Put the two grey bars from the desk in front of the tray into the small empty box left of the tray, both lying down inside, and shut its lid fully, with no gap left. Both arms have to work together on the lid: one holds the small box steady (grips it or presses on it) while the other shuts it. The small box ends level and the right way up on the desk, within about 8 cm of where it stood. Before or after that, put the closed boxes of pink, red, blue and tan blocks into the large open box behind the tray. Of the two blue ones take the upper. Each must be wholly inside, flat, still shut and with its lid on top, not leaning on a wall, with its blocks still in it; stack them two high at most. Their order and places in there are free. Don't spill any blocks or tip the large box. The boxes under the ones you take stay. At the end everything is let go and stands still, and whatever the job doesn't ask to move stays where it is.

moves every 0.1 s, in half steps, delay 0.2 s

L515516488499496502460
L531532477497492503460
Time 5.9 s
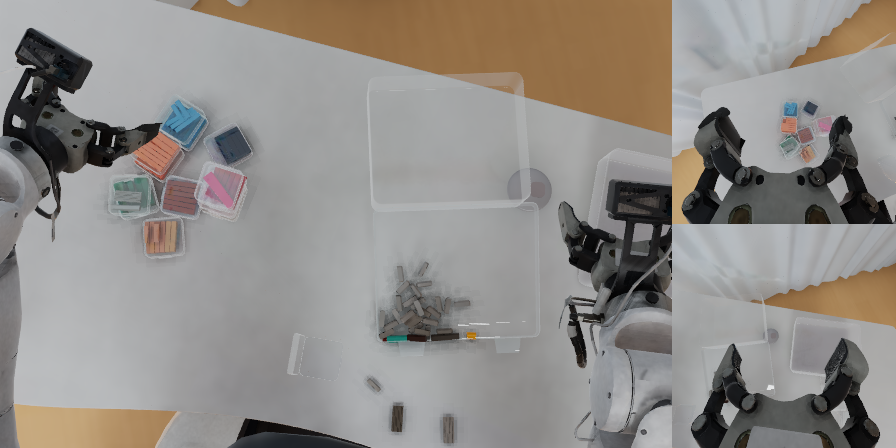C581 R579740295510556582599497490121e565737173 L437743328542561567586496449120e409731211

L547540467494492502460
L547540467494492502479
L549540466495492503491
L547540465495492503500
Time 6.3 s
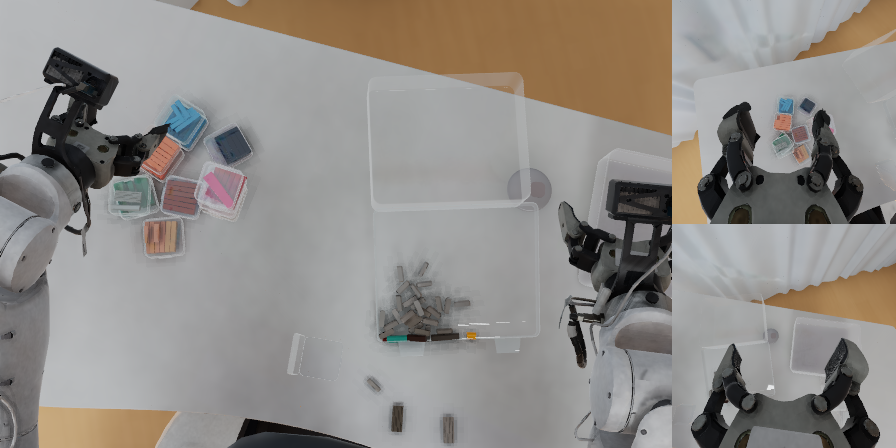C581 R579740295510556582599497490121e565737173 L441748325537564568589497454078e413732207

L549540465494494502500
L547542467494492502500
L544538470496492501500
L539530473496494501500
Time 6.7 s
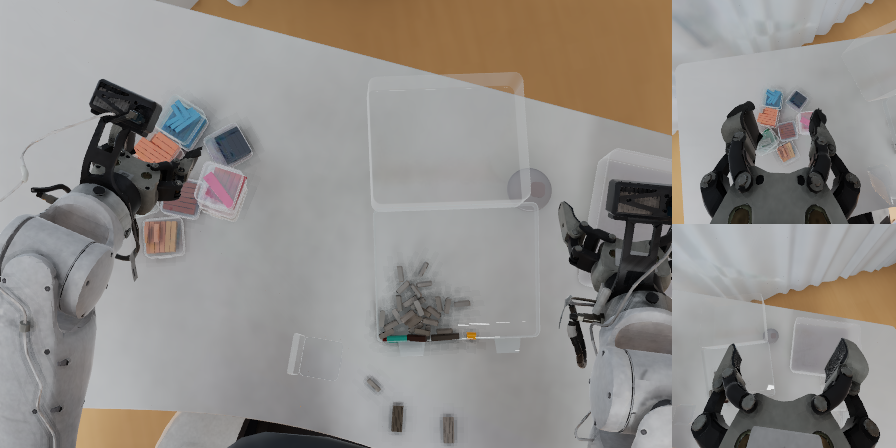C581 R579740295510556582599497490121e565737173 L450756318531567567592498460069e419732200

L529526478497496503500
L517516487
L513514488498498501500
L512514489
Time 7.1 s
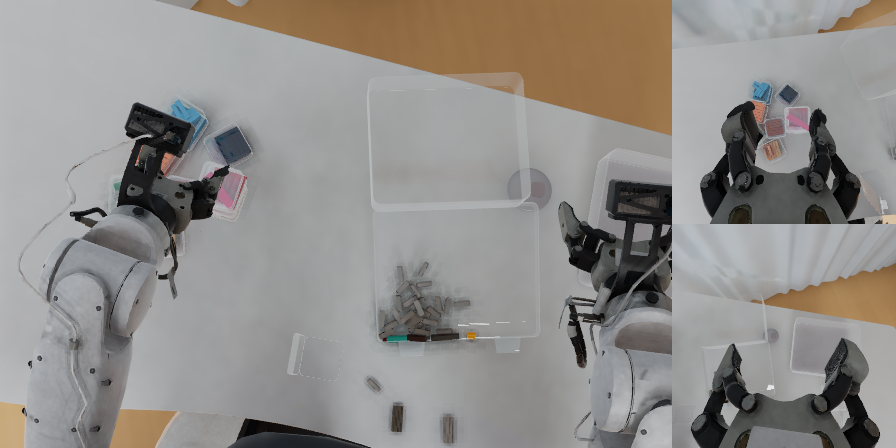C581 R579740295510556582599497490121e565737173 L457763313526569567593499464069e424732195

L515514488498498501500
L510512491
L511510493498498501500
L509510494
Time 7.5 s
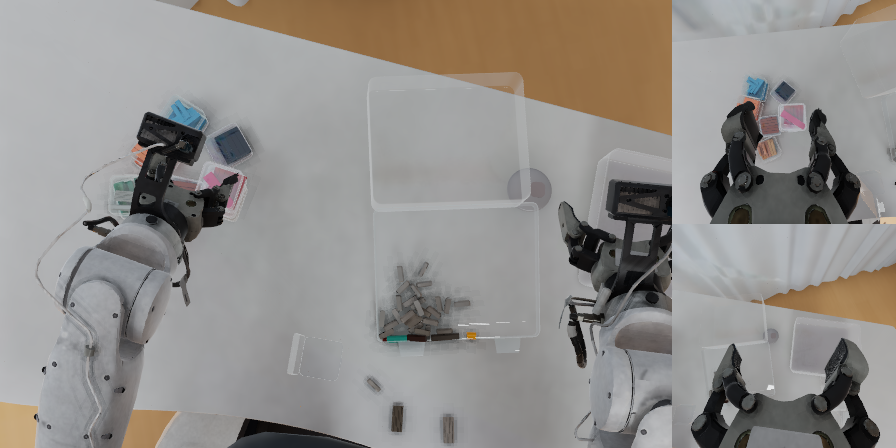C581 R579740295510556582599497490121e565737173 L460765311525570567594500466069e425732193

L510510491498498501500
L510510491
L507506494
hold
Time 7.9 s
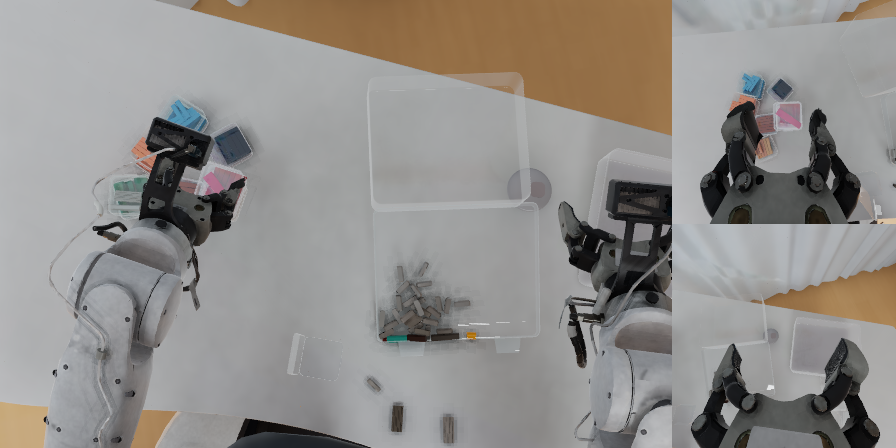C581 R579740295510556582599497490121e565737173 L461767310523571567594500467069e426731192

hold
hold
L501520502500498500500
L502534506
L503538503
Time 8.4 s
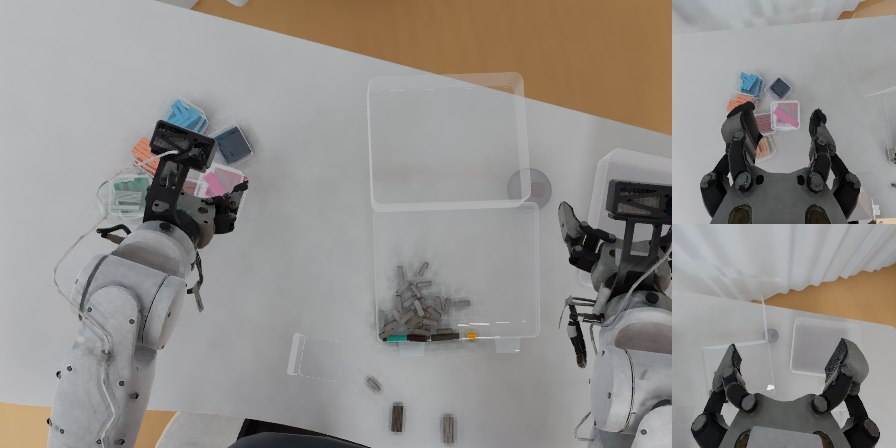C581 R579740295510556582599497490121e565737173 L462767309523571566594500467069e426731192

L503530503
L503522503
L503518503
L501514504
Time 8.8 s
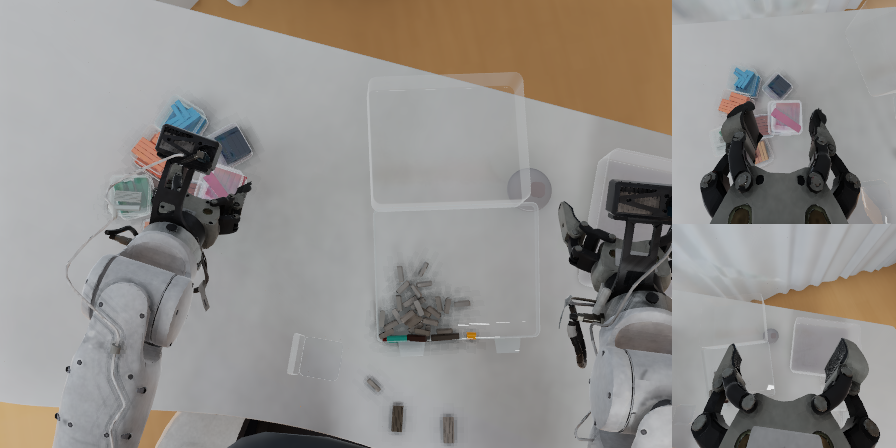C581 R579740295510556582599497490121e565737173 L462774310523571567595500468069e427731192

L501512504
L501512504
L501512504
L501510502
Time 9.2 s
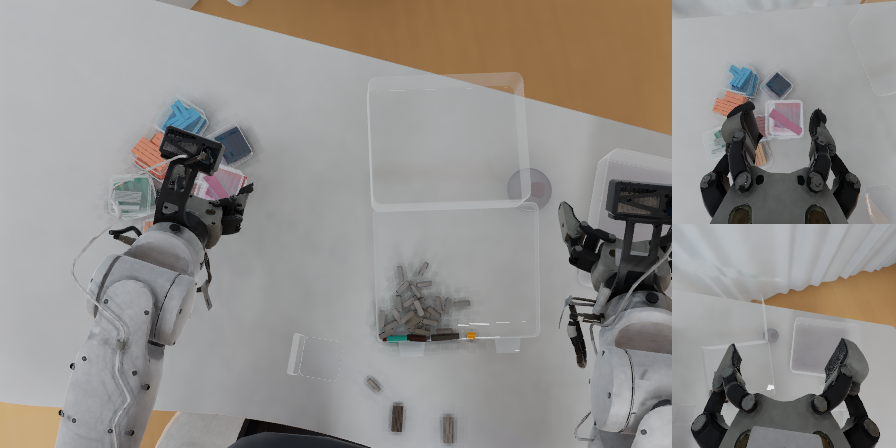C581 R579740295510556582599497490121e565737173 L463777311523571566595500468069e427732192

L501504502
hold
hold
hold
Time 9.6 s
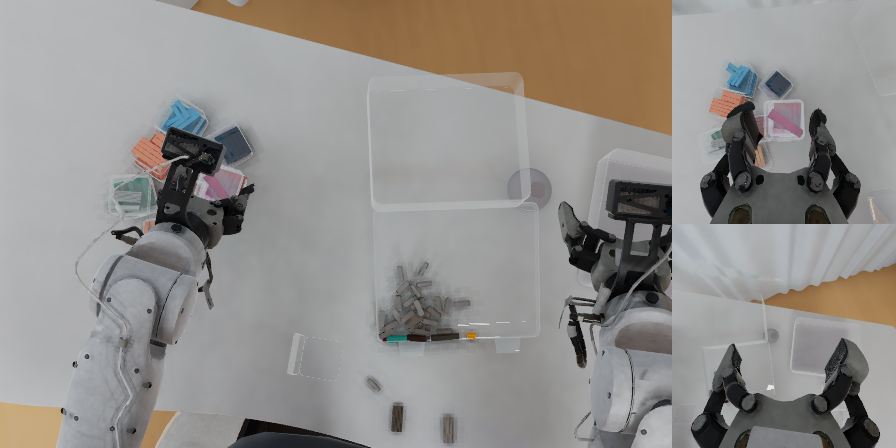C581 R579740295510556582599497490121e565737173 L463779311523571566595500468069e427732193

L501500502500498500471
L501500504500498500471
L502500501500500500482
L500502500498500501484
L511478503498502501484
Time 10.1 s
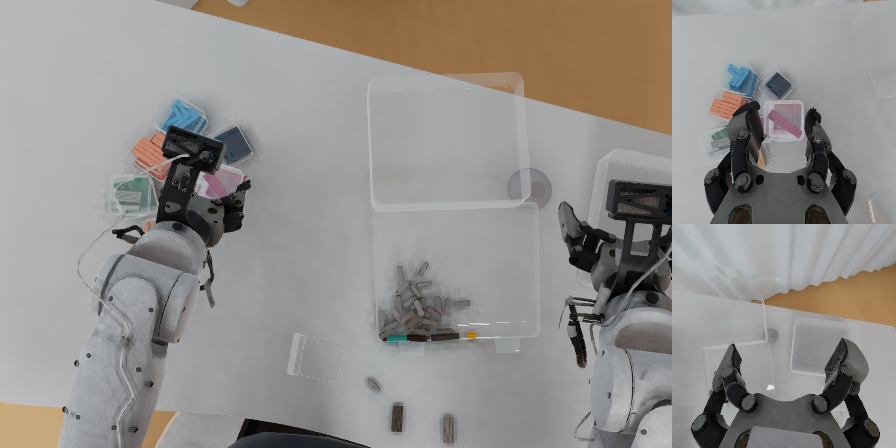C581 R579740295510556582599497490121e565737173 L463779311522571567595500469057e427732193

L524452504500502500484
L547458513502506499490
L562484515501510498490
L568498513499512498490
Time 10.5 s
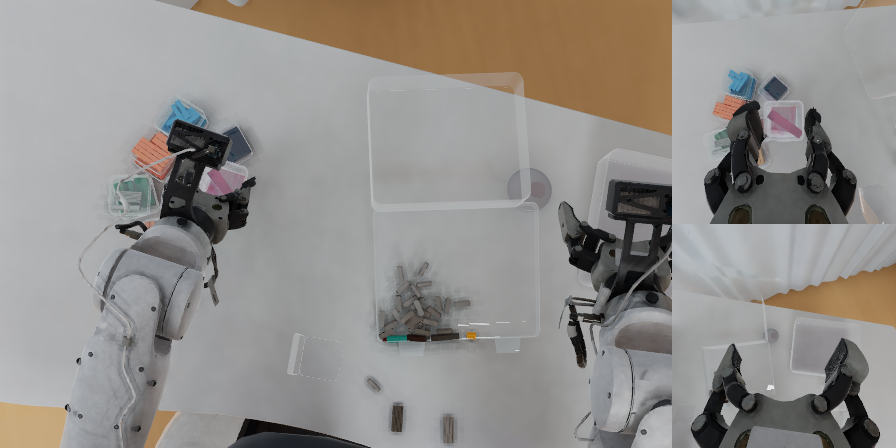C581 R579740295510556582599497490121e565737173 L466774312523572566594500467057e429732195

L570502513500512500490
L570502515500512500490
L570502513500512500490
L568500513500514500490
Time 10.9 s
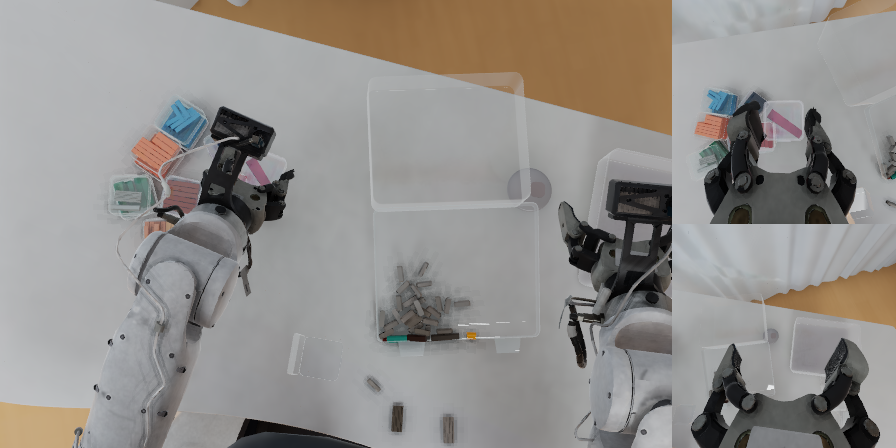C581 R579740295510556582599497490121e565737173 L479773314529571564592499460057e432733201

L570500513500514500490
L568500515500512500490
L570502515500512500490
L570502515500512500490
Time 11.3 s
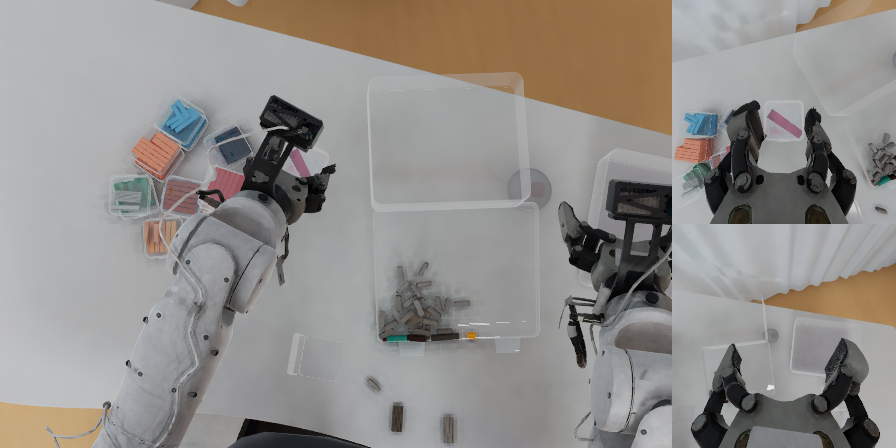C581 R579740295510556582599497490121e565737173 L493774317534571561587499452057e437734207

L570500513500512500490e510498547
L568498513502512499490e509496549
L566500516502514501490
L568502515500512500490
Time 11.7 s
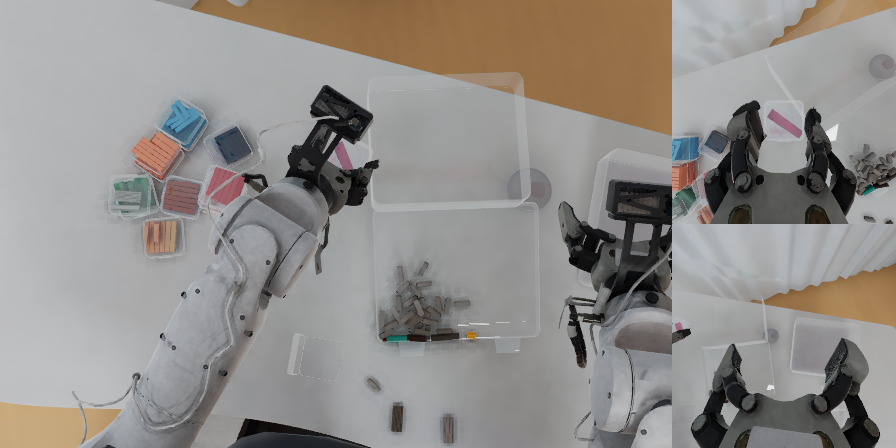C581 R579740295510556582599497490121e565737173 L505774319539572558584499445057e441733214

L570500515500512500490
L570500513500512500490
L568500513500512500490e518484553
L570500515500514500490e517482556
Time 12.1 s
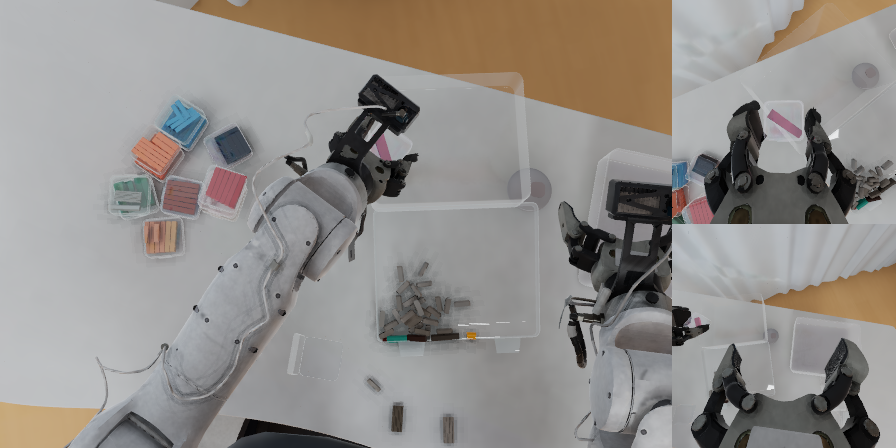C581 R579740295510556582599497490121e565737173 L520775322544571555578500437057e446731224

L565500518502514501490
L562500515500510500490
L554500509500510500490
L543498507500508500490e512480538
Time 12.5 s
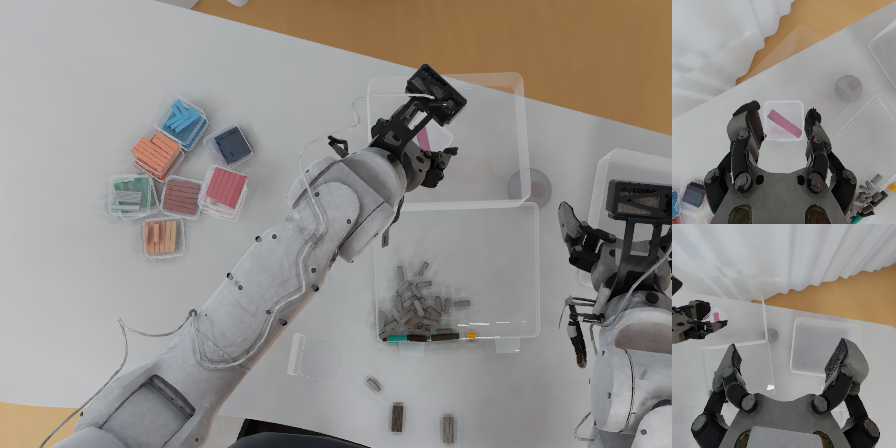C581 R579740295510556582599497490121e565737173 L534776325549571551572500431057e450728233

L524498506e500488531
L515498509502504501490
L517502508
L520502505500504500490
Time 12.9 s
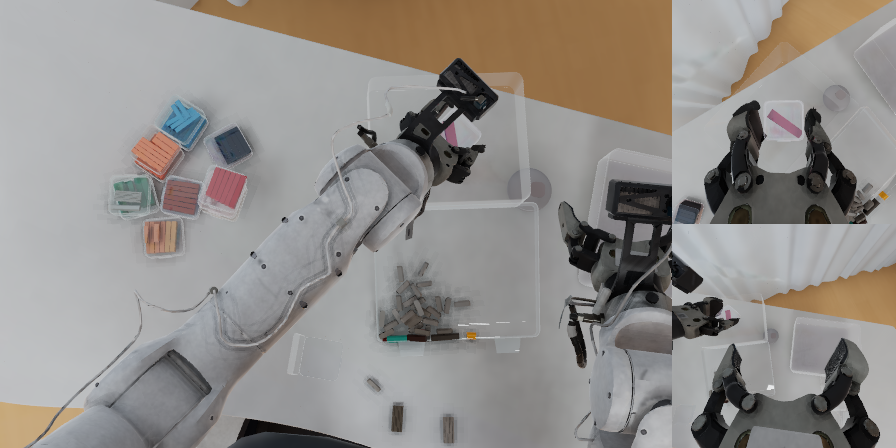C581 R579740295510556582599497490121e565737173 L541775326551571548569499428057e453725239

L519498503
L515498502500502500490e500488523
L517498502500504500490e498488523
L510500508
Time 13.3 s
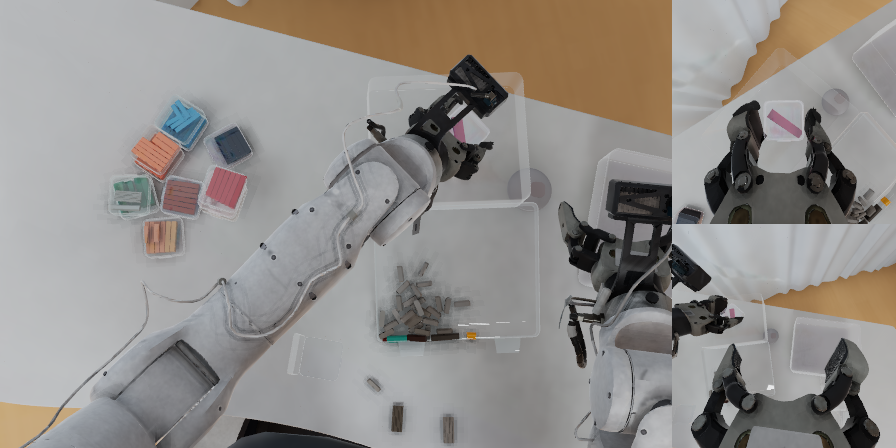C581 R579740295510556582599497490121e565737173 L545776327553571547567499426057e455722242

L512500505
L511500501
L506498500
Le494496510
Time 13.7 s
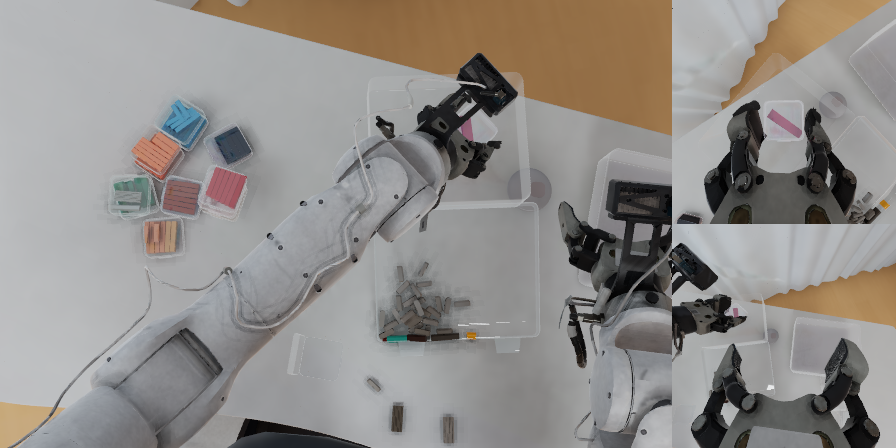C581 R579740295510556582599497490121e565737173 L547776327553571546566500425057e456721245

Le494498510
L497498503
hold
hold
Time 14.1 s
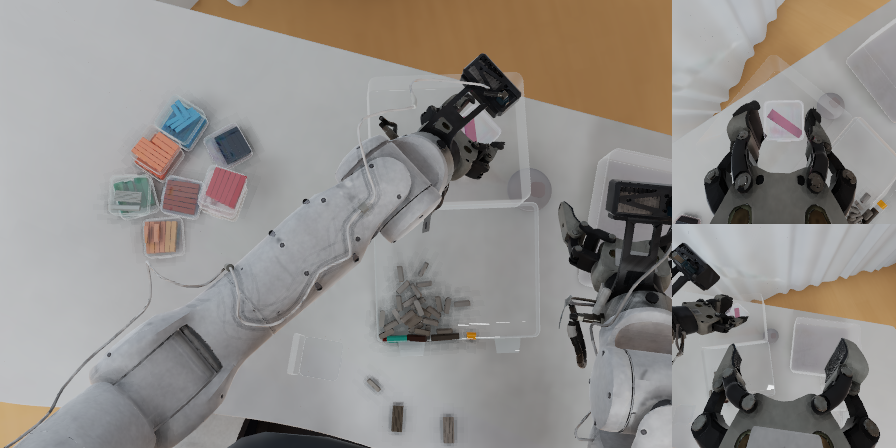C581 R579740295510556582599497490121e565737173 L548776327553571546566500425057e456720246

hold
hold
hold
hold
L499530502
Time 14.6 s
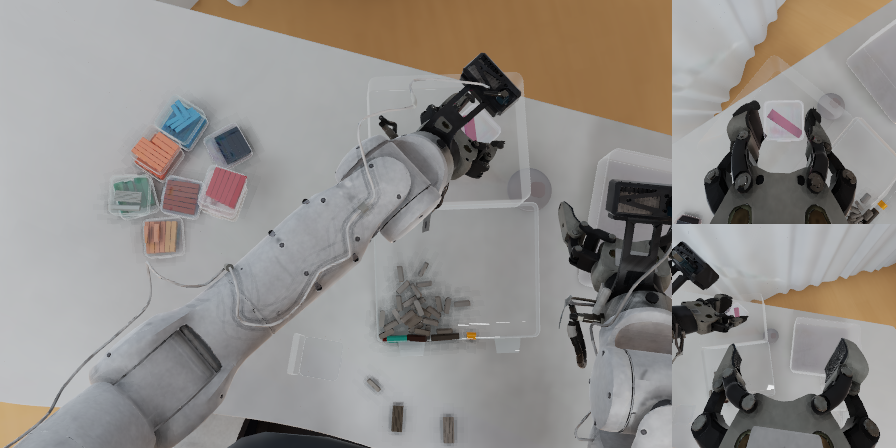C581 R579740295510556582599497490121e565737173 L548776327553571546566500425057e456720246

L499554502
L498560499
L501546498
L504526499
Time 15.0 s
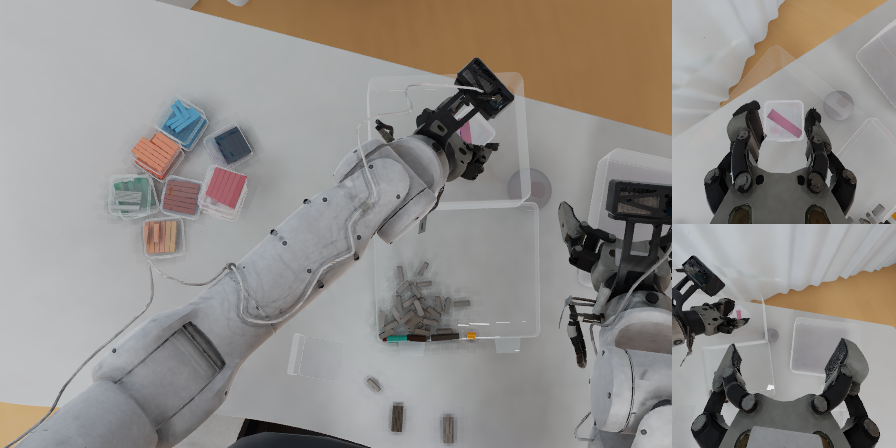C581 R579740295510556582599497490121e565737173 L547783328553571547567500425057e457720246

L503522497
L504520499
L502520499e504488514
L502514499e504488515
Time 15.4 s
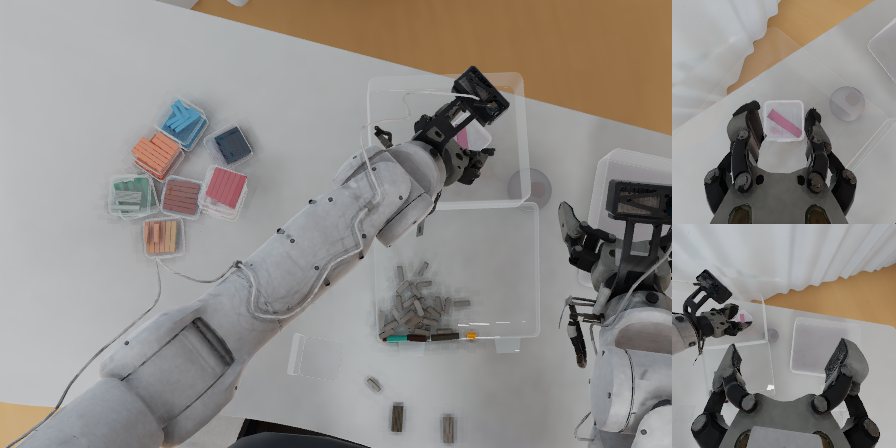C581 R579740295510556582599497490121e565737173 L547789328553571547567500425057e459718247

L499512504
L499514502
L502512499
L506512498
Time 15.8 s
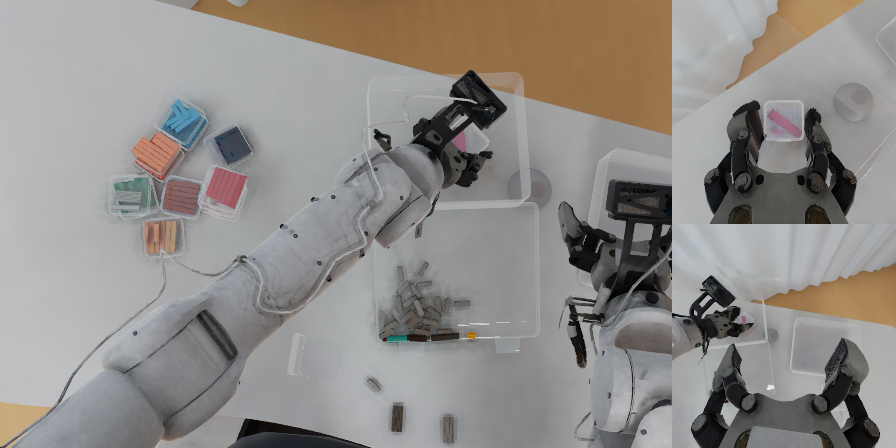C581 R579740295510556582599497490121e565737173 L547792328553571546566500425057e459716249

L504508499
L503502497
hold
hold
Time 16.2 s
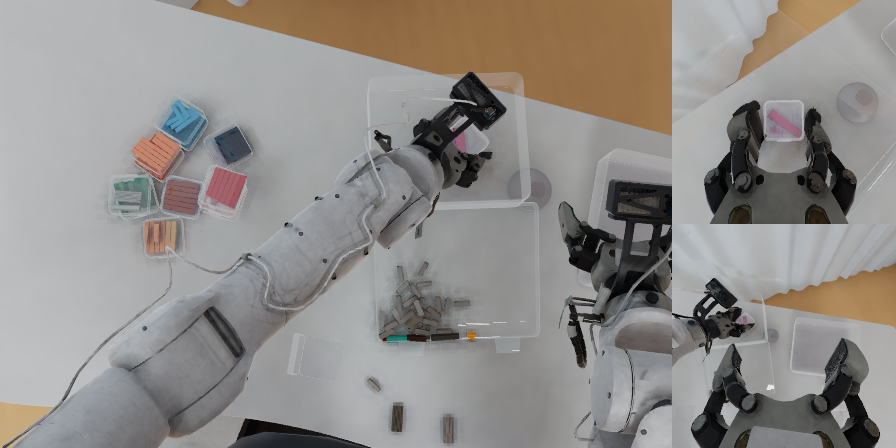C581 R579740295510556582599497490121e565737173 L547794328553571547566500425057e461715250

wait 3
L501502498500500500514
L501502498500500500512
L499502498500500500509
hold
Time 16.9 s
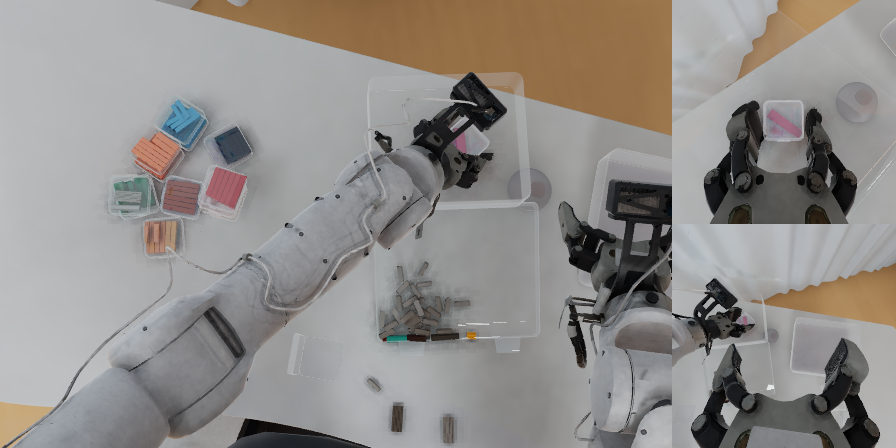C581 R579740295510556582599497490121e565737173 L547794328553571547566500425062e461715250

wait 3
L499466502
L499432502
L501410504
L502408499
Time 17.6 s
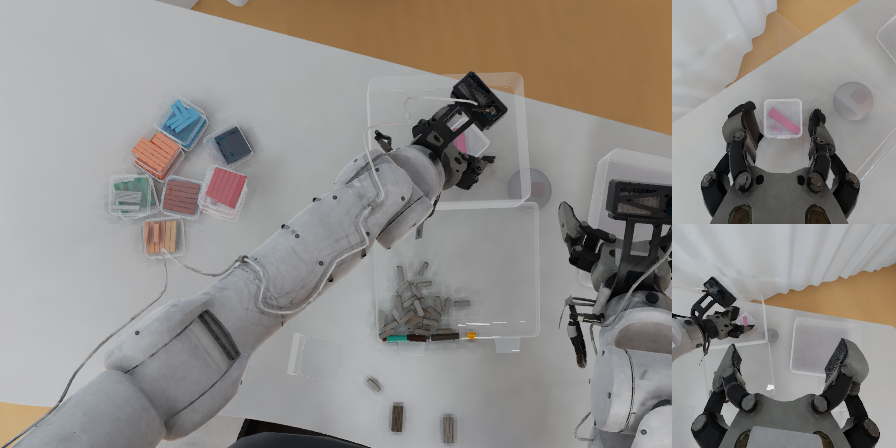C581 R579740295510556582599497490121e565737173 L547790328552572546566500425067e459717249

L478424495502496499500
L456444491502492499500
L437476488500490500500
L432494485499488498500
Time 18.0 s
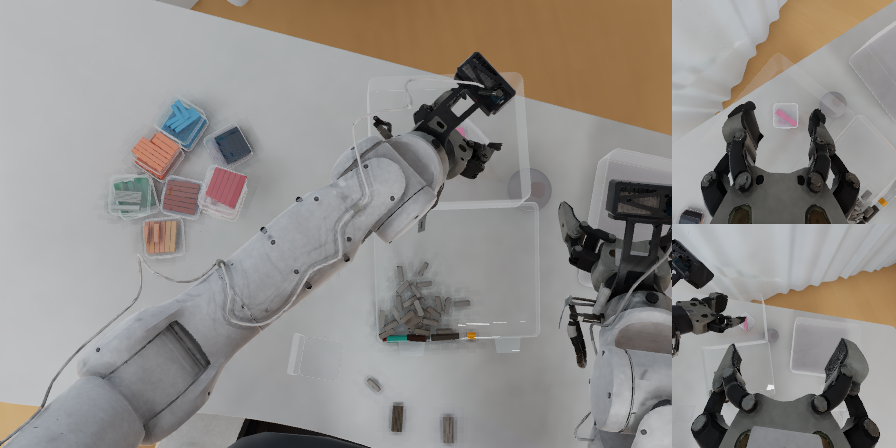C581 R579740295510556582599497490121e565737173 L546775328552571547567500426067e452721248

L429504483500488500500
L429504481500488500500
L429502481500488500500
L427504482498488501500
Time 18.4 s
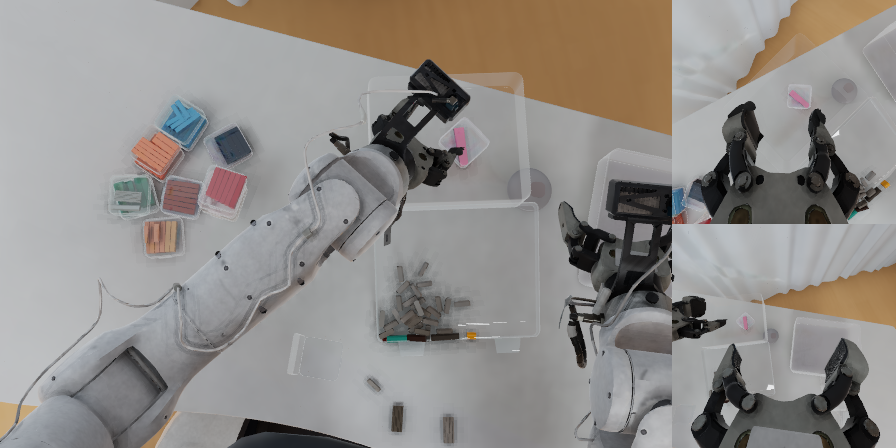C581 R579740295510556582599497490121e565737173 L531772324548571552573500432067e440727241

L429504483498488501500
L429502483500486500500
L429502483500486500500
L427504482498488501500
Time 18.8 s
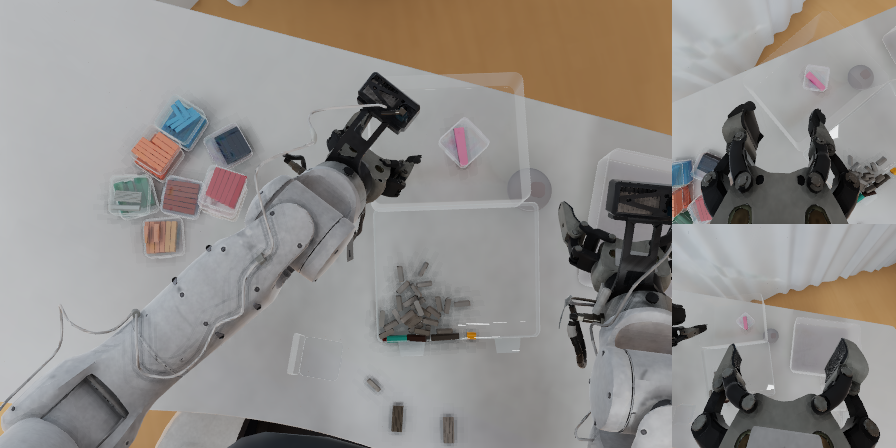C581 R579740295510556582599497490121e565737173 L517772321543571556579500439067e430730234

L428504484498488501500
L427504482500488500500
L429504481500488500500
L429502481498488501500
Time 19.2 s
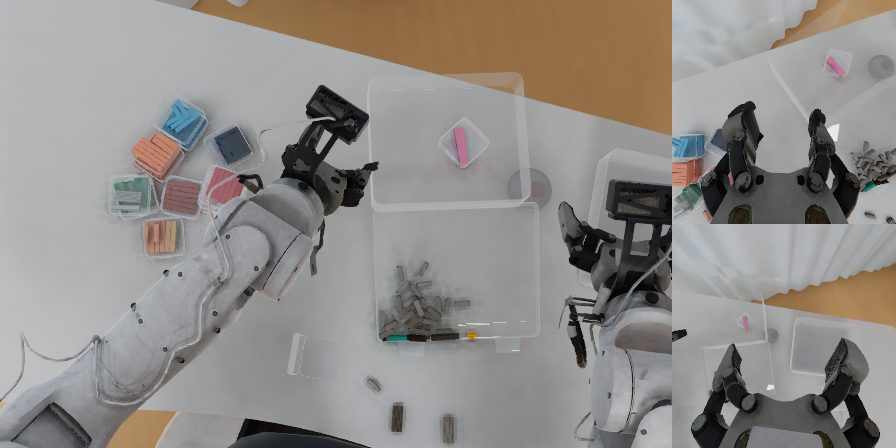C581 R579740295510556582599497490121e565737173 L504772319539571559584500445067e422732228

L429500483498488501500
L428502484500488500500
L427504482500486500500
L429504481498486501500
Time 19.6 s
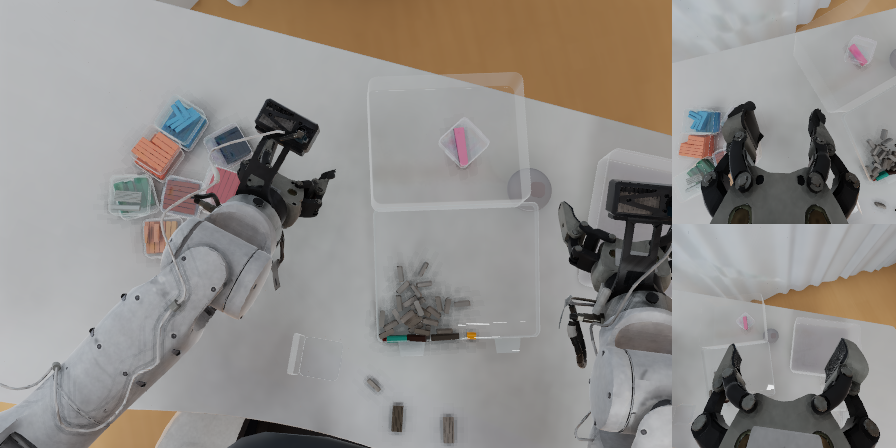C581 R579740295510556582599497490121e565737173 L490772315534571562588500452067e413731220

L436502484498488501500
L443502488500490500500
L454502489500492500500
L473502493
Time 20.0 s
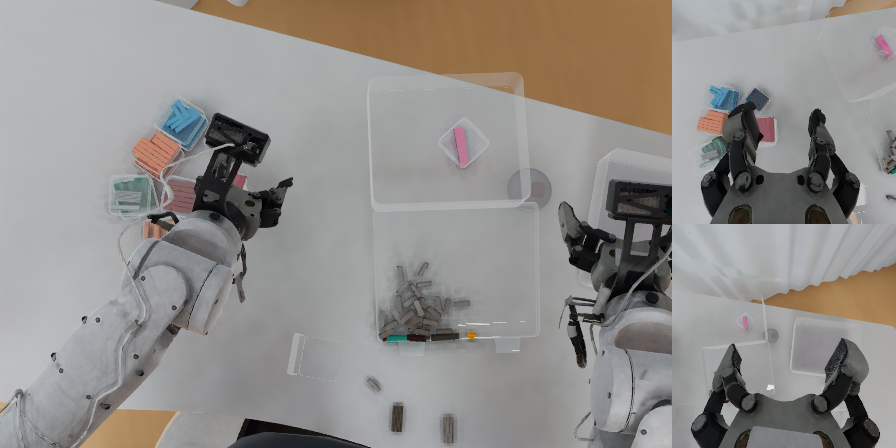C581 R579740295510556582599497490121e565737173 L475773312528571565592499461067e405729212

L480500495
L478500495500496500500
L476502494
L482500494
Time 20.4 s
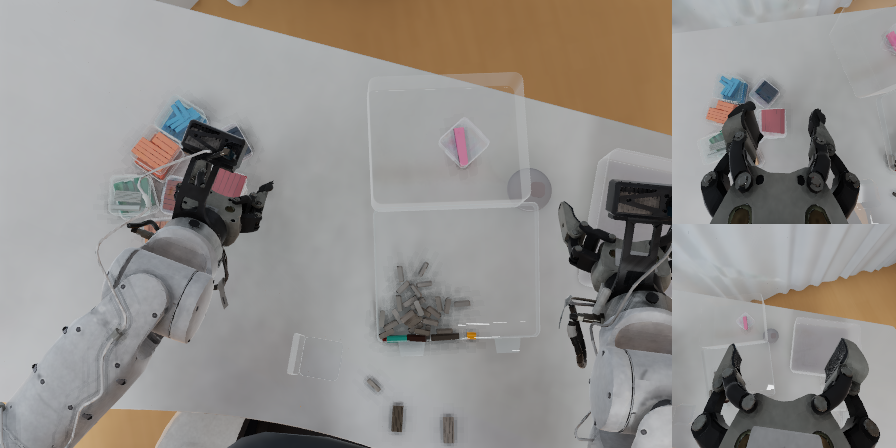C581 R579740295510556582599497490121e565737173 L469773310526571565593499464067e402728209

L482500496500496500500
L485500498
L485500498
L485500498500498500500
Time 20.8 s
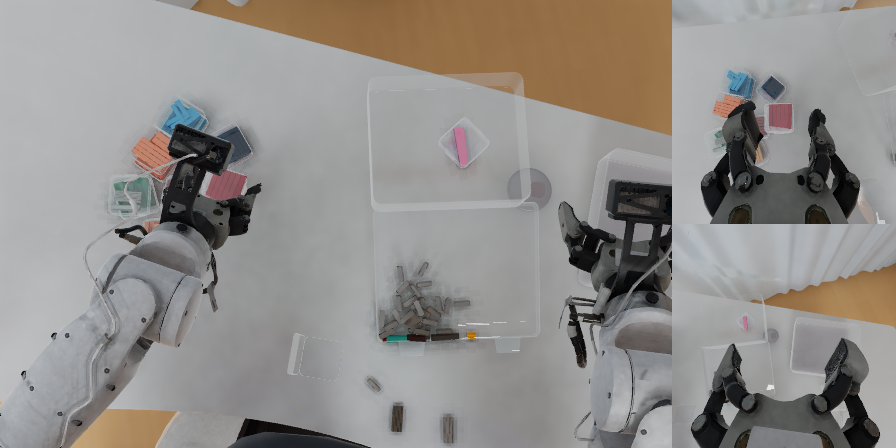C581 R579740295510556582599497490121e565737173 L466773310524571566594500466067e400727207

L489500497
L495500497
hold
hold
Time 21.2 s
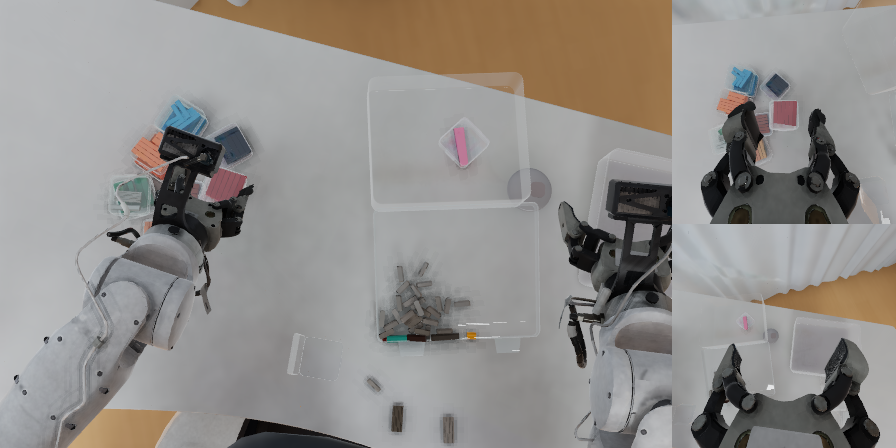C581 R579740295510556582599497490121e565737173 L463773309523571566594500467067e399726206

hold
L501518504
L502534506
L503538503
L503530503
L503522503
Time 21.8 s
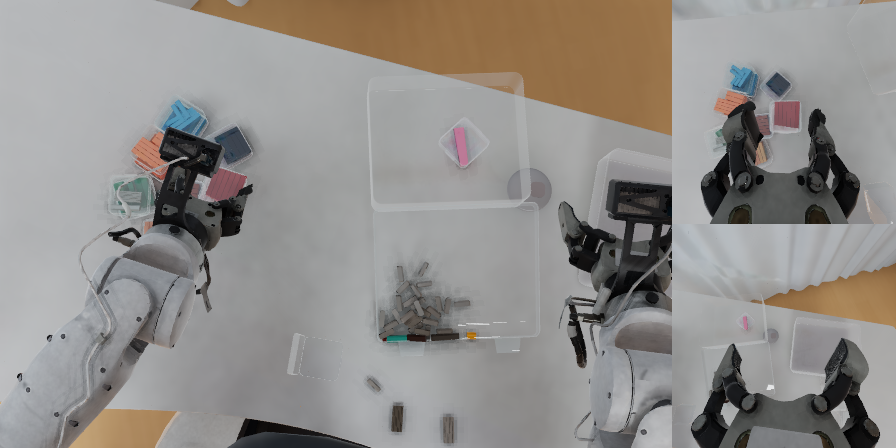C581 R579740295510556582599497490121e565737173 L463777310523571566595500467067e400727206

L503518503
L505516503
L504514501
L504514501
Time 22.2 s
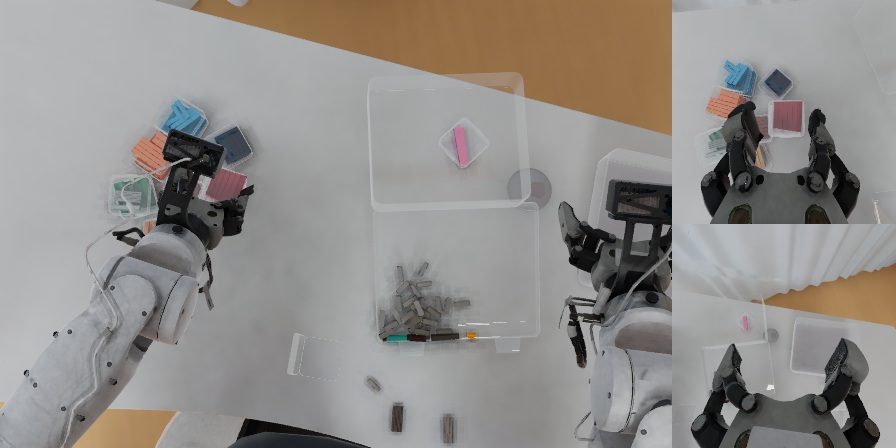C581 R579740295510556582599497490121e565737173 L463781311523571566595500467067e401727206

L505514503
L504510501
L504504499
L504502499
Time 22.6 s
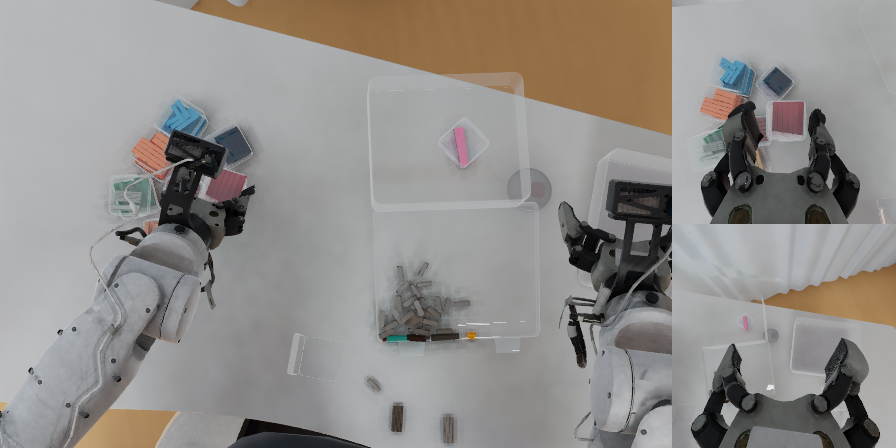C581 R579740295510556582599497490121e565737173 L463784311523571566595500467067e402728206

L504502499
L504502499
hold
hold
hold
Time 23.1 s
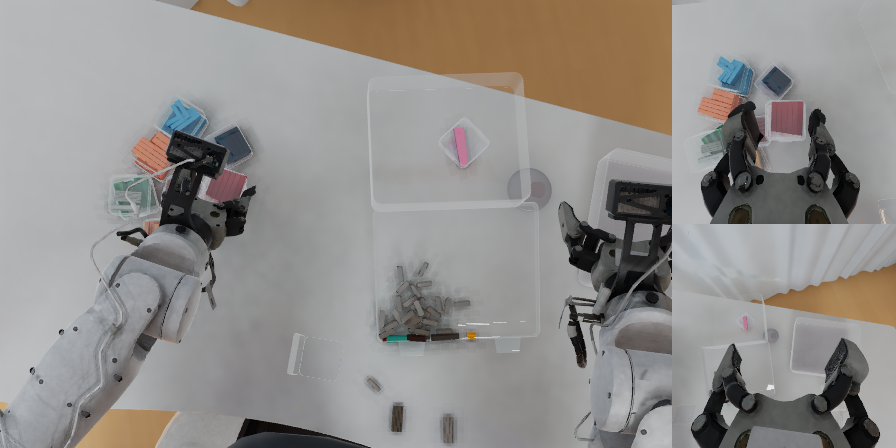C581 R579740295510556582599497490121e565737173 L463785311523571566595500467067e402728206

L502498501500500500473
L504498501500500500473
L502498501500500500482
L500500500500500500484
L500468500500500500484
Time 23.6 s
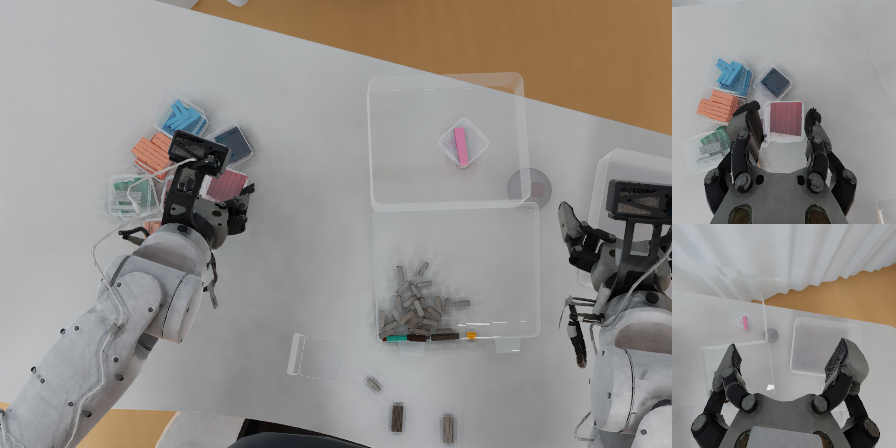C581 R579740295510556582599497490121e565737173 L464784311524571566594499467057e402728206

L500434500500500500484
L523436510502504501490
L545456515502508501490
L564480514500510500490
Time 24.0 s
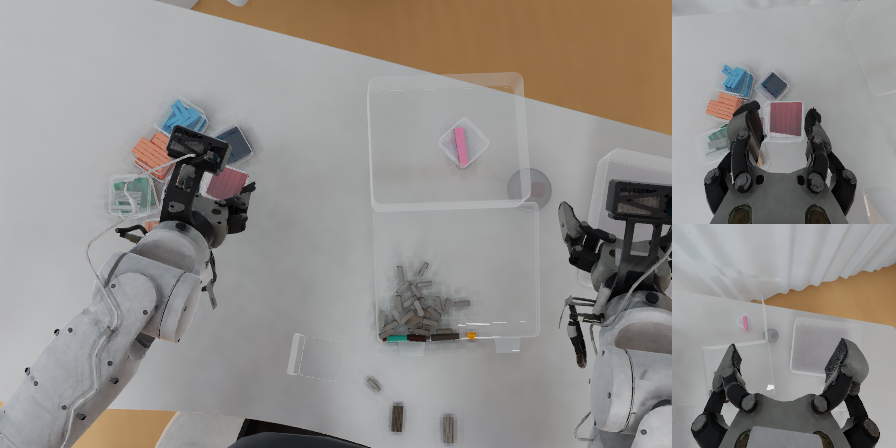C581 R579740295510556582599497490121e565737173 L465777311524572566594499466057e402728208

L569492517502512499490
L571500517500512500490
L568502515500512500490
L571500517500512500490
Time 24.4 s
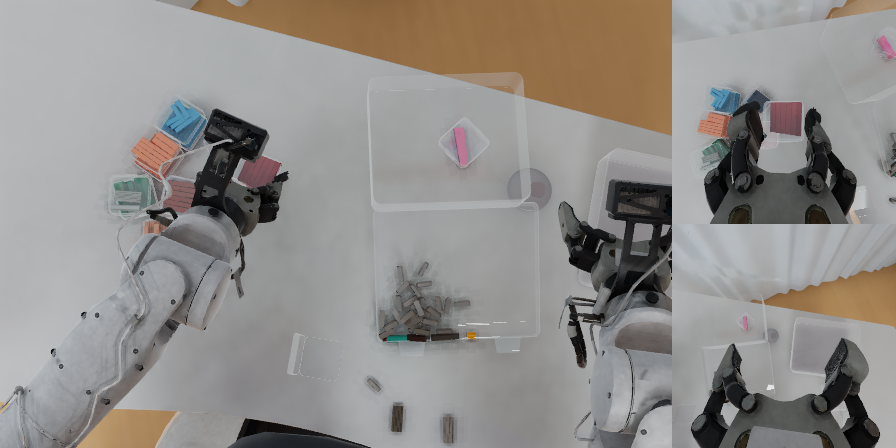C581 R579740295510556582599497490121e565737173 L477773314529571564591500459057e407730214

L568502515500512500490
L569500517500512500490
L566502516501512502490
L569500517501512502490
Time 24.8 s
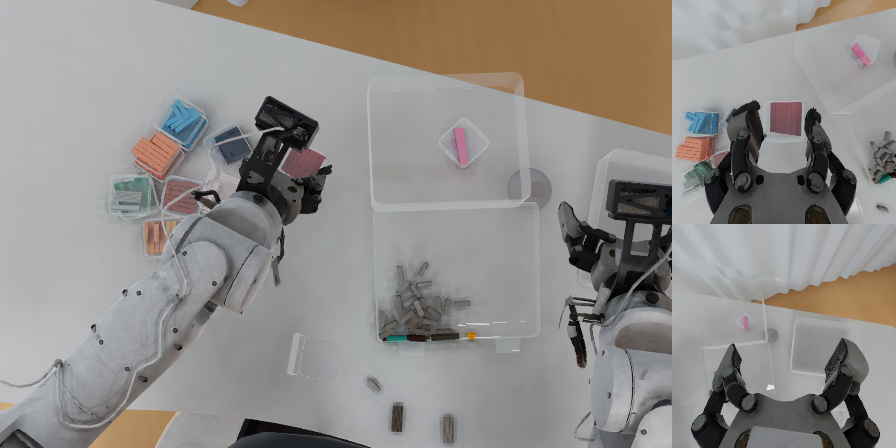C581 R579740295510556582599497490121e565737173 L492774317535571561587499452057e415731222

L568502515500512500490
L569502517502512499490
L569502517502510499490
L568500515501512502490
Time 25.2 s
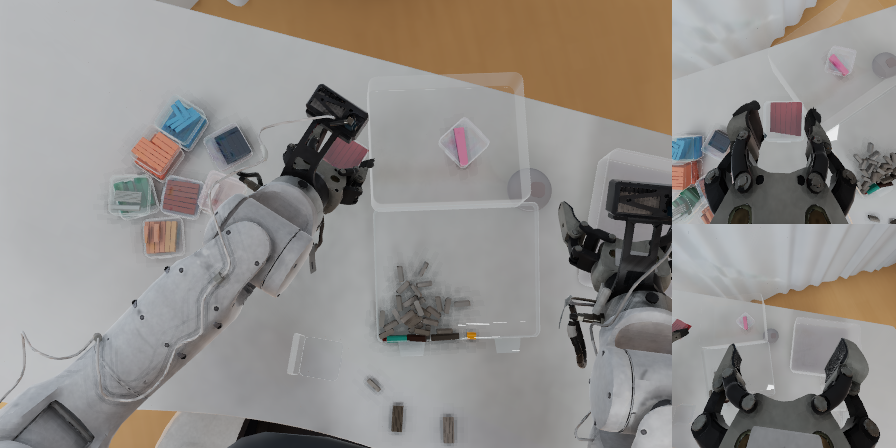C581 R579740295510556582599497490121e565737173 L504774319539572558583499445057e422732228

L568500515501512502490
L567500518500512500490
L569500517500512500490
L567500518500510500490
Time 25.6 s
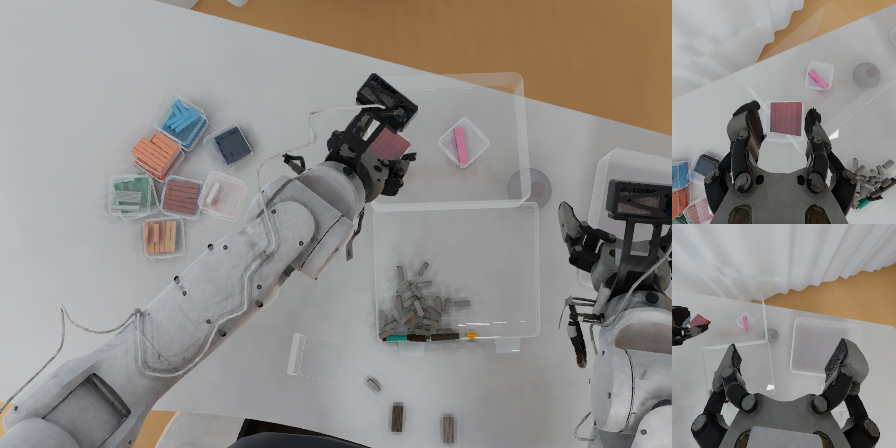C581 R579740295510556582599497490121e565737173 L520775322544571554578500437057e433730236

L568500515500512500490
L540500510500506500490
L534500510501504502490
L538504511501506502490
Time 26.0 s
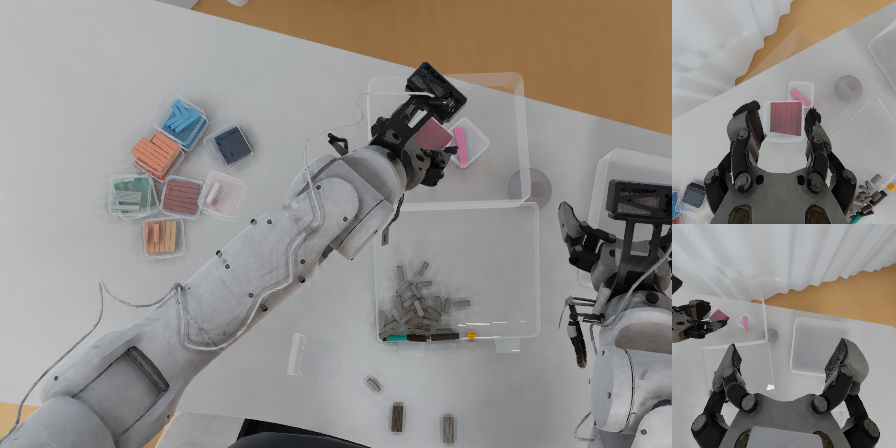C581 R579740295510556582599497490121e565737173 L532776325548571550573499431057e442727242

L544500511502508499490
L523500508
L518500504500504500490
L520500505
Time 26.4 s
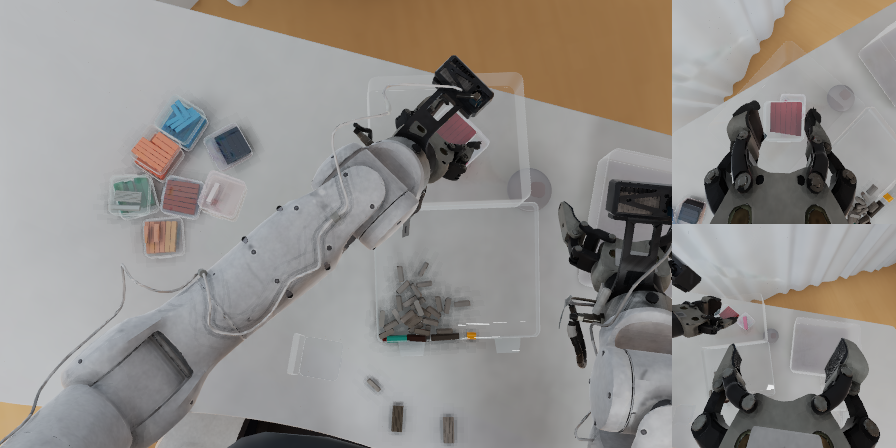C581 R579740295510556582599497490121e565737173 L540776327551571549570500428057e448723245

L522498505500504500490
L518500504
L514500505
L513500503500502500490
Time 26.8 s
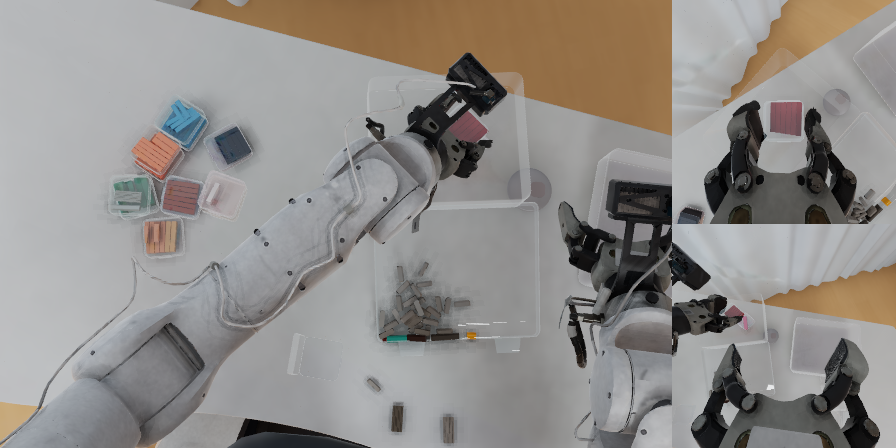C581 R579740295510556582599497490121e565737173 L544776328552571547568500426057e451721247

L513500503
L514500505500502500490
L509500504
L503498503
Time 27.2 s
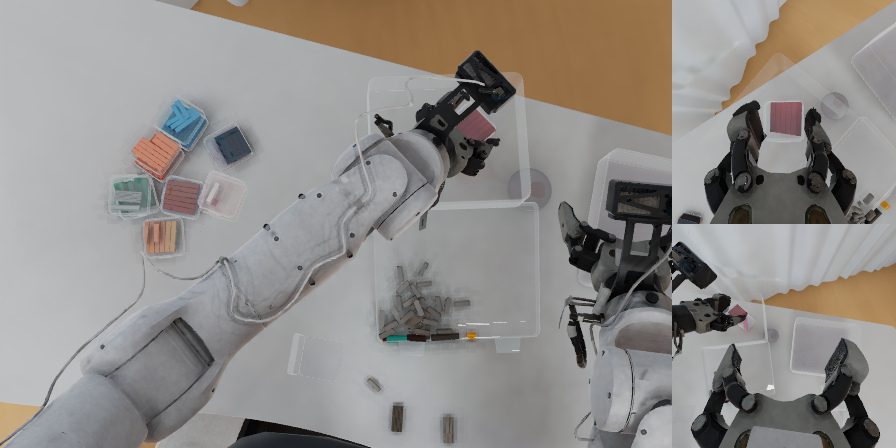C581 R579740295510556582599497490121e565737173 L546776328552571547567500426057e453720248

hold
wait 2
L500520500
L500538500
L498540499
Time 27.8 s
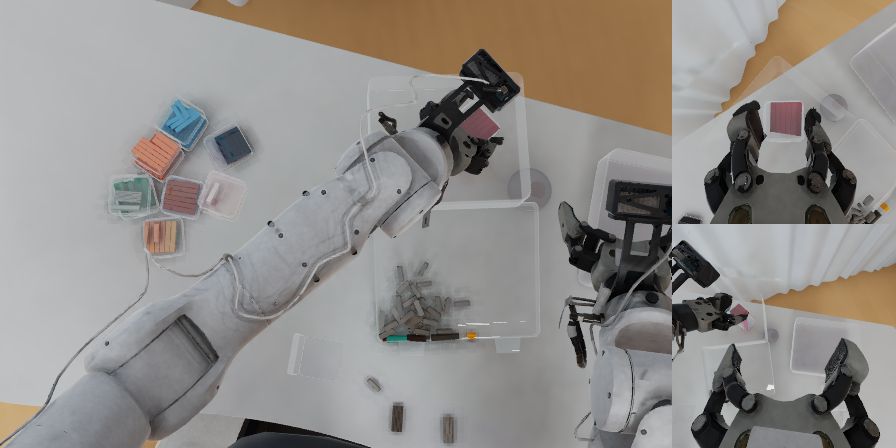C581 R579740295510556582599497490121e565737173 L548776329553571547566500425057e455719249

L498532499
L500524500
L500522500
L500516500
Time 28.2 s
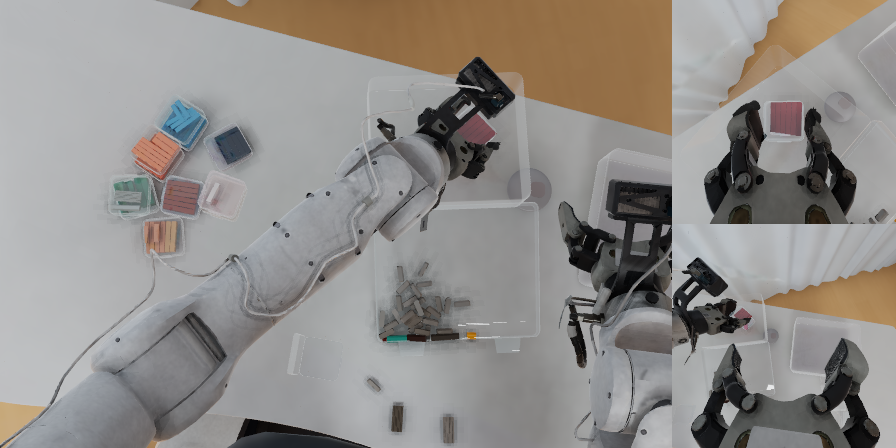C581 R579740295510556582599497490121e565737173 L548783329553571546566499425057e456718249

L500514500
L500514500e501492512
L500514500e501492512
L493514506
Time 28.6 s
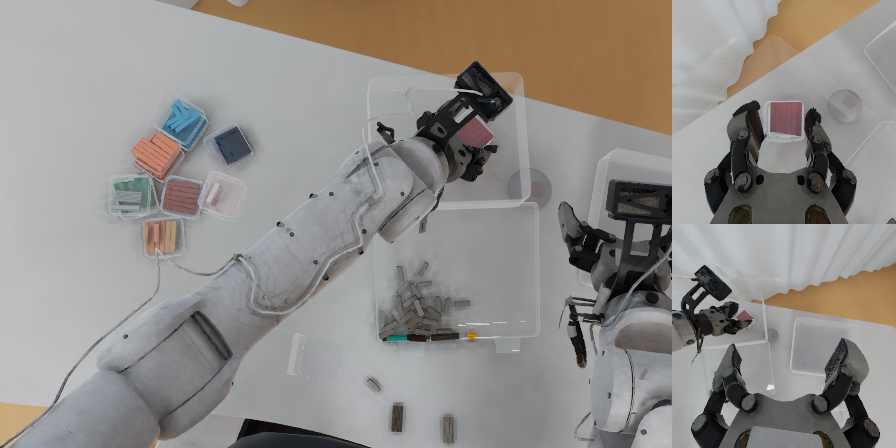C581 R579740295510556582599497490121e565737173 L548786329553571546566499425057e458717249

L495510503
hold
hold
hold
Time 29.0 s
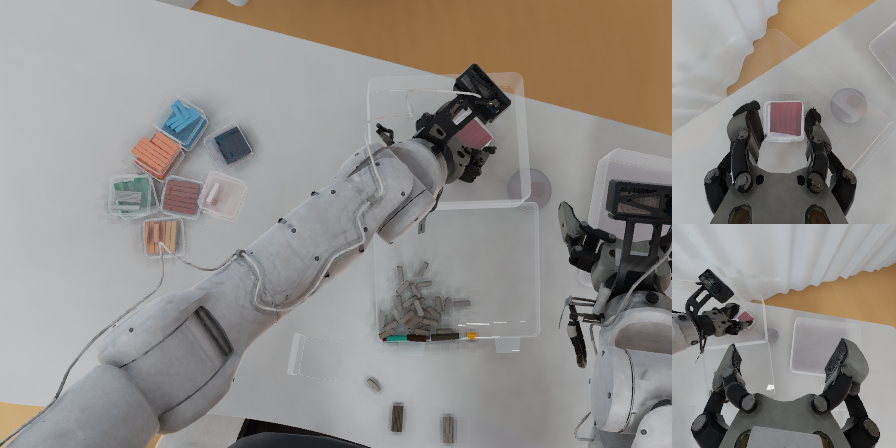C581 R579740295510556582599497490121e565737173 L548789329553571546566500425057e458716251

hold
L498502501501500502514
L498502501501500502512
L500500500500500500509
hold
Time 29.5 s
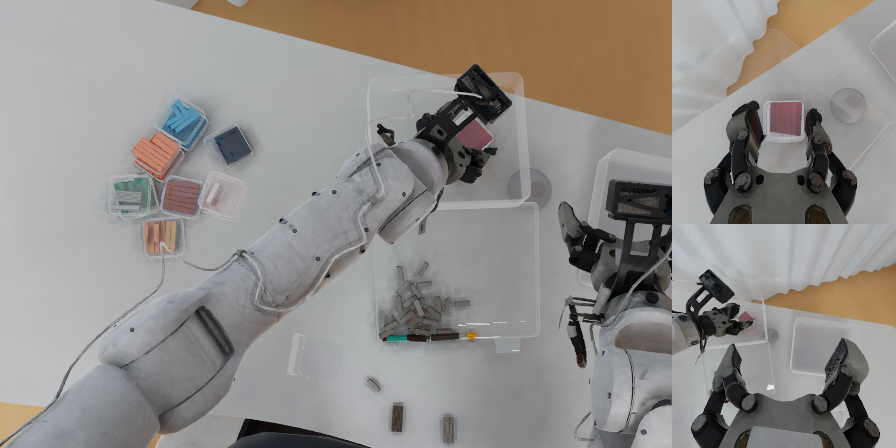C581 R579740295510556582599497490121e565737173 L548789329553571546566500425059e458716251

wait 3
L500468500
L500436500
L491418504
L480420503500498500500
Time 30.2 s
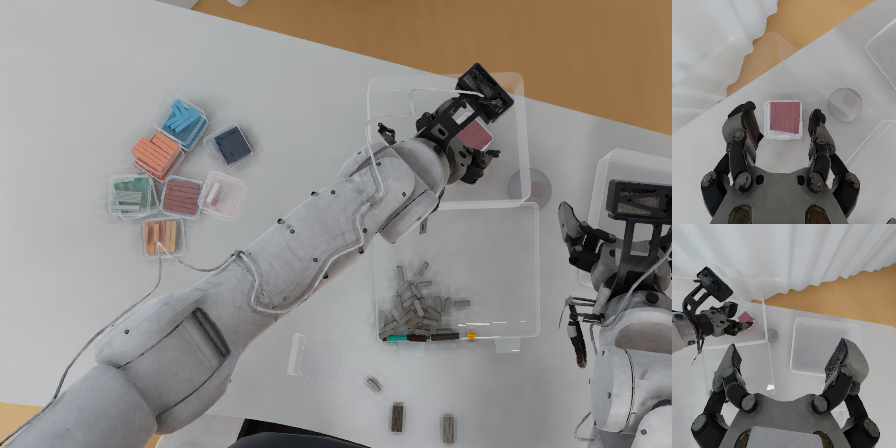C581 R579740295510556582599497490121e565737173 L548785328552572546566500425067e456717250

L454450506498494501500
L439478504496494501500
L425502505495494503500
L427502505495494503500
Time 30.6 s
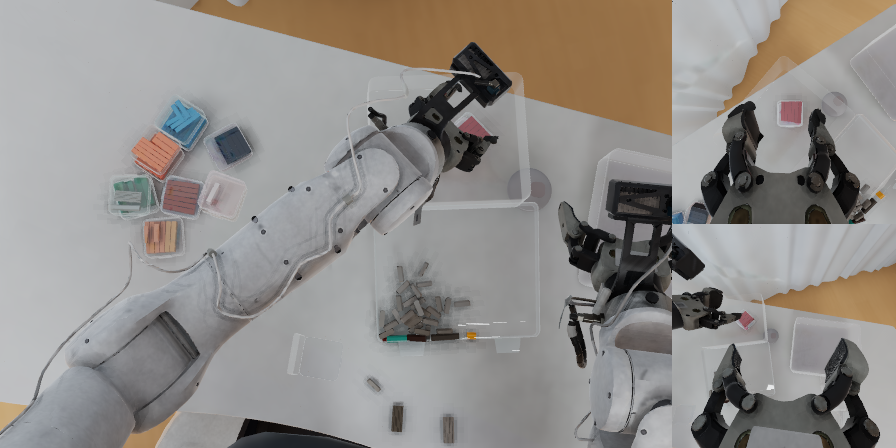C581 R579740295510556582599497490121e565737173 L542772329551572547568500426067e448720250

L429502504495494503500
L429502504497494503500
L429502504497494503500
L427504505495494503500
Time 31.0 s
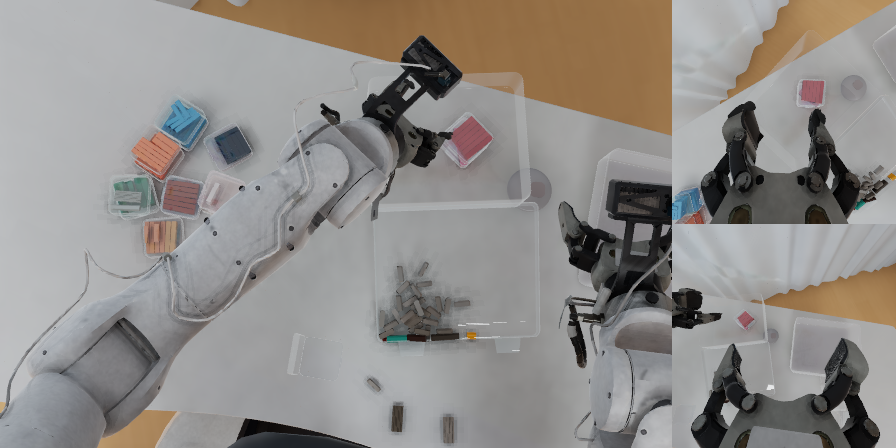C581 R579740295510556582599497490121e565737173 L529772330547575546570499429067e439723249

L427504505495494503500
L427502505495494503500
L429502504495494505500
L429502504497494505500
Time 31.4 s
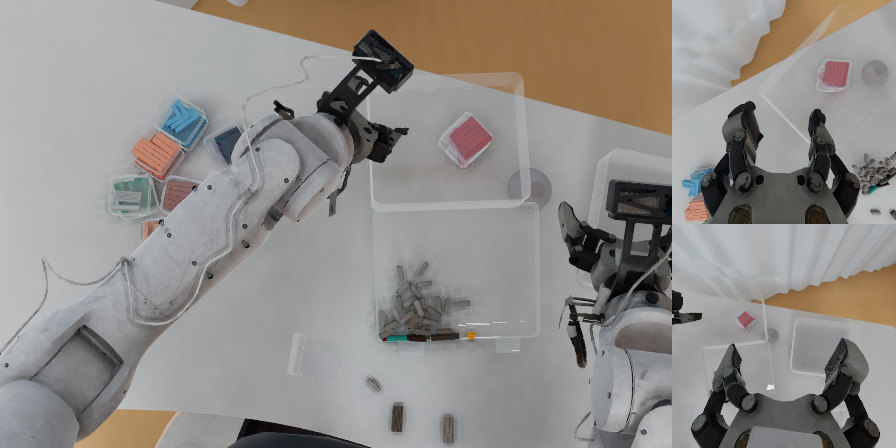C581 R579740295510556582599497490121e565737173 L513772331543578545574498432067e429724247

L429504504497494503500
L426504503495494503500
L425502505495494503500
L427502505495494503500
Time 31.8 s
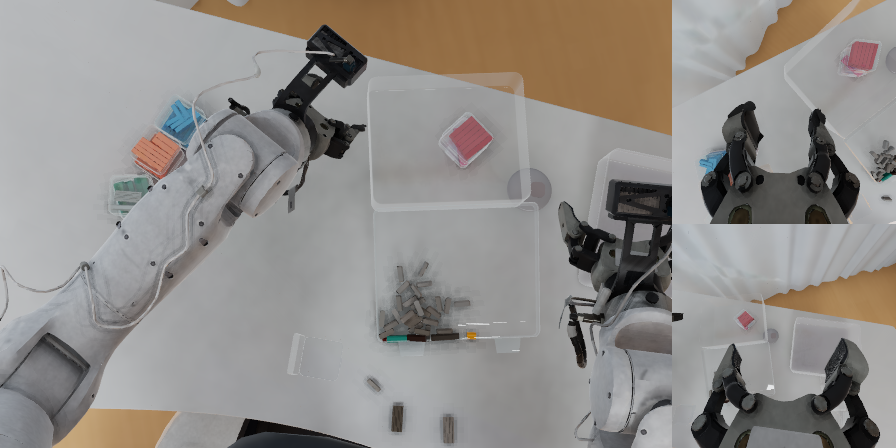C581 R579740295510556582599497490121e565737173 L499773332539580545577499436067e421725245

L427504505495494505500
L427502505495494505500
L427502505495494503500
L427502505497494503500e471500483
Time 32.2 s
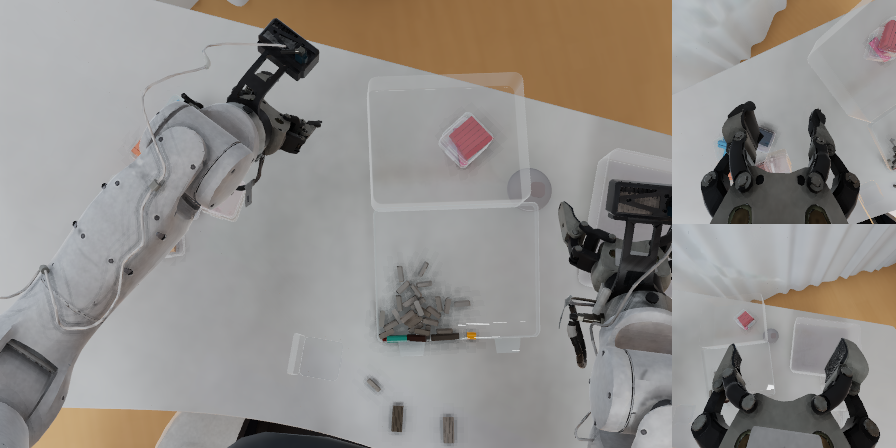C581 R579740295510556582599497490121e565737173 L484773333535583544579499439067e413724244

L426504503497494505500e473498482
L426504503495494505500
L425502505495494503500
L425500505495494503500
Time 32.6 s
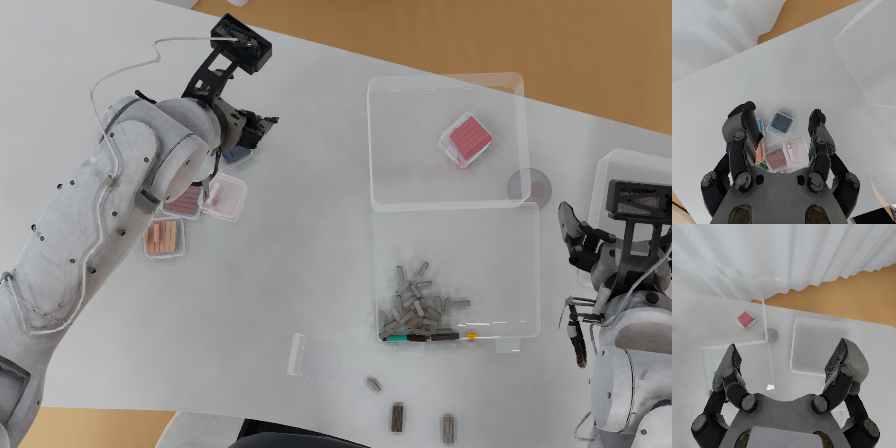C581 R579740295510556582599497490121e565737173 L472773334532585543581499442067e408723241

L455502501
L463506501499496502500
L459508500
L453508502497496503500
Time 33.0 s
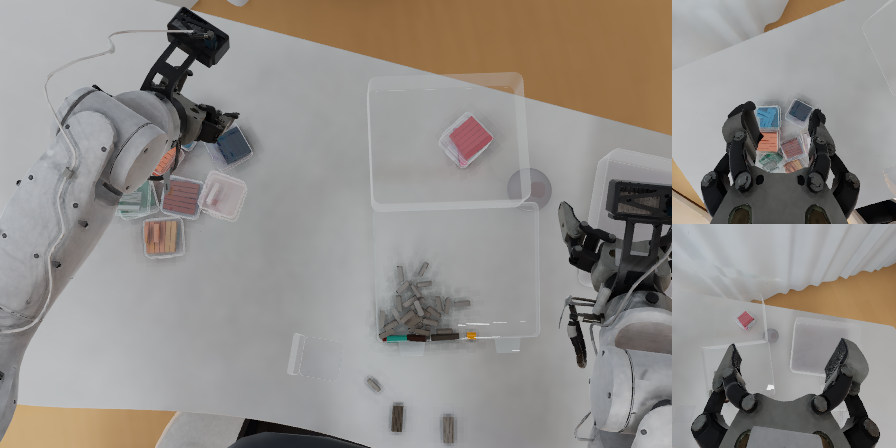C581 R579740295510556582599497490121e565737173 L459773335528587541584499445067e402722240

L471506501
L482510501
L482516501
L480518501
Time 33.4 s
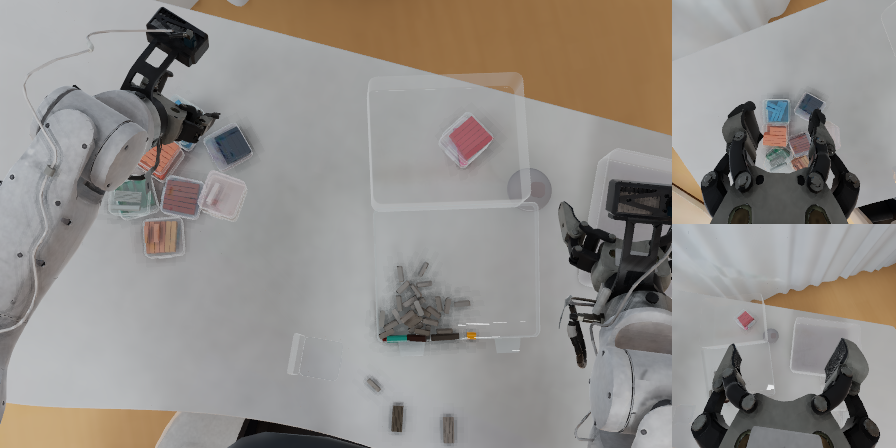C581 R579740295510556582599497490121e565737173 L452774335526588541585500447067e399721239

L485514500
L487512499
L487512499
L487512499
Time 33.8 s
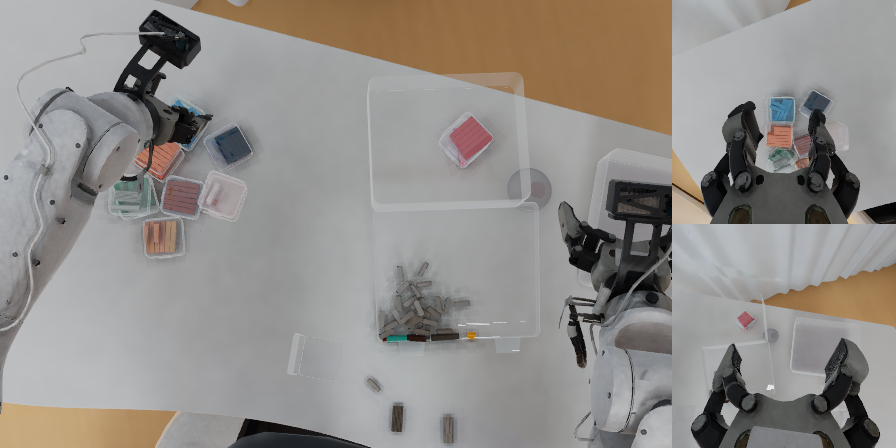C581 R579740295510556582599497490121e565737173 L450777335526588540585500447067e399720239

L488510501
L490508501
L494504500
hold
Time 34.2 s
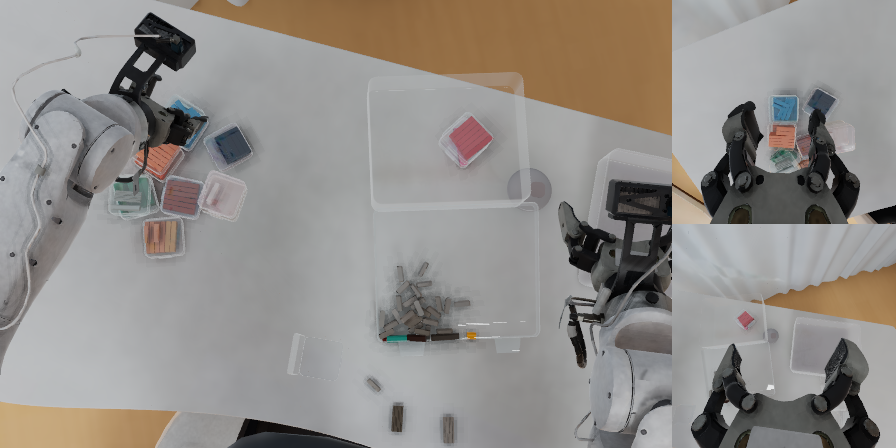C581 R579740295510556582599497490121e565737173 L448779335526588540585500447067e398720238

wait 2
L499518502
L502532506
L505536503
L507528502
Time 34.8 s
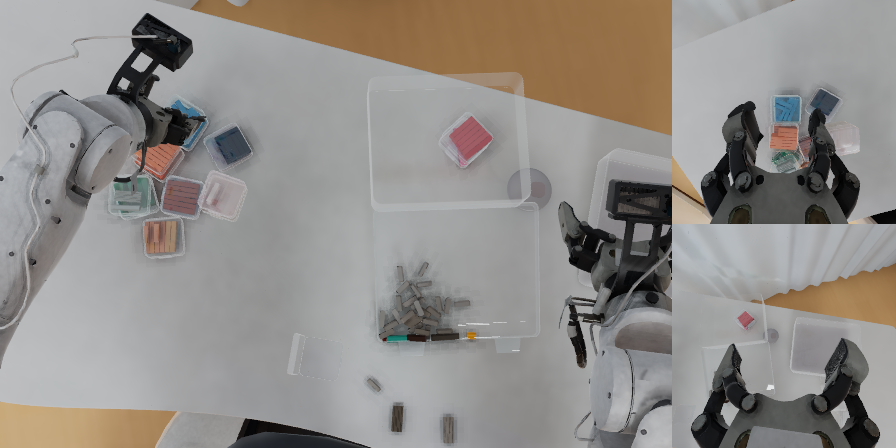C581 R579740295510556582599497490121e565737173 L447780335526588541585500447067e398720238

L503522503
L503518503
L503516503
L504514501
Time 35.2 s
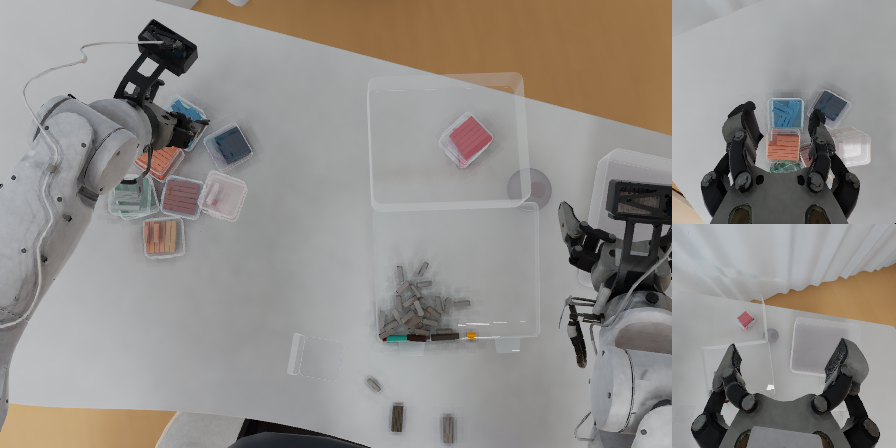C581 R579740295510556582599497490121e565737173 L447787336526588540585499447067e400721238

L504514501
L505514503
L504510501
L502504501
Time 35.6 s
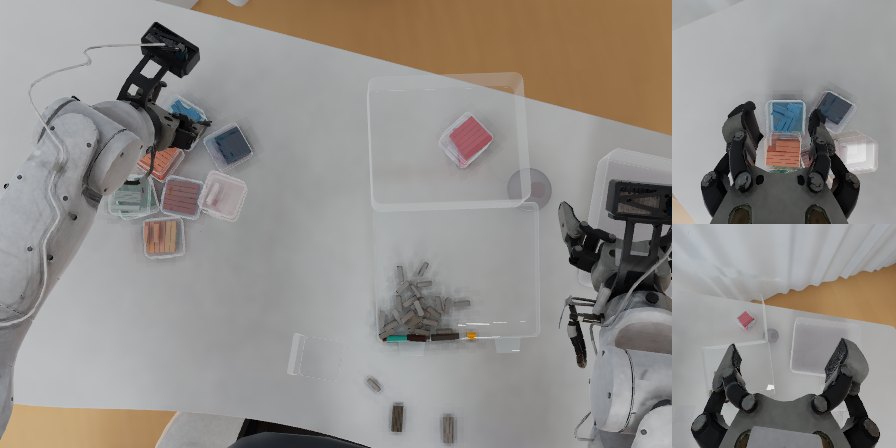C581 R579740295510556582599497490121e565737173 L448790336526588540585499447067e401722239

hold
hold
hold
hold
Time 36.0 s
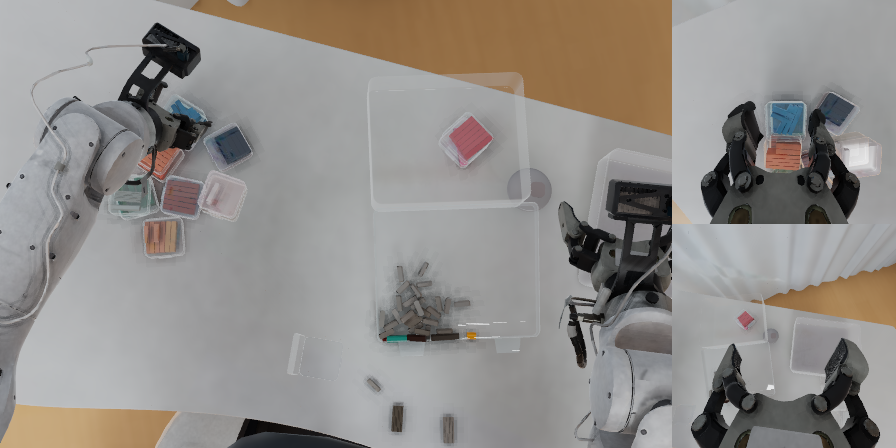C581 R579740295510556582599497490121e565737173 L448791337526588540585499447067e402722239

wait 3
L502498499500500500473
L504498499500500500473
L504498499500500500482
L501500498500500500484
L500466500500500500484
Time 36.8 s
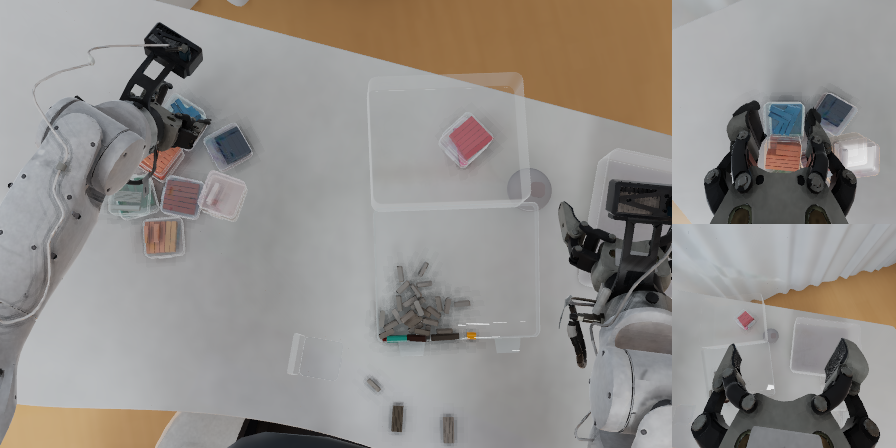C581 R579740295510556582599497490121e565737173 L448791337526588540585499447057e402722239

L499432502500500500484
L510416506
L524418504502504499490
L551450497502510499490
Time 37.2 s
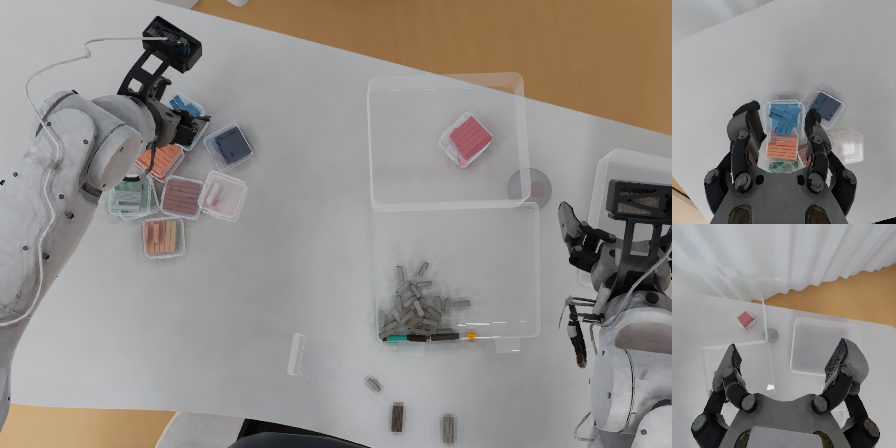C581 R579740295510556582599497490121e565737173 L449783336526588540584499446057e401721240

L563480494502512499490
L573500485498514501490
L573500487500514500490
L573500487500514500490
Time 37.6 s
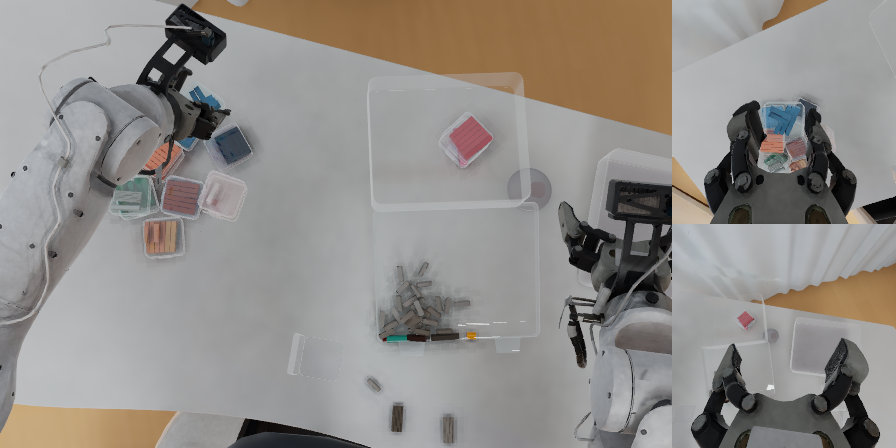C581 R579740295510556582599497490121e565737173 L457774336528588539581500442057e402721242

L573504485500514500490
L571502488500514500490
L571502488500514500490
L573502487500512500490
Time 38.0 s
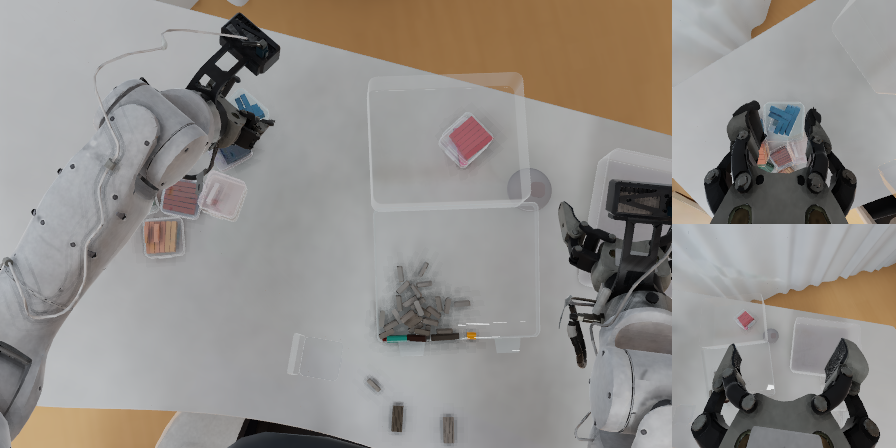C581 R579740295510556582599497490121e565737173 L474775333532588536575500433057e409722245

L573502485500512500490
L571502486500514500490
L571502488500514500490
L571502488500514500490
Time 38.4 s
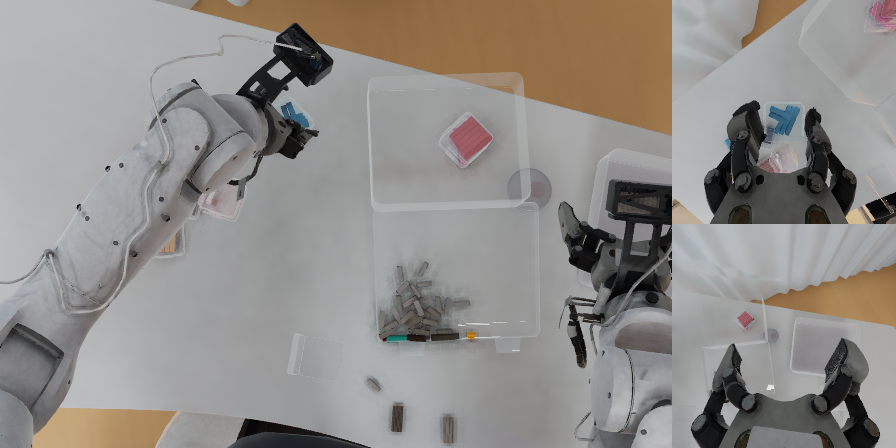C581 R579740295510556582599497490121e565737173 L487775330535588533569500428057e416722248

L573502487500514500490
L572502489500512500490
L574502489499514498490
L571502488500514500490
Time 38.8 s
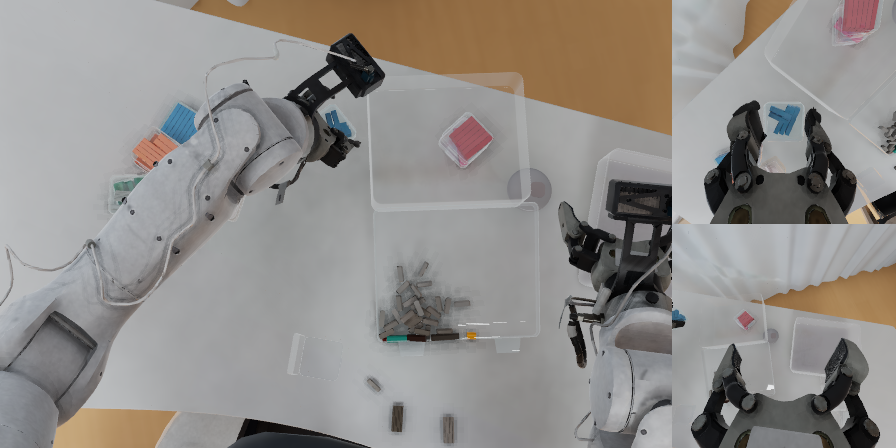C581 R579740295510556582599497490121e565737173 L503776327538588529561500421057e425722251

L569502488500512500490
L567500489500512500490
L555500490500510500490
L544500493500508500490
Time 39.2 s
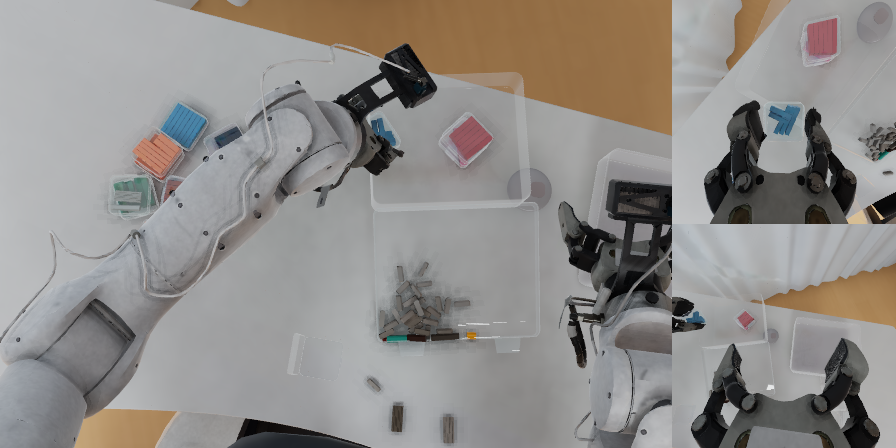C581 R579740295510556582599497490121e565737173 L517777325541588525553500415057e434720254

L524502496
L520500497500504500490
L522502496
L524500496500504500490
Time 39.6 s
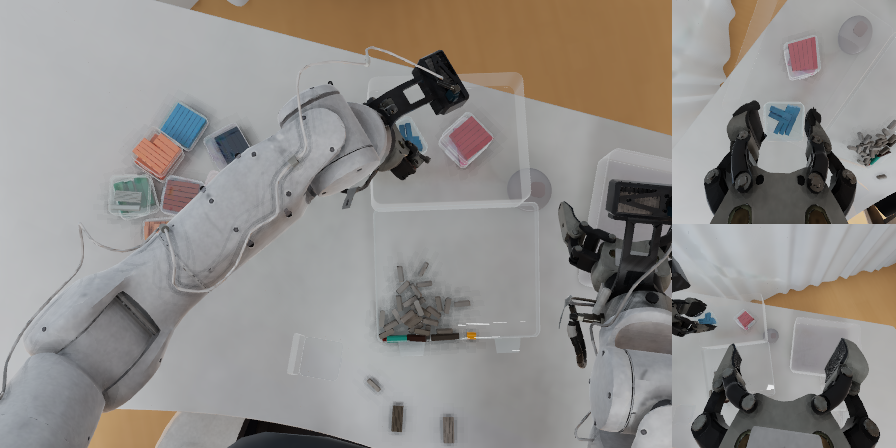C581 R579740295510556582599497490121e565737173 L525777323542588523549500413057e440718256

L518500497
L515500500500504500490
L514500498
L514500498
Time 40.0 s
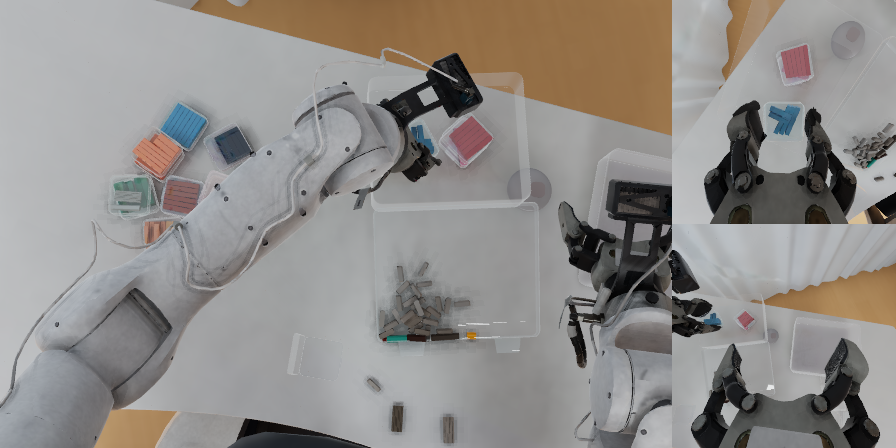C581 R579740295510556582599497490121e565737173 L528777323542588522547500412057e443717256

L514500496500504500490
L510500499
L504500501
hold
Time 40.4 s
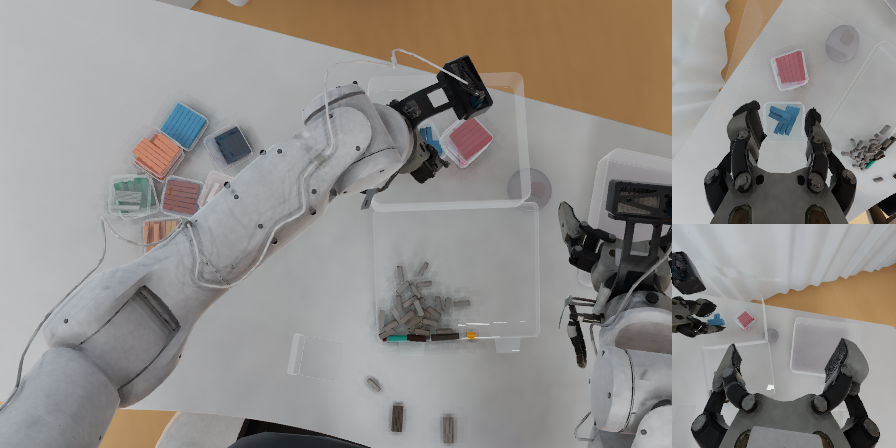C581 R579740295510556582599497490121e565737173 L531777322543588521545500411057e445716257

hold
hold
L502528499
L502552499
L497558497
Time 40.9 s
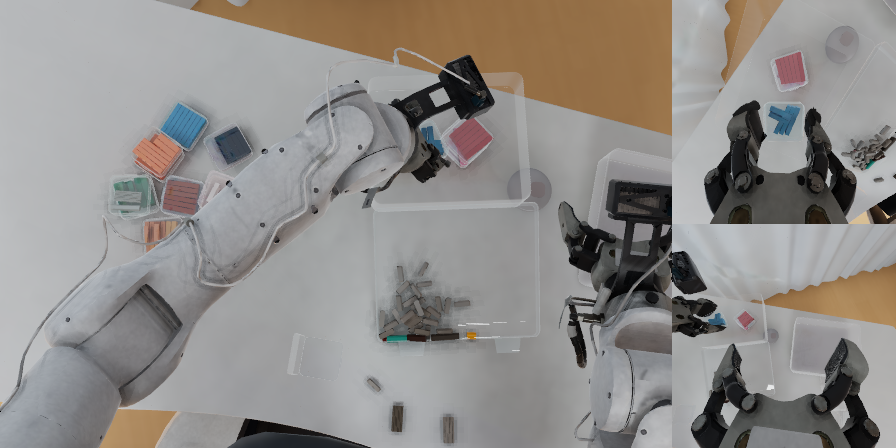C581 R579740295510556582599497490121e565737173 L532778322543588521544500410057e446716257

L497548497
L497528497
L498522499
L500522500
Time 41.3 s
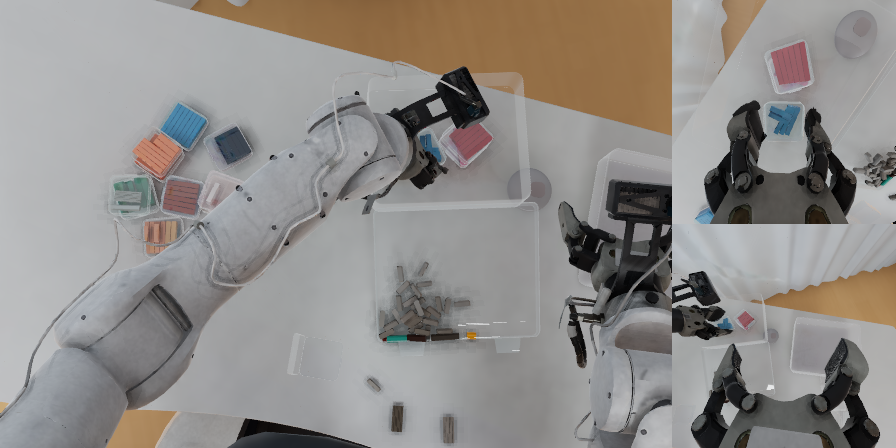C581 R579740295510556582599497490121e565737173 L532787322543588521544500410057e448716256

L498524499
L500518500
L500514500
L500512500
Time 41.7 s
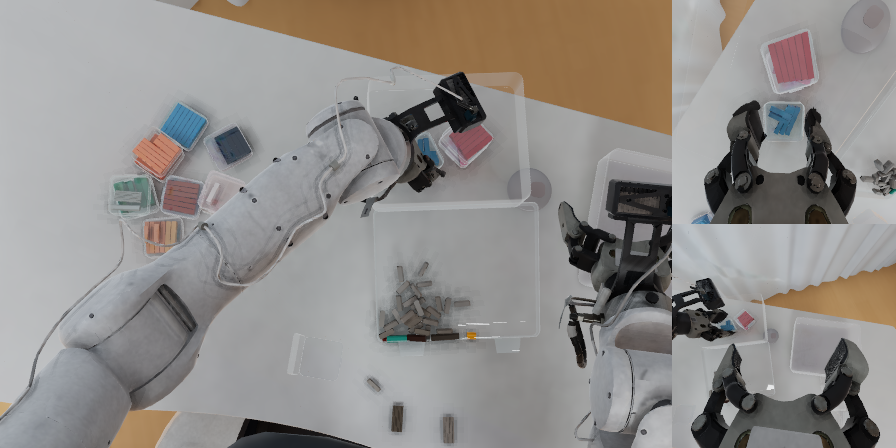C581 R579740295510556582599497490121e565737173 L532792322543588521544500410057e449715256

L500514500
L500514500
L500508500
hold
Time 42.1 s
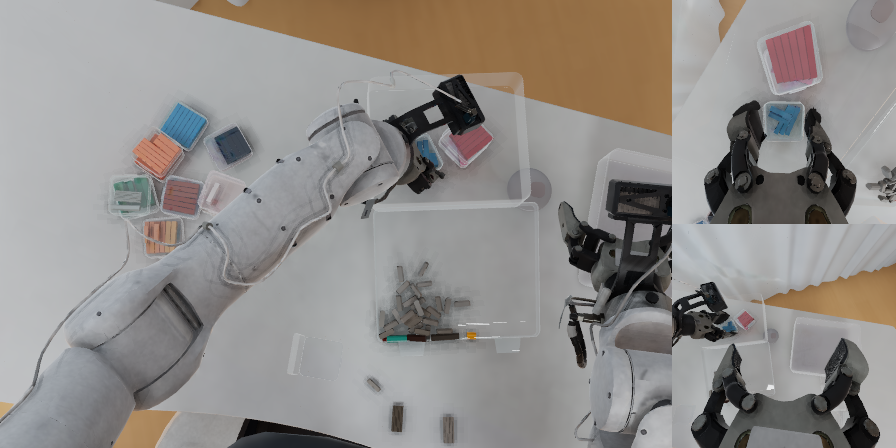C581 R579740295510556582599497490121e565737173 L532794322543588521544500410057e450715256

hold
hold
hold
L500500500500500500514
L500500500500500500512
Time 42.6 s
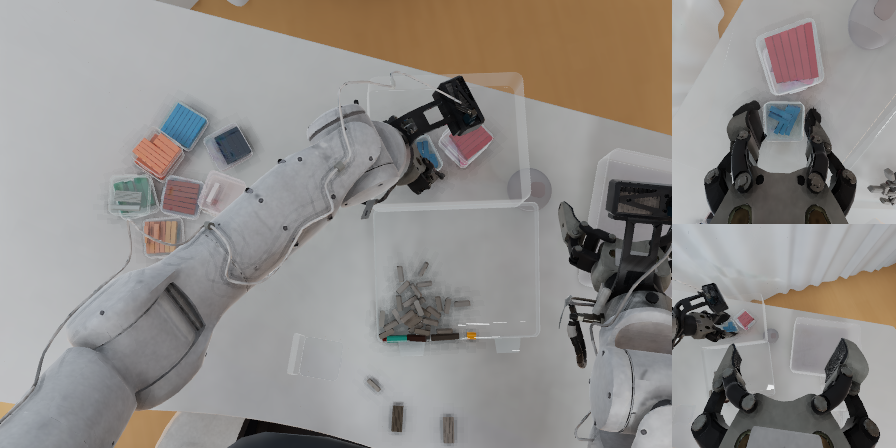C581 R579740295510556582599497490121e565737173 L532795322543588521544500410057e451715256

L500500500500500500509
hold
hold
hold
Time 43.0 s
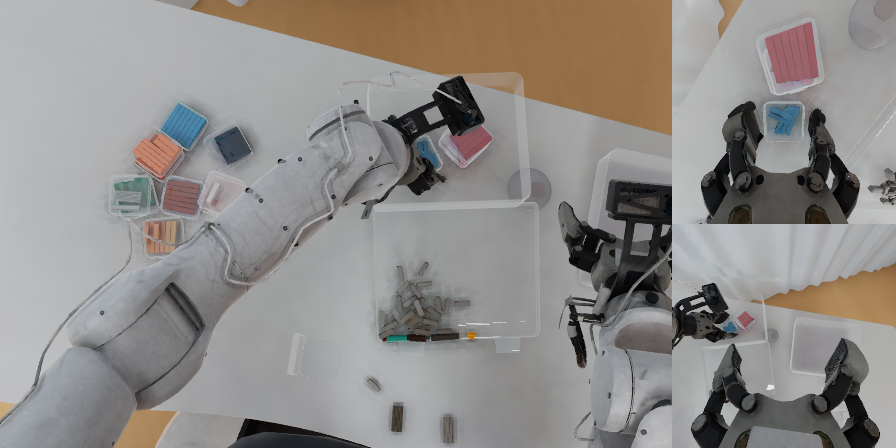C581 R579740295510556582599497490121e565737173 L532795322543588521544500410067e451715256

hold
L500468500
L500434500
L501412504
L499408502
L478424495501490498500
L460440490501482498500
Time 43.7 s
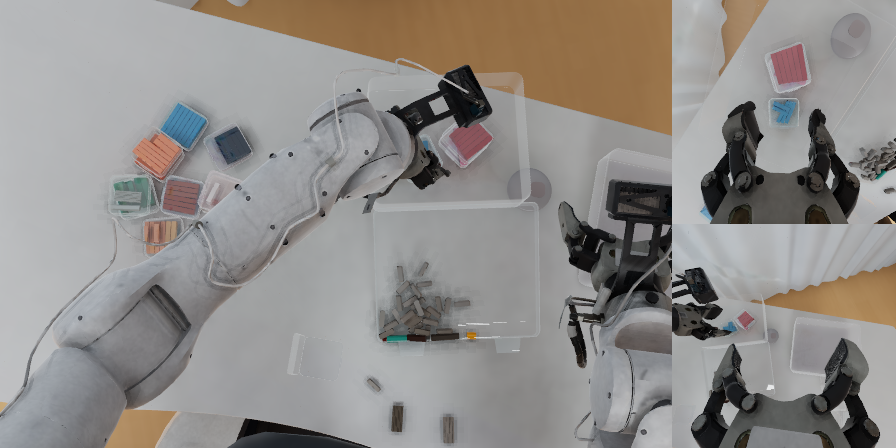C581 R579740295510556582599497490121e565737173 L532782322542588520544500410067e446716256

L441474480498478501500
L434492478500476500500
L429504475500474500500
L429506473498474499500
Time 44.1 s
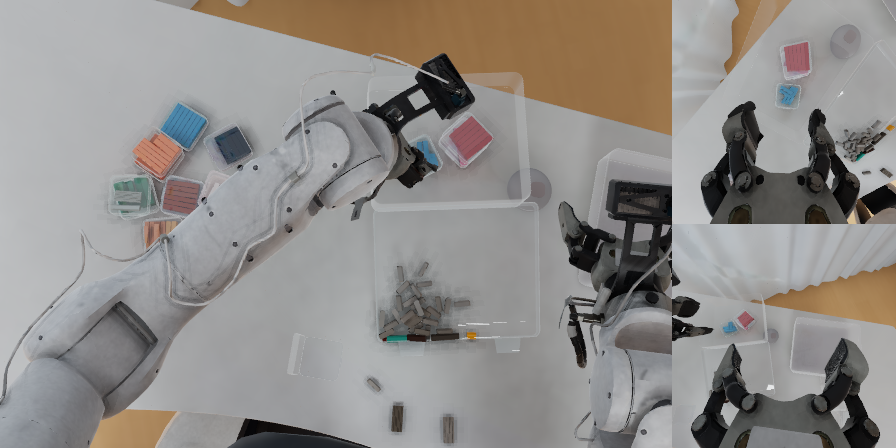C581 R579740295510556582599497490121e565737173 L525772320540588525553500415067e439720254

L429504475498474499500
L428504478500472500500
L429504475500472500500
L429504473498474501500
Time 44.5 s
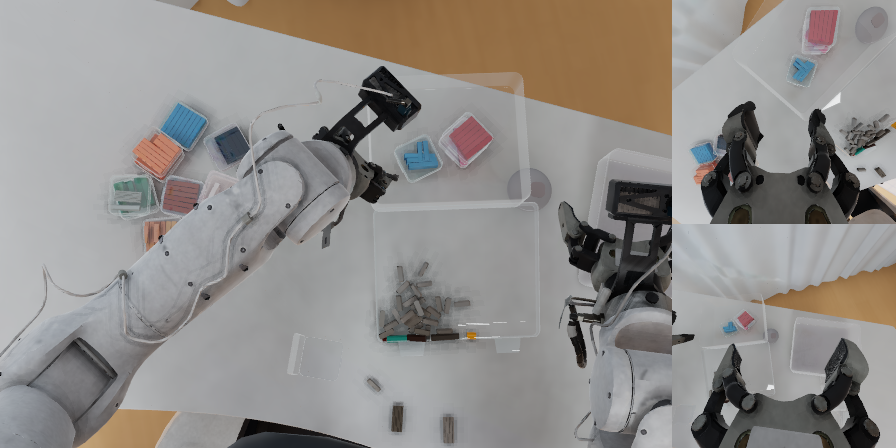C581 R579740295510556582599497490121e565737173 L511772316535588532568500427067e429725246

L427504476498474501500
L427504476500474500500
L427504474498474501500e446500467
L427504474498474501500e447496471
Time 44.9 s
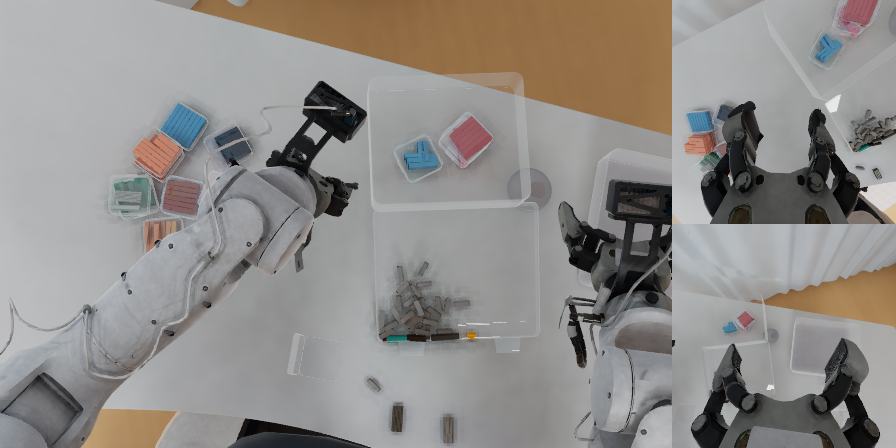C581 R579740295510556582599497490121e565737173 L496772311527588540583500444067e419729236

L429502475500474500500
L431504473498474501500
L427504474498474501500
L427502476500472500500
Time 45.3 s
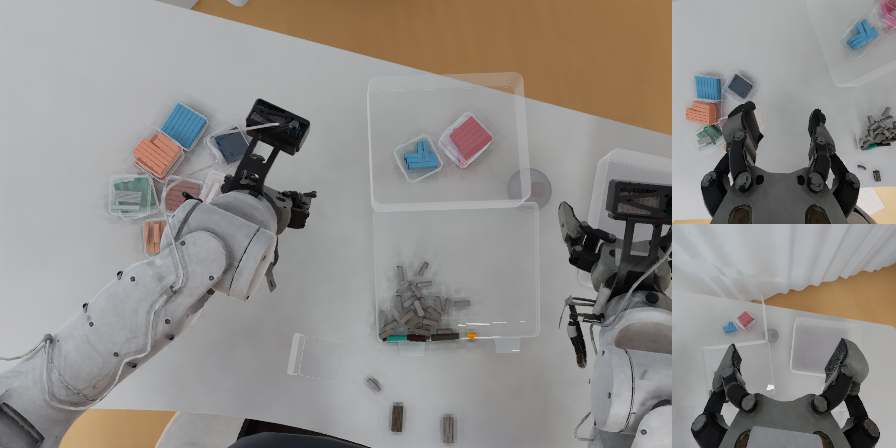C581 R579740295510556582599497490121e565737173 L482773306519588544592500461067e410729229

L427504476500472500500
L429504475498474501500e460488465
L427502476498474501500e463488462
L429502475500474500500
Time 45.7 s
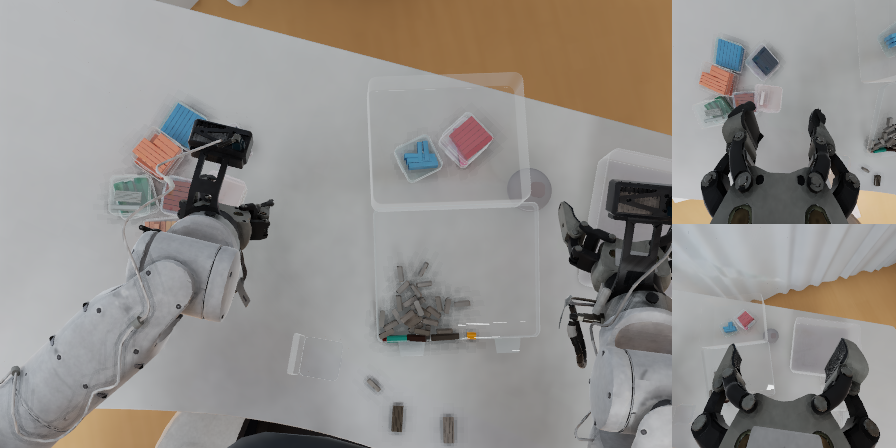C581 R579740295510556582599497490121e565737173 L469773302512588547597499477067e404728221

L429506473500474500500
L427506476498474501500
L455504485498484501500e509504454
L466516488500490500500e520508449
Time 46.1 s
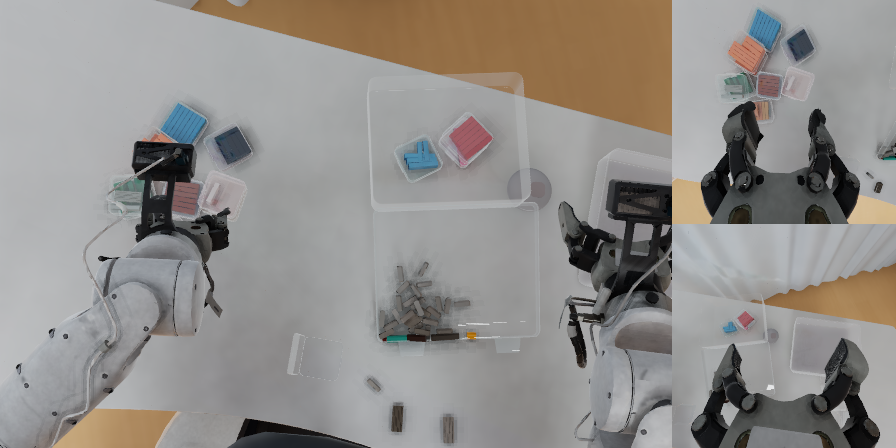C581 R579740295510556582599497490121e565737173 L453773297502588548600499498067e398726212

L469528483499488498500
L464530482498488501500
L480518489498494499500
L488518493e524506473
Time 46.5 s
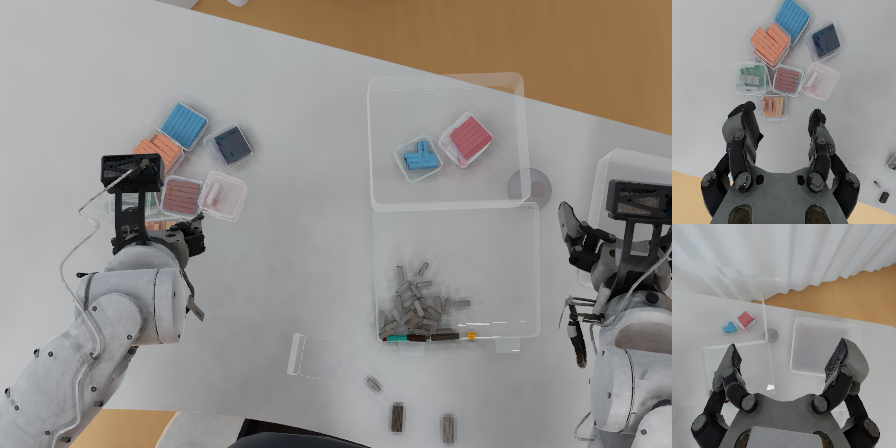C581 R579740295510556582599497490121e565737173 L446777295497587549600499506067e399726203

L489520497e530508472
L490524492498496501500
L489518497
L493516496
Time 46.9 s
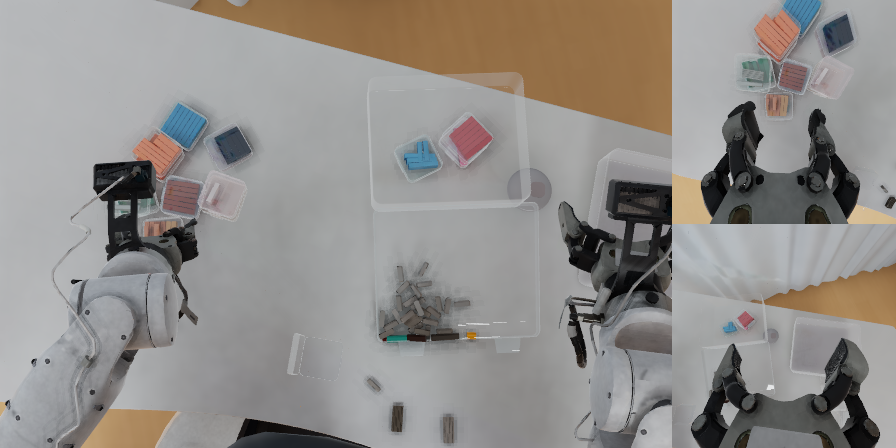C581 R579740295510556582599497490121e565737173 L444780294497588548600499508067e402727198

L493514496
L493514496e515504486
L493514496e519504485
L495512495
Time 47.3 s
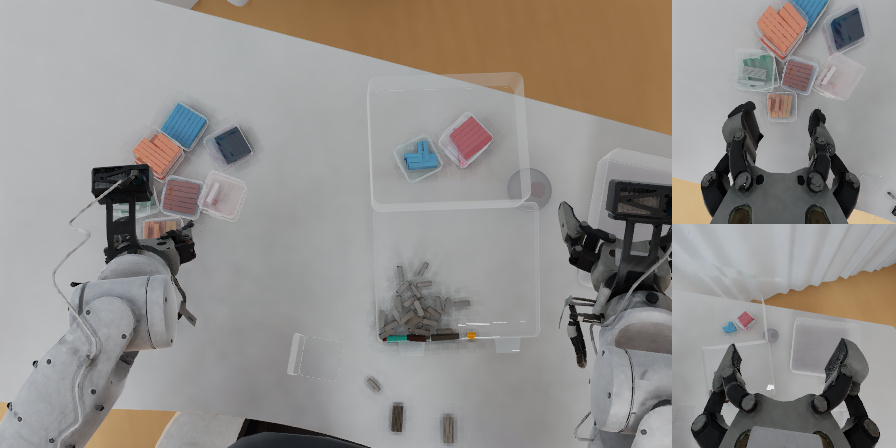C581 R579740295510556582599497490121e565737173 L442783294496588548600499508067e403727197

L495506497
hold
hold
hold
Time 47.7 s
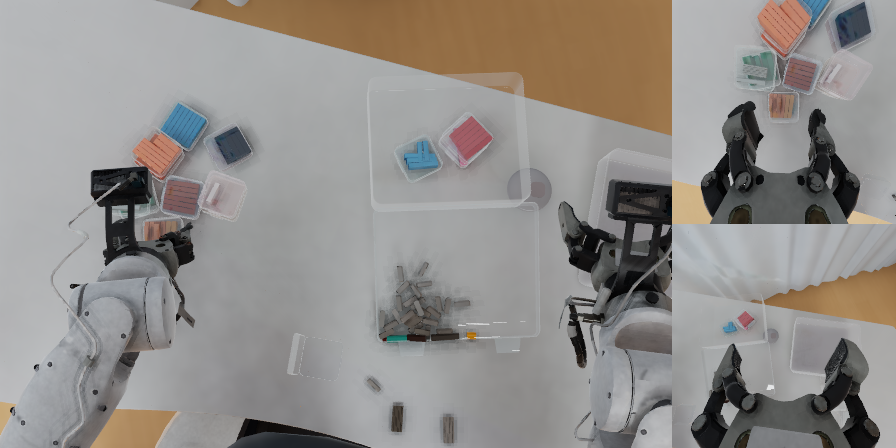C581 R579740295510556582599497490121e565737173 L442785294496588548600499509067e405727195

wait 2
L501518502
L501532504
L499536504
L501528504
L501522504
L501516504
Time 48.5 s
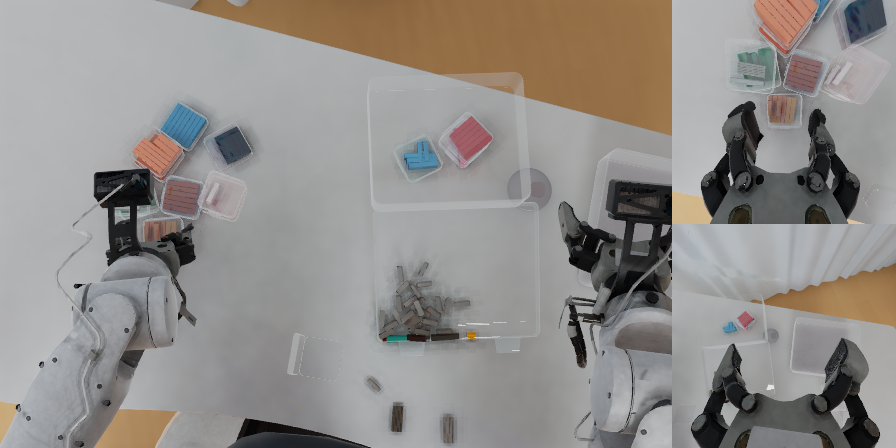C581 R579740295510556582599497490121e565737173 L441790294496588548600499509067e406728195

L501514504
L503514503
L502514501
L502512501
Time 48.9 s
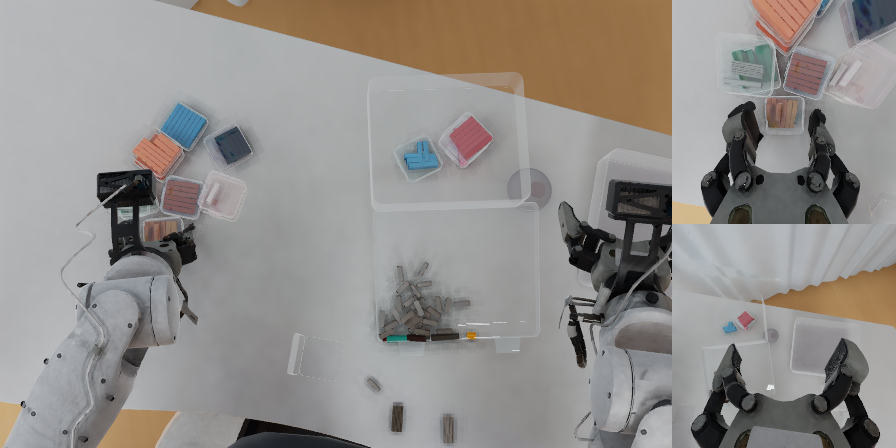C581 R579740295510556582599497490121e565737173 L441794295496588548600500509067e407728195

L502508501
L502504501
hold
hold
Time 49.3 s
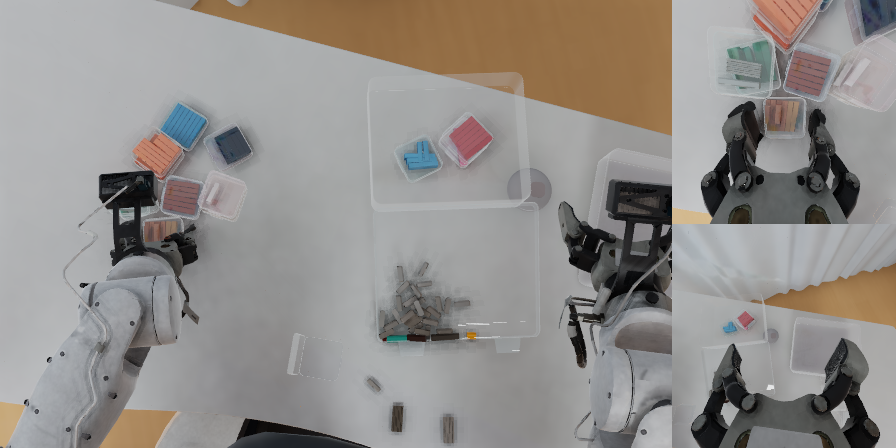C581 R579740295510556582599497490121e565737173 L441796295496588548600500509067e408728196

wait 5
L501500502500498500473
L503498503500498500473
L501498502500500500482
L498500501500500500484
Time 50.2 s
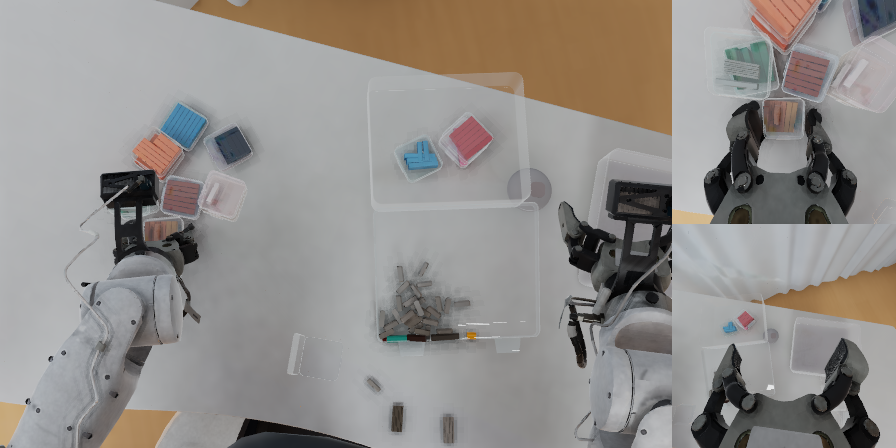C581 R579740295510556582599497490121e565737173 L442796295496588548600499509058e408729196

L498468499500500500484
L497434497500500500484
L496408501
L498404499
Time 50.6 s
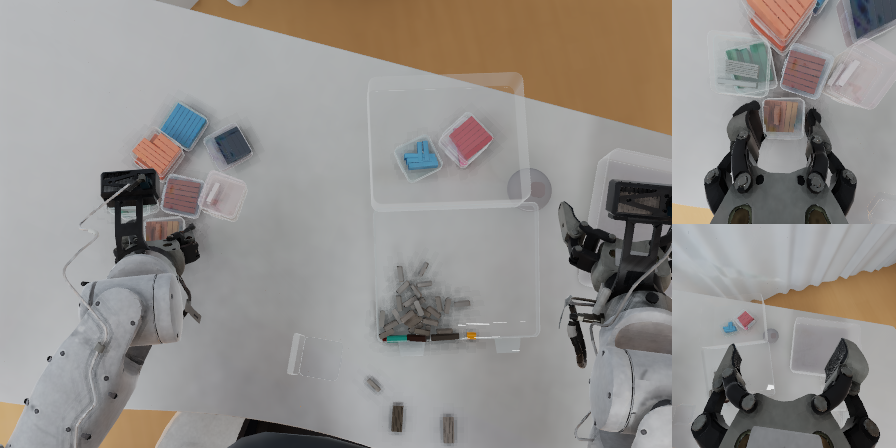C581 R579740295510556582599497490121e565737173 L442792295497588547600499509057e407728196

L521426509502510499490
L544448517502518499490
L559474522501522502490
L566492524502526501490
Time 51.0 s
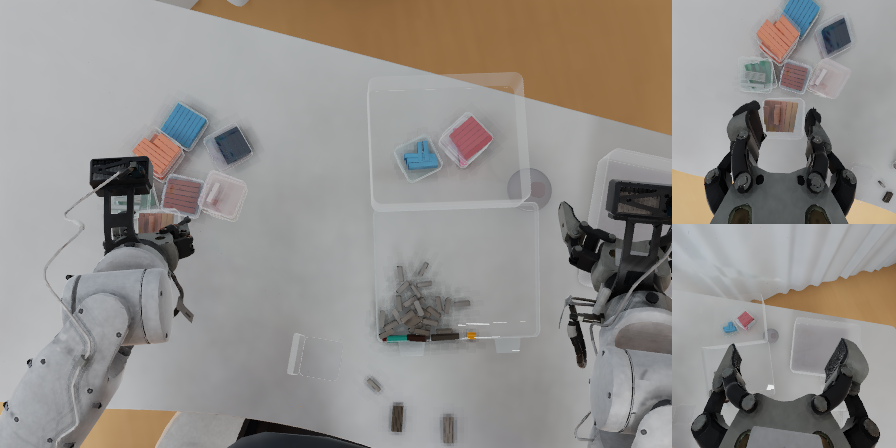C581 R579740295510556582599497490121e565737173 L445777295499588547600499505057e403728199

L568502523500526500490
L568502522500524500490
L568500523500524500490
L568500522500526500490
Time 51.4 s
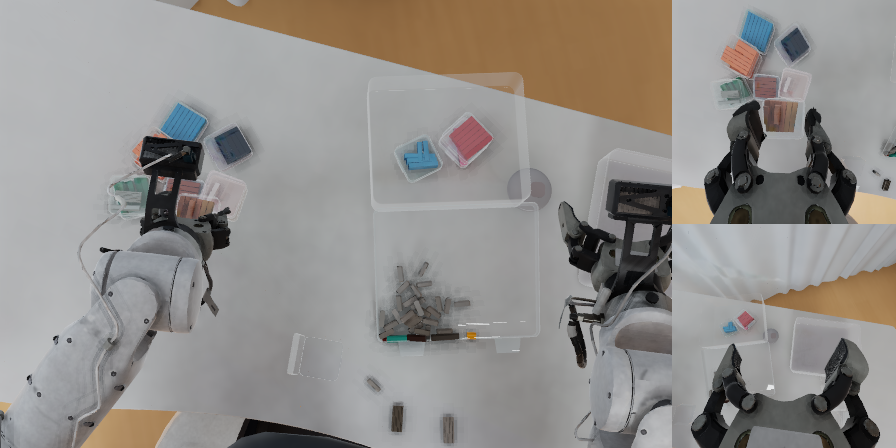C581 R579740295510556582599497490121e565737173 L458775299507588547599499487057e406730208

L568500523500526500490
L568502523500524500490
L568502523502524499490
L568500523502526499490e520498553
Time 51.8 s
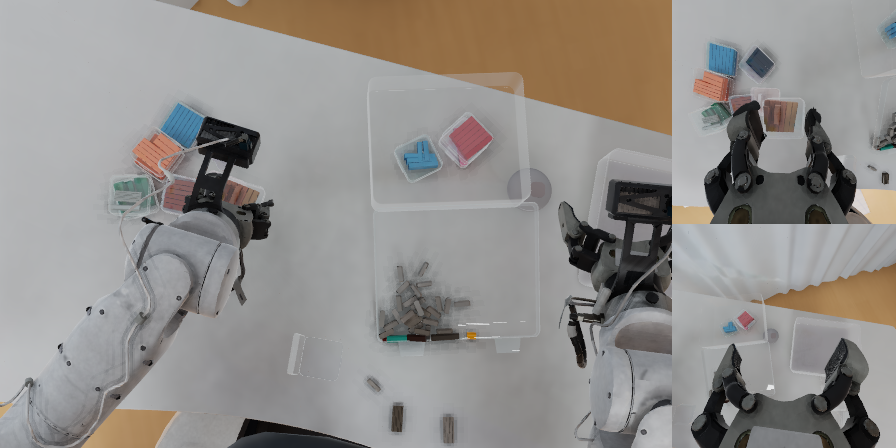C581 R579740295510556582599497490121e565737173 L472775304516588545595499468057e410731217

L568500522500526500490e520494555
L565500526501524502490
L566500524500524500490
L568500523502524499490
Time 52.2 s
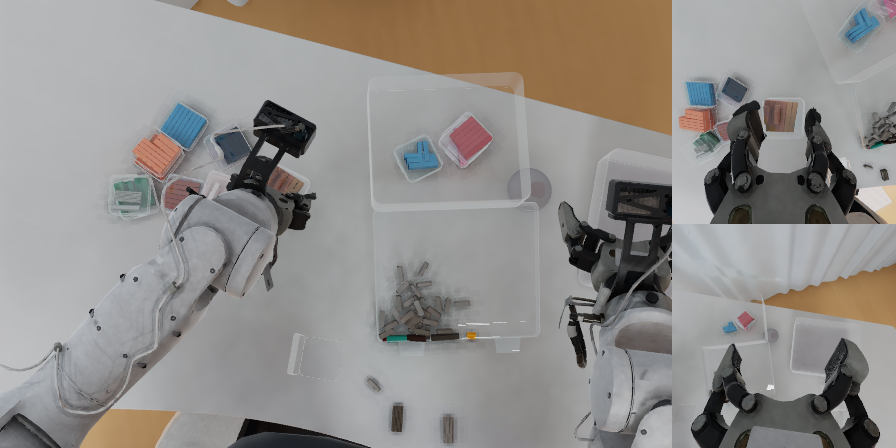C581 R579740295510556582599497490121e565737173 L486776308524588541587499451057e415731227

L566500524502524499490
L568500523500526500490
L566500524501524502490
L566500524501524502490
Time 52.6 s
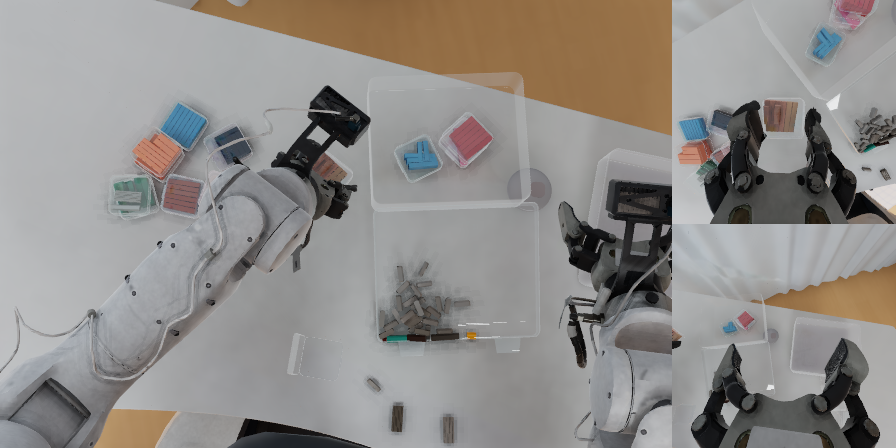C581 R579740295510556582599497490121e565737173 L500776312531588536577499436057e423729236

L568500523500524500490e538478550
L564500525502524499490
L558500524502522501490
L550500518500518500490
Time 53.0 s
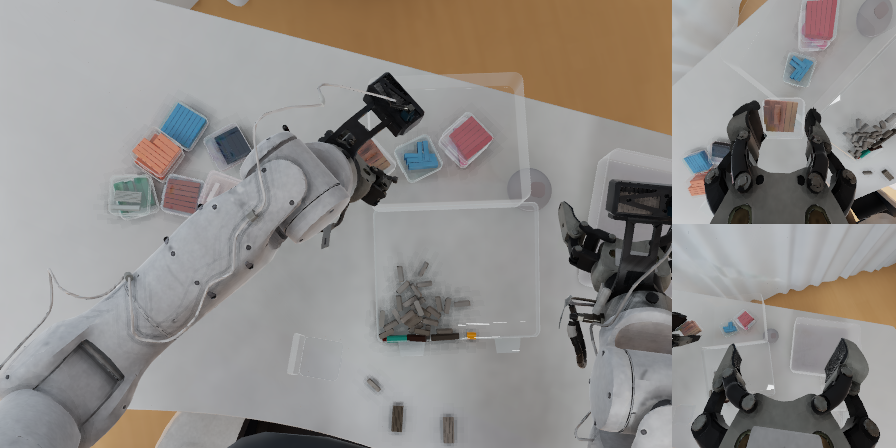C581 R579740295510556582599497490121e565737173 L514777316537588530564499423057e431726245

L541500516500516500490
L521500511501508502490
L519500508500506500490
L520500507500508500490
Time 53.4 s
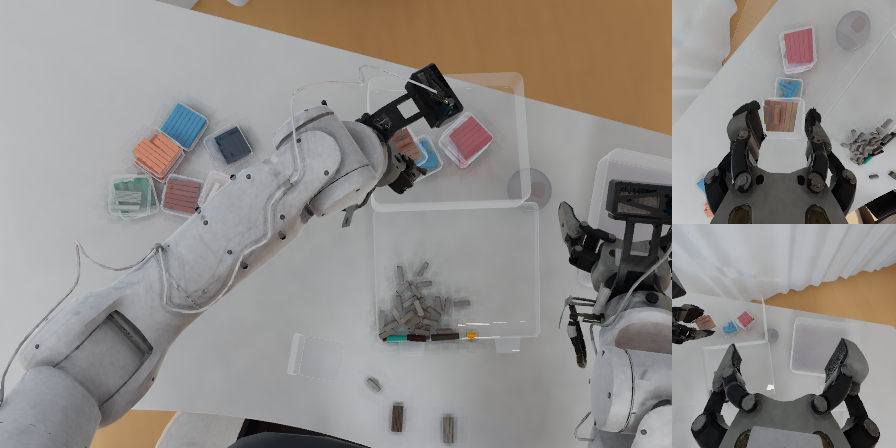C581 R579740295510556582599497490121e565737173 L524777319541588525553500415057e438721252

L519500508500506500490
L517498508500506500490
L514500505
L514500505500504500490
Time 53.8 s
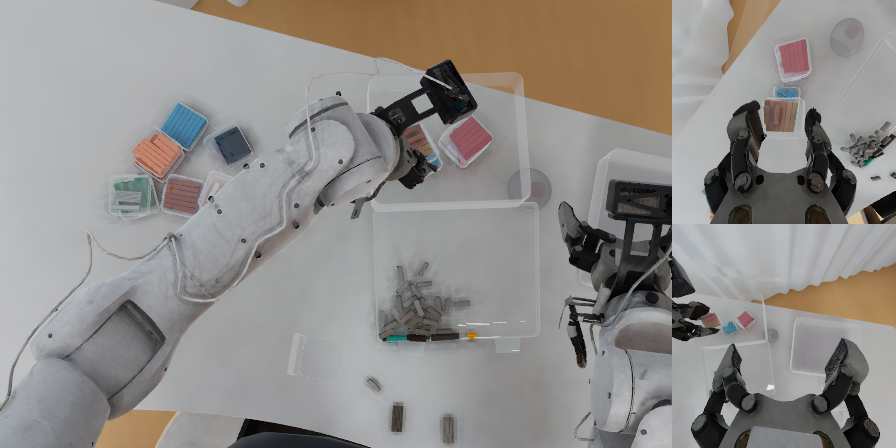C581 R579740295510556582599497490121e565737173 L527777320542588523549499413057e441719254

L514500505500506500490
L512500505
L509498504500502500490
L504500501
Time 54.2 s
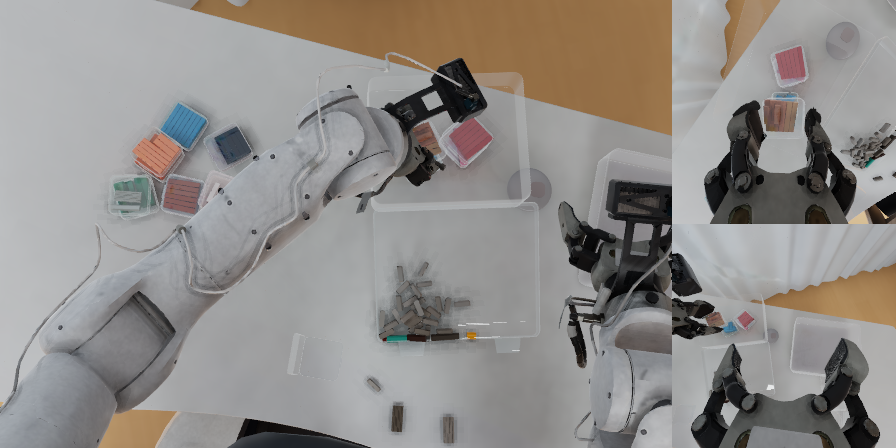C581 R579740295510556582599497490121e565737173 L530777321543588521546499411057e444718255

hold
hold
hold
hold
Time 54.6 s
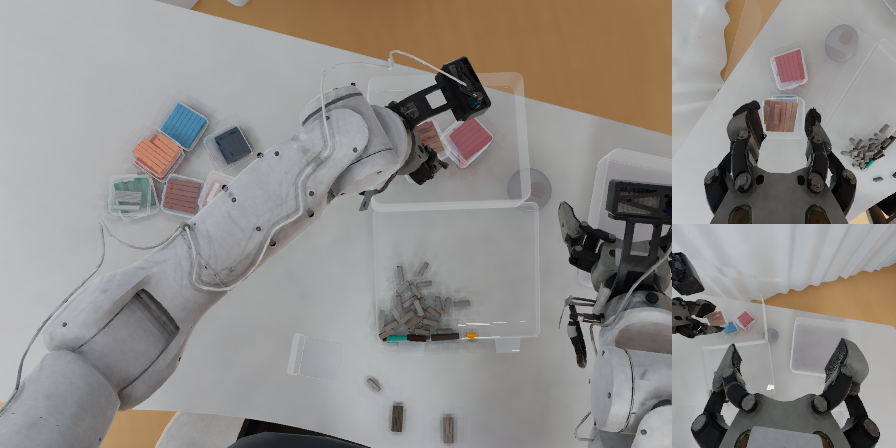C581 R579740295510556582599497490121e565737173 L531777322543588521545499411057e445717256

L500520500
L500538500
L496540499
L497534497
L498528499
L498524499
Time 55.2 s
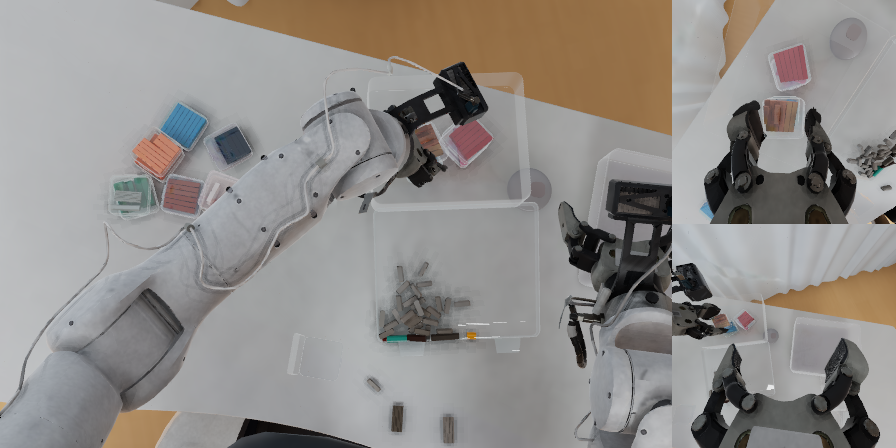C581 R579740295510556582599497490121e565737173 L531783322543588521545499411057e446717256

L498518499
L499514498
L500514500
L498516501
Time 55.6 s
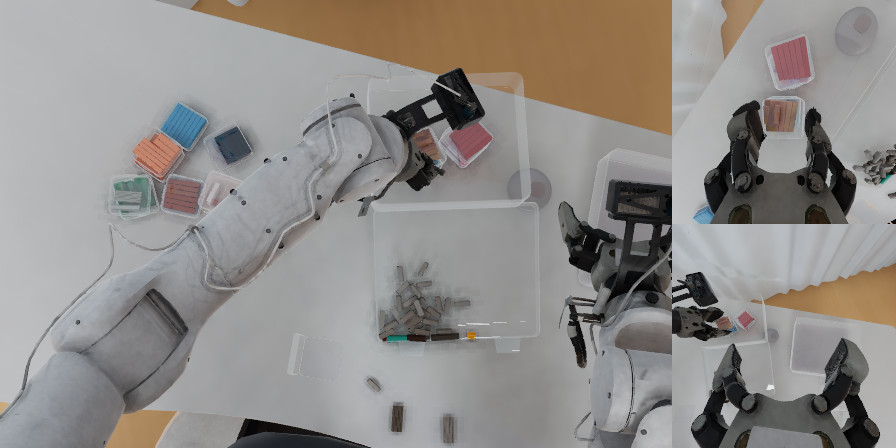C581 R579740295510556582599497490121e565737173 L531787321543588521545499411057e447717255

L498514501
L500510500
hold
hold
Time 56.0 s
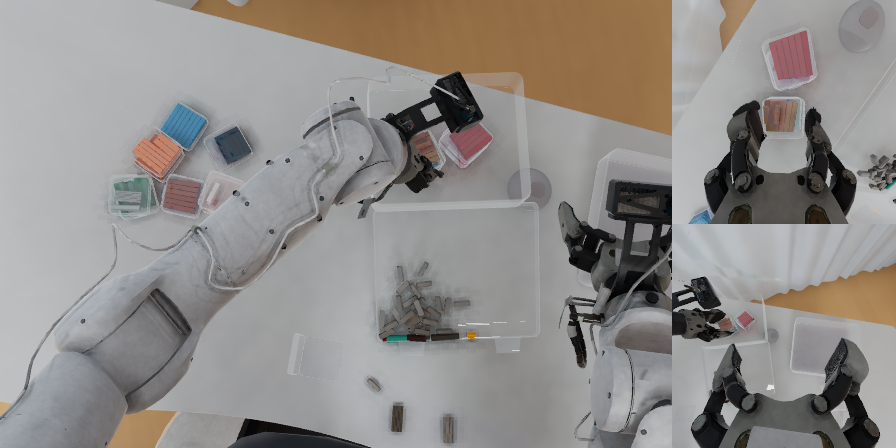C581 R579740295510556582599497490121e565737173 L531790321543588521545499411057e447717255

hold
hold
R491510488497490497460 L498500501501500502514
R483518474492478494460 L498500501500500500512
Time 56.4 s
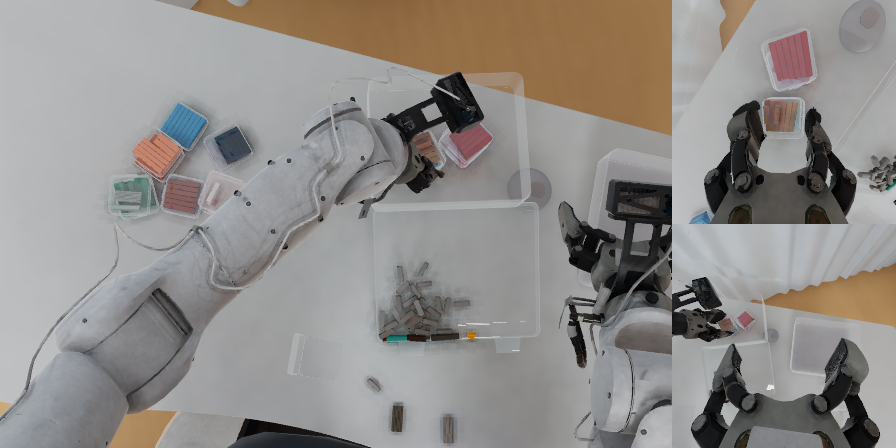C581 R579740295510556582599497490121e565737173 L531790321543588521545499411057e448717255

R480526462490472492460 L500470500500500500509
R481528458489470490460 L500440500
R489520472492482494470 L503450503
R489518474494484493485 L496452501
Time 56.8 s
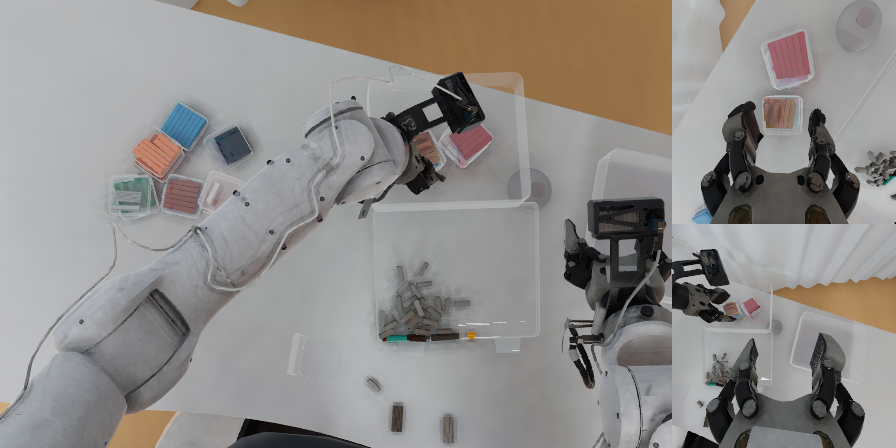C581 R575743290499560580599493507070e569735168 L531787321543588520544499410067e447717255

R479522468492476494500 L488442495498496499500
R486520471492480494500 L493446498
R486520469492478492500 L477466483495494495500
R477526460490470492500 L456480466488490493500
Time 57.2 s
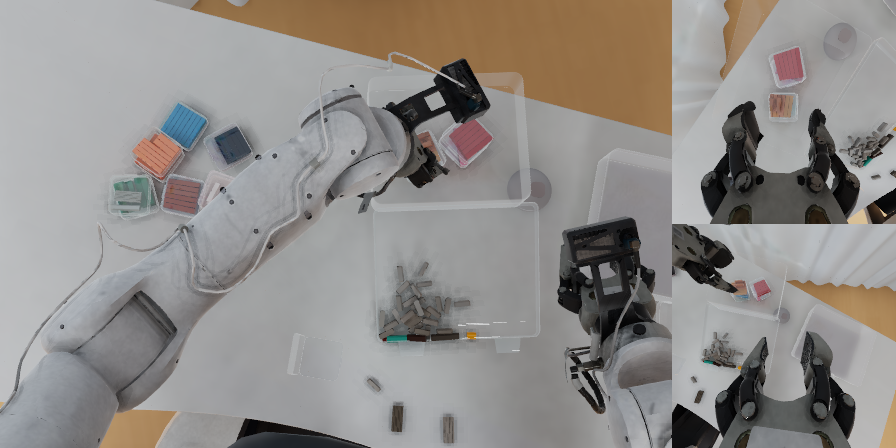C581 R571747285490564576597489523048e573732163 L530775321543588521545499411067e443718255

R476532455487466491500 L446492460485488491500
R478532454489466488500 L446498458485488491500
R478532454489468490500 L445502456486486493500
R476532455487468491500 L443502457488486493500
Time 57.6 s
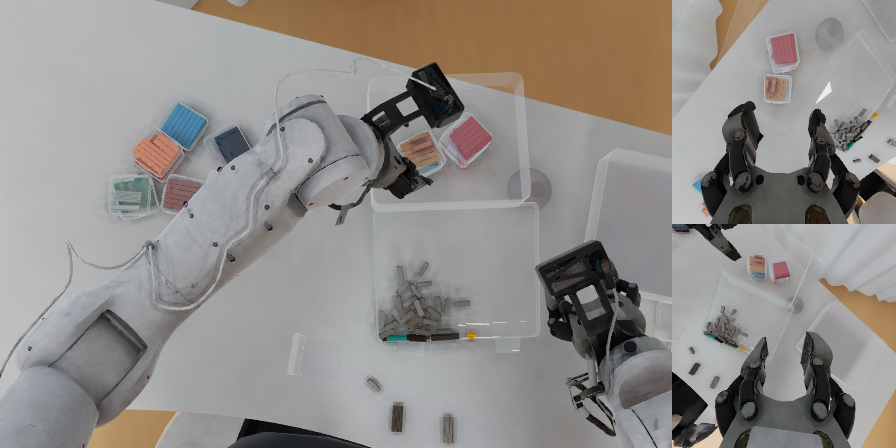C581 R566752277478570568588485545048e579728159 L523771314546587516550489414067e436722250

R476534455487468491500 L445502455487488491500
R476534455487466491500 L443502455485488491500
R473534453487466491500 L443502457486488493500e434506468
R474532455487466489500 L443502457486488493500e430500471
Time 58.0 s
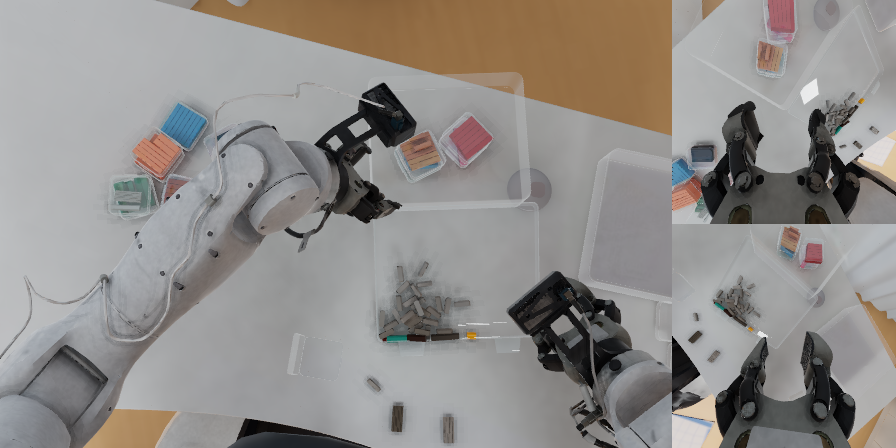C581 R561758268468577555574484566048e585723156 L512771305550586513557478421067e425727242

R473534453487466491500e552462507 L441502457488488493500
R474532457489466490500e559456511 L445502456487488491500
R478532454489466488500 L443502457486486493500
R476530455489466488500 L443502457486486493500e436488461
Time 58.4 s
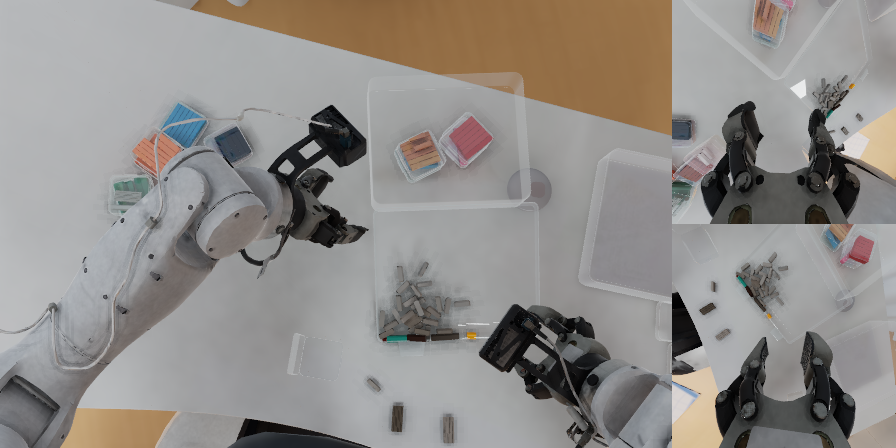C581 R555765259461583539554486583048e593718157 L501771296554583508561467428067e413728235

R476530457487466491500e541468531 L445502455486488493500e432482462
R475530459487466491500e545466536 L439504458488488495500
R478532456489466488500 L443502457488488493500
R474530457489466490500 L443502457486488493500
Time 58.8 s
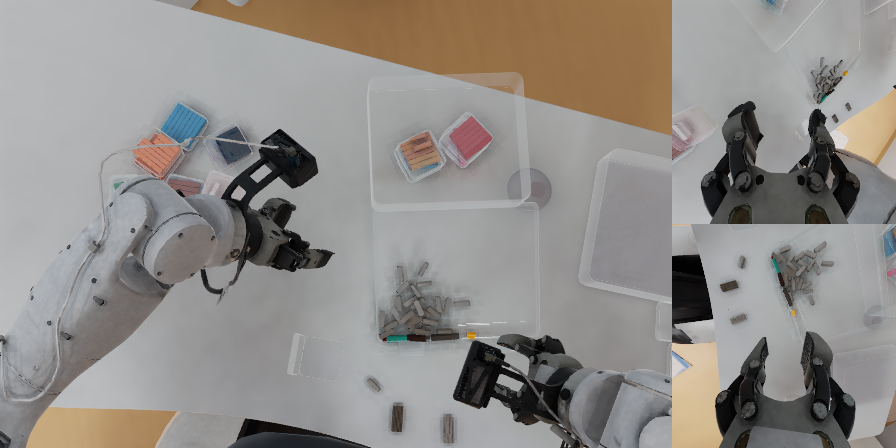C581 R550771249460589522531491595048e601712161 L491771287558581505565457438067e401726226

R474530457489468490500e517492533 L443500457486488493500e446472452
R472532458492470492500e517490535 L443502457486486493500e444468451
R476536455494478491500 L441504456486488493500
R471538454495486495500 L443502455486488493500
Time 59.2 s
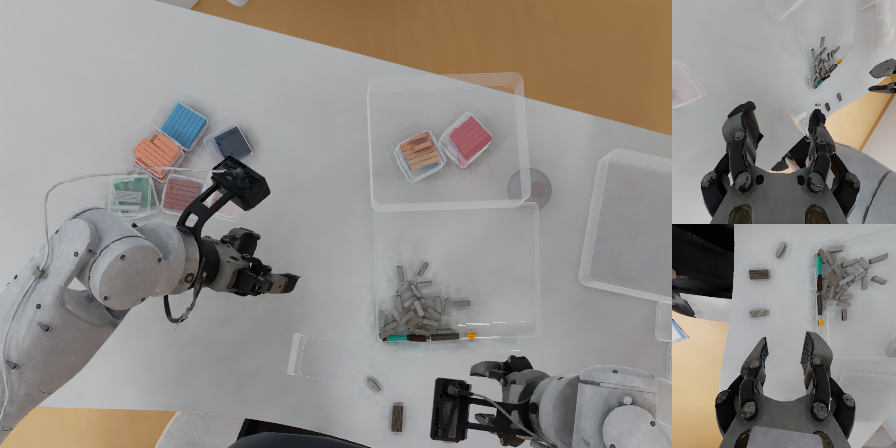C581 R544778240463593506507497600048e604711167 L480771279563578503567447448067e392722215

R469540452496492499500 L443502457486488493500
R466542449e507490496 L443502455486488493500
R479526466e519478509 L464502472493492498500
R498510486 L469502477493494498500
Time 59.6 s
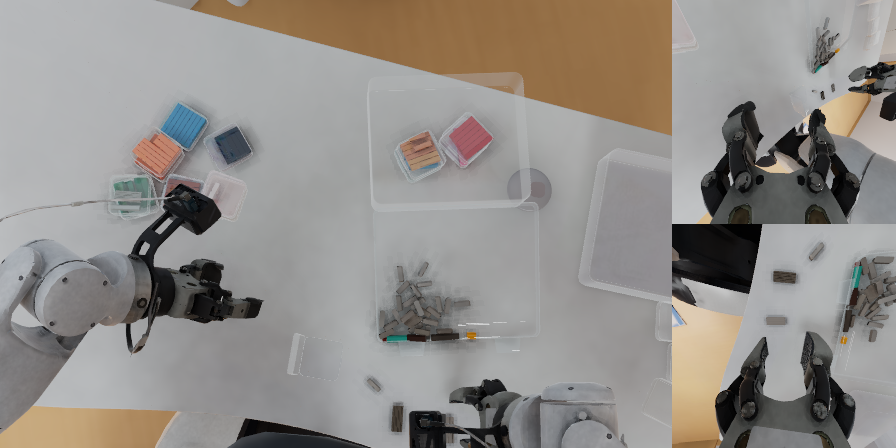C581 R539785232465594500499499600048e603711167 L469771270568574500568438460067e384716205

R505500503 L469498475492492494500
L462502475491492496500
Re517482518 L477502483496496499500
Re520478522 L482500486498496499500
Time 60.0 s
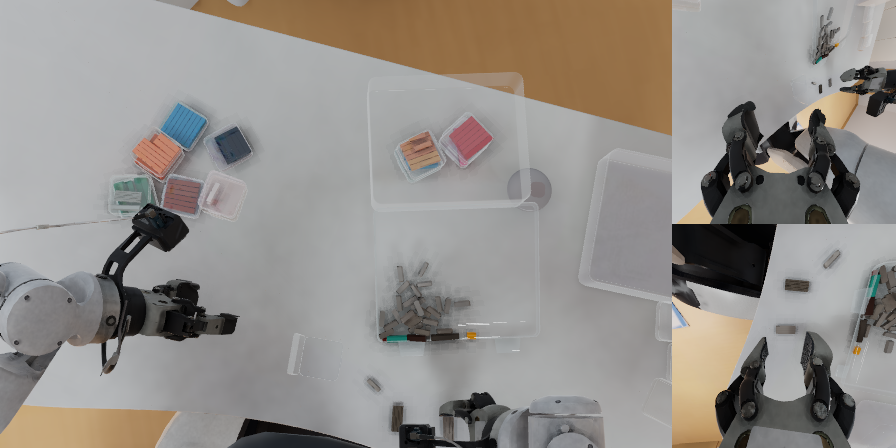C581 R537788228465594499498500600048e606709169 L463771265570571500567434467067e381712197

R504500501 L484498486495496497500
L482500486496496499500
L485500489496498499500
L489500488
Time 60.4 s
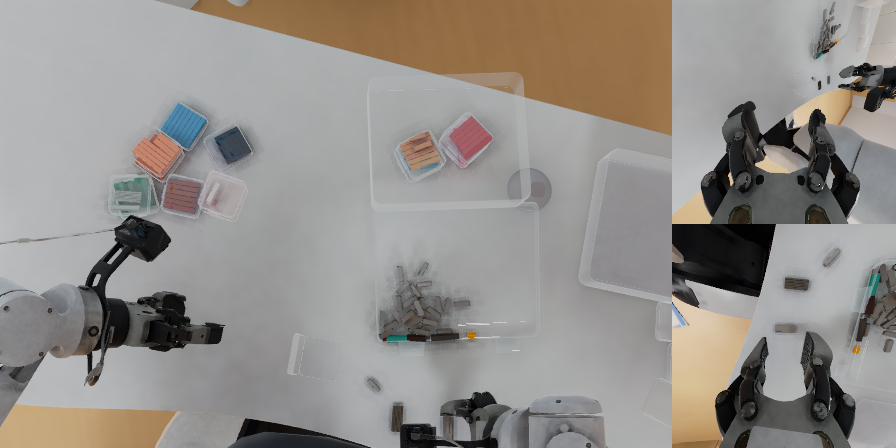C581 R538787229466594499498500600048e607707171 L460771262571570500567432471067e380710194

Re515482519 L487500491498498499500
Re515480519 L487500491498496499500
R504500501 L487500491498496499500
L494500493
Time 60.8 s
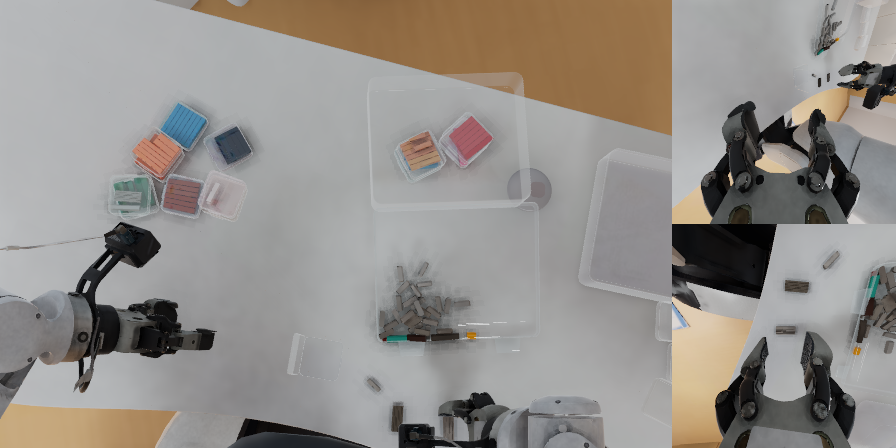C581 R537788229465594499498500600048e608706172 L457771260572570499567431474067e379708191

hold
hold
hold
hold
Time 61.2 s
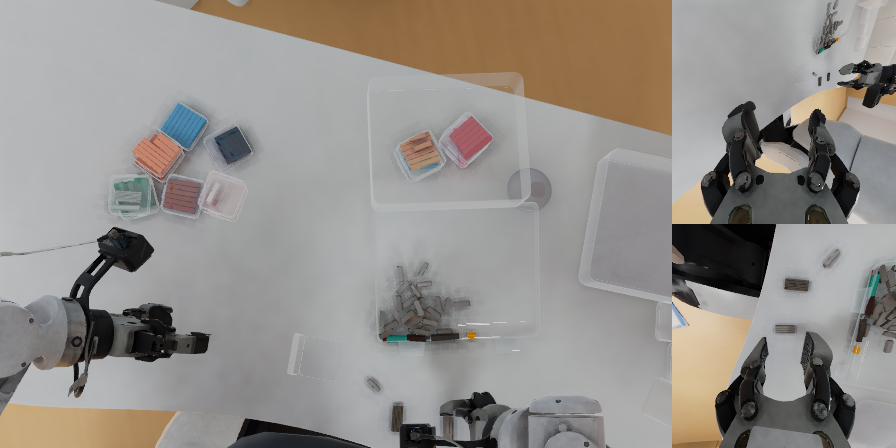C581 R537787229465594499498500600048e609705173 L456771259572569500567430475067e379707190

hold
hold
R498516499
R498526499
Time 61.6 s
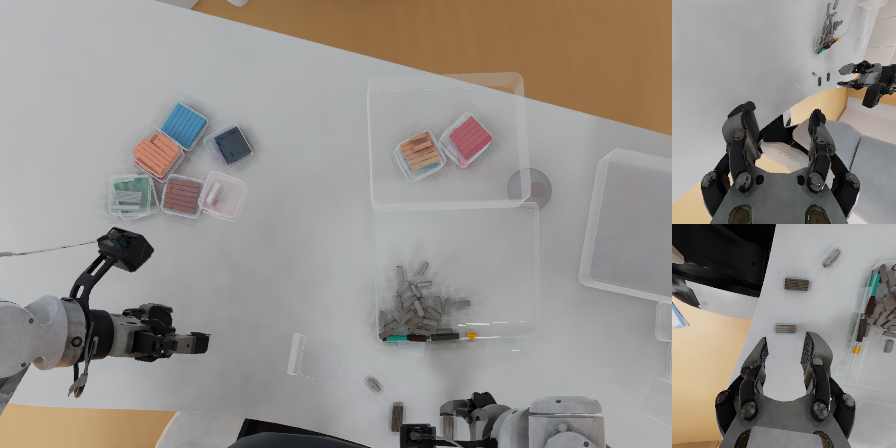C581 R537788229465594499498500600048e609705173 L456771259572569500567430475067e379707189

R495528497
R495524497
R495520497e501500510
R495516497e504496514
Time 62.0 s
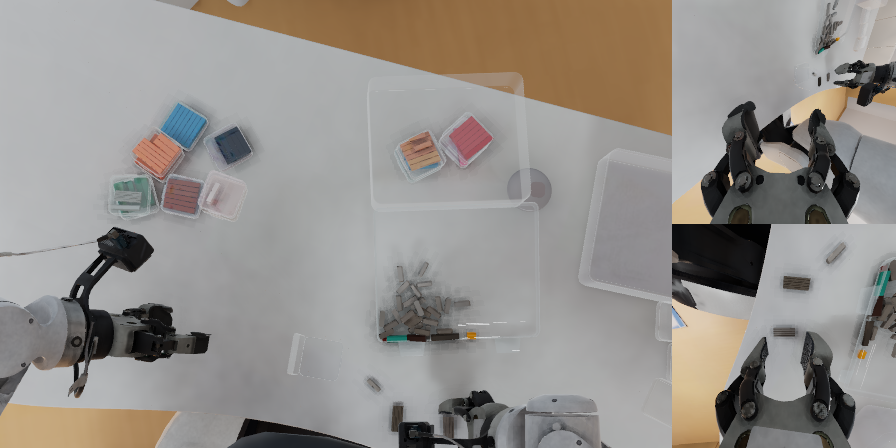C581 R537792229465594500498500600048e608706174 L456771259572569500567430475067e379707189

R500514500
R501514502
R498514501
R498510501
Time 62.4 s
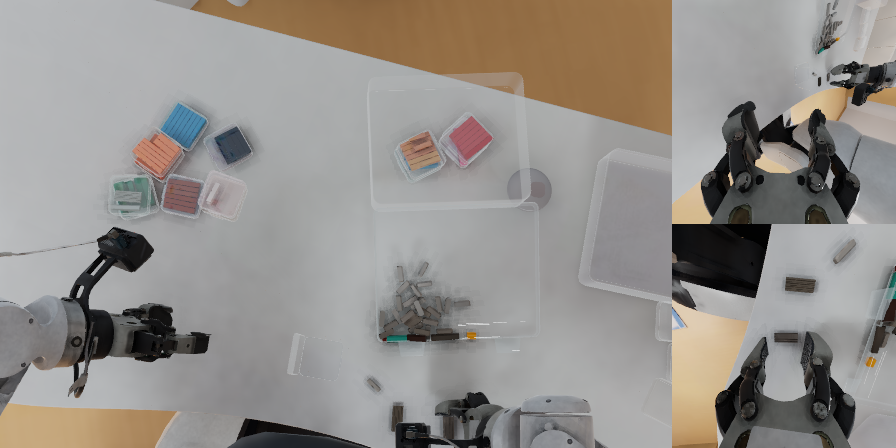C581 R537795228465594499498500600048e608707175 L456771259572569500567430475067e379707189

R498504501
Re503496505
Re503494505
hold
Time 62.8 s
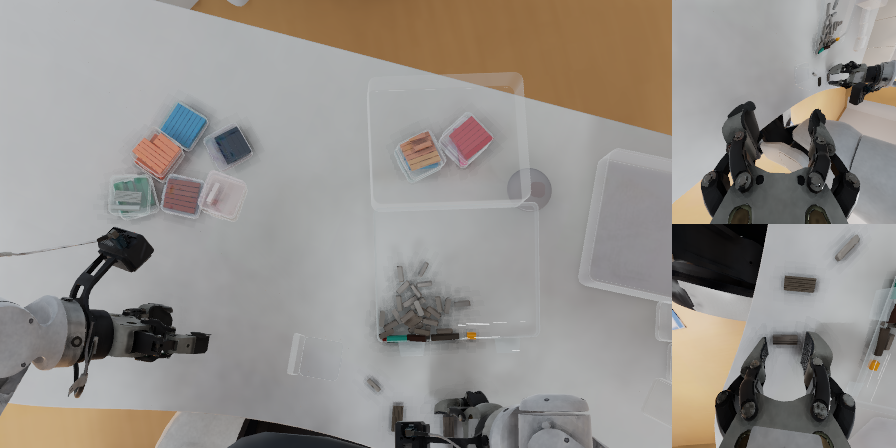C581 R536797229465594499498500600048e608708176 L456771259572569500567430475068e379707189

hold
hold
hold
hold
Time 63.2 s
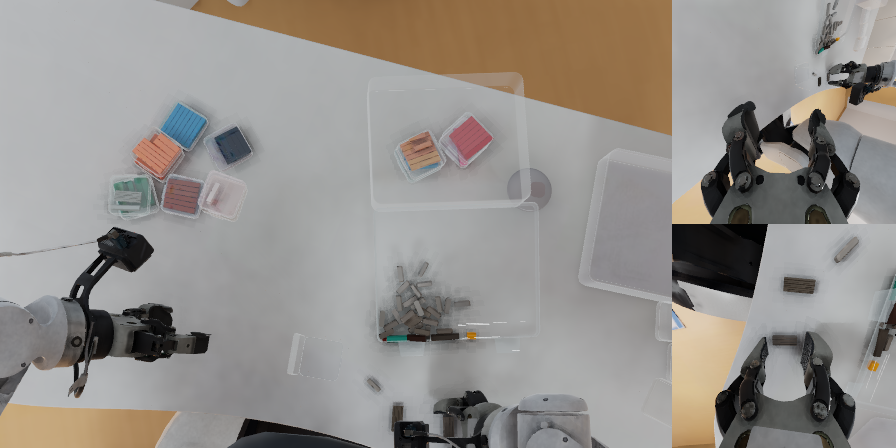C581 R536797229465594499498500600048e608707176 L456771259572569500567430475068e379707189

R499500498500500500494
R500500500500500500494
R500500500500500500488
R500500500501500502488
R500500500501500502488
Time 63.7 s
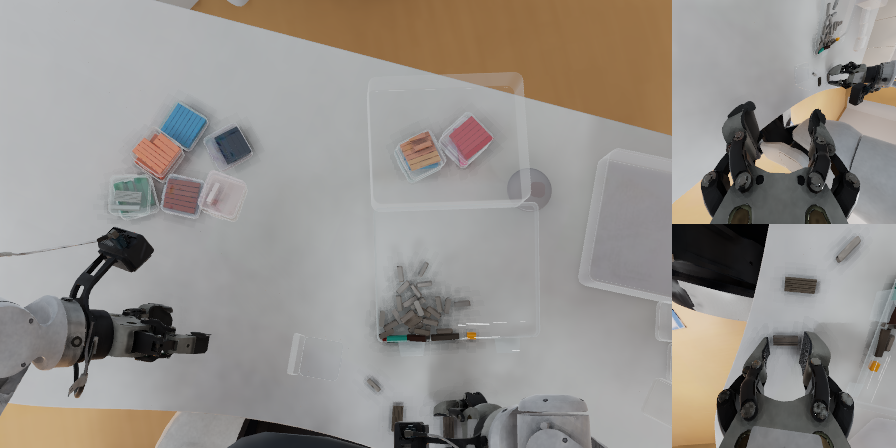C581 R536797228465594499498500600041e608707176 L456771259572569500567430475068e379707189

R504502499499500498489
R502502499499500498492
R500500500500500500494
R500500500500500500494
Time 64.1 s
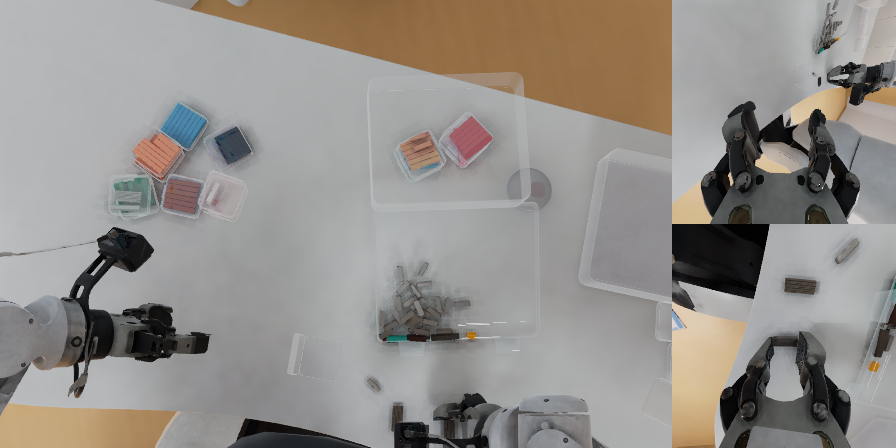C581 R536797228465594499498500600032e608707176 L456771259572569500567430475068e379707189

R500500500500500500504
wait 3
R498466501
R497434503
R474432519502502501500
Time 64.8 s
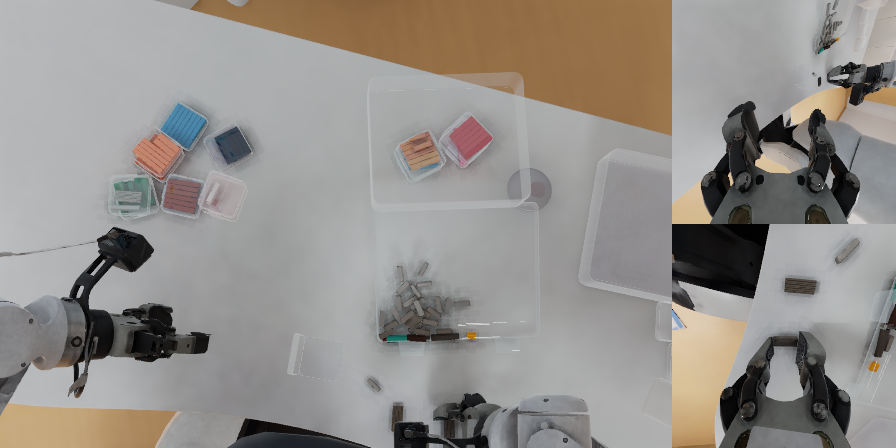C581 R536796228465594499498501600032e608707177 L456771259572569500567430475068e379707189

R456448530504504501500
R439470535503506503500
R435488538503506503500
R435498536501506502500
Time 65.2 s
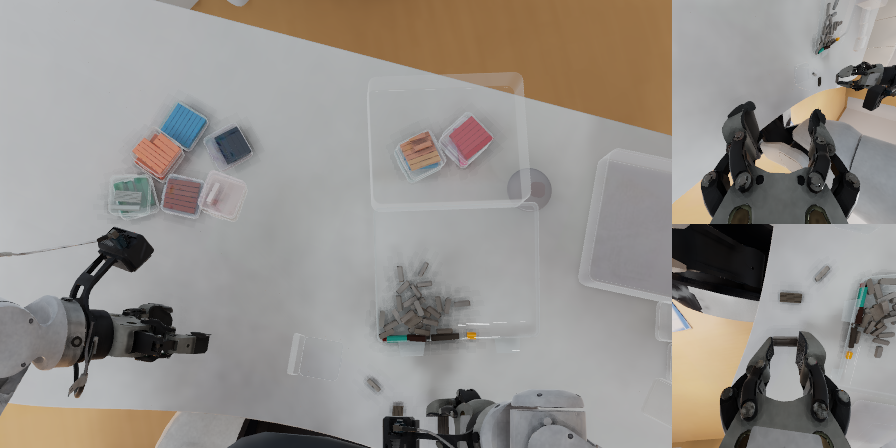C581 R531785231466594500501500600032e608708179 L456771259572569500567430475068e379707189

R434500534499506502500
R432500534501506502500
R434500534501508502500
R434500534501506502500
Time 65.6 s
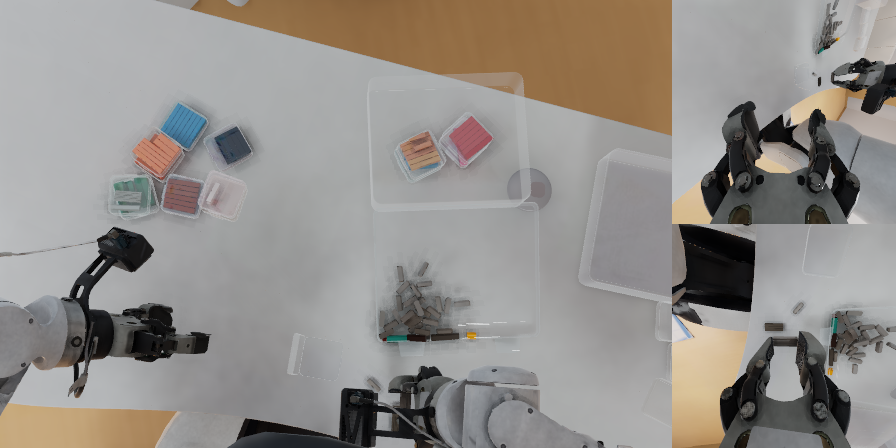C581 R519785238466594502506500600032e599718186 L456771259572569500567430475068e379707189

R437500535501506502500e457524550
R435500536501506502500e458518552
R437500535500506500500
R440500530501506502500
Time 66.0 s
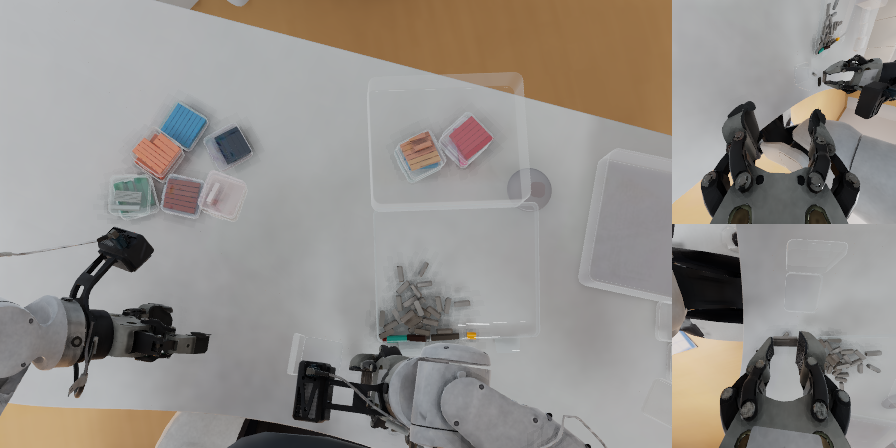C581 R507786245466594504511500599032e590725195 L456771259572569500567430475068e379707189

R449498526
R462500522500504500500e477500537
R479498514e494492533
R489508505
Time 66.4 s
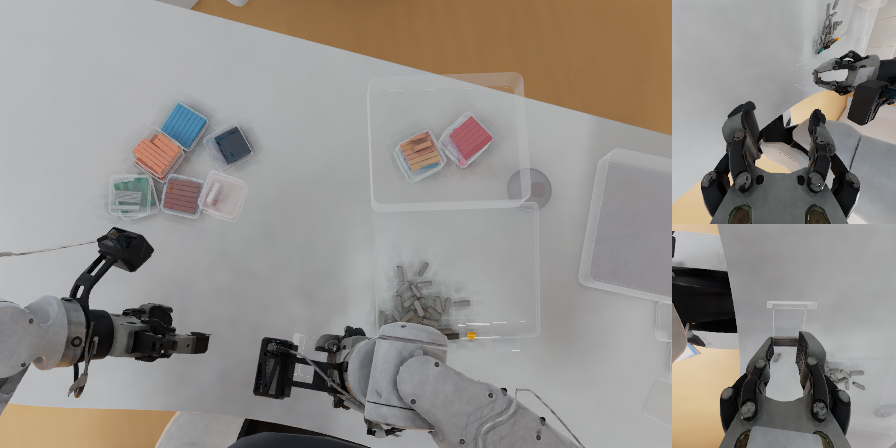C581 R496786251466594505515500599032e581728202 L456771259572569500567430475068e379707189

R492518502
R492520500
R493516498
R493514498e503492512
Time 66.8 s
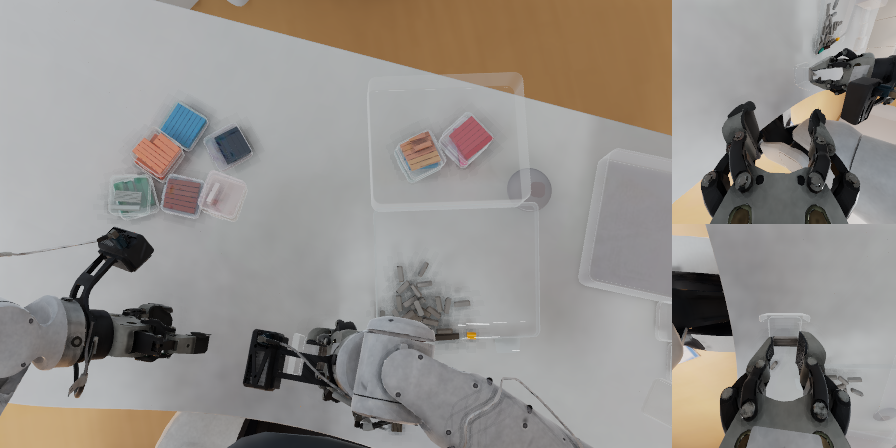C581 R494788253466594506516500599032e580727206 L456771259572569500567430475068e379707189

R493514498e506492515
R496512501
R496514501
R496508501
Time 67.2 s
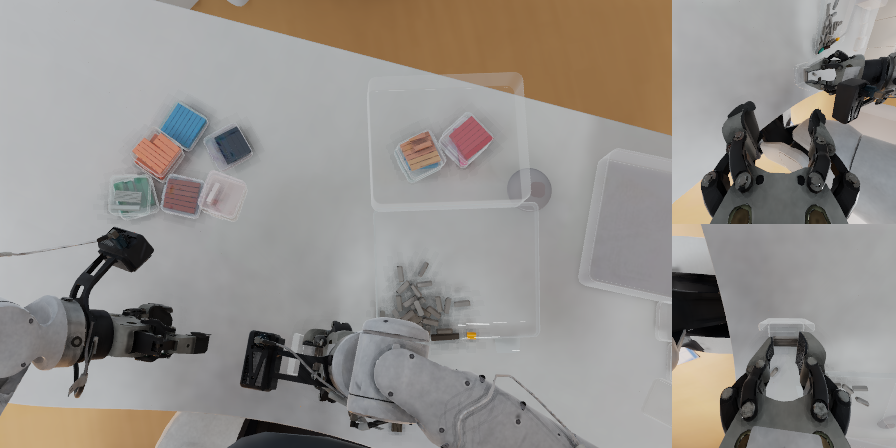C581 R493791252466594505516500599032e580727207 L456771259572569500567430475068e379707189

hold
hold
hold
hold
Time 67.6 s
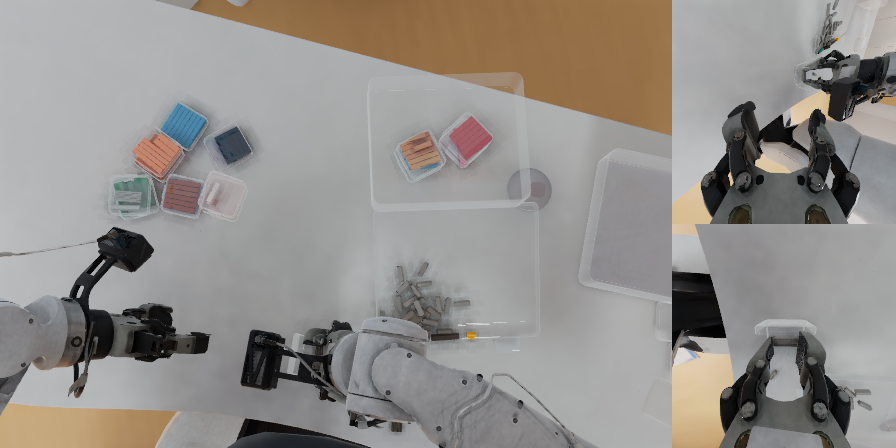C581 R493793253466594505516500599032e580727207 L456771259572569500567430475068e379707189

R498498501501500502516
R498498501500500500516
R500500500500500500511
hold
hold
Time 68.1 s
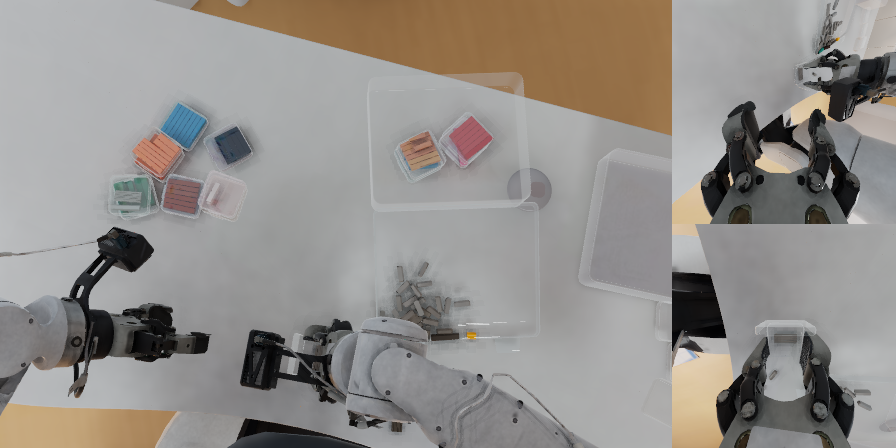C581 R492793253466594506516500599045e580727207 L456771259572569500567430475068e379707189

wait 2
R507472494
R512446491
R526454483500498500500
R543474476502496499500
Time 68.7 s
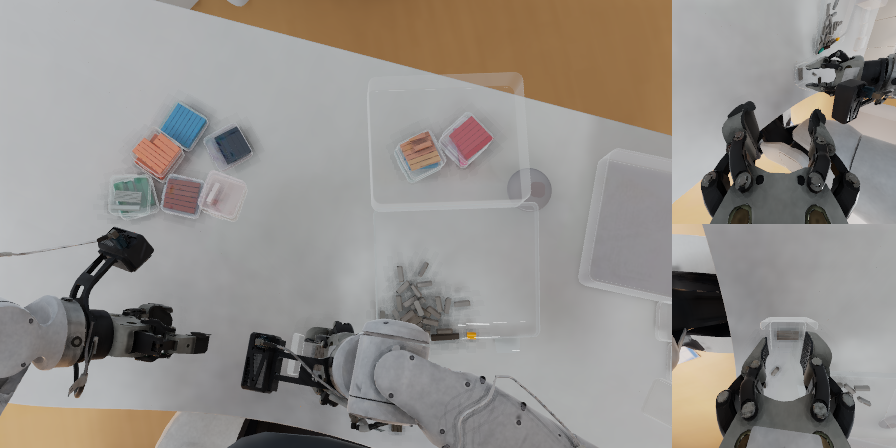C581 R493790251466594505516501599046e581726207 L456771259572569500567430475068e379707189

R553494465500494500500e558470478
R550502462e557468475
R554506463499494498500
R554506463502494499500
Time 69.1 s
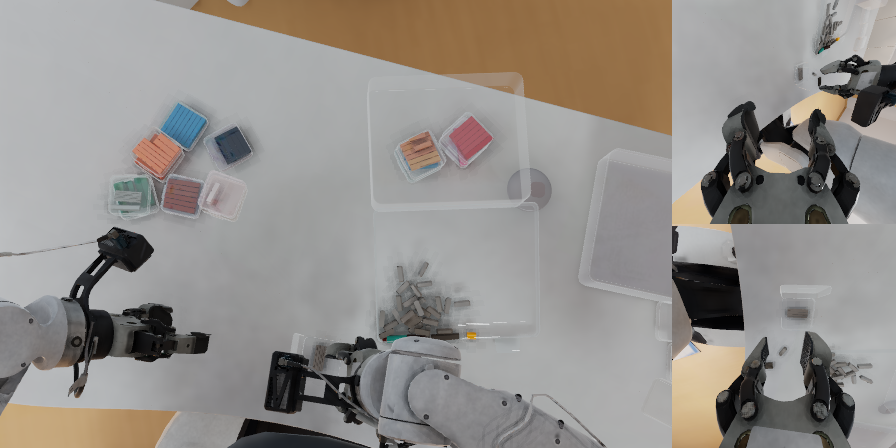C581 R501785245465594504513500599046e590722203 L456771259572569500567430475068e379707189

R531504475
R527506476498498499500
R527504476500496500500
R535506474
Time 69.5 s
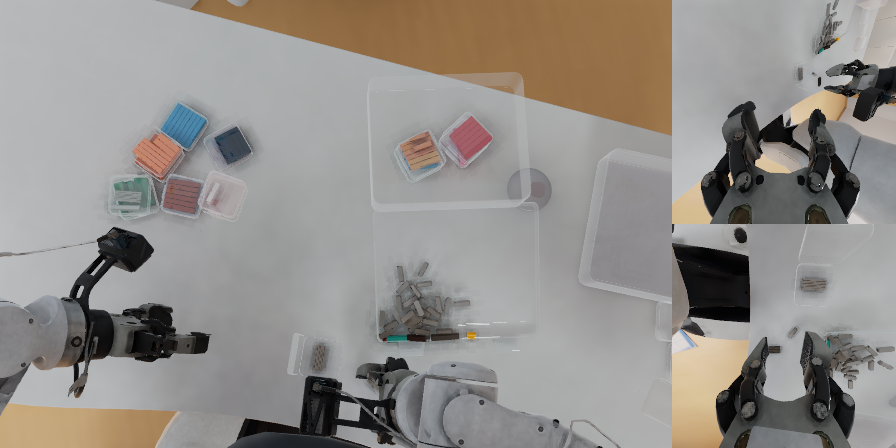C581 R510786240466594504510500599046e598717197 L456771259572569500567430475068e379707189

R518502483
R513502486
R513502486500498500500
R517502485
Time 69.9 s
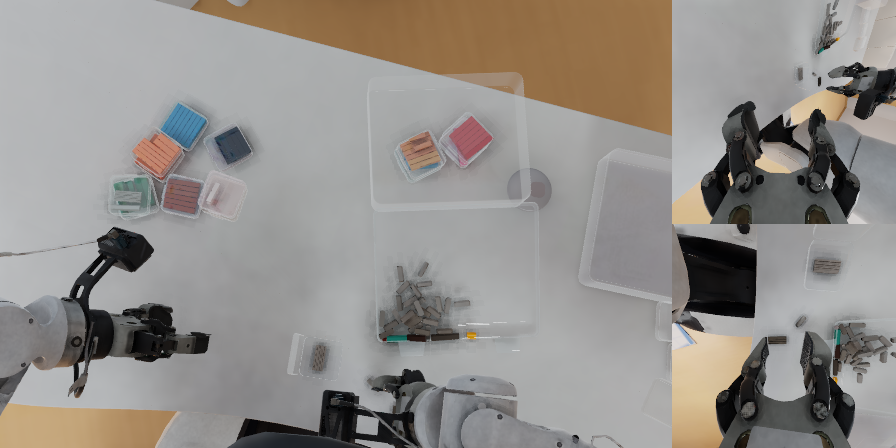C581 R515787236466594504509499600046e602714193 L456771259572569500567430475068e379707189

R513502488498498501500
R512502489
R512502489
R510502489500498500500
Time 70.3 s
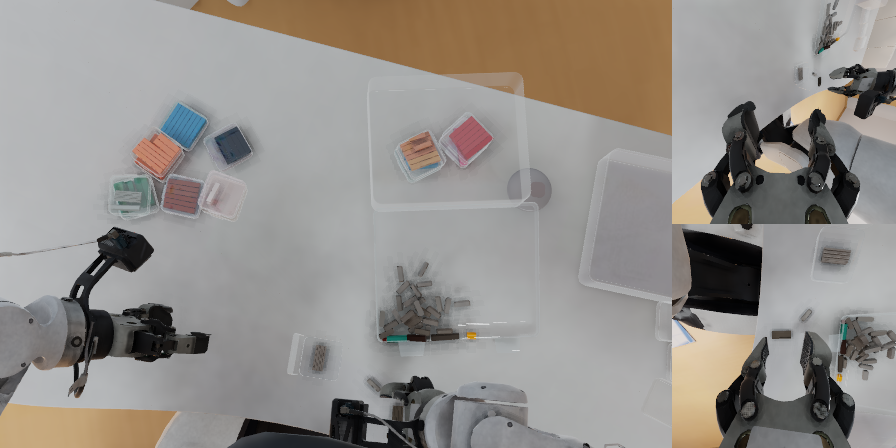C581 R518787234466594503508500600046e604712191 L456771259572569500567430475068e379707189

R508502492
R505500495
R501500496
hold
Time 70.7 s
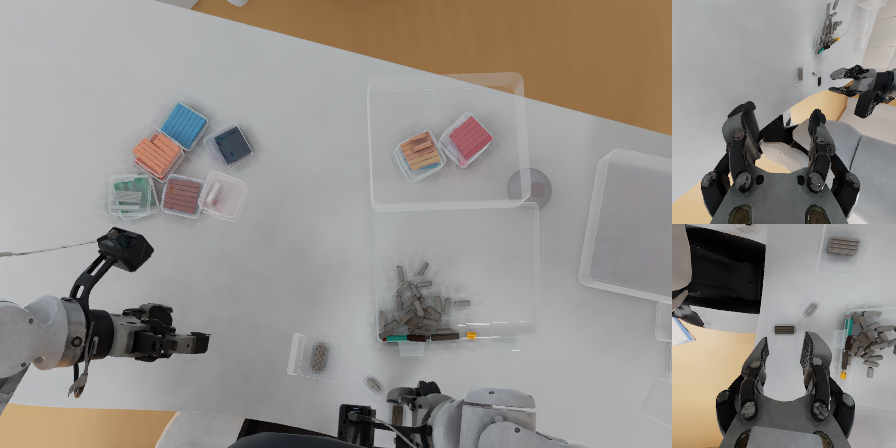C581 R520788233466594503507500600046e606711189 L456771259572569500567430475068e379707189

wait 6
R498514501
R498526501
R498528499
R498524499
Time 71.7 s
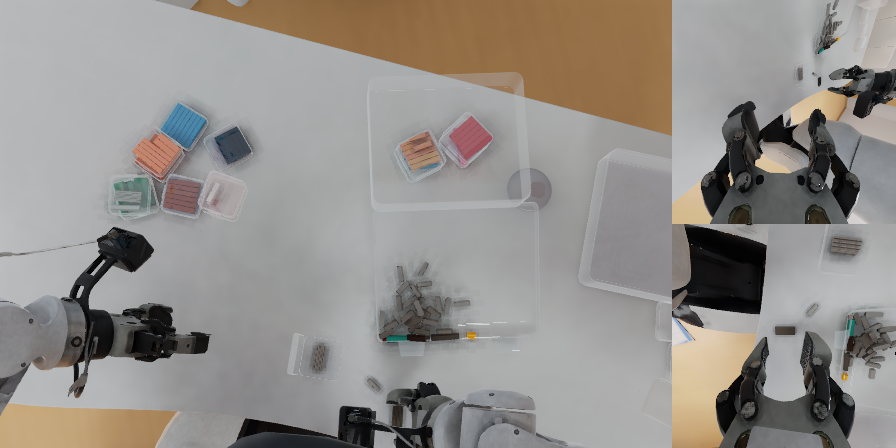C581 R520788232465594503507499600046e606711189 L456771259572569500567430475068e379707189

R498518499
R498516501
R498516501
R498516501
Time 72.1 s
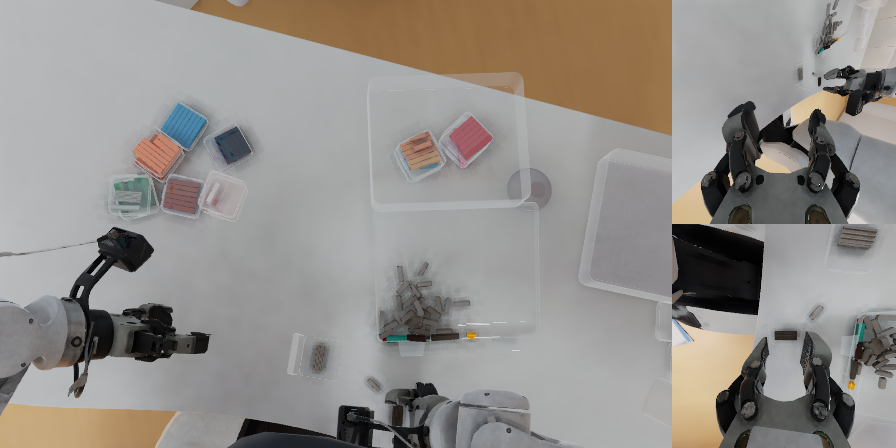C581 R520793232466594503507500600046e604712189 L456771259572569500567430475068e379707189

R499516498
R498510499
R500504500
hold
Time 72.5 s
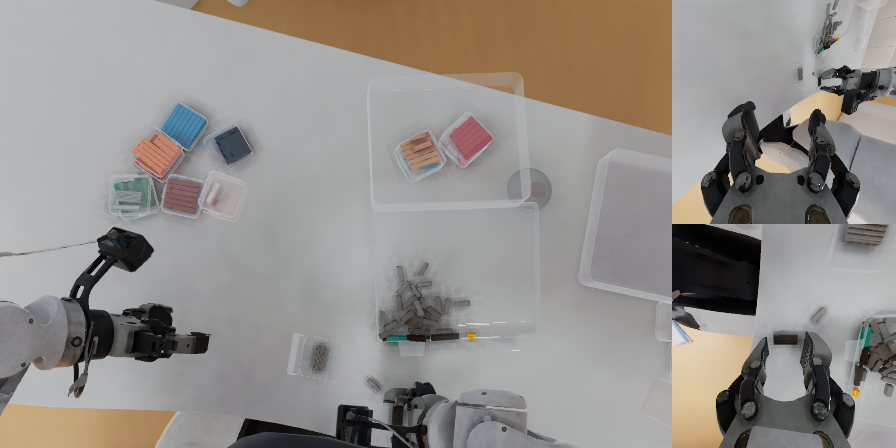C581 R519796232466594503507500600046e603713189 L456771259572569500567430475068e379707189

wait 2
R501502502500500500494
R501500502500500500494
R498500501500500500488
R498500501500500500488
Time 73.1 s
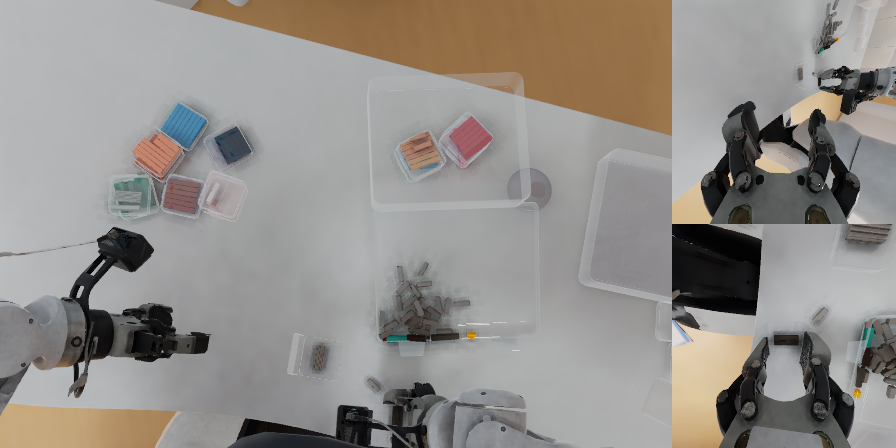C581 R519797232466594502507500600043e603713189 L456771259572569500567430475068e379707189

R500500500500500500488
R502500499500500500490
R500500500500500500492
R500500500500500500494
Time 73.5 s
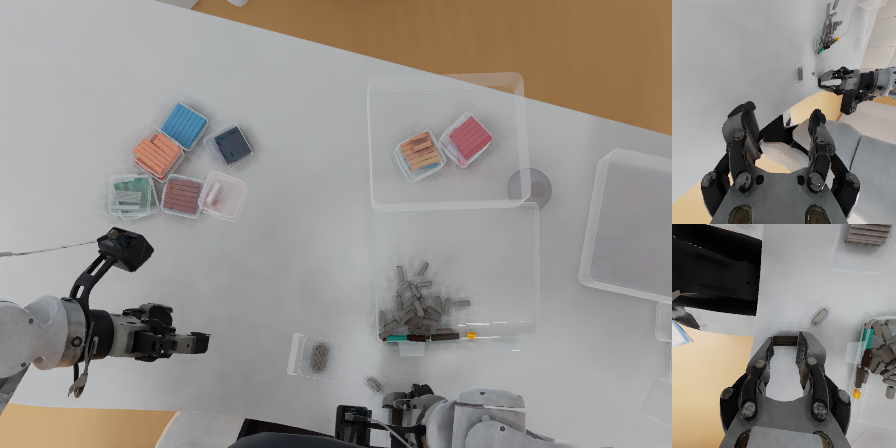C581 R519797232466594502507500600032e603713190 L456771259572569500567430475068e379707189

R500500500500500500494
R500500500500500500504
hold
hold
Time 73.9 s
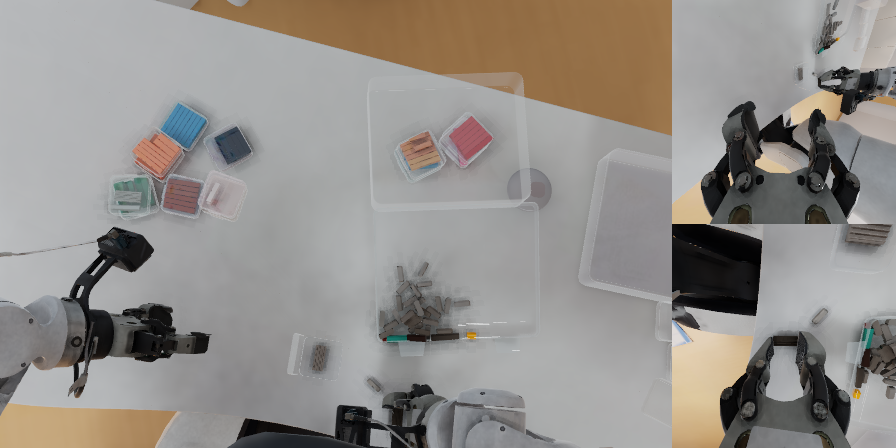C581 R519797232466594502507500600032e603713190 L456771259572569500567430475068e379707189

hold
R499466502
R497430503
R477432525502502501500
R463452541502504501500
R449476549502506501500
R446494553502508501500
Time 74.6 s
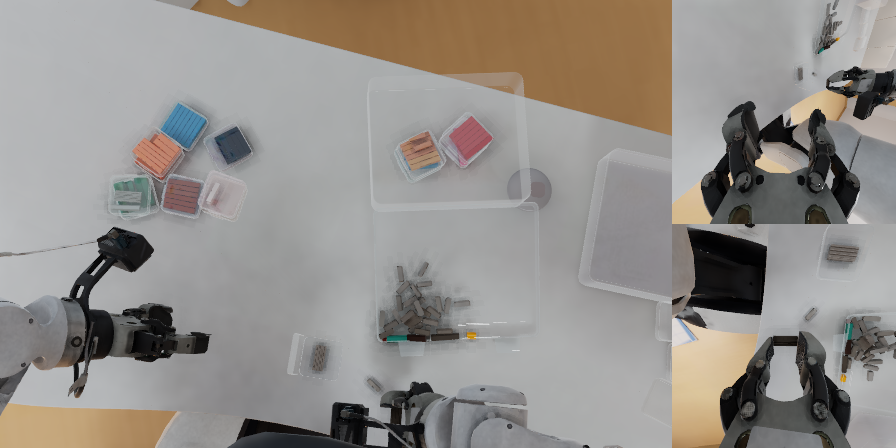C581 R517787234466594502508501600032e603713192 L456771259572569500567430475068e379707189

R447502551501506502500
R448502553502506501500
R470502535
R472502528500504500500
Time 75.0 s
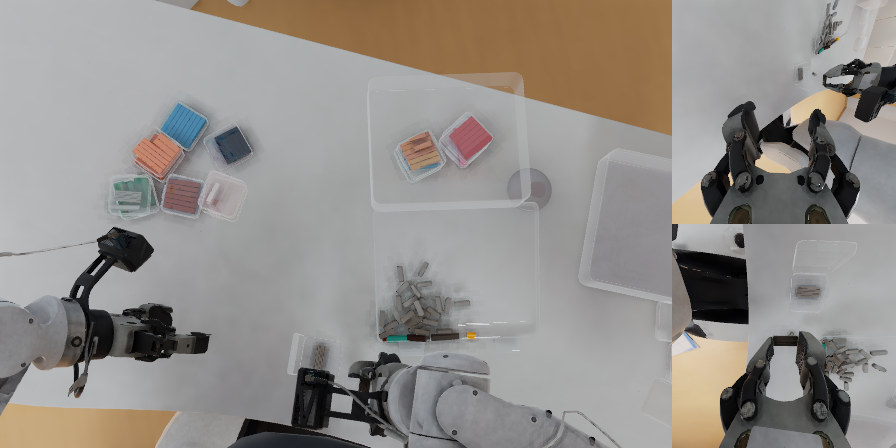C581 R506785243465594504512500599032e595719200 L456771259572569500567430475068e379707189

R471504532
R465498534500504500500
R483500521
R490510509
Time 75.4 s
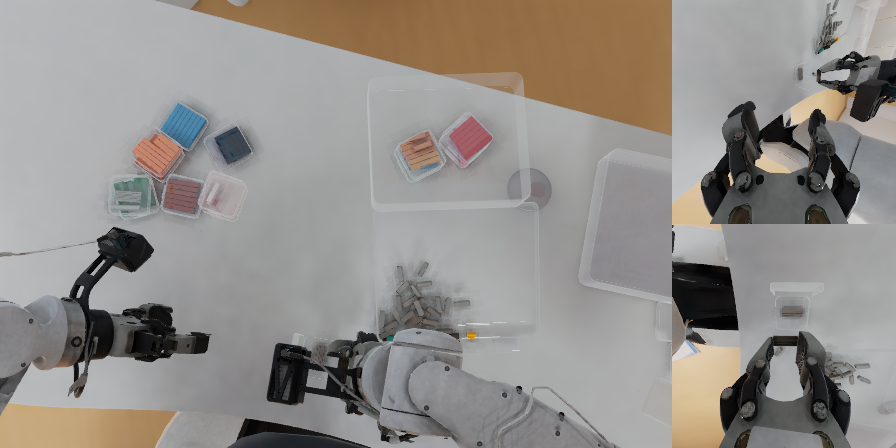C581 R500786249466594505515500599032e589722205 L456771259572569500567430475068e379707189

R495520503e501494510
R494520502e501494512
R499516502
R496514501
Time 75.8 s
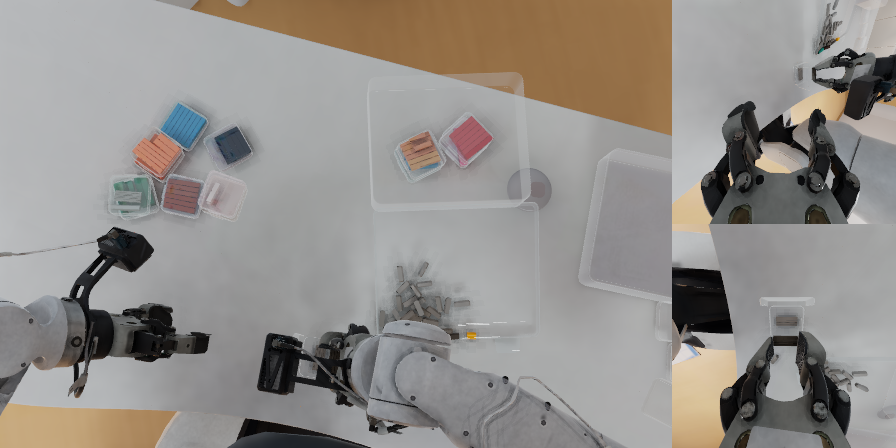C581 R498789251466594505516500599032e586723208 L456771259572569500567430475068e379707189

R496514501
R494514500
R495516497
R497510497
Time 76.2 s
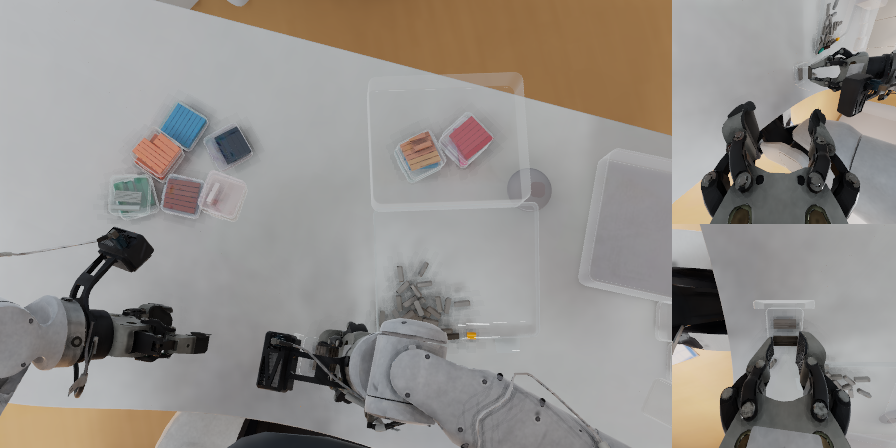C581 R498791252466594506516500599032e586723209 L456771259572569500567430475068e379707189

R498504499
hold
hold
hold
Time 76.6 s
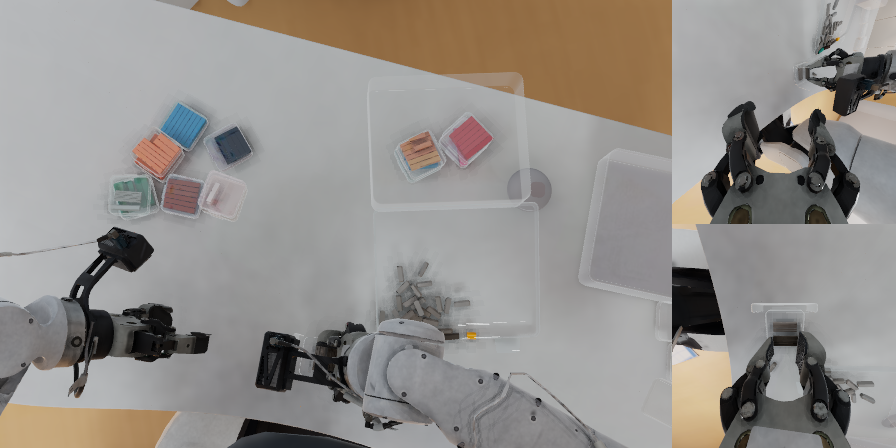C581 R497793252466594505516500599032e585723209 L456771259572569500567430475068e379707189

hold
R499500498500500500539 L500500500500500500460
R499500498500500500539 L500500500500500500460
R499500498500500500527 L500500500500500500460
R499500498500500500509 L500500500500500500464
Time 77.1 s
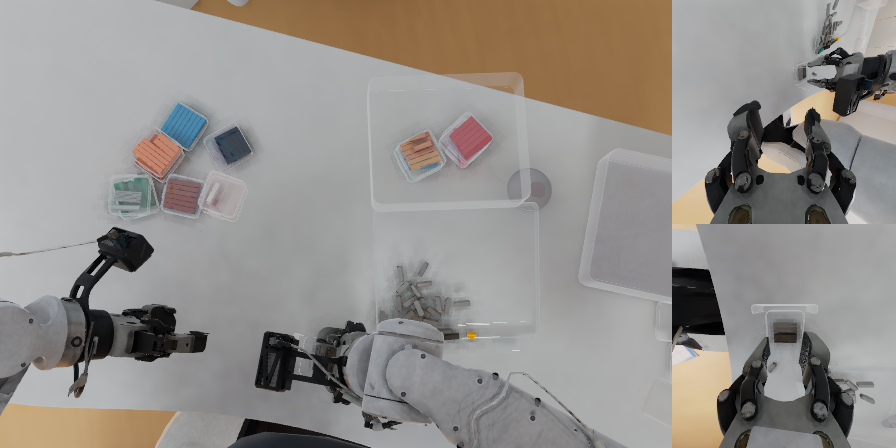C581 R497793252466594505516500599052e585723209 L456771259572569500567430475046e379707189

L500500500500500500476
L500500500500500500492
hold
hold
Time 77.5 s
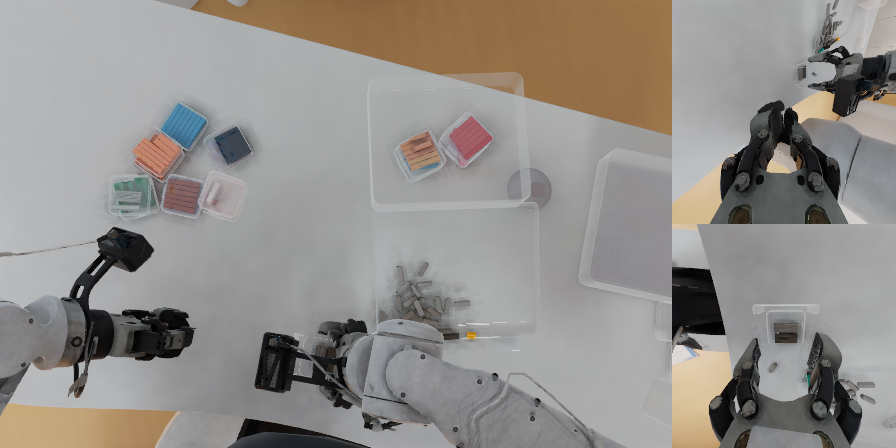C581 R497793252466594505516500599070e585723209 L456771259572569500567430475000e379707189

hold
R501496502
R501492502
R499494502502502506500 L519510495498500499500
R497498505502502514500 L541522491495500497500
R497504505504502522500 L553528488493502496500
R497508503504504530500 L555528490493502498500
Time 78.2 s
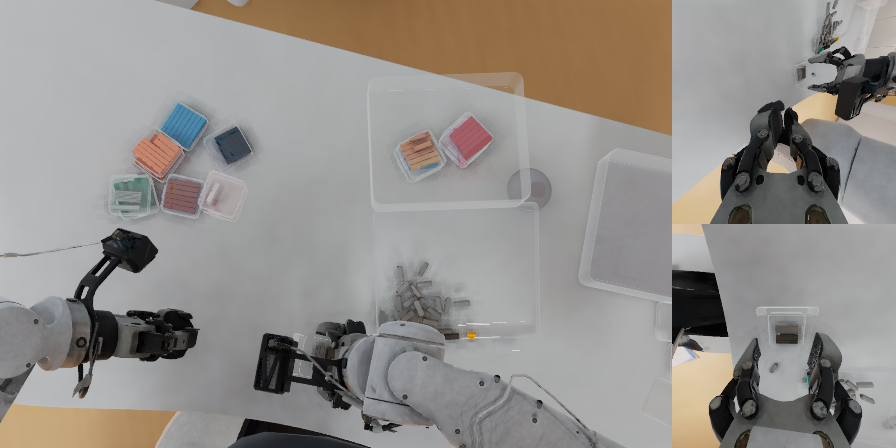C581 R496792252463593506516500599070e586723208 L458772258573569499567429476000e380708190

R498512501502504532500 L553530490495500497500
R501512502504506532500 L555528490495500495500
R501510502503506528500 L549528489495500497500
R502512499502504524500 L544522493495500497500
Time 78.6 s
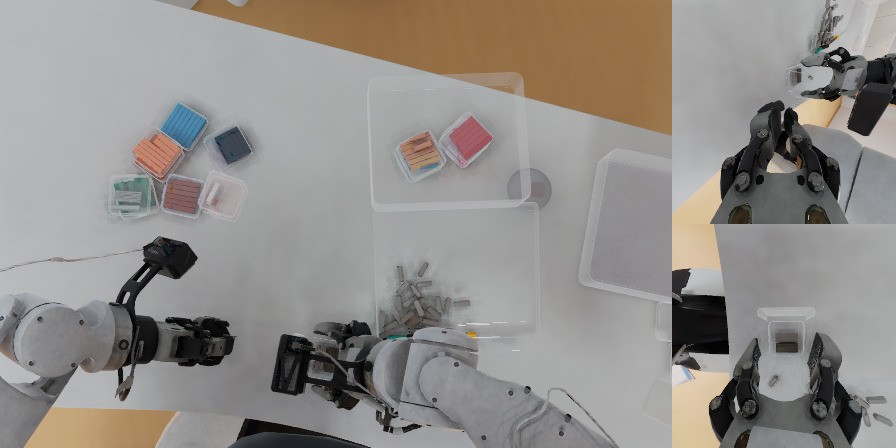C581 R493792252443581510518501598070e591722202 L469778256574567496565427479000e385714192

R501510502501502520500 L535518493
R504508501500502508500 L518510497
R505504503 L514508498498502499500
R503500503 L516510498
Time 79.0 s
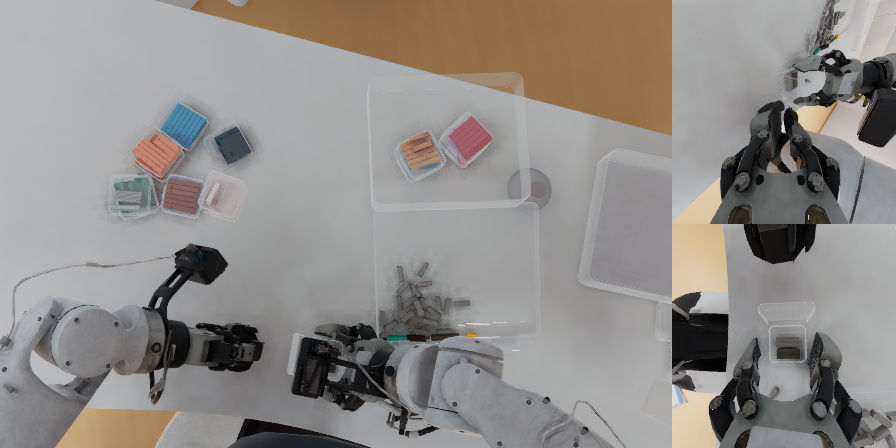C581 R492794252430571512519502598070e593721197 L476782254575566494564425481000e389718194

R503500503 L517510495
R503500503 L514508496
R503500503 L512508499
L512508499498500499500
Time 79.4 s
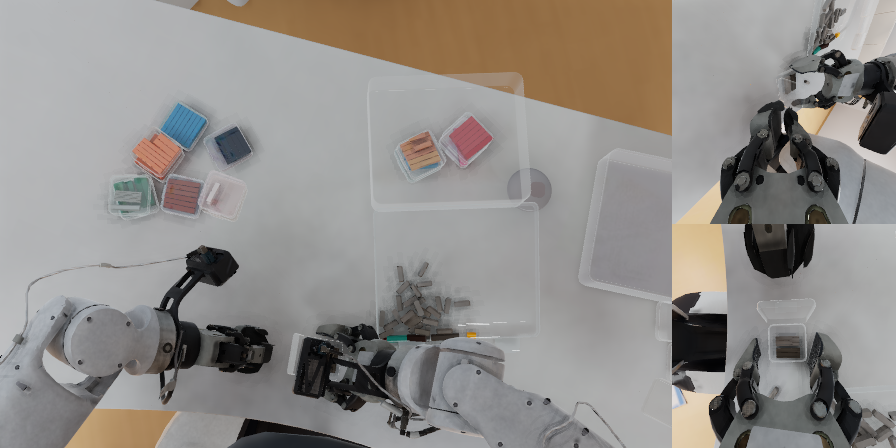C581 R493794252430571513520502598070e593721197 L480784253576565492563425481000e391720195

L512508497
L510506497
L508504498
hold
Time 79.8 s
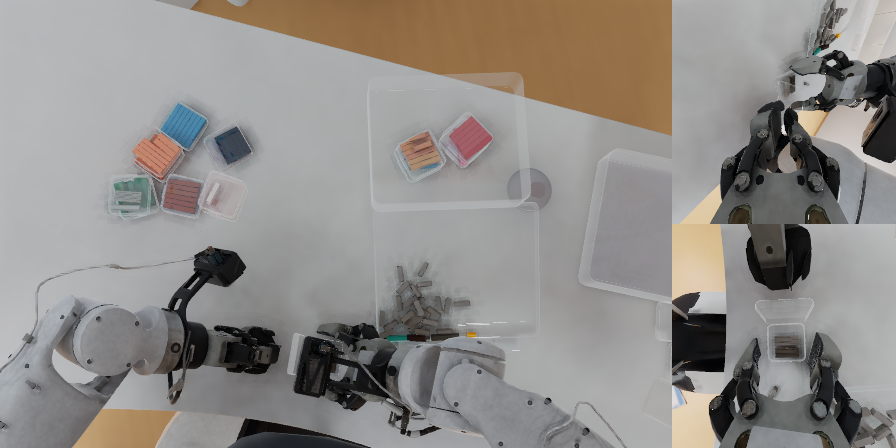C581 R493794252430571513520502598070e593721197 L482785253576565492562424482000e392721195

hold
hold
hold
R500500500500500500484
R500500500500500500484
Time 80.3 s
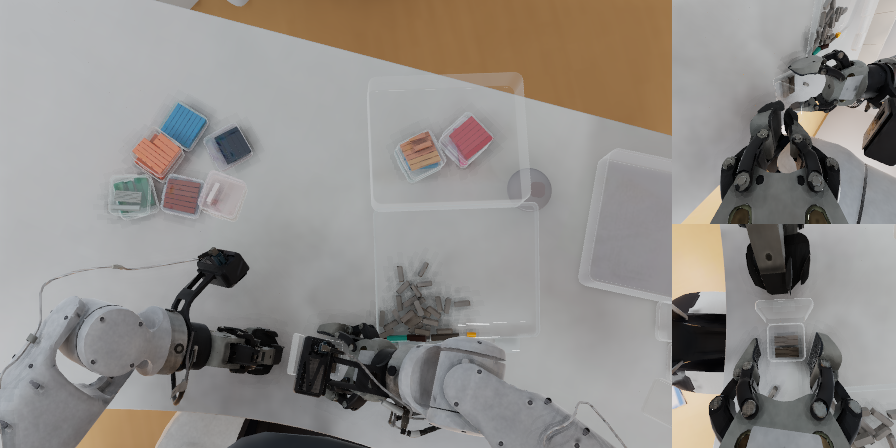C581 R493794252430571513520502598070e593721197 L482786253576564492562424482000e393721195

R500500500500500500490 L514498498
L526496495
L522494496
L520498497498500492500
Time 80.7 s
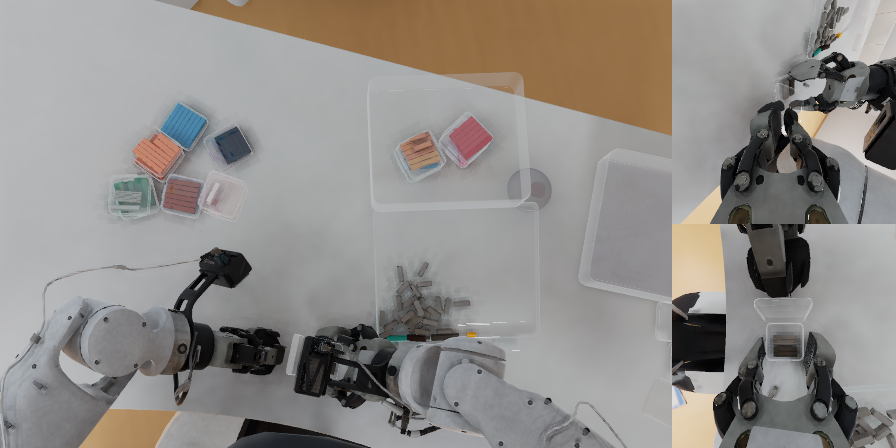C581 R493794252430571513520502598056e593721197 L484786253576565492563424482000e394722196

L520500497497500488500
L520502497497502488500
L516504498499502490500
L514504498499500490500
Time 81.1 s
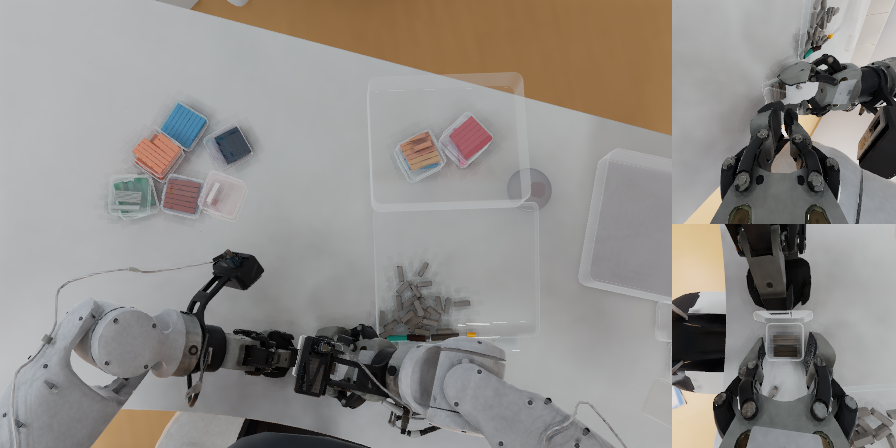C581 R493794252430571513520502598056e593721197 L488785252579561491559421483000e396723196

L514506496497500490500
L512506497497502490500
L512506499497502490500
L508504498
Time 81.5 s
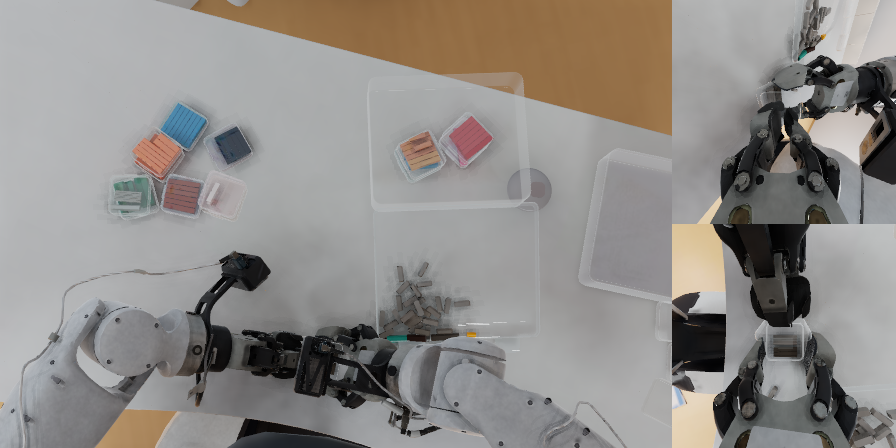C581 R493794252430571513520502598056e593721197 L491786252583555490553417483000e398724196

hold
hold
hold
hold
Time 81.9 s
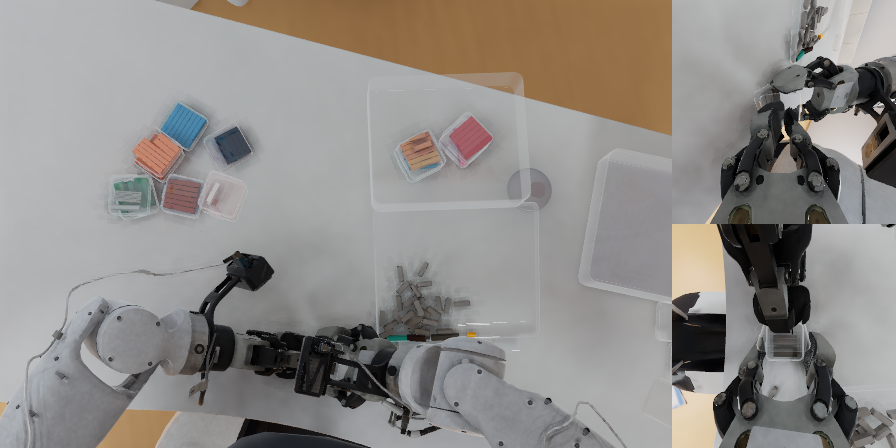C581 R493794252430571513520502598056e593721197 L492787251585552489550415483000e399725197

R499500498500500500509
R499500496500500500509
R498500494500500500506 L504502499
R498500494 L510506497
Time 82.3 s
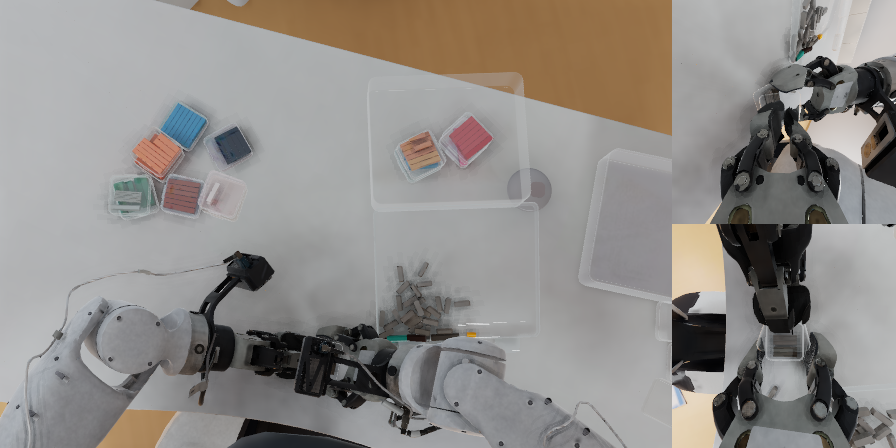C581 R493794252430571513520502598060e593721197 L492787251585552489550415483000e399725197

R497500495 L510506499
R497498495 L508508500
R497498495 L509508502
R499500496 L508508500
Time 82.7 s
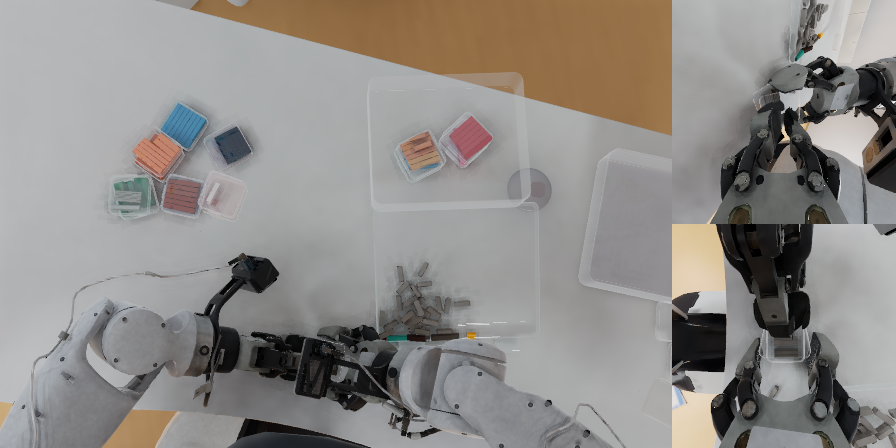C581 R493794252430571513520502598064e594721196 L494788251585552488550415484000e400726197

L504504501
hold
hold
hold
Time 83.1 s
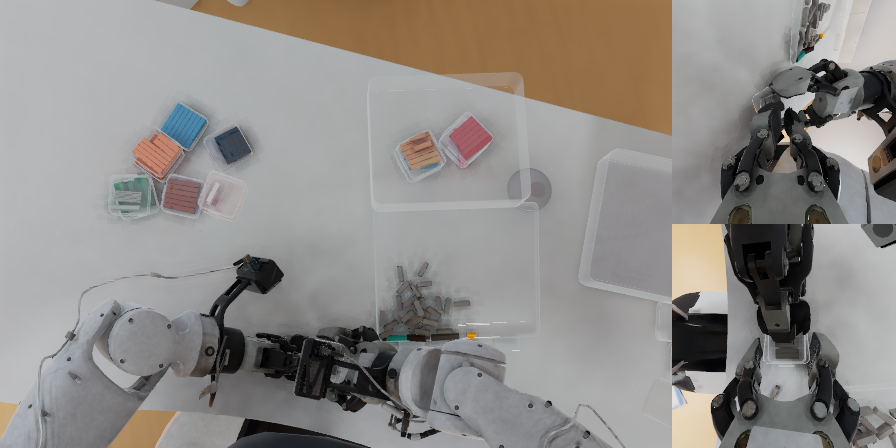C581 R493794252430571513520502598064e594721196 L495789251585552488550415484000e401726197

hold
R499500502500498500493
R499500504502496499493
R500500506502496499495
R500500508502496501500
R500500506 L502504501
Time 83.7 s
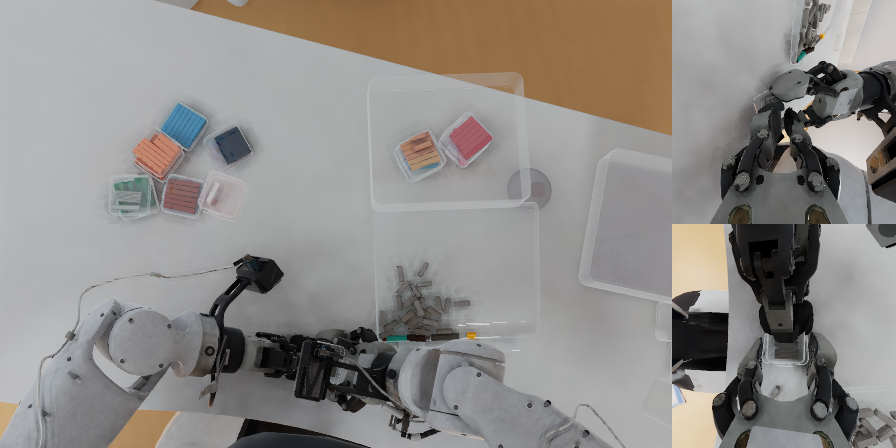C581 R493795251430571512519502598058e594721196 L495789251585552489550415483000e401726197

R502500506 L504508501
L506512498
L505514497
L503514495
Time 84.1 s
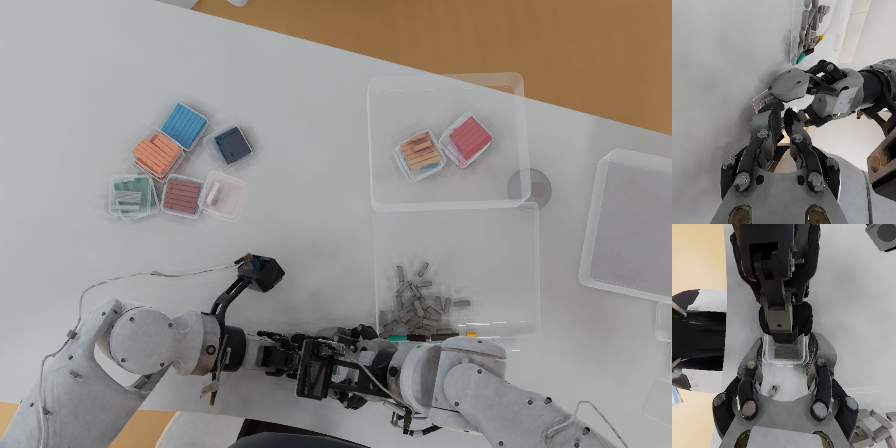C581 R493795252430570512517501598058e594721197 L496790251585551489549415483000e401726198

L501512498
L499514498
L497514497
L497512497
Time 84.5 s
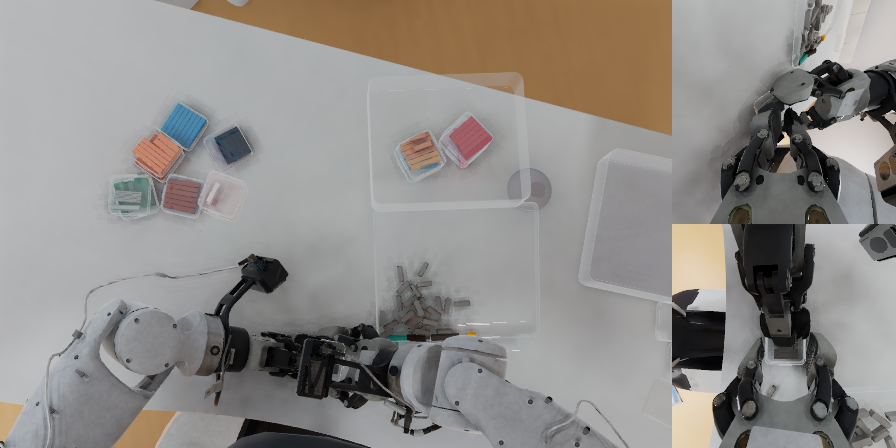C581 R493795252430570512517501599058e594721197 L497791251585551489549414483000e402727198

L495512497
L495512497
L495512497
L495510497
L495510497
L495512497
L495510497
L495510497
L495510497
L495510497
L495510497
L495510497
R499500498500500500516 L478490502
R500500500500500500516 L462468506500500500500
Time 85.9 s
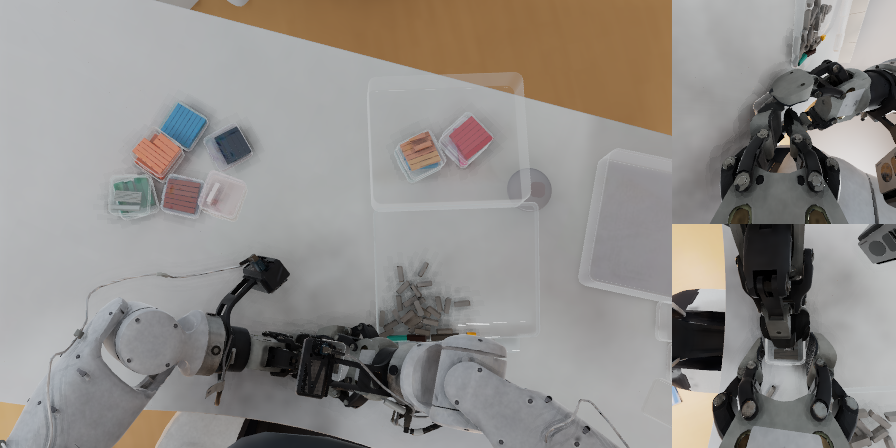C581 R493795252430570512517501599058e594721197 L497791251586550489548414482000e403727198

R513476501499500498511 L445442510
R524452498 L435430511
R542432512 L428424511
R555426519 L426424511
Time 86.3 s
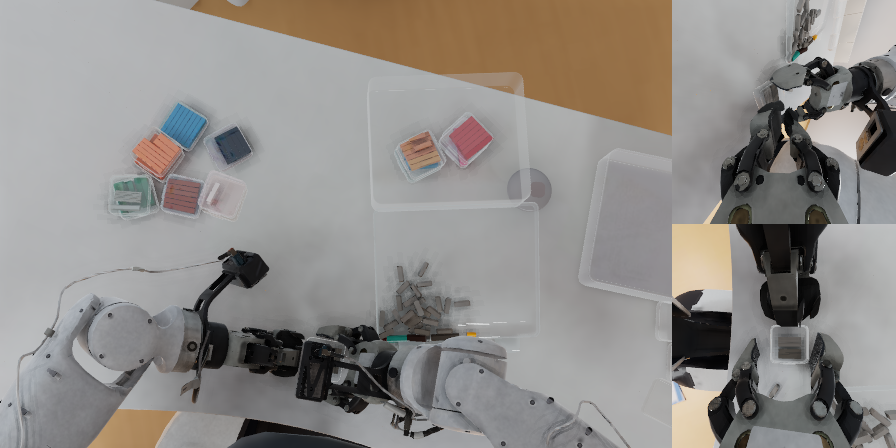C581 R494791251430570510516502599074e595720197 L489783252586550489548414483000e397724197

R550440524 L454456506
R536460519 L484488500
R526474514 L499500496
R524480512
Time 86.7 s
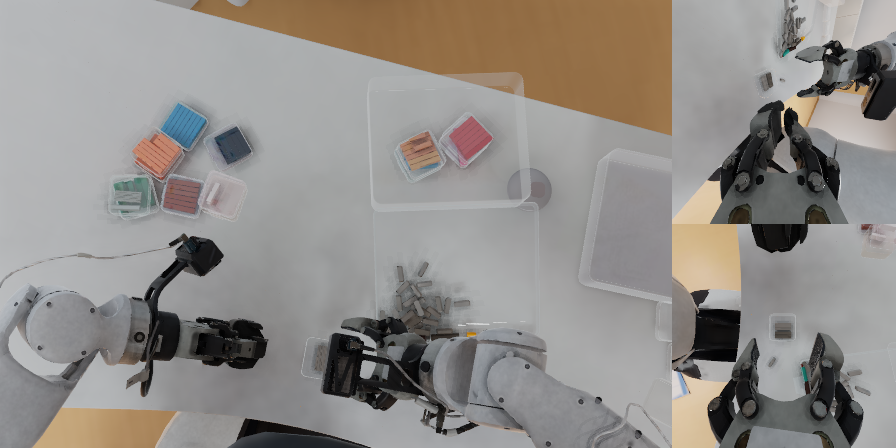C581 R501780253430570510516502599074e602714195 L479771255586550489548414482000e388718195

R520484511
R517486510
R515488509
R515488509
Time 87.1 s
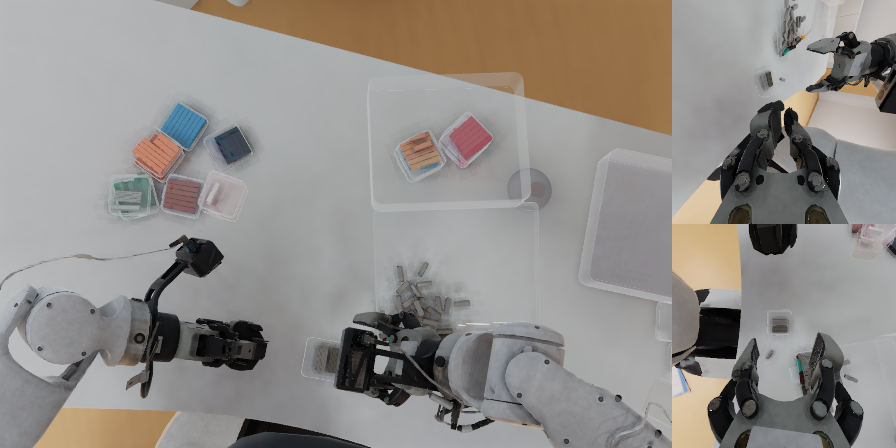C581 R505775254430570511516502599074e604711195 L479771254586551489548414482000e388718195

R515490509
R515490509
R512492507
R508496506
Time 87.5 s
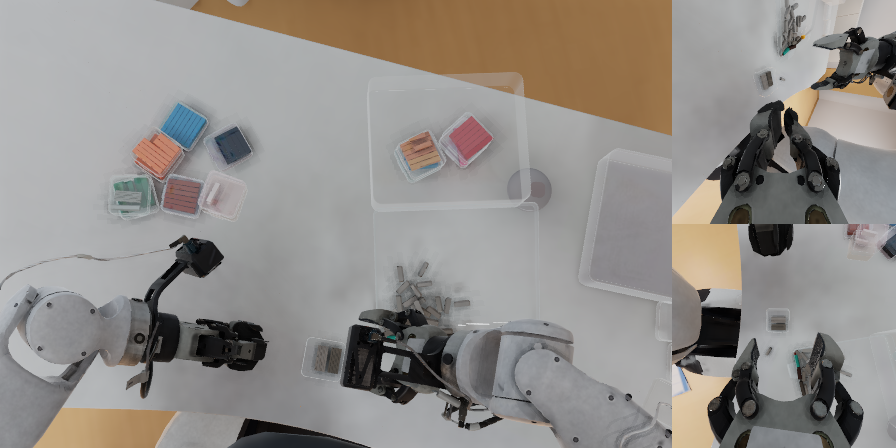C581 R506773255429570511516502599074e605710194 L479772254586551489548414483000e388718195

R505498505
R505500505
R505500505
R505500505
R505500503
hold
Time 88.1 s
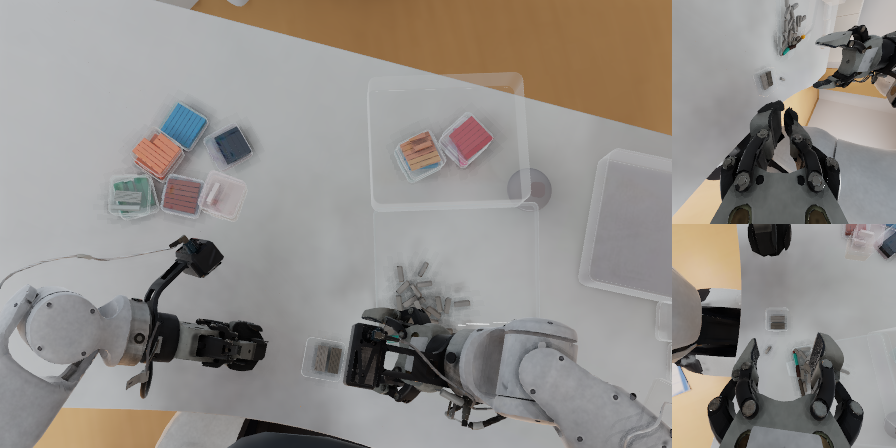C581 R507772255430570511517501599074e606709194 L478771254586551489548414483000e388718195

hold
hold
hold
hold
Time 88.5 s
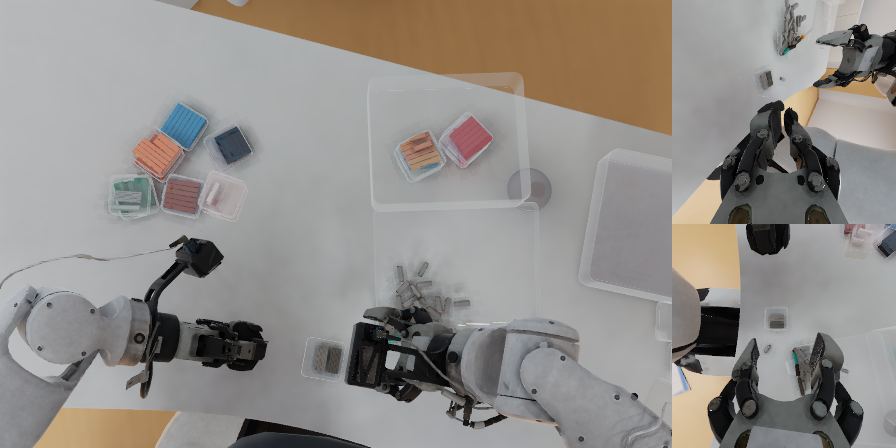C581 R508772256430570511517501599074e606709194 L478771254586551489548414483000e388718195

hold
hold
hold
hold
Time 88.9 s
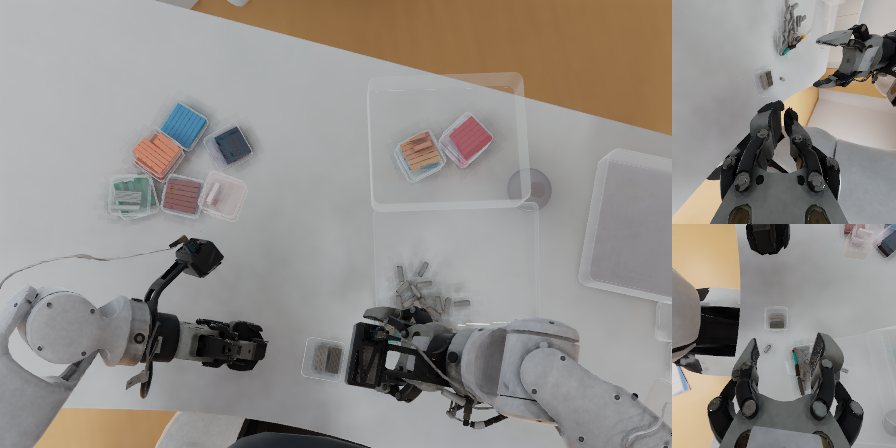C581 R508772256430570511517501599074e606709194 L478771254586551489548414483000e388718195

hold
hold
hold
hold
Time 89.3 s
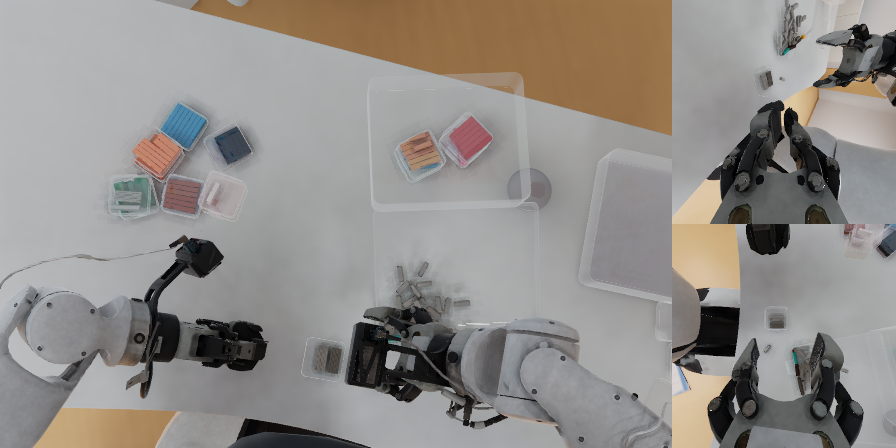C581 R508772256430570511517501599074e606709194 L478771254586551489548414483000e388718195

hold
hold
hold
hold
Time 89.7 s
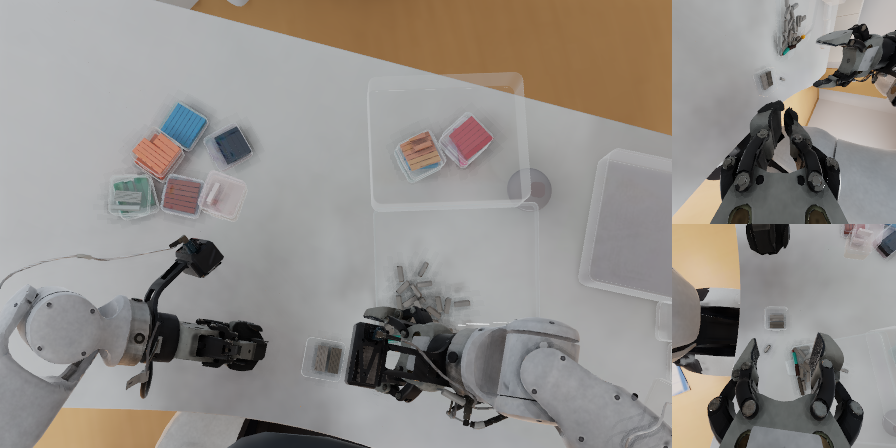C581 R508772256430570511517501599074e606709194 L478771254586551489548414483000e388718195

done
